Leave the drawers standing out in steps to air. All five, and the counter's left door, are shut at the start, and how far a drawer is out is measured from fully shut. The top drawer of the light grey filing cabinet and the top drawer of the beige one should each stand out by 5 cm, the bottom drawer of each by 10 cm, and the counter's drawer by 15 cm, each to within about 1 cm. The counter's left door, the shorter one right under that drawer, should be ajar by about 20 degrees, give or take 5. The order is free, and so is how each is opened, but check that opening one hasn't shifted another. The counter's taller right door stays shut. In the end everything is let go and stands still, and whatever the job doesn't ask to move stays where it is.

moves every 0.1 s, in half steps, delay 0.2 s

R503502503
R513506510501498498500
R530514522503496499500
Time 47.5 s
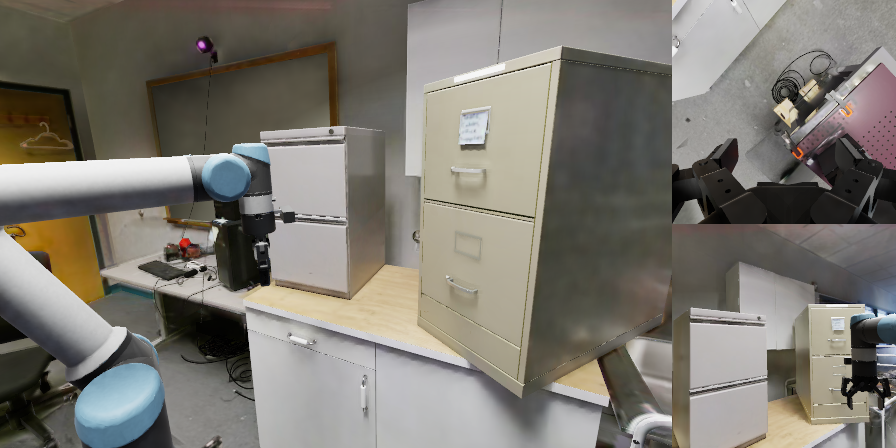C513 R455572429501600500525500403085

R546522535505492498500
R561534547505490498500
R572542556506488496500
R585556563506488496500
R593566571509486495500
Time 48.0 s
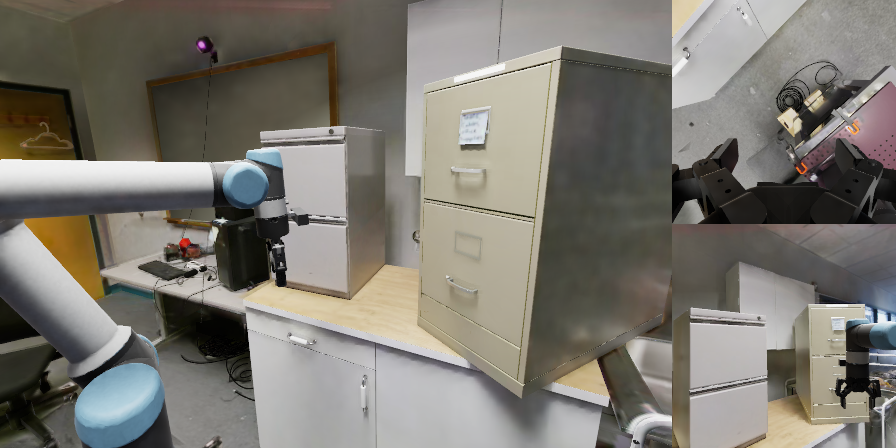C513 R465577436504600503530502405085

R599578577509484495500
R602588581509480493500
R604600581509480493500
R602614581510478491500
R599624577510478491500
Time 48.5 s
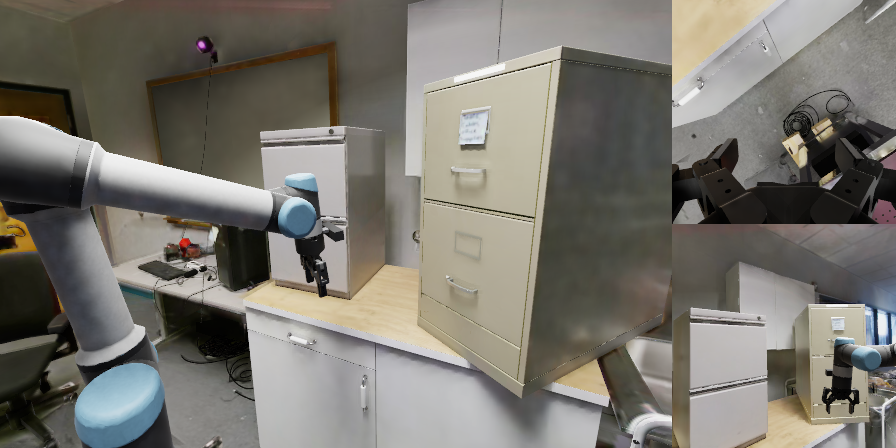C513 R487593453508599511542506409085

R591636574510478491500
R583644569510478491500
R574652563511478489500
R564656555510476487500
R552660548510478487500
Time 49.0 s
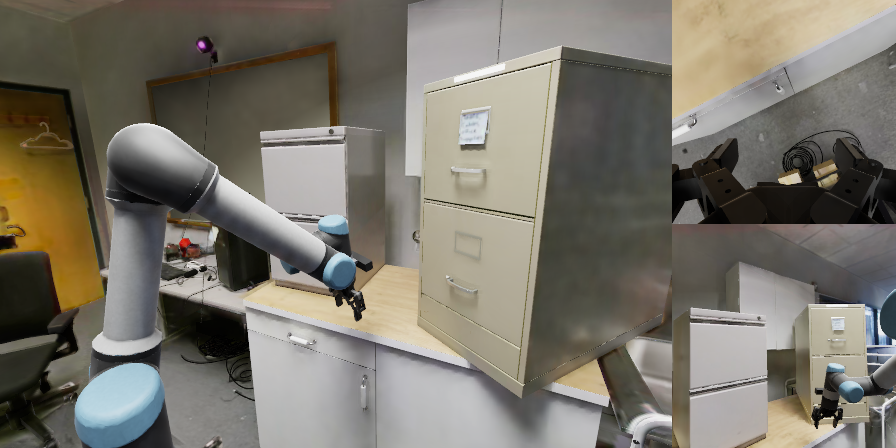C513 R508622470513597521558509419085

R539660539509478488500
R524658531509478488500
R515654523507478488500
R502648516507480488500
R494640510507480488500
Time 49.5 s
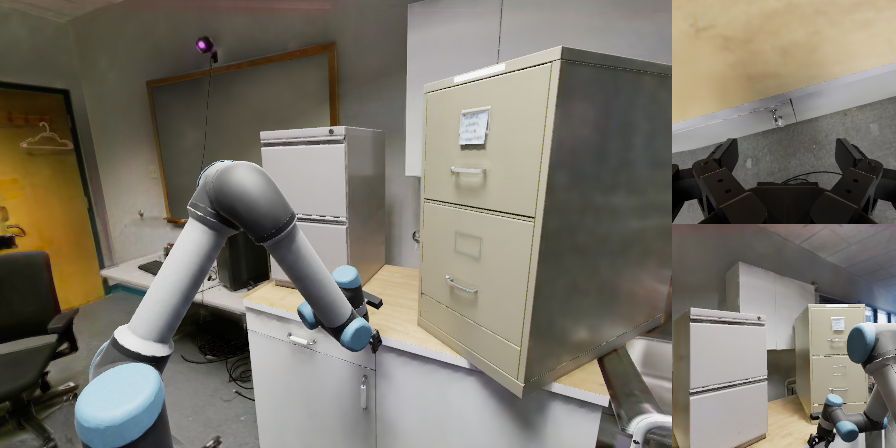C513 R519657480519593531572508431085

R485628505506482490500
R479618498504482489500
R476604495504486491500
R473592492504486491500
R475576492503490493500
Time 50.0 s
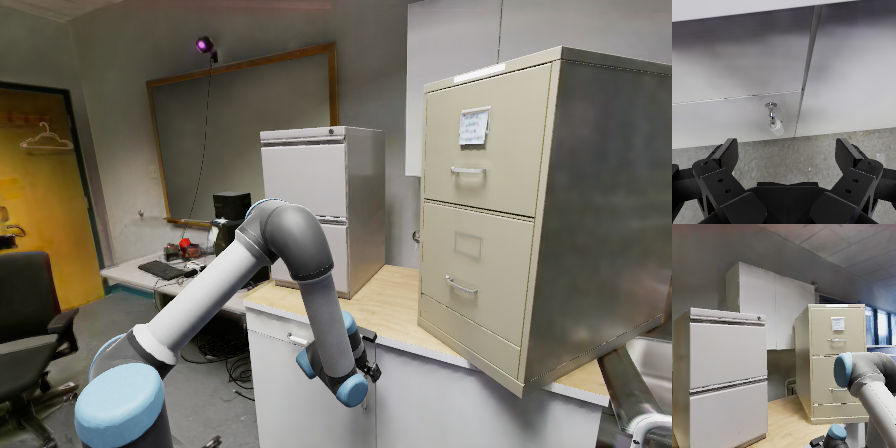C513 R517686482523589539582503443085

R476562491502490494500
R481546493501494496500
R485530494
R491516494
R495508496
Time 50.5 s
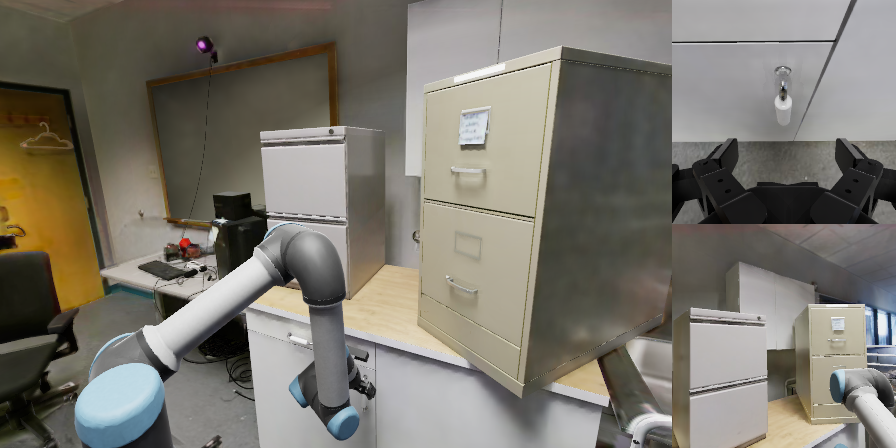C513 R513700481526587543586500449085

R494504498
R494506498
R494506498
R495506496
R497502497
R496502499
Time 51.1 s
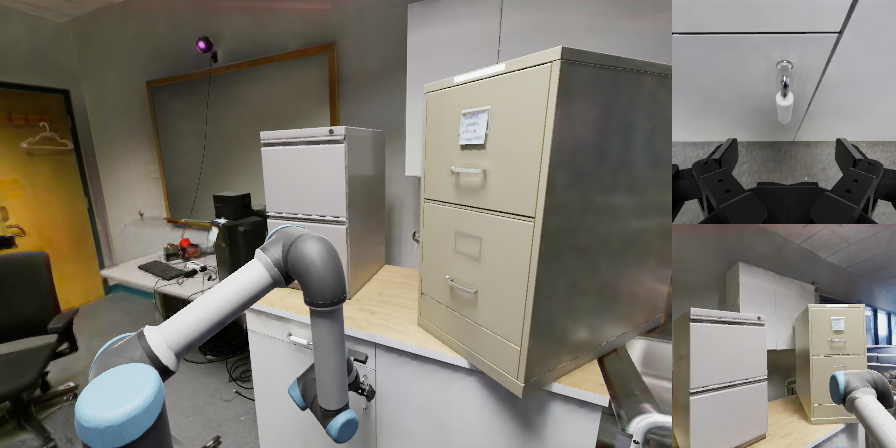C513 R512701481526587543586500449085

hold
hold
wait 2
R505504509500500500460
R511506517500500500460
R514508525500500500460
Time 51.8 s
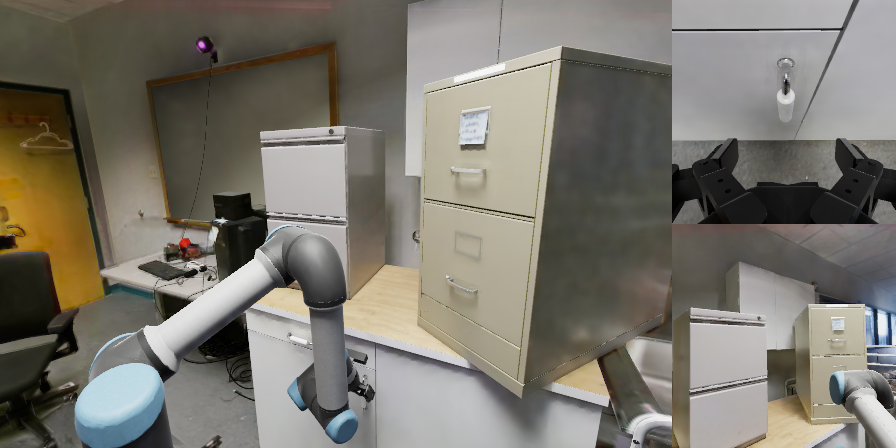C513 R512701481525587543586500449084

R513506527500500500471
R513506527500500500486
R513506527
R514510525500500500492
R514514525500498500492
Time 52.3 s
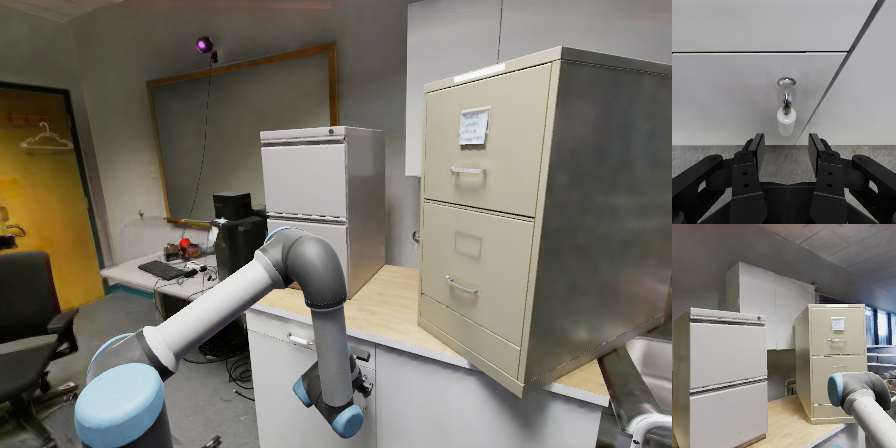C513 R515703486525587543586500450040

R515516523500498500493
R515516523
R509508516500500500495
R503504508500500500495
R498500499500500500490
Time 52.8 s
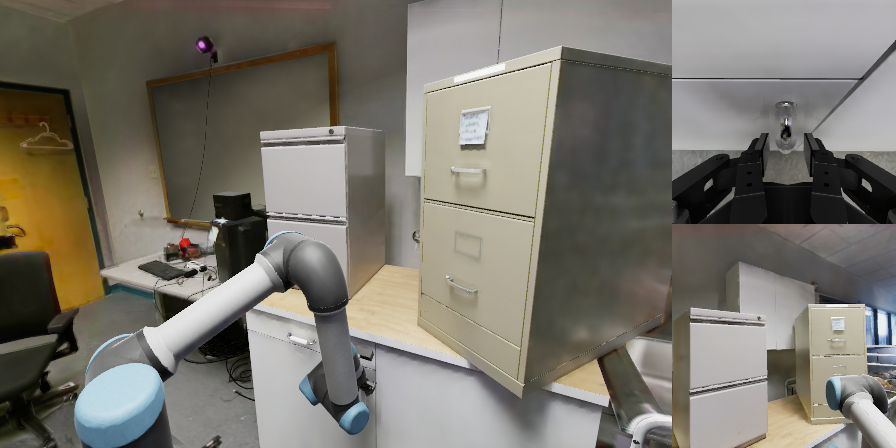C513 R518705491525587543587500450032

R498500499500500500495
R499498497500502500490
R499498497501502498495
R498498495501502498495
R497498497
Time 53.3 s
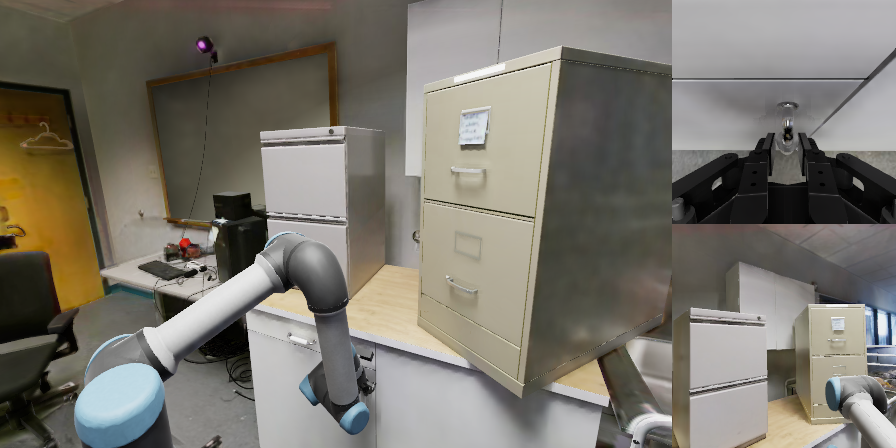C513 R517706491525587543586500450020

R497498497
R496498494499502502500
R491498486499504502482
R483498478497506501482
R480498473497506501482
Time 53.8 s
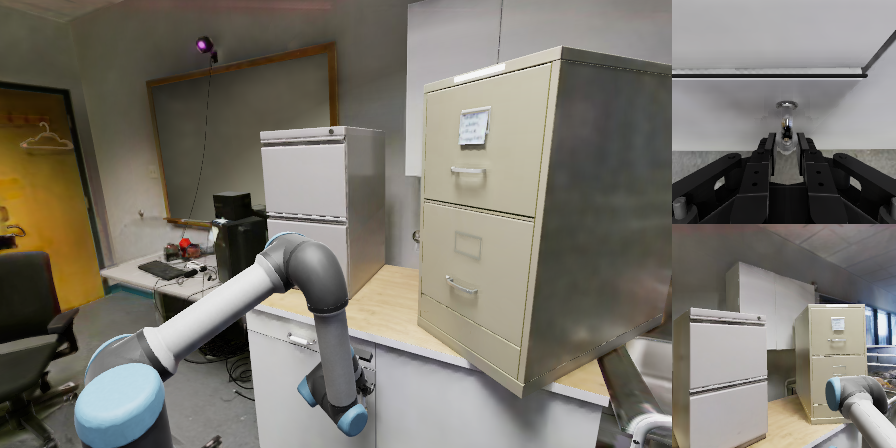C513 R517706490525587543586500449018

R486498482
R486498482499504502490
R484498481497506501490
R480498475497508501490
R486498482497506501490
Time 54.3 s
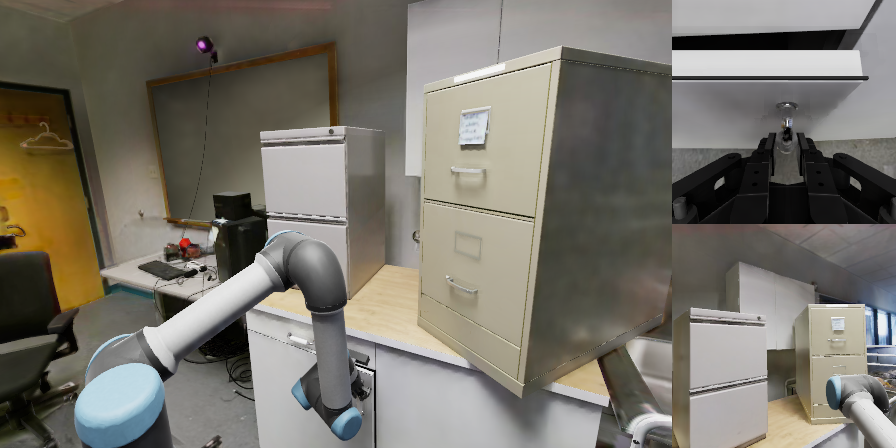C513 R513706485526588541584500446018

R486498482499504502490
R482498480497506501490
R478498474497506501490
R486498482
R485498483499504502490
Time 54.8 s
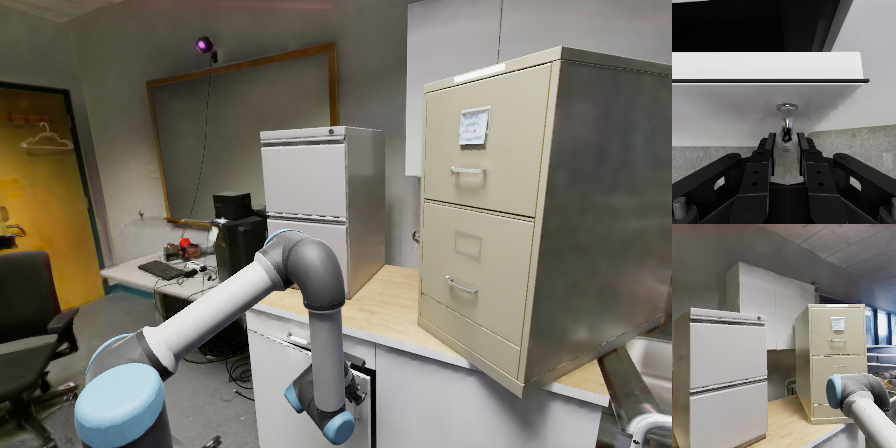C513 R509706480527588538581500442018

R483498483499506502490
R477498476497508503490
R485498483
R483498483497504501490
R481498482499506502490
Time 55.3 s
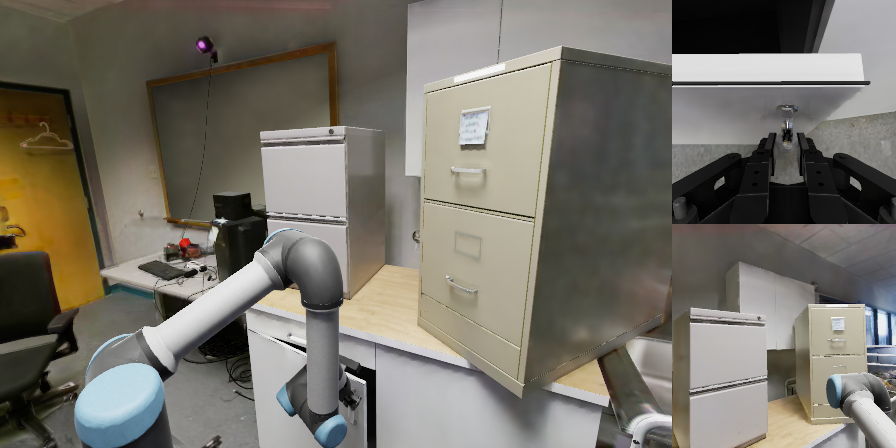C513 R505706476528589536579500438018

R477498476499508502490
R485498483
R485498483497504501490
R481498482497504501490
R476498478497506501490
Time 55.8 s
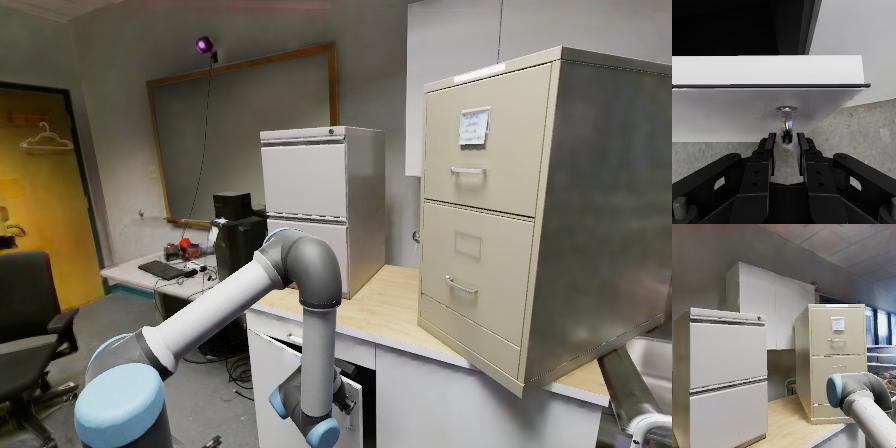C513 R501706471528590533576500435018

R484498485
R484498485499506502490
R481498484499506502490
R475498477497508501490
R484498485
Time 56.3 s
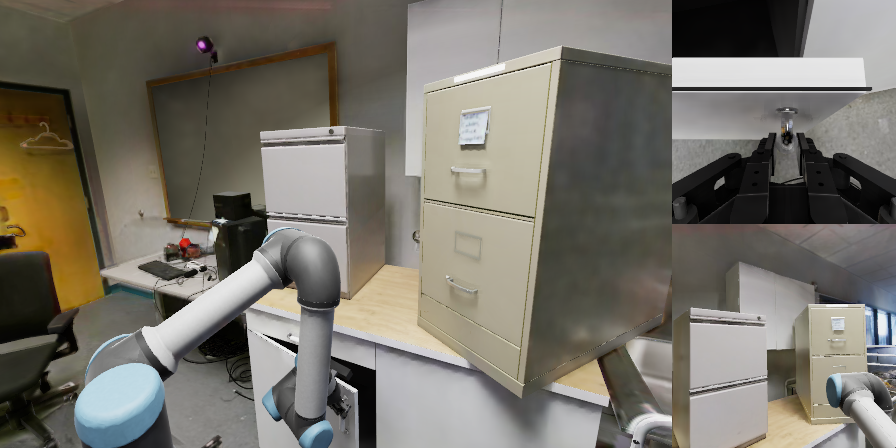C513 R497706467528591531573500432018

R485498488498504499490
R484498487499504502490
R479498481
R482498485499504502490
R484498487500504500490
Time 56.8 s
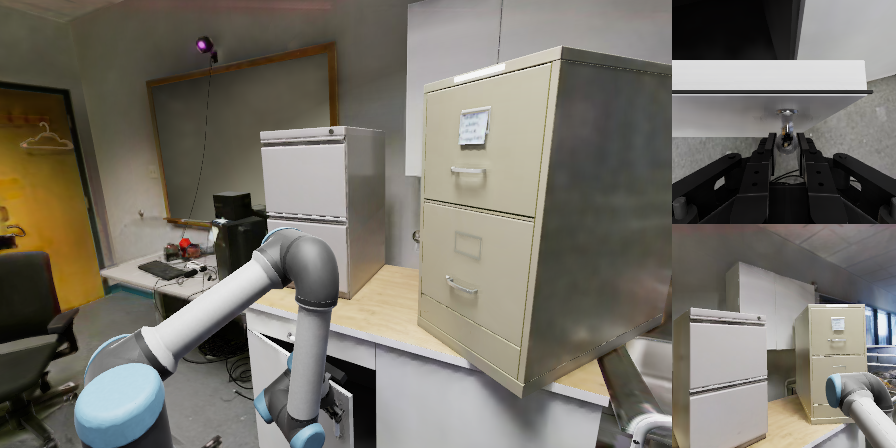C513 R493706463529591529571500429018

R485500488500506500490
R487498489
R488498491497504501490
R488500491
R490500492497504501490
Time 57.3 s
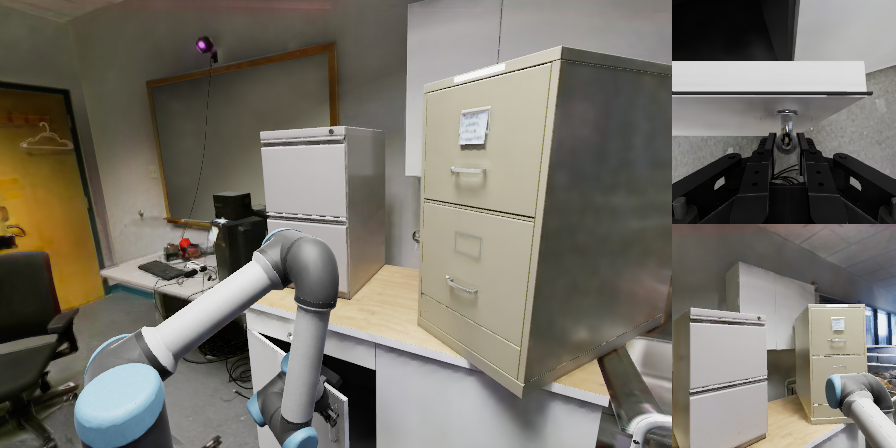C513 R489706460529592527568500427018

R492498493
R491500494
R491500494
R493498495500502500490
R491498494
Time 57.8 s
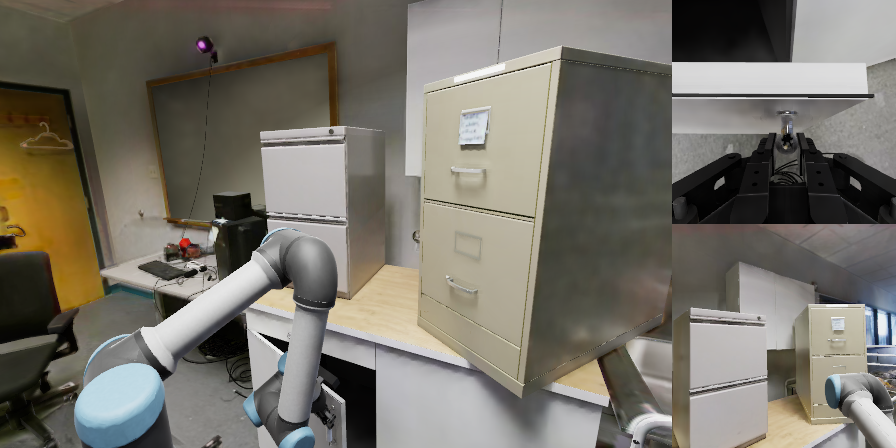C513 R487706459529592526567500426018

R493500495
R495500496500502500490
R495498496
R495498496
R495500496
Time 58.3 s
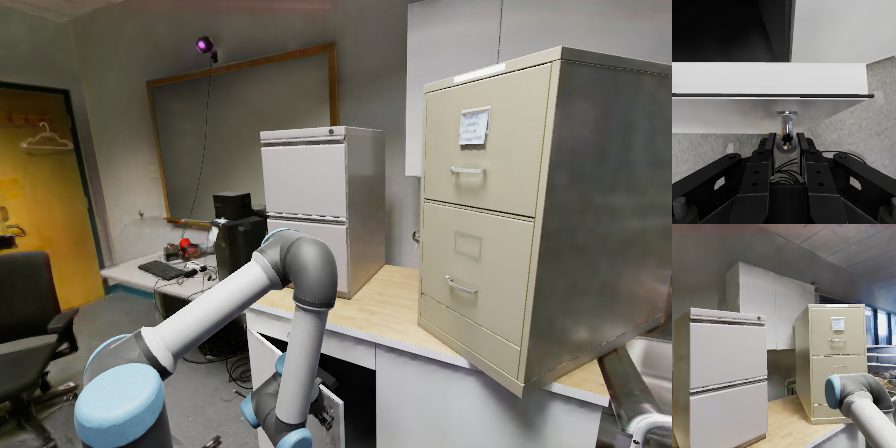C513 R486706458529592525566500425018

R497500497500502500490
R495498496
R495500496
R495500496
R497498497498502499490
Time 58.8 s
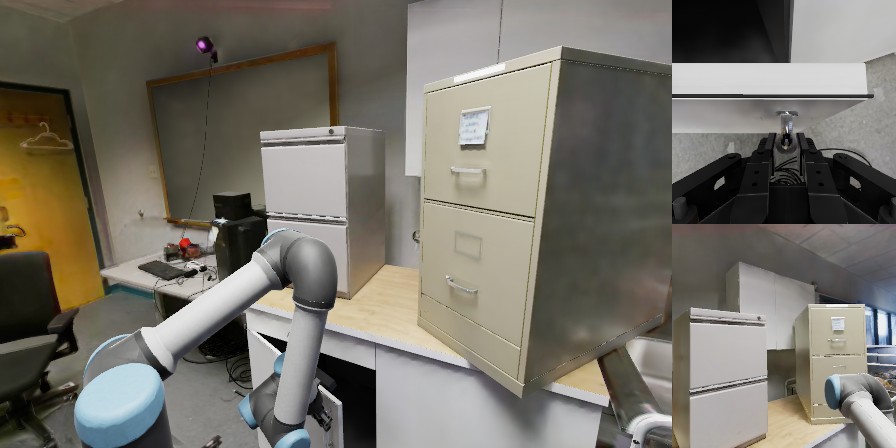C513 R484706457528593525565500424018

R495498496
R495500496
R498498499500502500514
R498498499500502500514
R500498500500500500514
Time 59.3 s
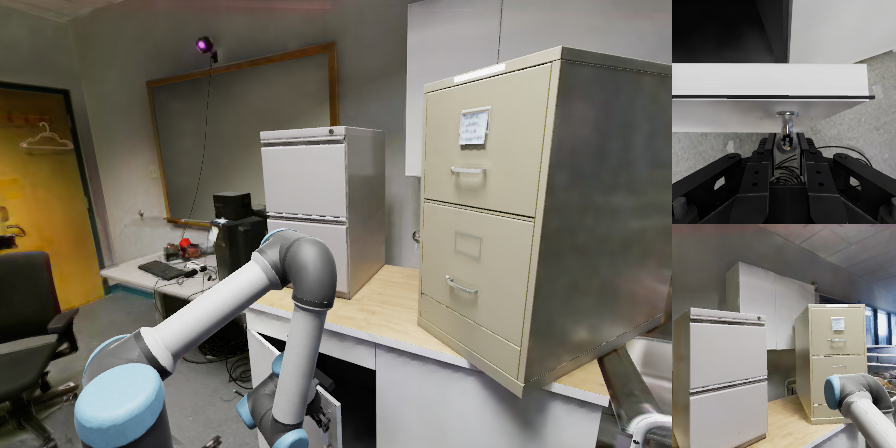C513 R484706456529593524565500424018

R500498500500500500507
hold
hold
hold
hold
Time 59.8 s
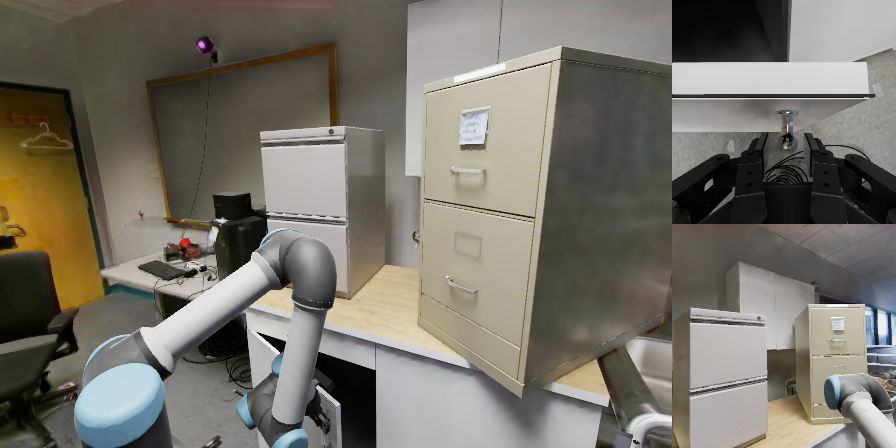C513 R483706456528593524564500423032

R500478500502504501500
R498432495505514504500
R488378487509526506500
R476348478512534509500
R466356472510534508500
R470400478508524507500
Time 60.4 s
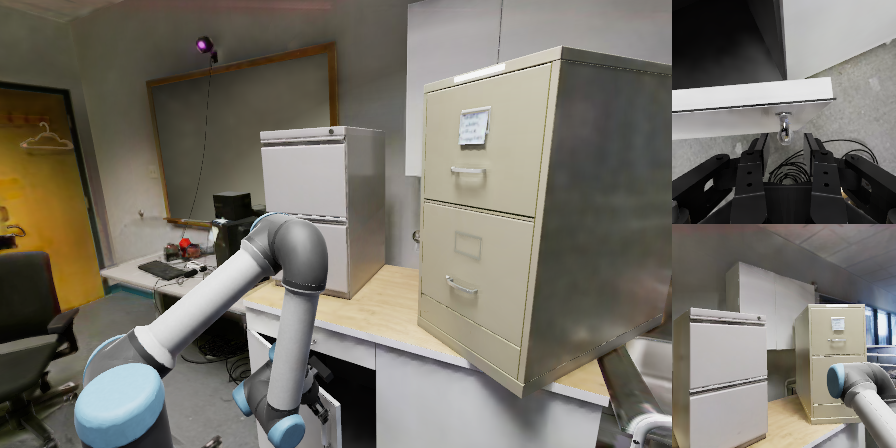C513 R482692455529593524556504417032

R485454488504512501500
R497490497
hold
hold
hold
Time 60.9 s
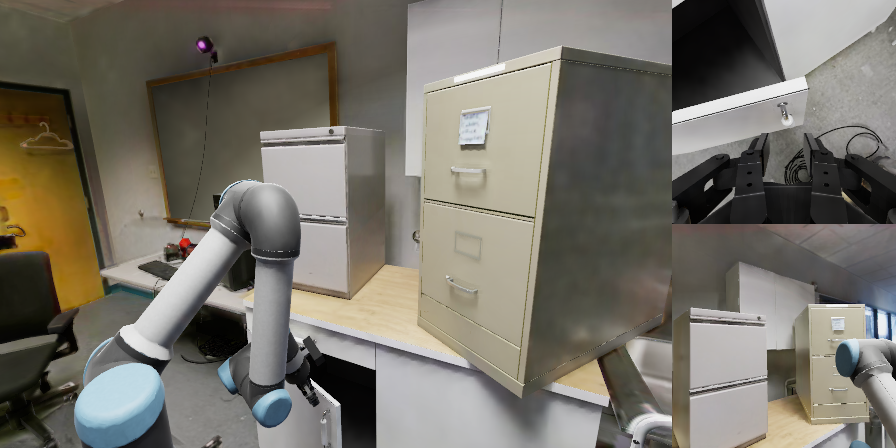C513 R477676451529593524544509411032

R501500503
R503500514504506500500
R506500528509510499500
R510500545514516497500
R512500558519518497500
R510500573523524496500
R506500584527526498500
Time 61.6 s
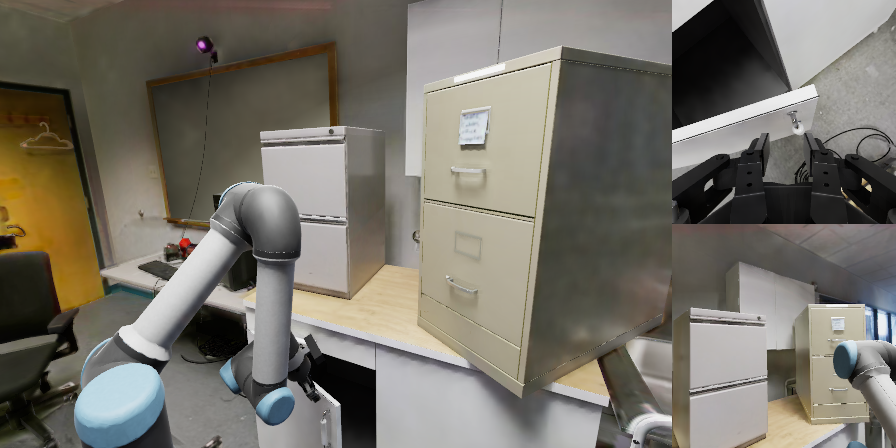C513 R479675457532591528538515409032

R500500592530528499500
R494498598534528500500
R487496604540528503500
R479496608543528504500
R471496607545528507500
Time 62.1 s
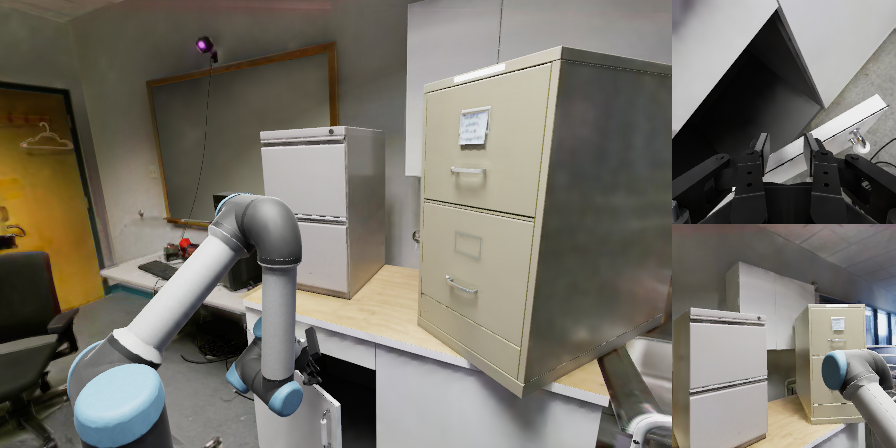C513 R479675476540582540518536409032

R462496603545526511500
R455496598544524515500
R451496592545522517500
R448496585543520517500
R447496576540516518500
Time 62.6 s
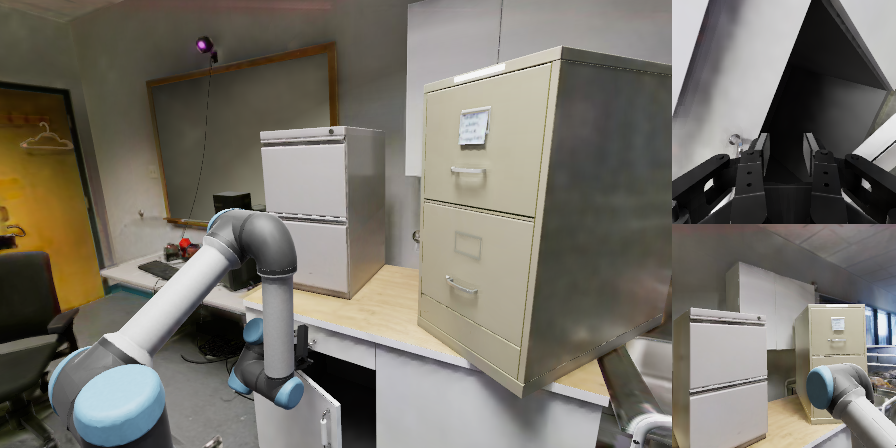C513 R471673500544568558496566425032

R449496566537512516500
R453496555530510516500
R460498542525508514500
R469500531519506512500
R479502520512504507500
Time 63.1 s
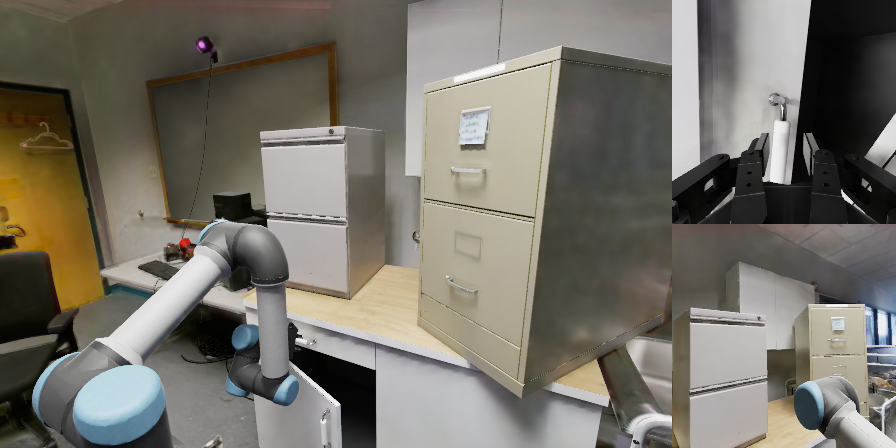C513 R460671516544555571479583449032

R490502509
R497504503
R498504499
R498504499
hold
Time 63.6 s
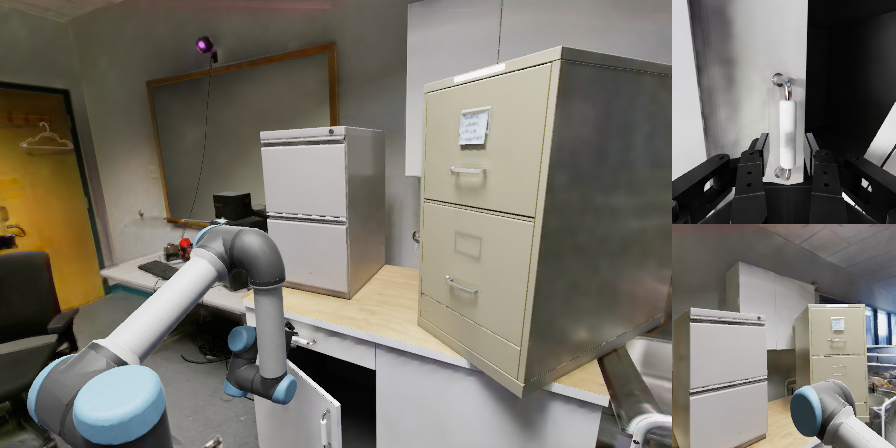C513 R457671519543552574474586456032

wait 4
R504504506
R506508513
R509510516
R509510516
R511512517
R511512517
R512512518
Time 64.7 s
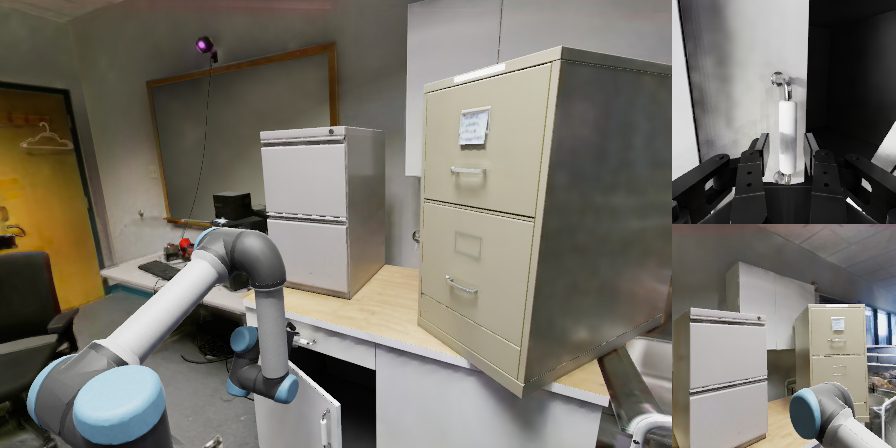C513 R458673522543551574474586456032

R512512518
R508510512500500500495
R505506504500500500495
R501502498500500500490
R500500496500500500495
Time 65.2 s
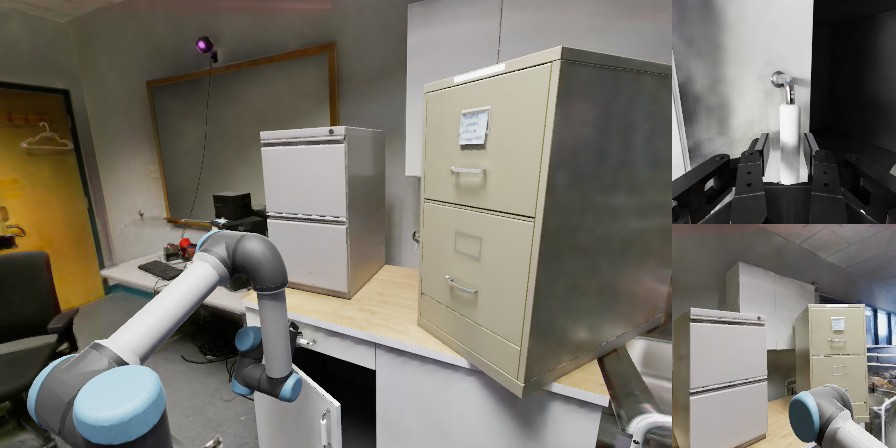C513 R460675525543551574474586456029

R500500496497500501490
R498500495500500500495
R498498495
R498498493
R497498492
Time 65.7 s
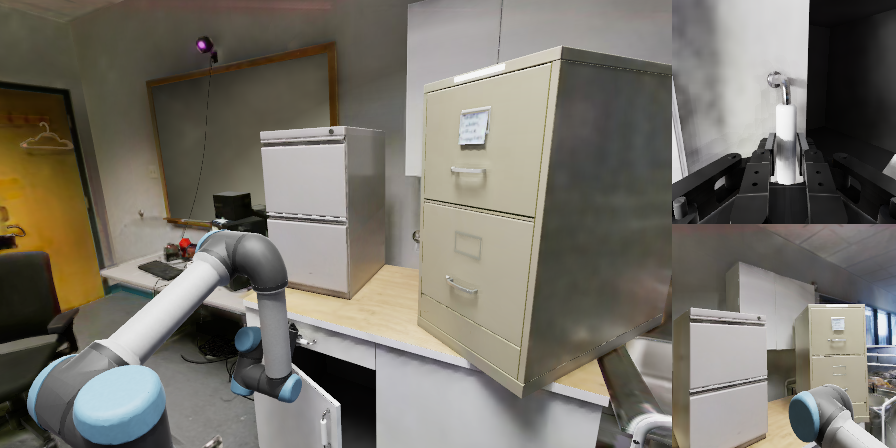C513 R460675525543552574474586456018

R497498492497500501500
R491498484497500501482
R488498476497500501482
R484498470500500500482
R484498470
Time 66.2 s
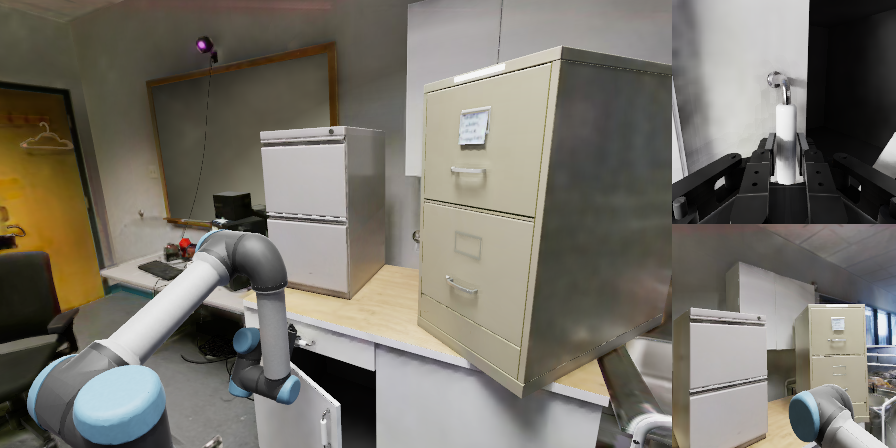C513 R459675522543552574474585455018

R484498470497500501490
R484498470
R484498470
R484498470
R484498470497500501490
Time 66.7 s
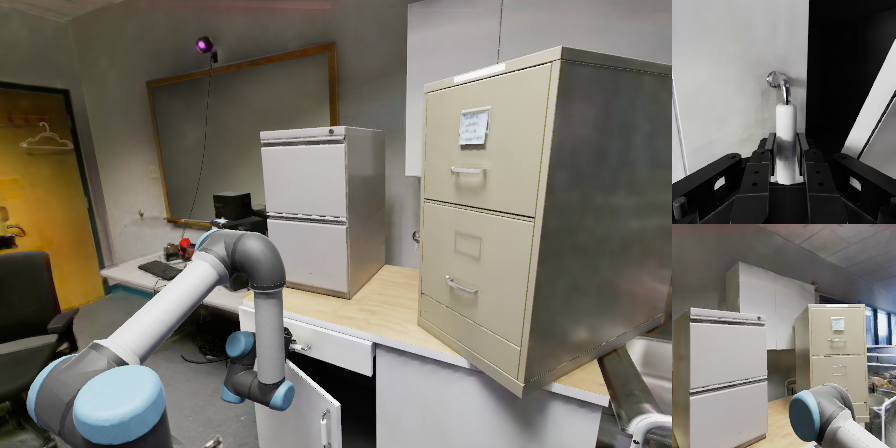C513 R455675516543553573473585454018

R484498470
R484498470
R484498470
R484498470497500501490
R484498470
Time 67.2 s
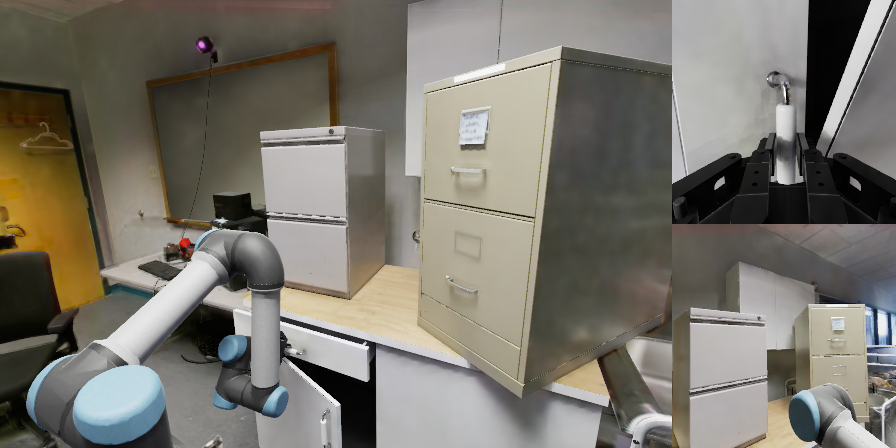C513 R451675510542554573473584453018

R484498470
R484498470
R484498470497500501490
R484498470
R485498468
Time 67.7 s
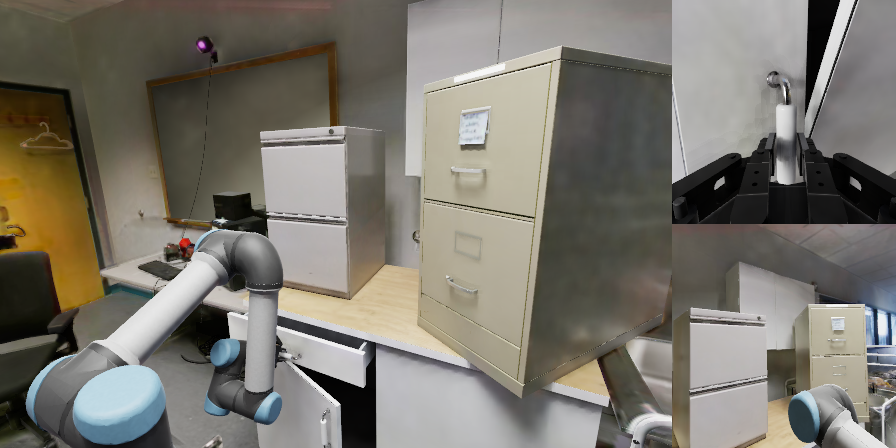C513 R447675503542555572472583452018

R484498470
R484498470
R484498470497502501490
R483498467
R483498467
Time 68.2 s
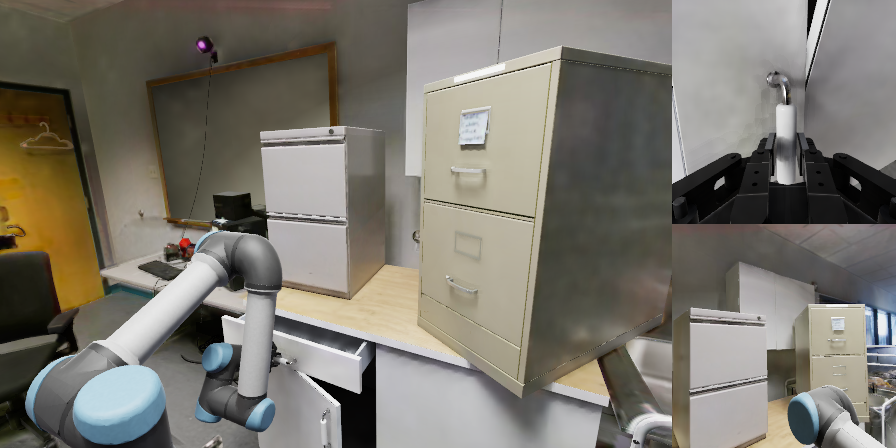C513 R444675497541556572472583451018

R489498479500500500514
R497498490500500500514
R501498498500500500514
R499498497500500500507
R498496495
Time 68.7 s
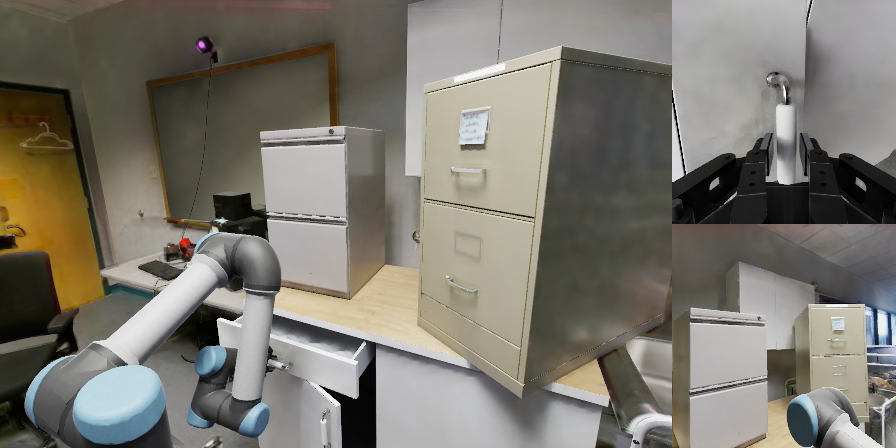C513 R441675492541557571471582451028

R498494495
R495490490
R492486488
R491482486500500500524
R492482486500500500524
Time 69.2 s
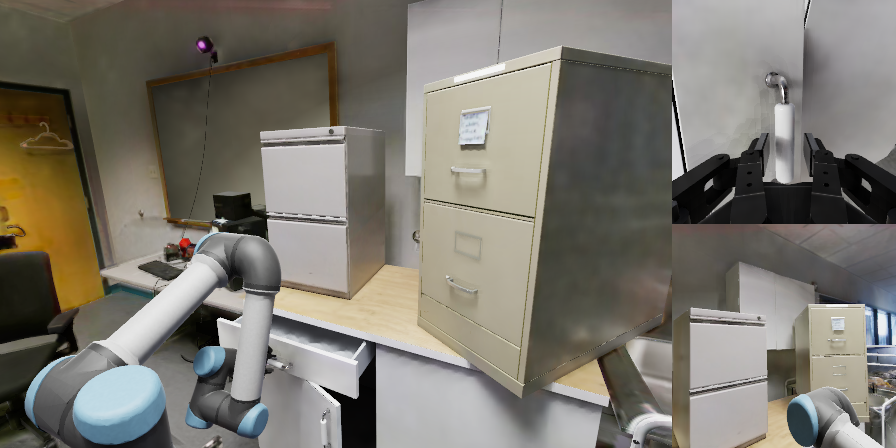C513 R440674491541558571471582450032

R495484490500500500540
R498484495501500498540
R498480499501500498529
R498474499503500499517
R498468499502500501505
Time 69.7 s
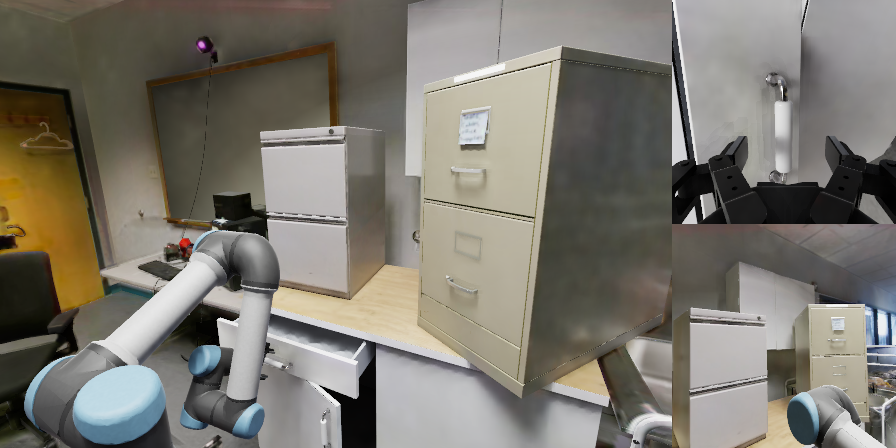C513 R439672488541558570471581450074

R500464500
R502468501
R502468501
R500468500
R500462500
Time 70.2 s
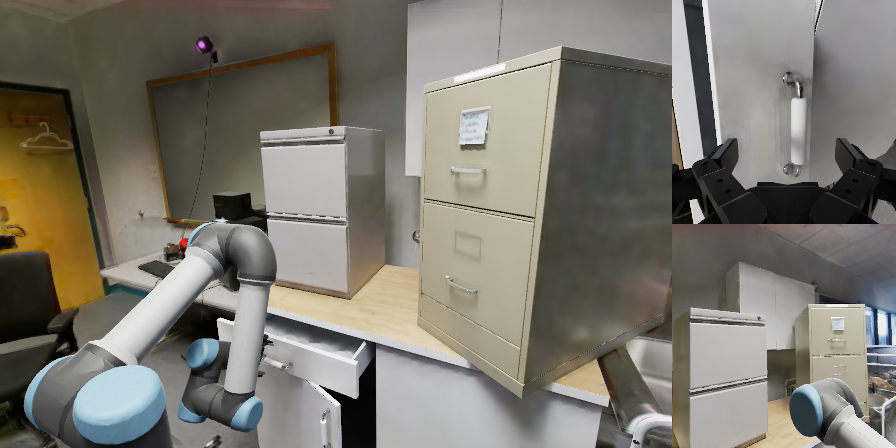C513 R438667488541558571471582450085

R500472500
R501470503
R501468503
R502462501
R500462500
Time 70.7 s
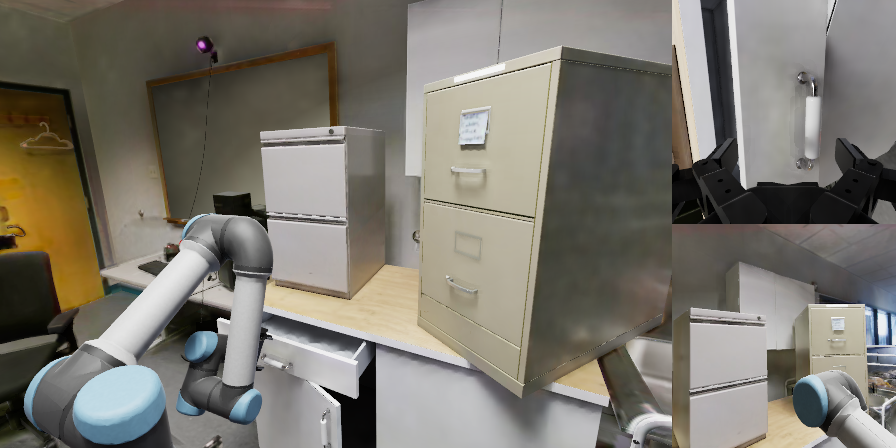C513 R438660488541558571471582450085

R500472500
R500472500
R500470500
R500462500
R501462503
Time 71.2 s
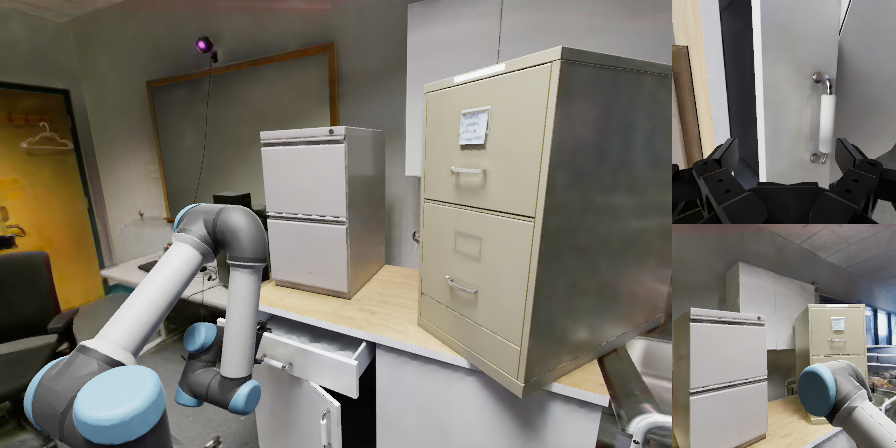C513 R438654487541558571471582450085

R500462500
R500474500
R500486500
R502496501
R502496501
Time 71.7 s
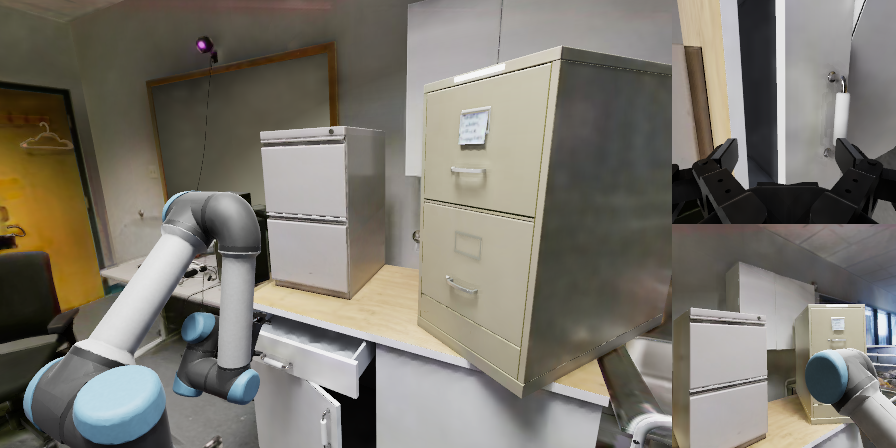C513 R438647487541558571471582450085

R499494502
R499494502
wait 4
R505496510503500499500
R517484539509500495500
R537462581517498489500
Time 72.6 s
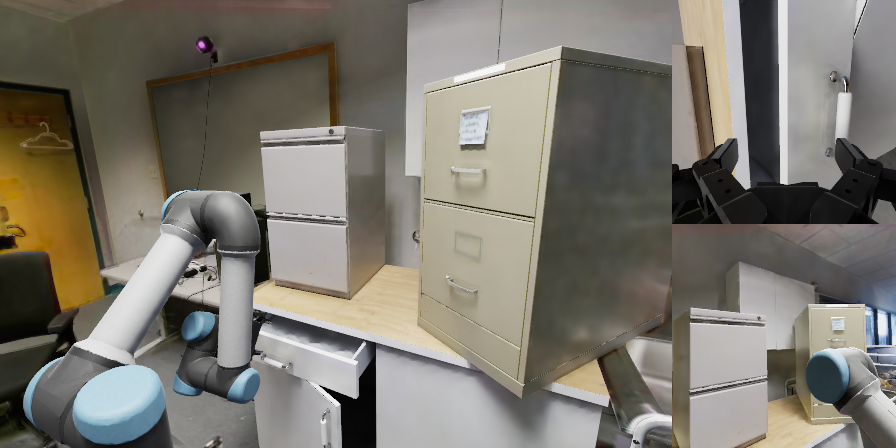C513 R438647488541557571471582451085

R554436620527498485500
R568406651535496482500
R576374669540498479500
R577342676544496476500
R574314673546498475500
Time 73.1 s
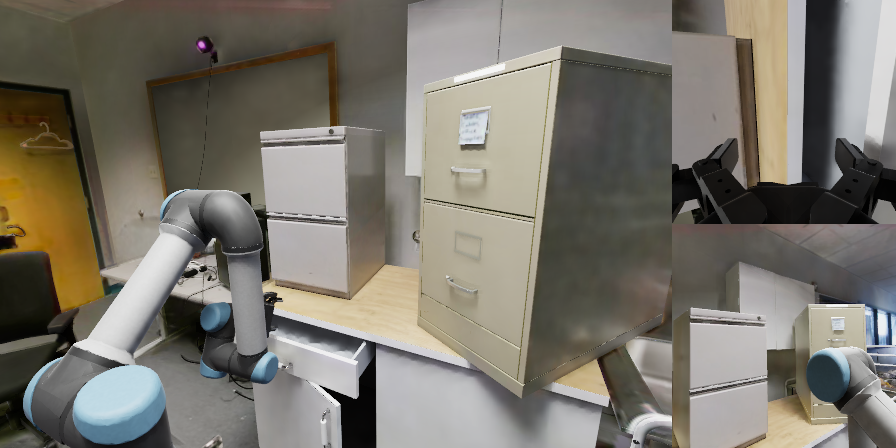C513 R449634511545539580480592466085

R568292660547496473500
R559280641546498475500
R547276615544498474500
R536290589538498479500
R525314563533498481500
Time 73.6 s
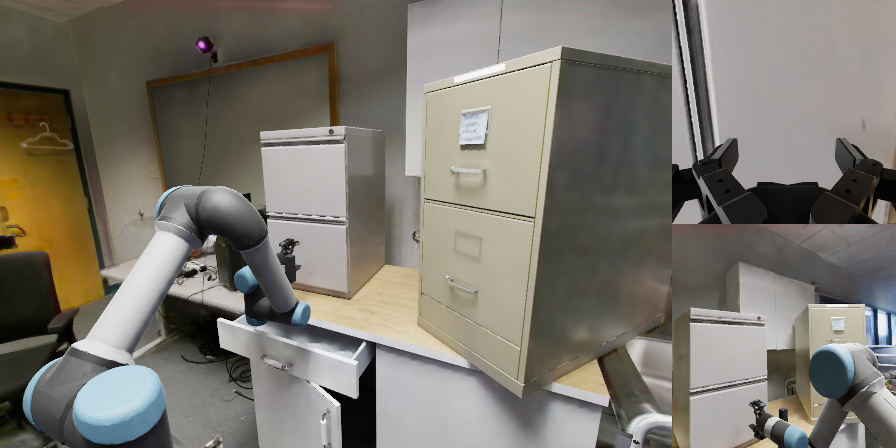C513 R465590547547499588500600502085

R516354543525500486500
R508406524516500491500
R503456510506500496500
R499486502
R500496500
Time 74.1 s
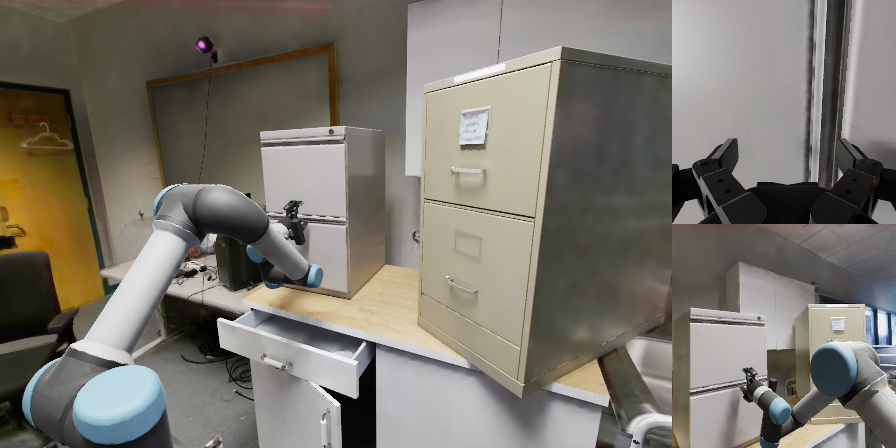C513 R470556559545475586511597522085

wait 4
R505500510
R511500521
R512502524
R509506521
R507510516
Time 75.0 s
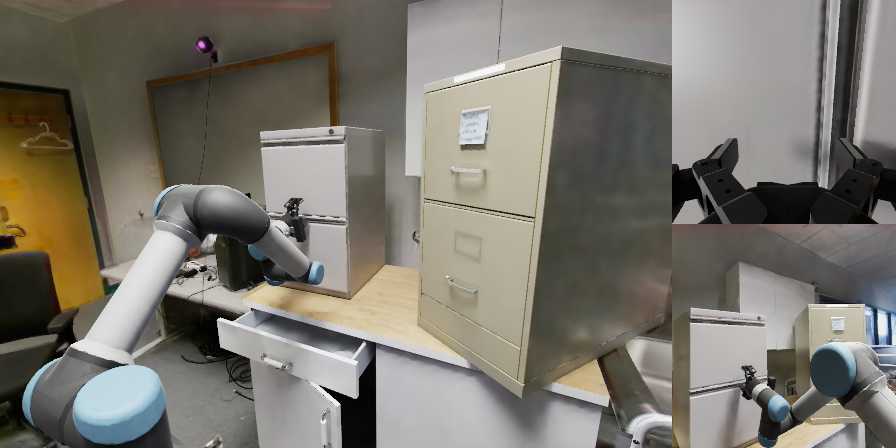C513 R471554561544474586512597523085

R509512516
R508512514
R506510513
R505508509
R505508509
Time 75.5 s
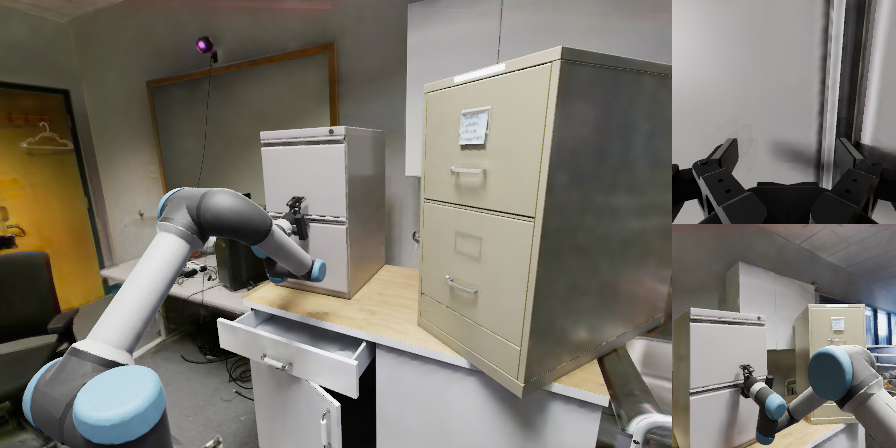C513 R472553565544474586512597523085

R504506506
R502504505
R501500503
R501496503
R500490500
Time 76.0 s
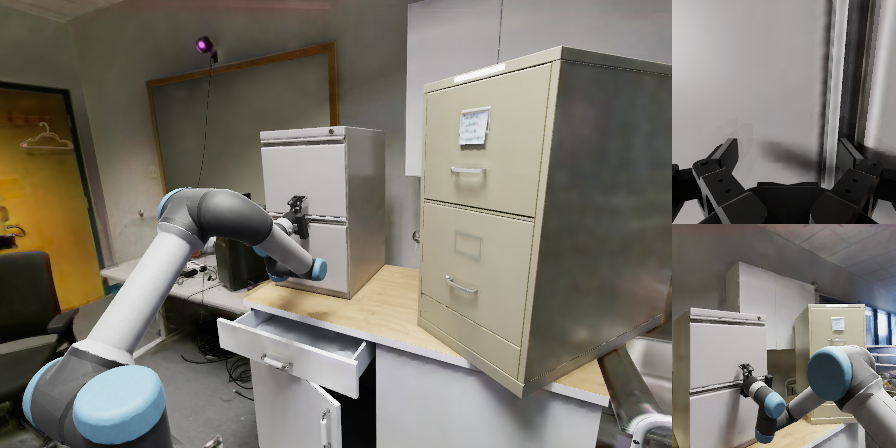C513 R473553566545474586512597523085

R500486500
R499480497
R498474495
R497474492
R495476491
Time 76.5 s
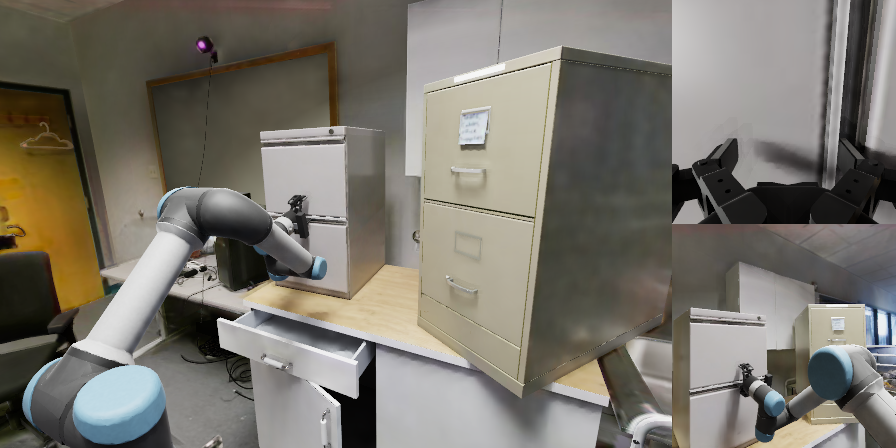C513 R473553566545476586511597521085

R490474481
R486474471505500498500
R483474467505500498500
R483474467505500498500
R483474466505500498500
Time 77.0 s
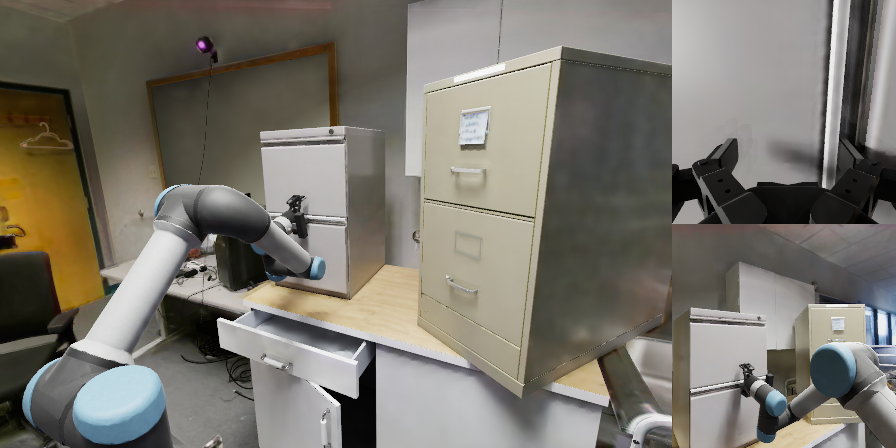C513 R472553564545477586511597520085

R483474466505500498500
R483474467505500498500
R483474466505500498500
R483474467505500498500
R483474466508500497500
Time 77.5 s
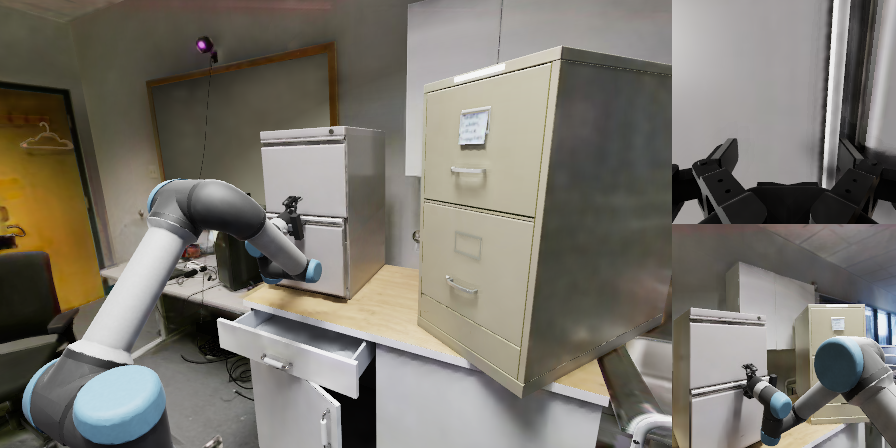C513 R469553558545477587511597520085

R483474466508502497500
R483474466505500498500
R483476466
R482476465
R483474466508502497500
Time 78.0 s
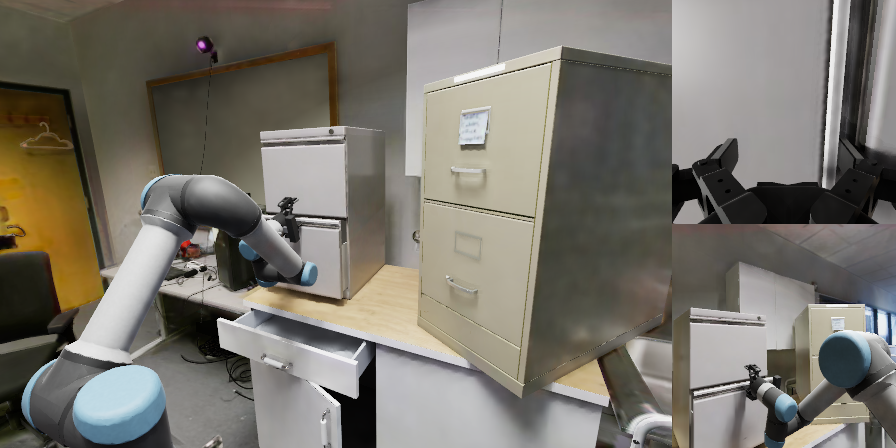C513 R466553552545477586511597520085

R483474466507502498500
R483474466505500498500
R483474466
R487474473506500496500
R491474479508502497500
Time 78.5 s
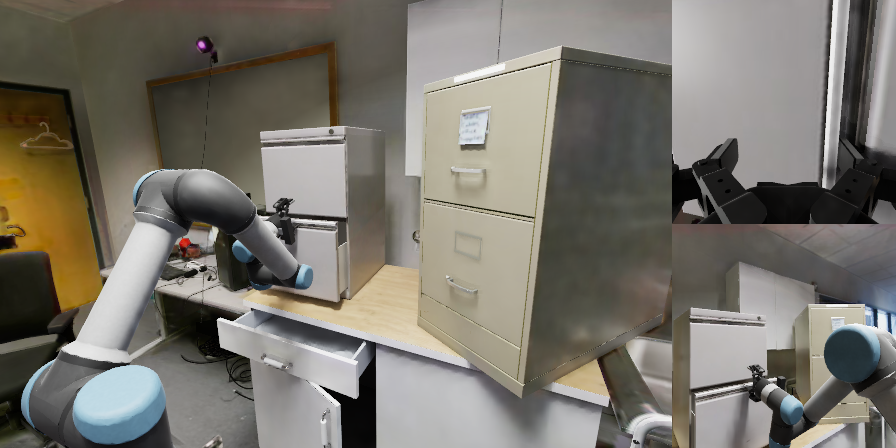C513 R462553546545477587510597520085

R494478487508500497500
R495480490505500498500
R497488492
R498496495
R500502496505500498500
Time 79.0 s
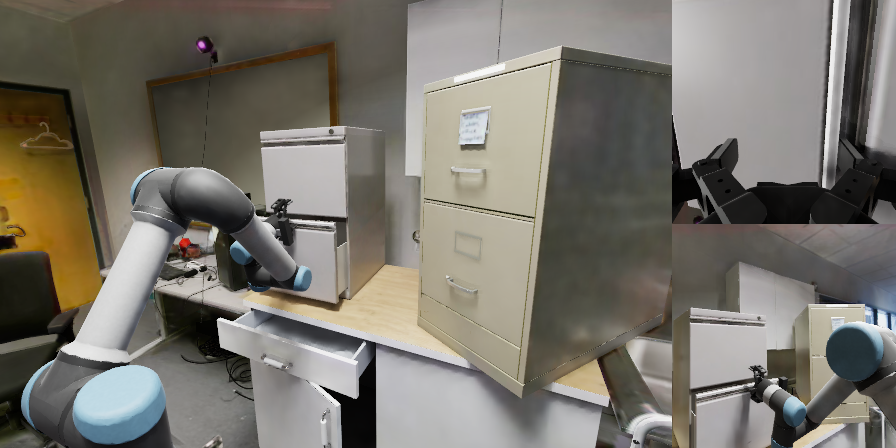C513 R461553544545477586511597521085

R499510497
R499510497
R499512497
R497510492
R494512489
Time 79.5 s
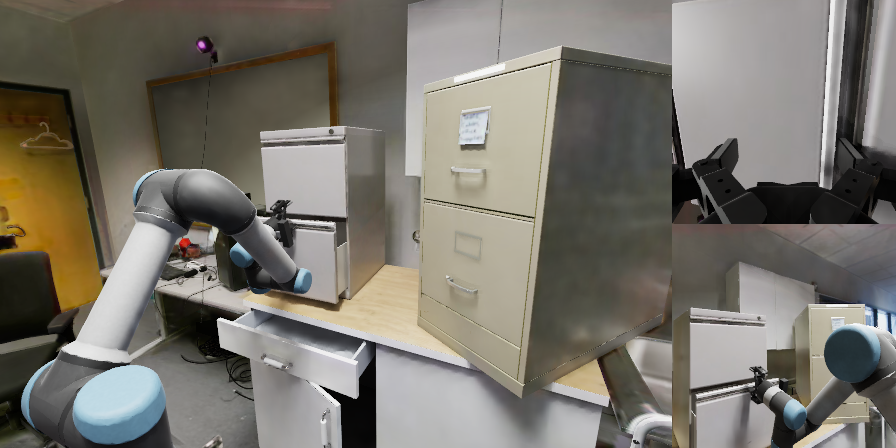C513 R461553543544474586512597523085

R491510484
R491504484
R492502486
R492496486
R491490484
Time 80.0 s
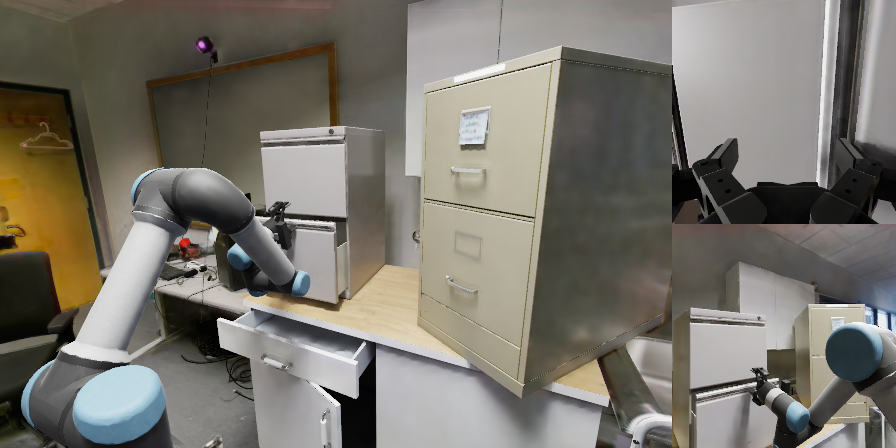C513 R460554541544474586512597523085

R491478486
R495472491
R496470494
R497480497
R497492497
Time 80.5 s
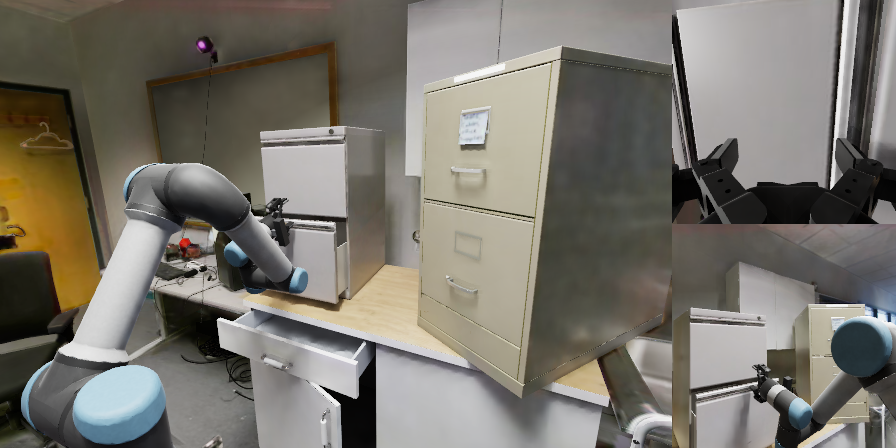C513 R458550538544474586512597523085

hold
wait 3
R502494507
R512470524
R524432548
R535392565
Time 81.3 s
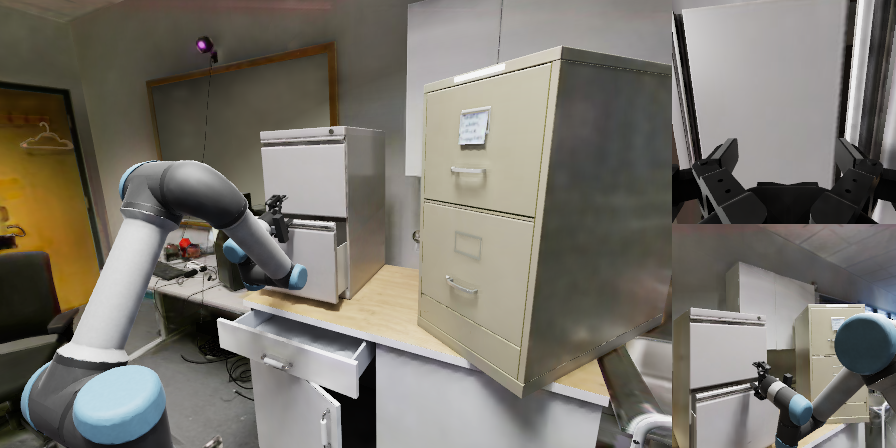C513 R459547539544475586512597523085

R540358574
R541336572
R537318564
R532312551
R524316533
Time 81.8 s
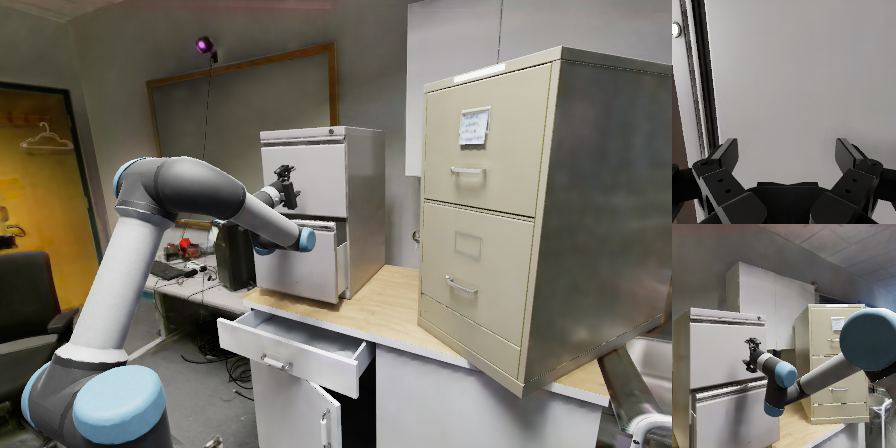C513 R466520553544475586512597522085

R516336519
R510370506
R506416502
R504462500
R503488499
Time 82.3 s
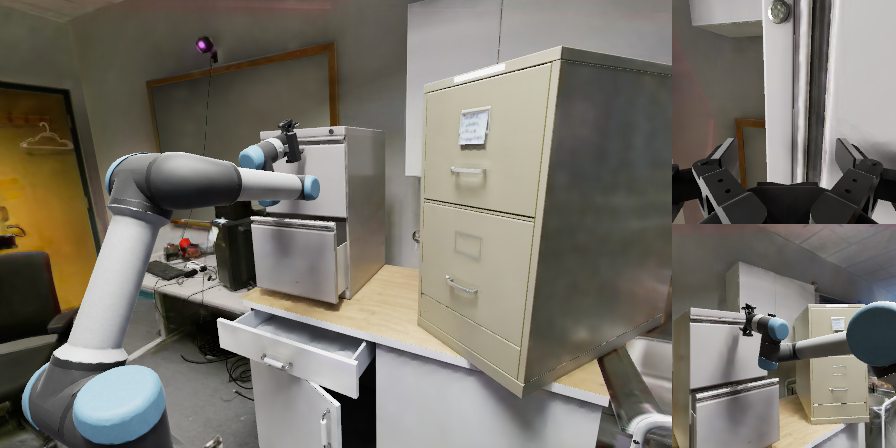C513 R470484560544475586512597522085

hold
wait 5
R503498510
R505498519
R508502524
R508508523
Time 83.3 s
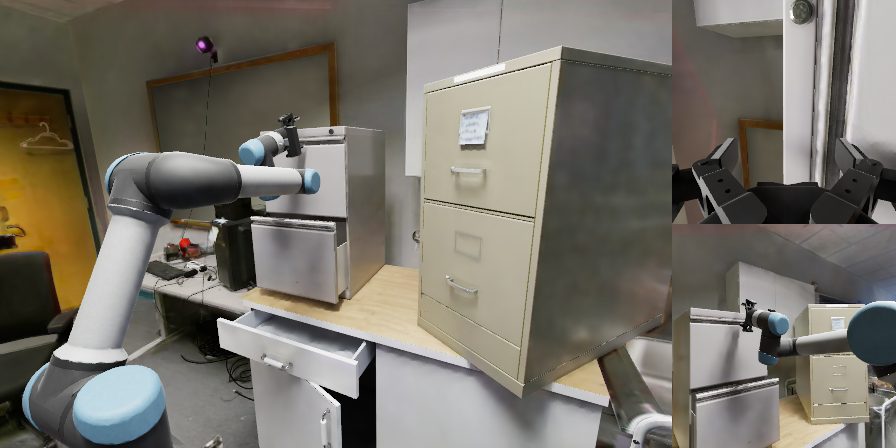C513 R471480560544474586512597523085

R507510520
R507510520
R506510517
R506510517
R505510515
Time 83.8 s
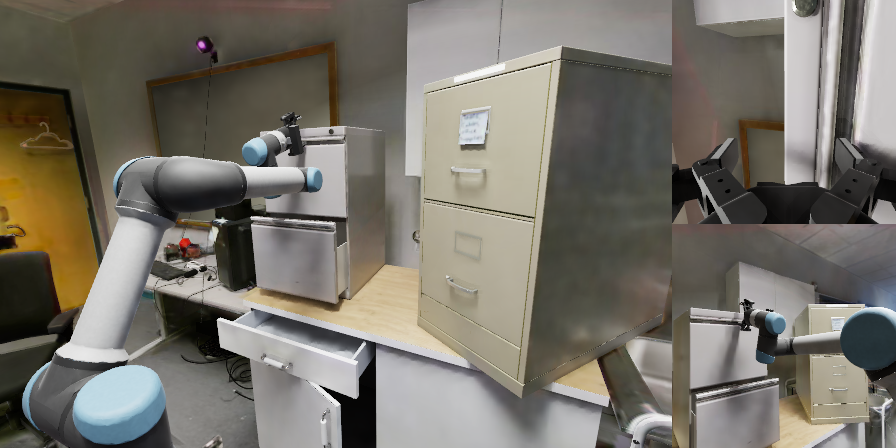C513 R472479564544474586512596523085

R506508513
R503506510
R503502510
R502500507
R500496504
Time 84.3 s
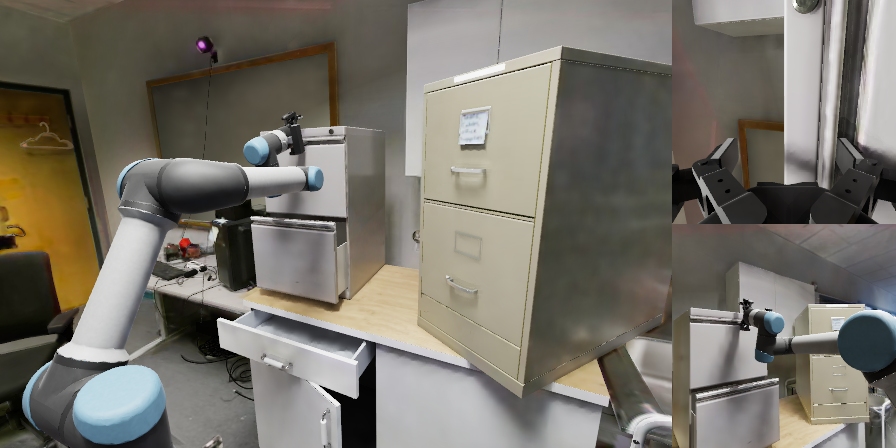C513 R473479565544474586512597523085

R498490499
R497486497
R496480494
R493474491
R493474491
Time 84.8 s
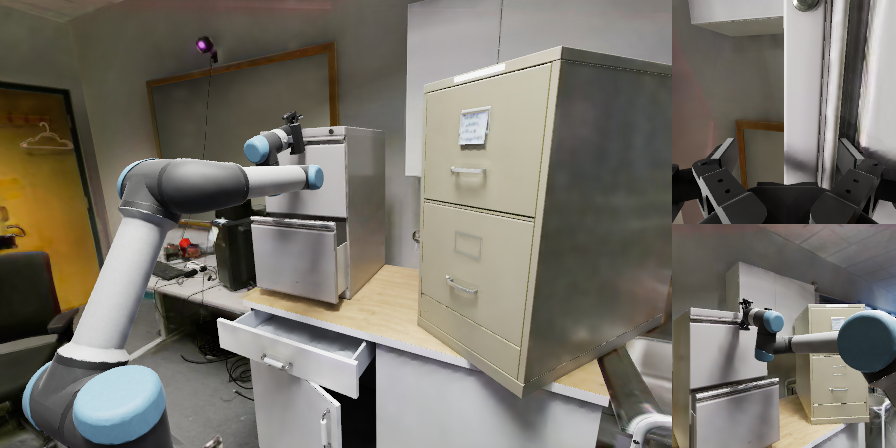C513 R473478566545476586511597522085

R491474486
R486474475
R479474466
R480474464
R478474463505502498500
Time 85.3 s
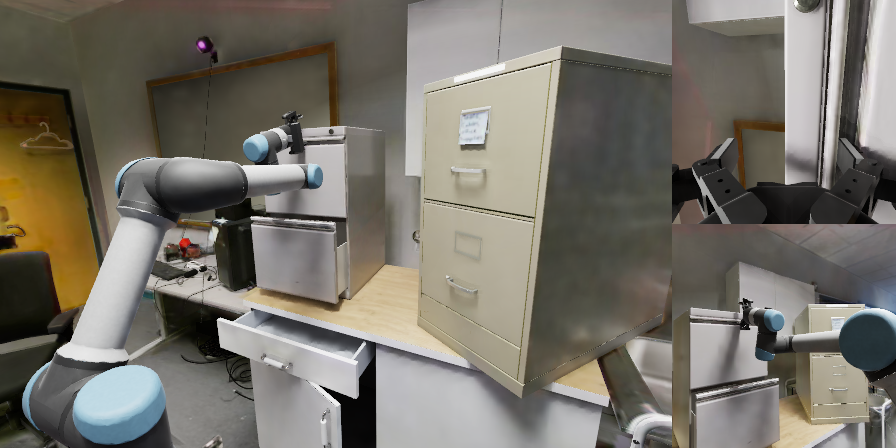C513 R473478565545477586511597521085

R479474462505502498500
R479474462505500498500
R479474462
R477474461505500498500
R479474462505500498500
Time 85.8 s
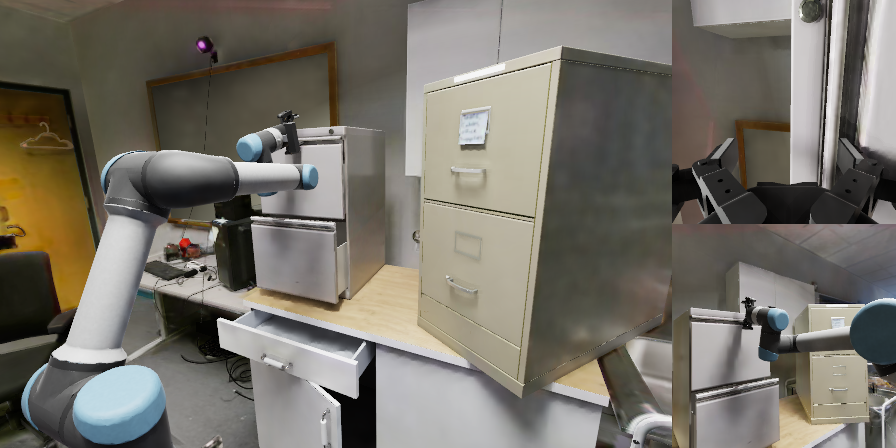C513 R470478559545477586511597520085

R482474469505500498500
R484474474505500498500
R489478483505500498500
R491480486506500496500
R495488491506500496500
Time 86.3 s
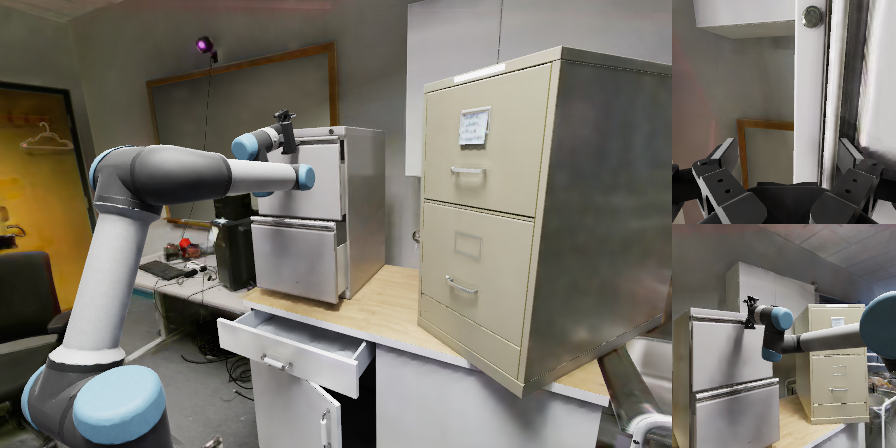C513 R468478555545477586510597520085

R495496496
R497502497
R498508499
R498510499
R497512501
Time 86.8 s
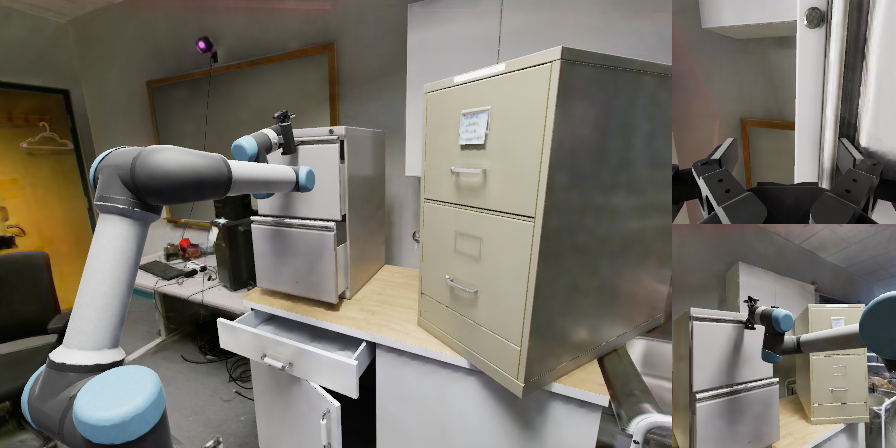C513 R467478554545475586512597523085

R497512497
R495512491
R491508486
R489504483
R488502480
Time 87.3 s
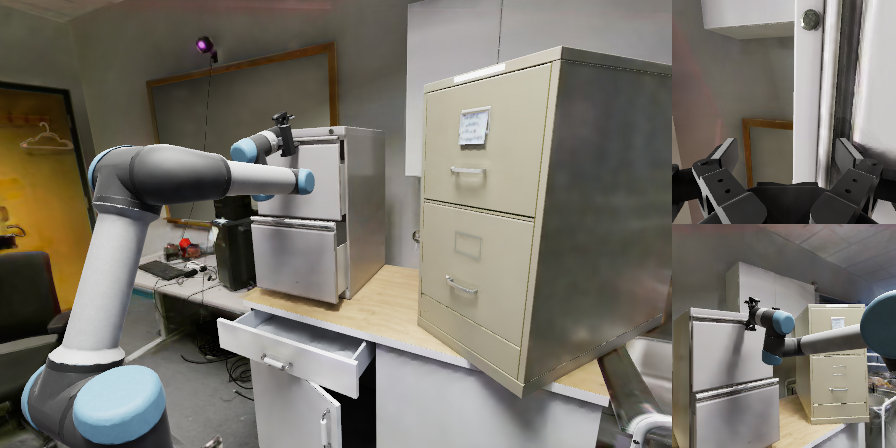C513 R467480553545474585512596523085

R486502480
R486502480
R488502482
R489502483
R489502485
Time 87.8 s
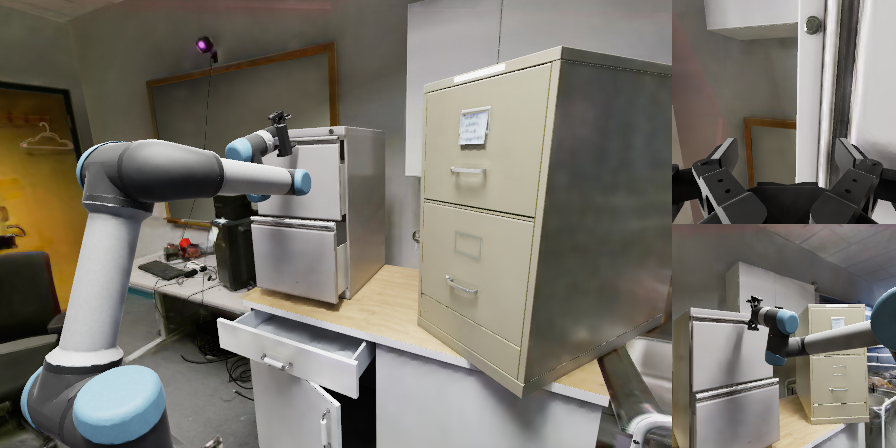C513 R464479548545474585512597523085

R490502487
R491502490
R493502491
R493502491
R493502491
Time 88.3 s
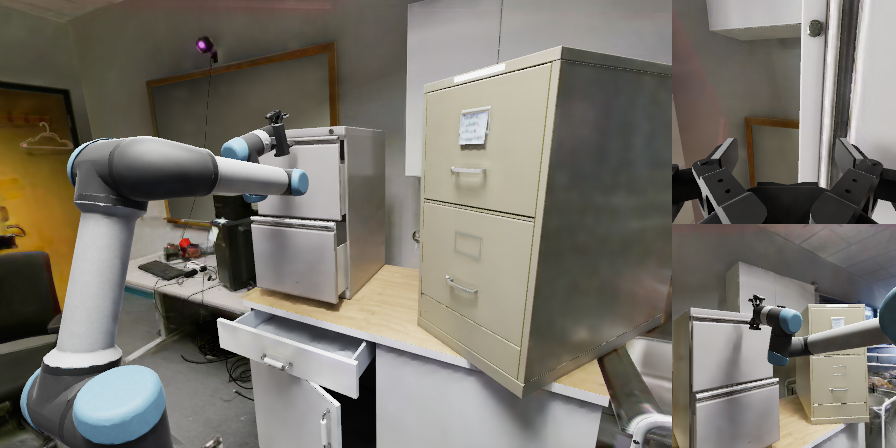C513 R463479545545474585512596523085

R492500493
R494500493
R494502493
R496504494
R495502496
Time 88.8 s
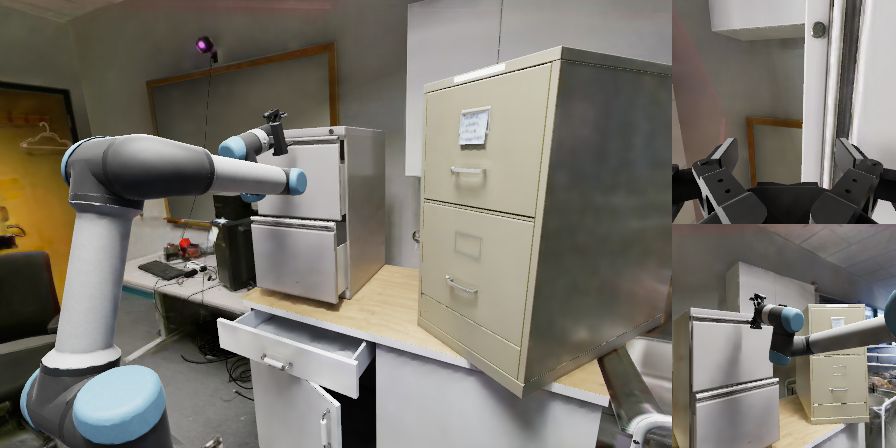C513 R462478543545474585512596523085

R495502496
R494496493
R493492491
R494492493
R496500499
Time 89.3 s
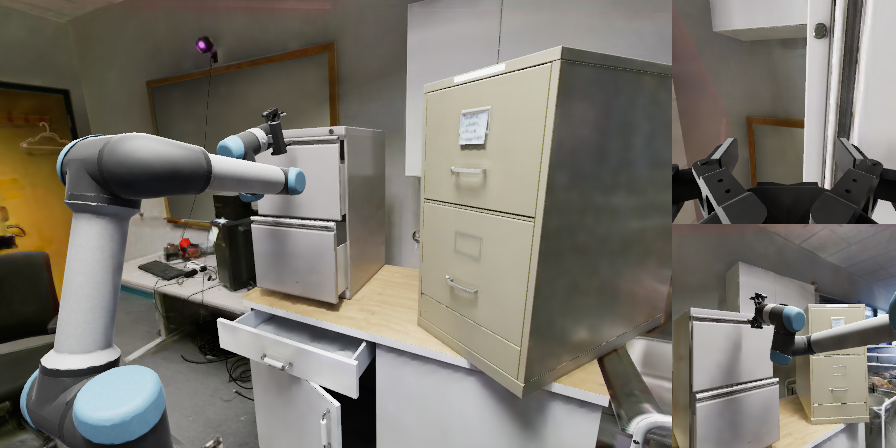C513 R461477542545474585512596523085

R497504501
R497506501
R497506501
R499506502
hold
hold
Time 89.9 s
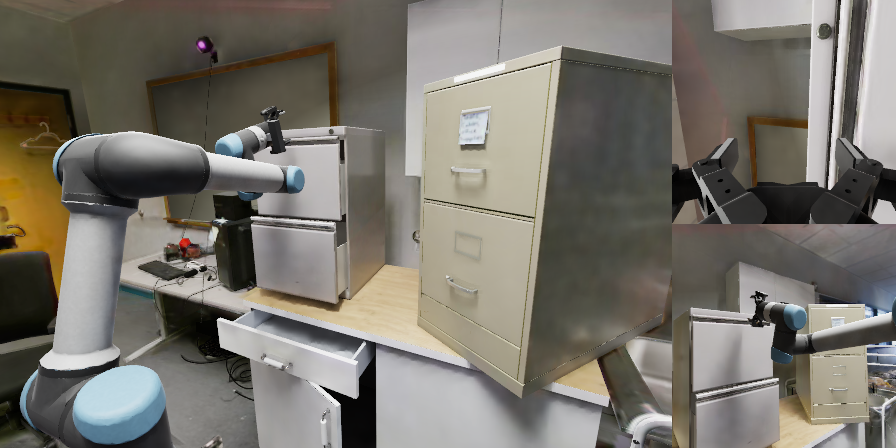C513 R460477541545474585512596523085

R520508497497502501500
R574520482495510502500
R652538456492520503500
R726558421490530505500
R777572379487538506500
R688550408491526505500
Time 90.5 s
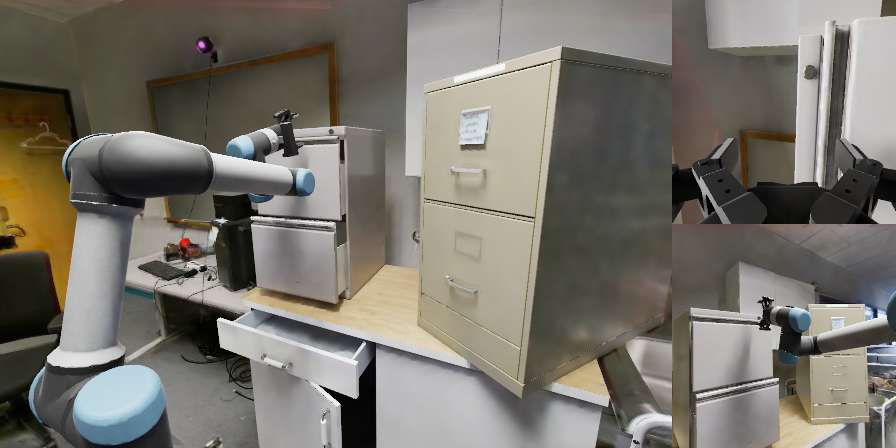C513 R478481536552477582513597519085

R697554381491528507500
R723566340492534510500
R696556355493530508500
R679556340494530510500
R680562308493532512500
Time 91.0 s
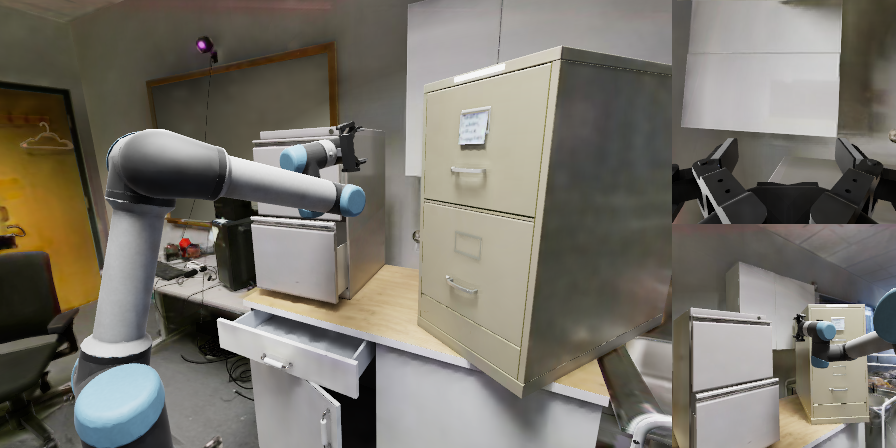C513 R530496507573488567510599507085

R656554331494528510500
R623546340495524507500
R608546338497524507500
R620552309496528509500
R570532377499518508500
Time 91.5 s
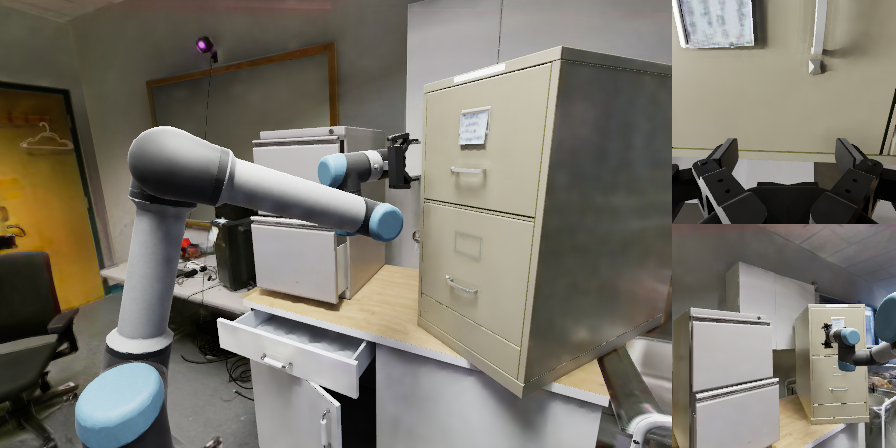C513 R563509471586496551504600501085

R528512444499508504500
R506502485
hold
hold
hold
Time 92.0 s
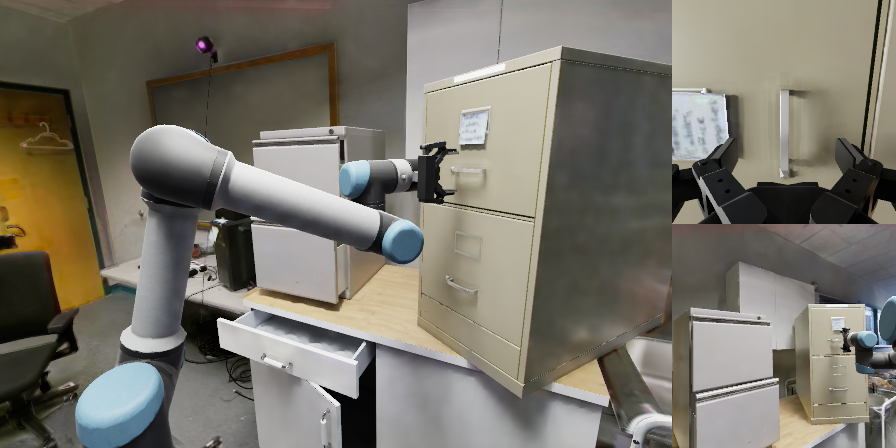C513 R576514451591501542500600499085

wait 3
R504498500502500501460
R506498500500500500460
R509498504500500500460
R511502504500500500463
R513504505500500500477
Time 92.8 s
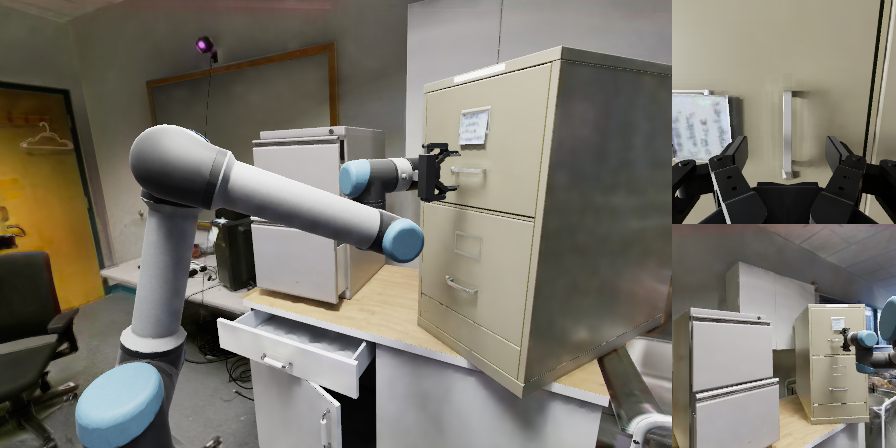C513 R576514450591500542500600500061

R513504505500500500489
R513504505
R513502505
R518504509499500502492
R523504511499500502492
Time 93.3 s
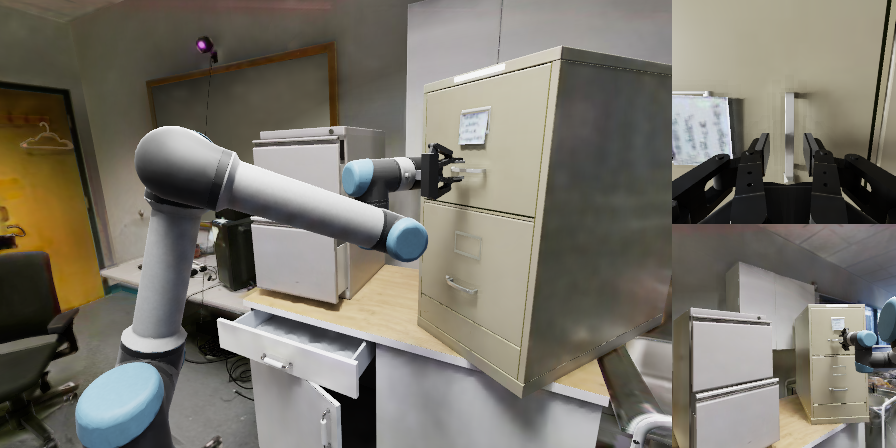C513 R578513451591500542500600500031

R526506515500500500493
R526506515
R517508511500498500495
R510506506499498502495
R503506503499500502490
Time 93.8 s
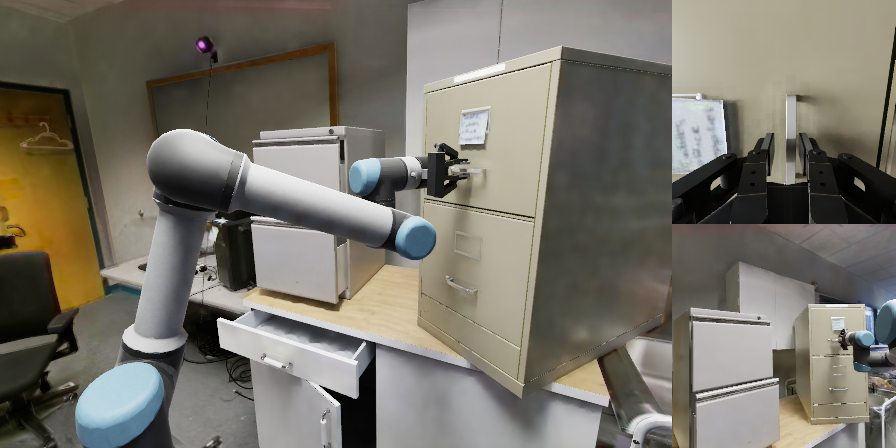C513 R582513453591500542500600500023

R502504501500500500495
R498504499500500500490
R496502499500500500495
R496500499500500500495
R494498498
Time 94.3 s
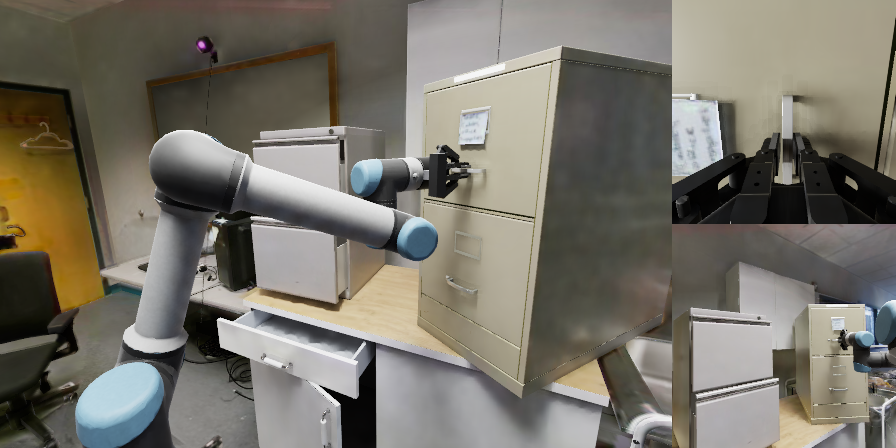C513 R582514453591500542500600500011

R493498497
R491498496
R485498494500500500491
R481498493500500500491
R480498492500500500491
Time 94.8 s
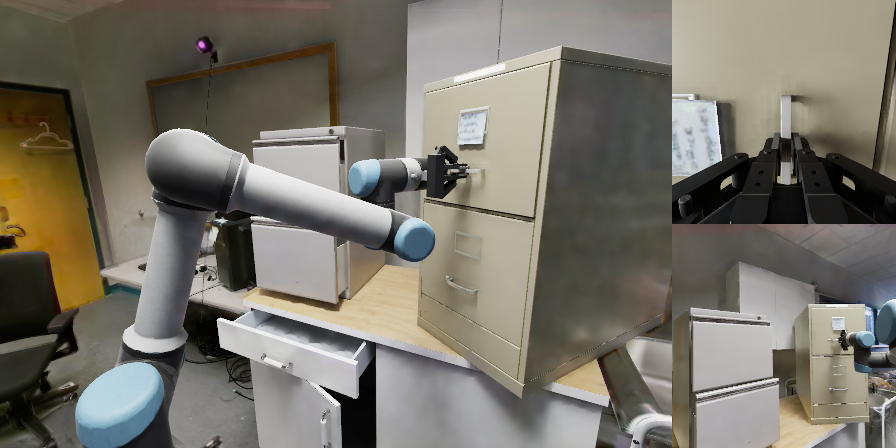C513 R581514452591500542500600500009

R483498493
R483498493
R485498494
R485498494
R487498495
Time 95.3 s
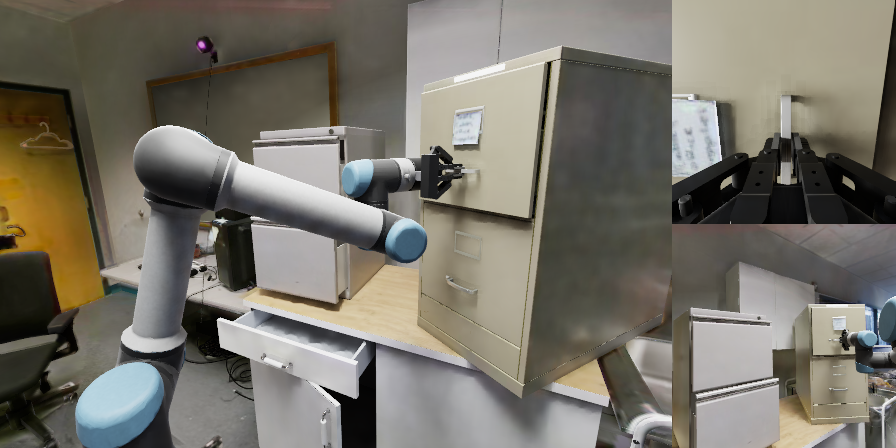C513 R577514450591501542499600500009

R489498496
R491498496
R493498497
R493498497
R493498497
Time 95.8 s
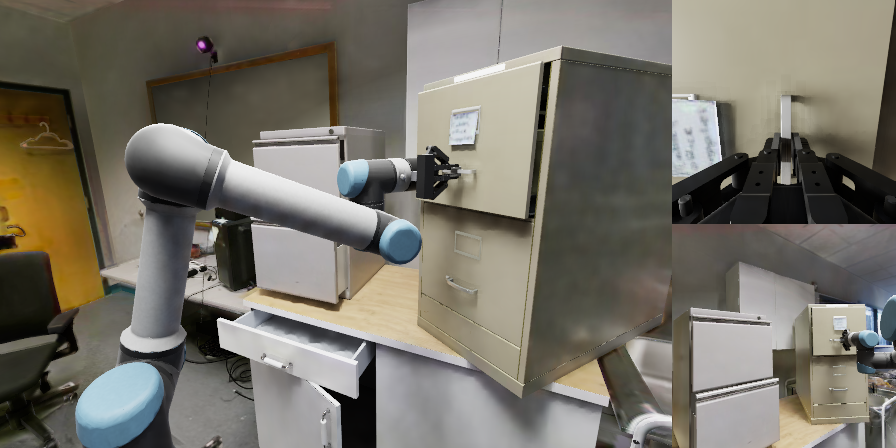C513 R574514449591501542499600500009

R493498497
R493498497
R493498497
R493498497
R494498498
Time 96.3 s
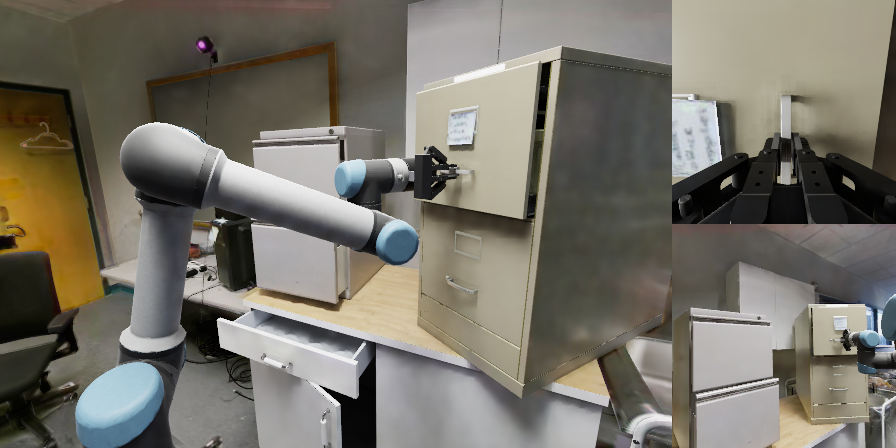C513 R573514449591501542499600500009

R494498498
R494498498
R494498498
R494498498
R494498498
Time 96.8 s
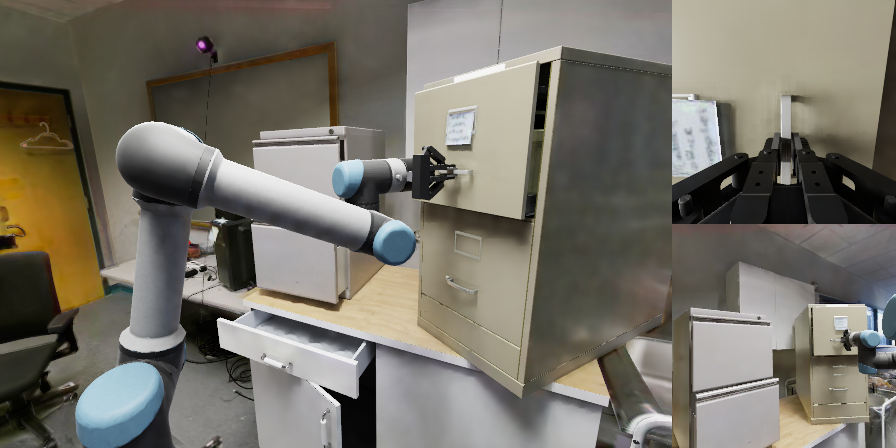C513 R572514448591501542499600500009

R493498497
R494498498
R496498499501500498520
R498498499501500498520
R498498499501500498520
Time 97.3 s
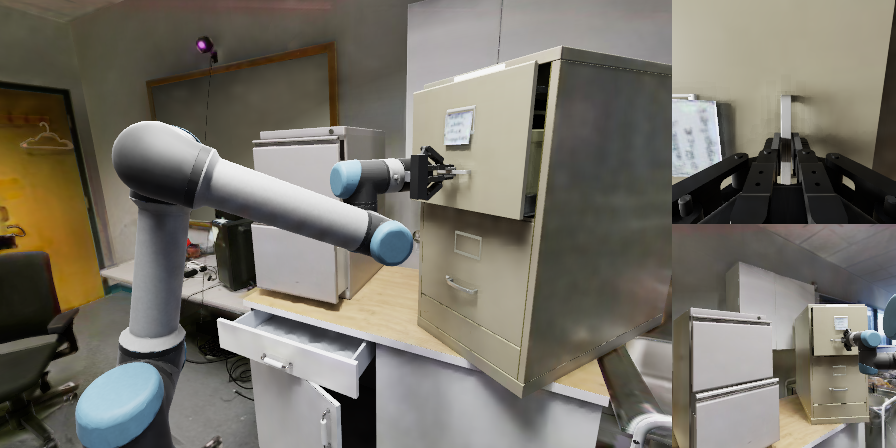C513 R571514448591501542499600500009

R500500500500500500510
hold
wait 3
R477496489
R424494464
R376498443
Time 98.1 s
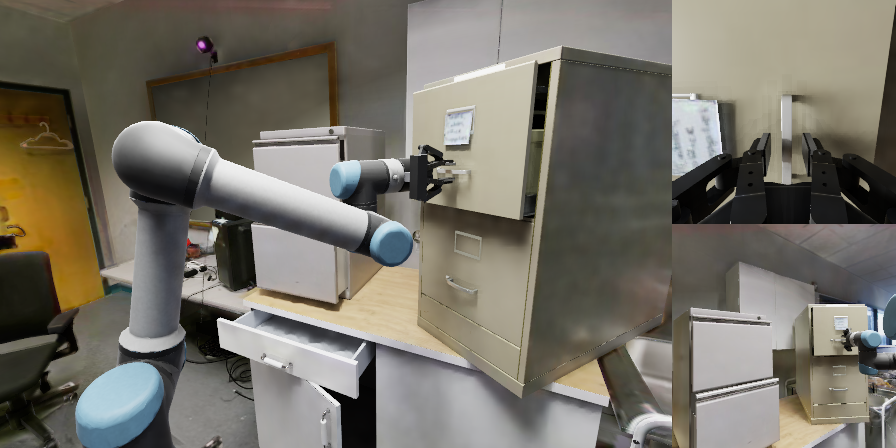C513 R570514447591500542500600500029

R383500448
R436502473
R483500493
hold
hold
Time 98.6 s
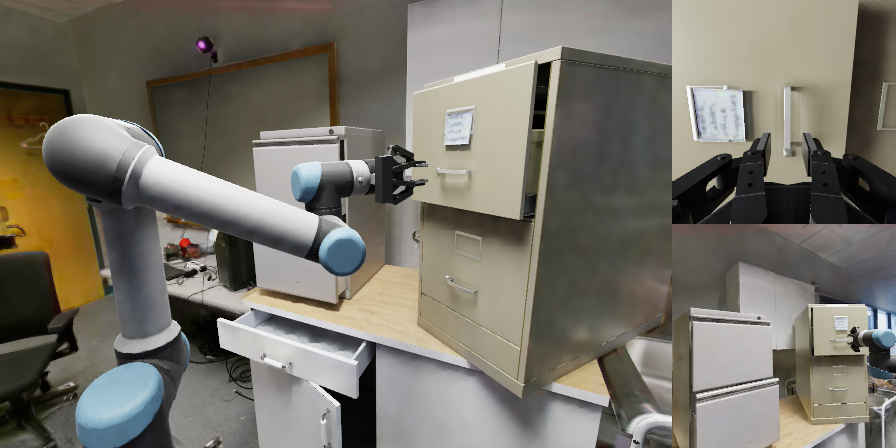C513 R551513439591500542500600500029

hold
R507512503
R531540510
R559582519
R582628528
R590664533
R587694536
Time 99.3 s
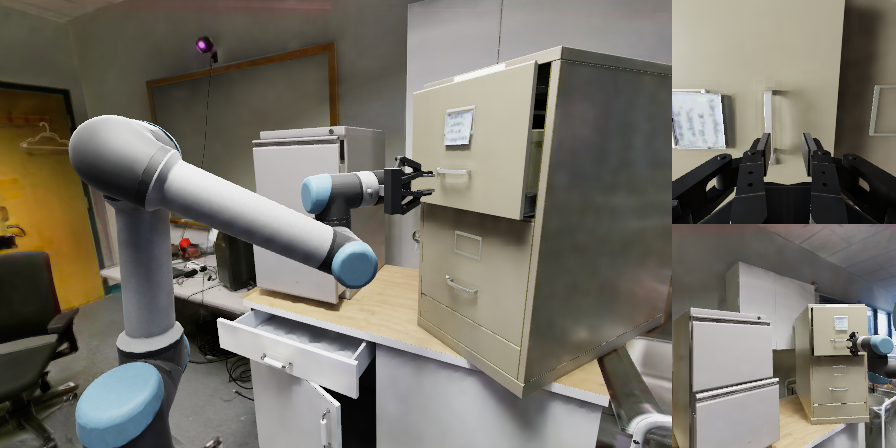C513 R558523441591500542500600500029

R576714536
R557722531
R537716525
R518692520
R507652516
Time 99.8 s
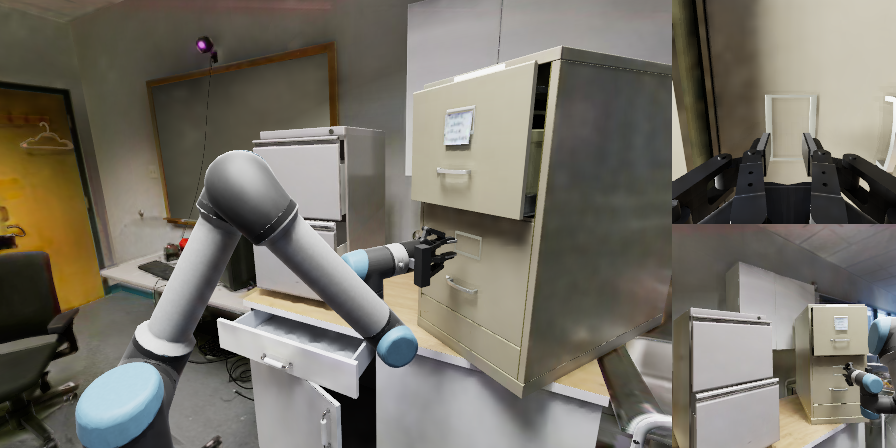C513 R574567448591500542500600500029

R500598511
R500546506
R499514504
R499504502
R499504502
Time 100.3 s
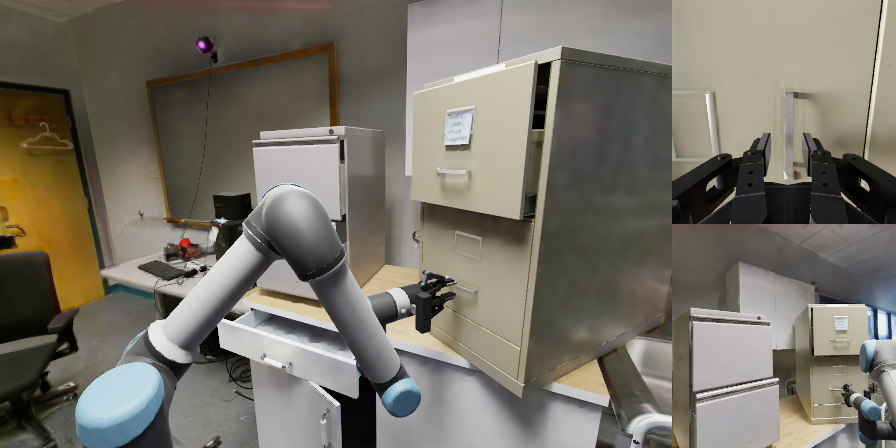C513 R576592450591500542500600500029

R499504502
R499504502
R499504502
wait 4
R510500506
R522500511
R522500511
R519502507500500500494
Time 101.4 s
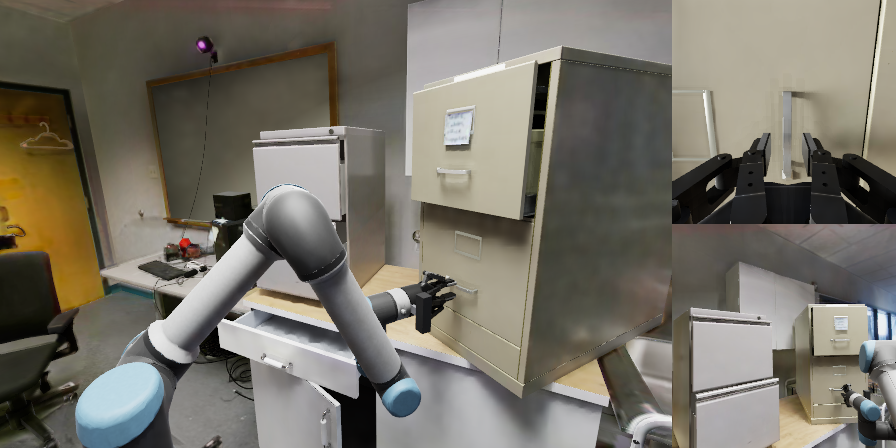C513 R577593451591500542500600500029

R518502509500500500494
R523502511500500500494
R523500511
R515500506500500500495
R506500502
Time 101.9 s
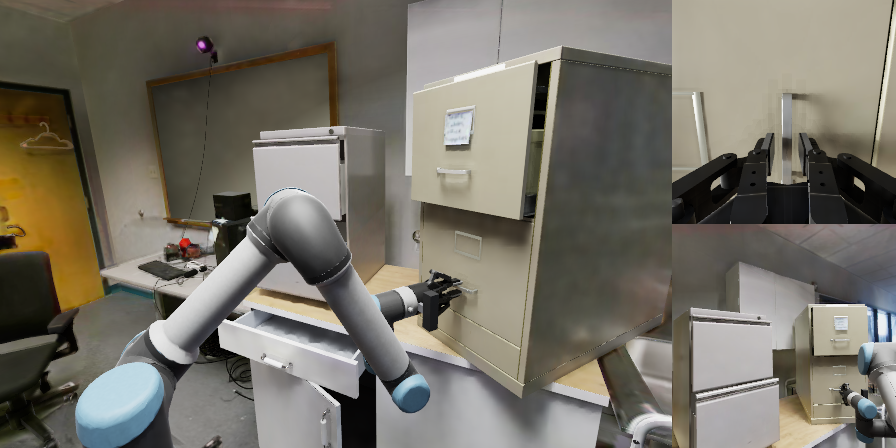C513 R581593453591500542500600500023

R498502499500500500491
R498500499499500502495
R496500499499500502490
R494500498500500500495
R493498497501500498495
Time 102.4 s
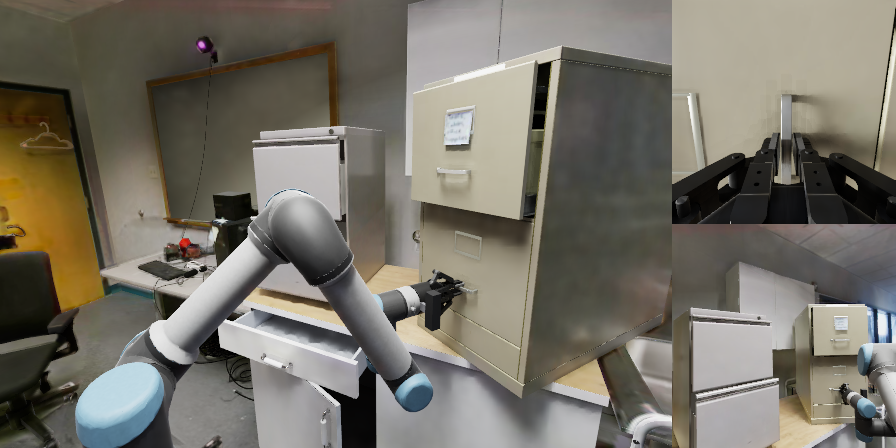C513 R582593453591500542500600500013

R493498497
R491498496
R491498494
R482498491499500502491
R475498488499500502491
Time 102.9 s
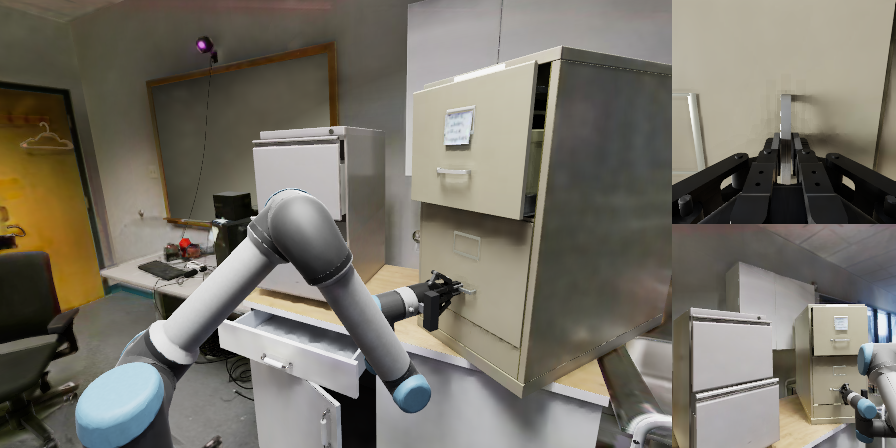C513 R581593453591500542500600500009

R469498486500500500491
R478498489
R478498489
R477498489
R469498486
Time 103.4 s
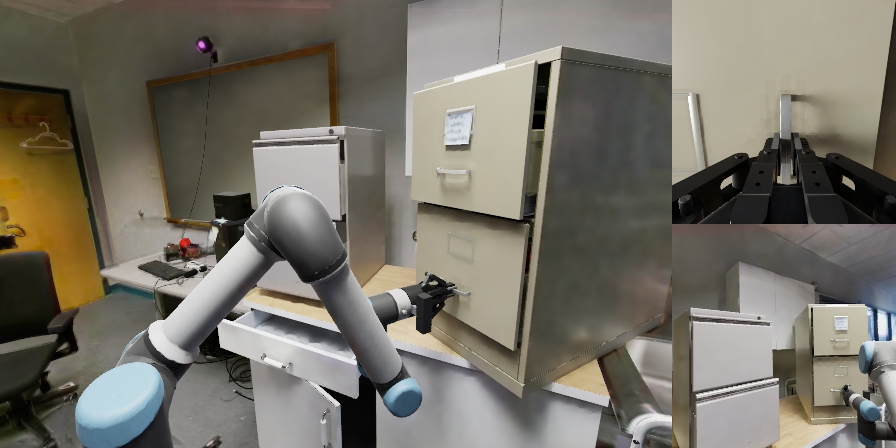C513 R576593451591500542500600500009

R478498489
R478498489
R478498489
R473498487
R478498489
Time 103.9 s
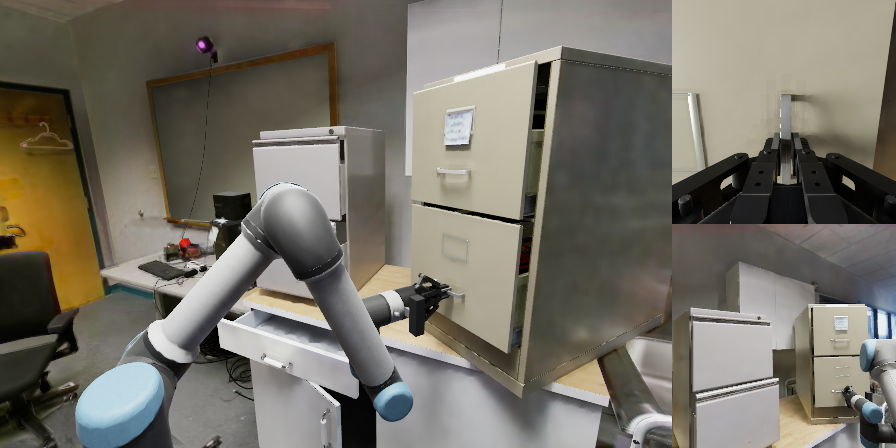C513 R571593448591500542500600500009

R480498490
R482498491
R482498491
R484498492
R486498492
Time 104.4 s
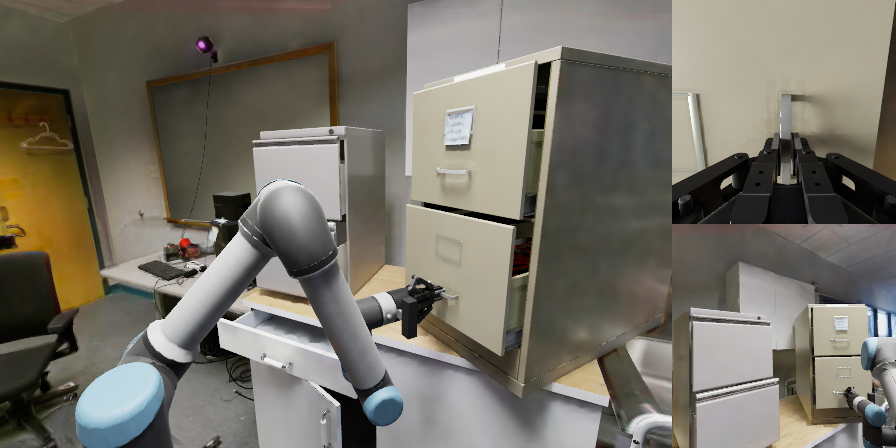C513 R566593446591500542500600500009

R485498494
R489498496
R490498494
R491498496
R489498496
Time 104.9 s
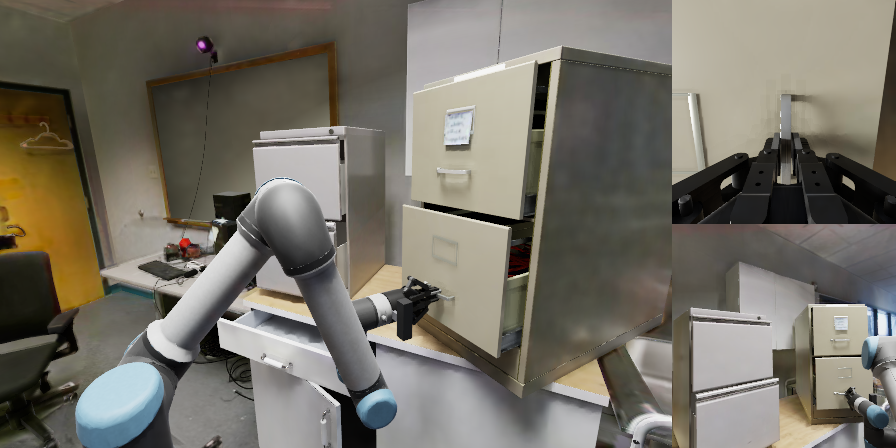C513 R564593445591500542500600500009

R491498496
R491498496
R493498497
R493498497
R493498497
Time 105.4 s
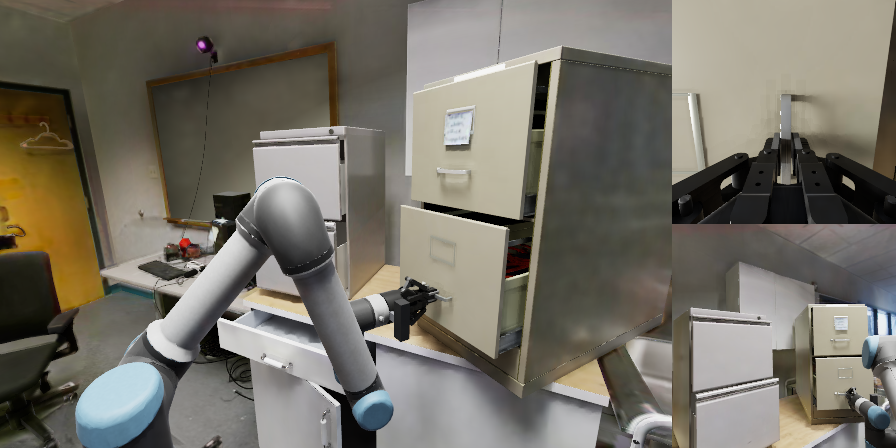C513 R562593444591500542500600500009

R493498497
R493498497
R494498498
R494498498
R493498497
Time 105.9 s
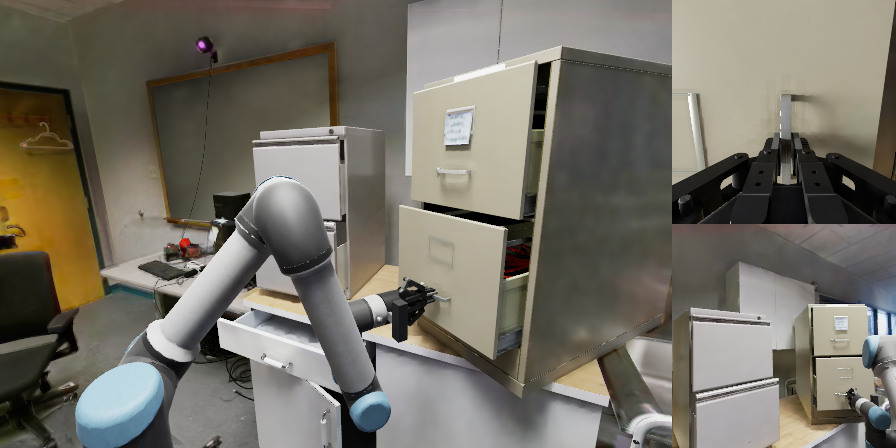C513 R561593443591500542500600500009

R493498497
R493498497
R494498498
R494498498499500502540
R496498499499500502540
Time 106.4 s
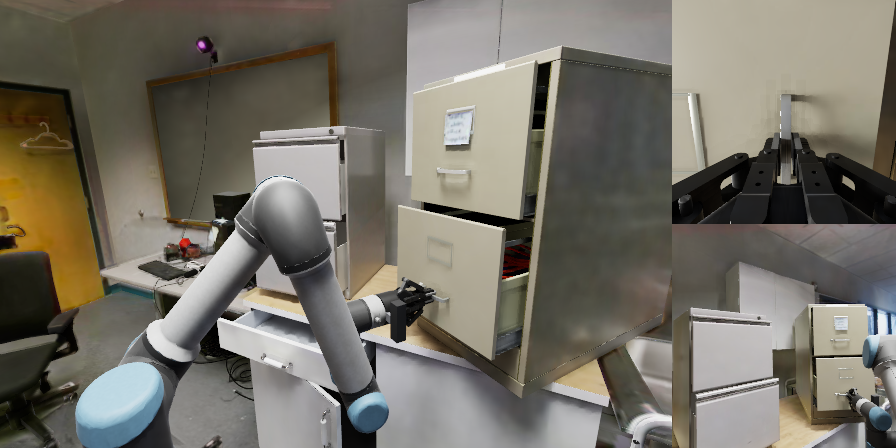C513 R560593443591500542500600500009

R498498499500500500540
R498496499500500500540
R498496499500500500540
R500498500500500500540
R500498500501500498529
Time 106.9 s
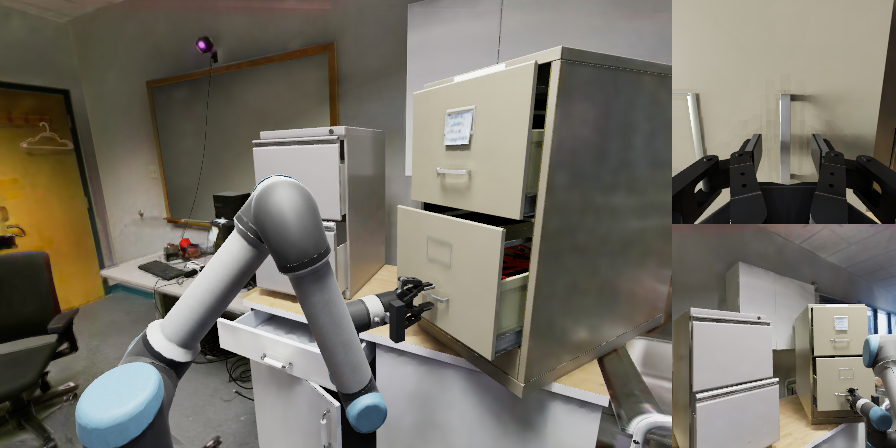C513 R559593443591500542500600500050

R500498500500500500517
R500500500500500500505
hold
hold
hold
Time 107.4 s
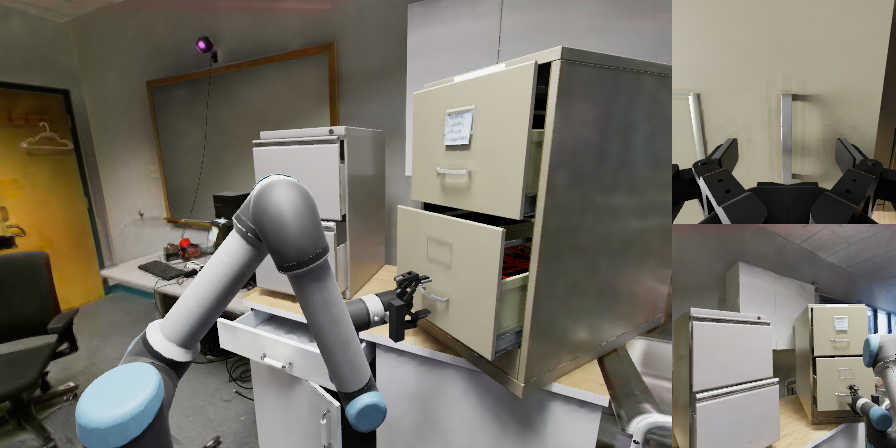C513 R559593443591500542500600500085

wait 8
R480502490
R437502469
R397500451
R402494455
R445492476
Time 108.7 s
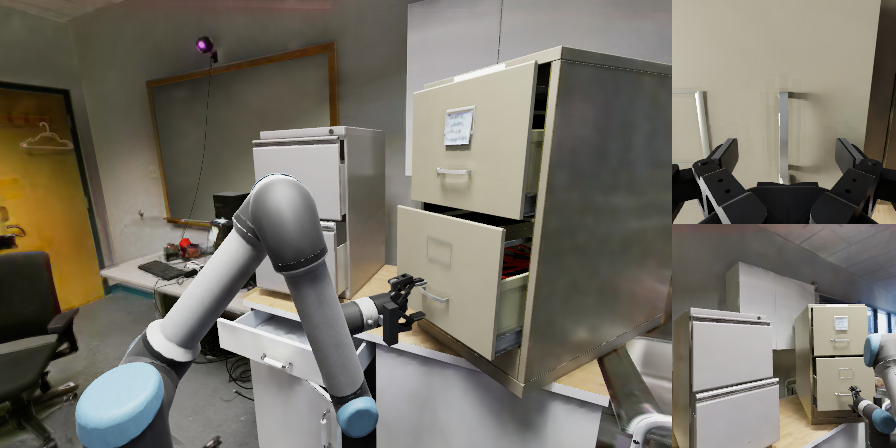C513 R552594440591500542500600500085

R486492492
R499494497
R499494497
R498494499
R500494500
R500496500
hold
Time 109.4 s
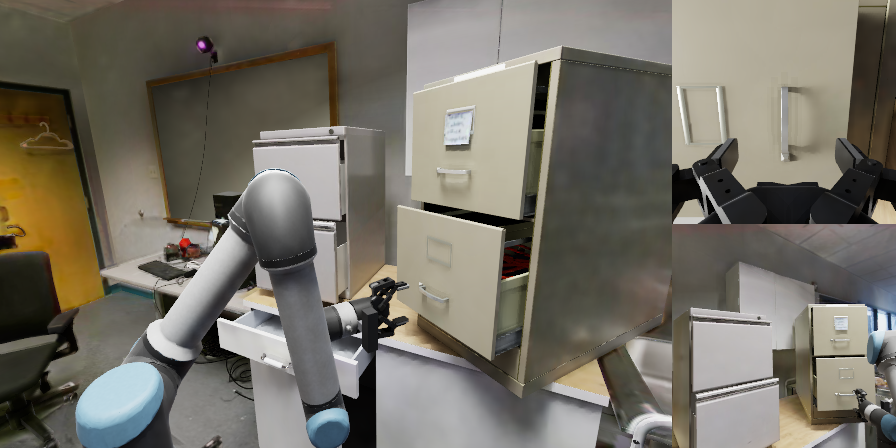C513 R543593435591500542500600500085

hold
hold
hold
hold
hold
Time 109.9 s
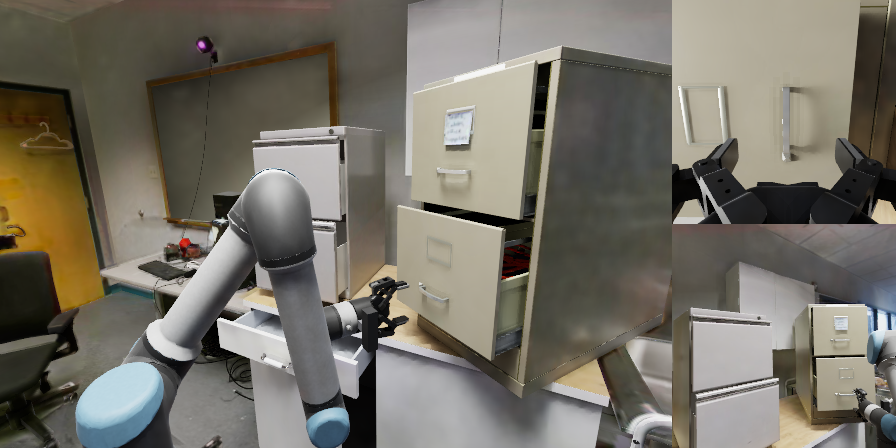C513 R543593435591500542500600500085

hold
hold
hold
hold
hold
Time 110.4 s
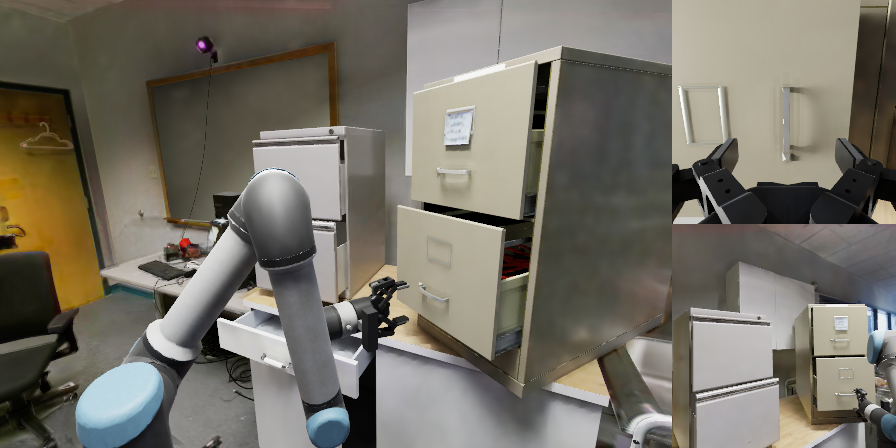C513 R543593435591500542500600500085

hold
hold
hold
hold
hold
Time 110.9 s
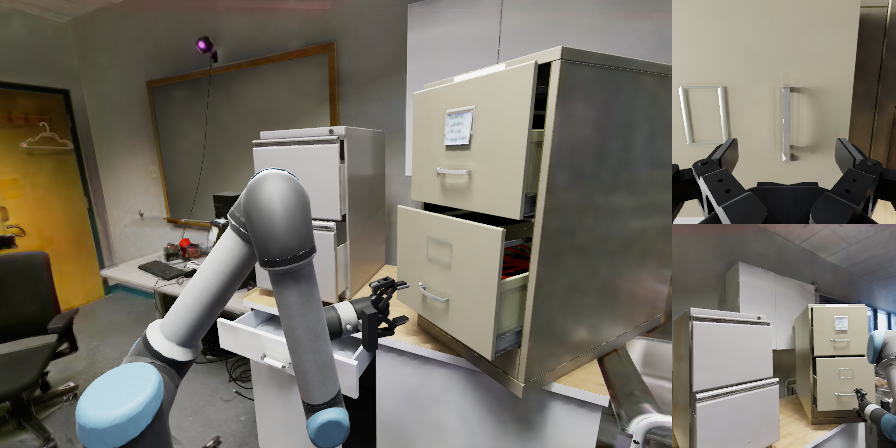C513 R543593435591500542500600500085

done
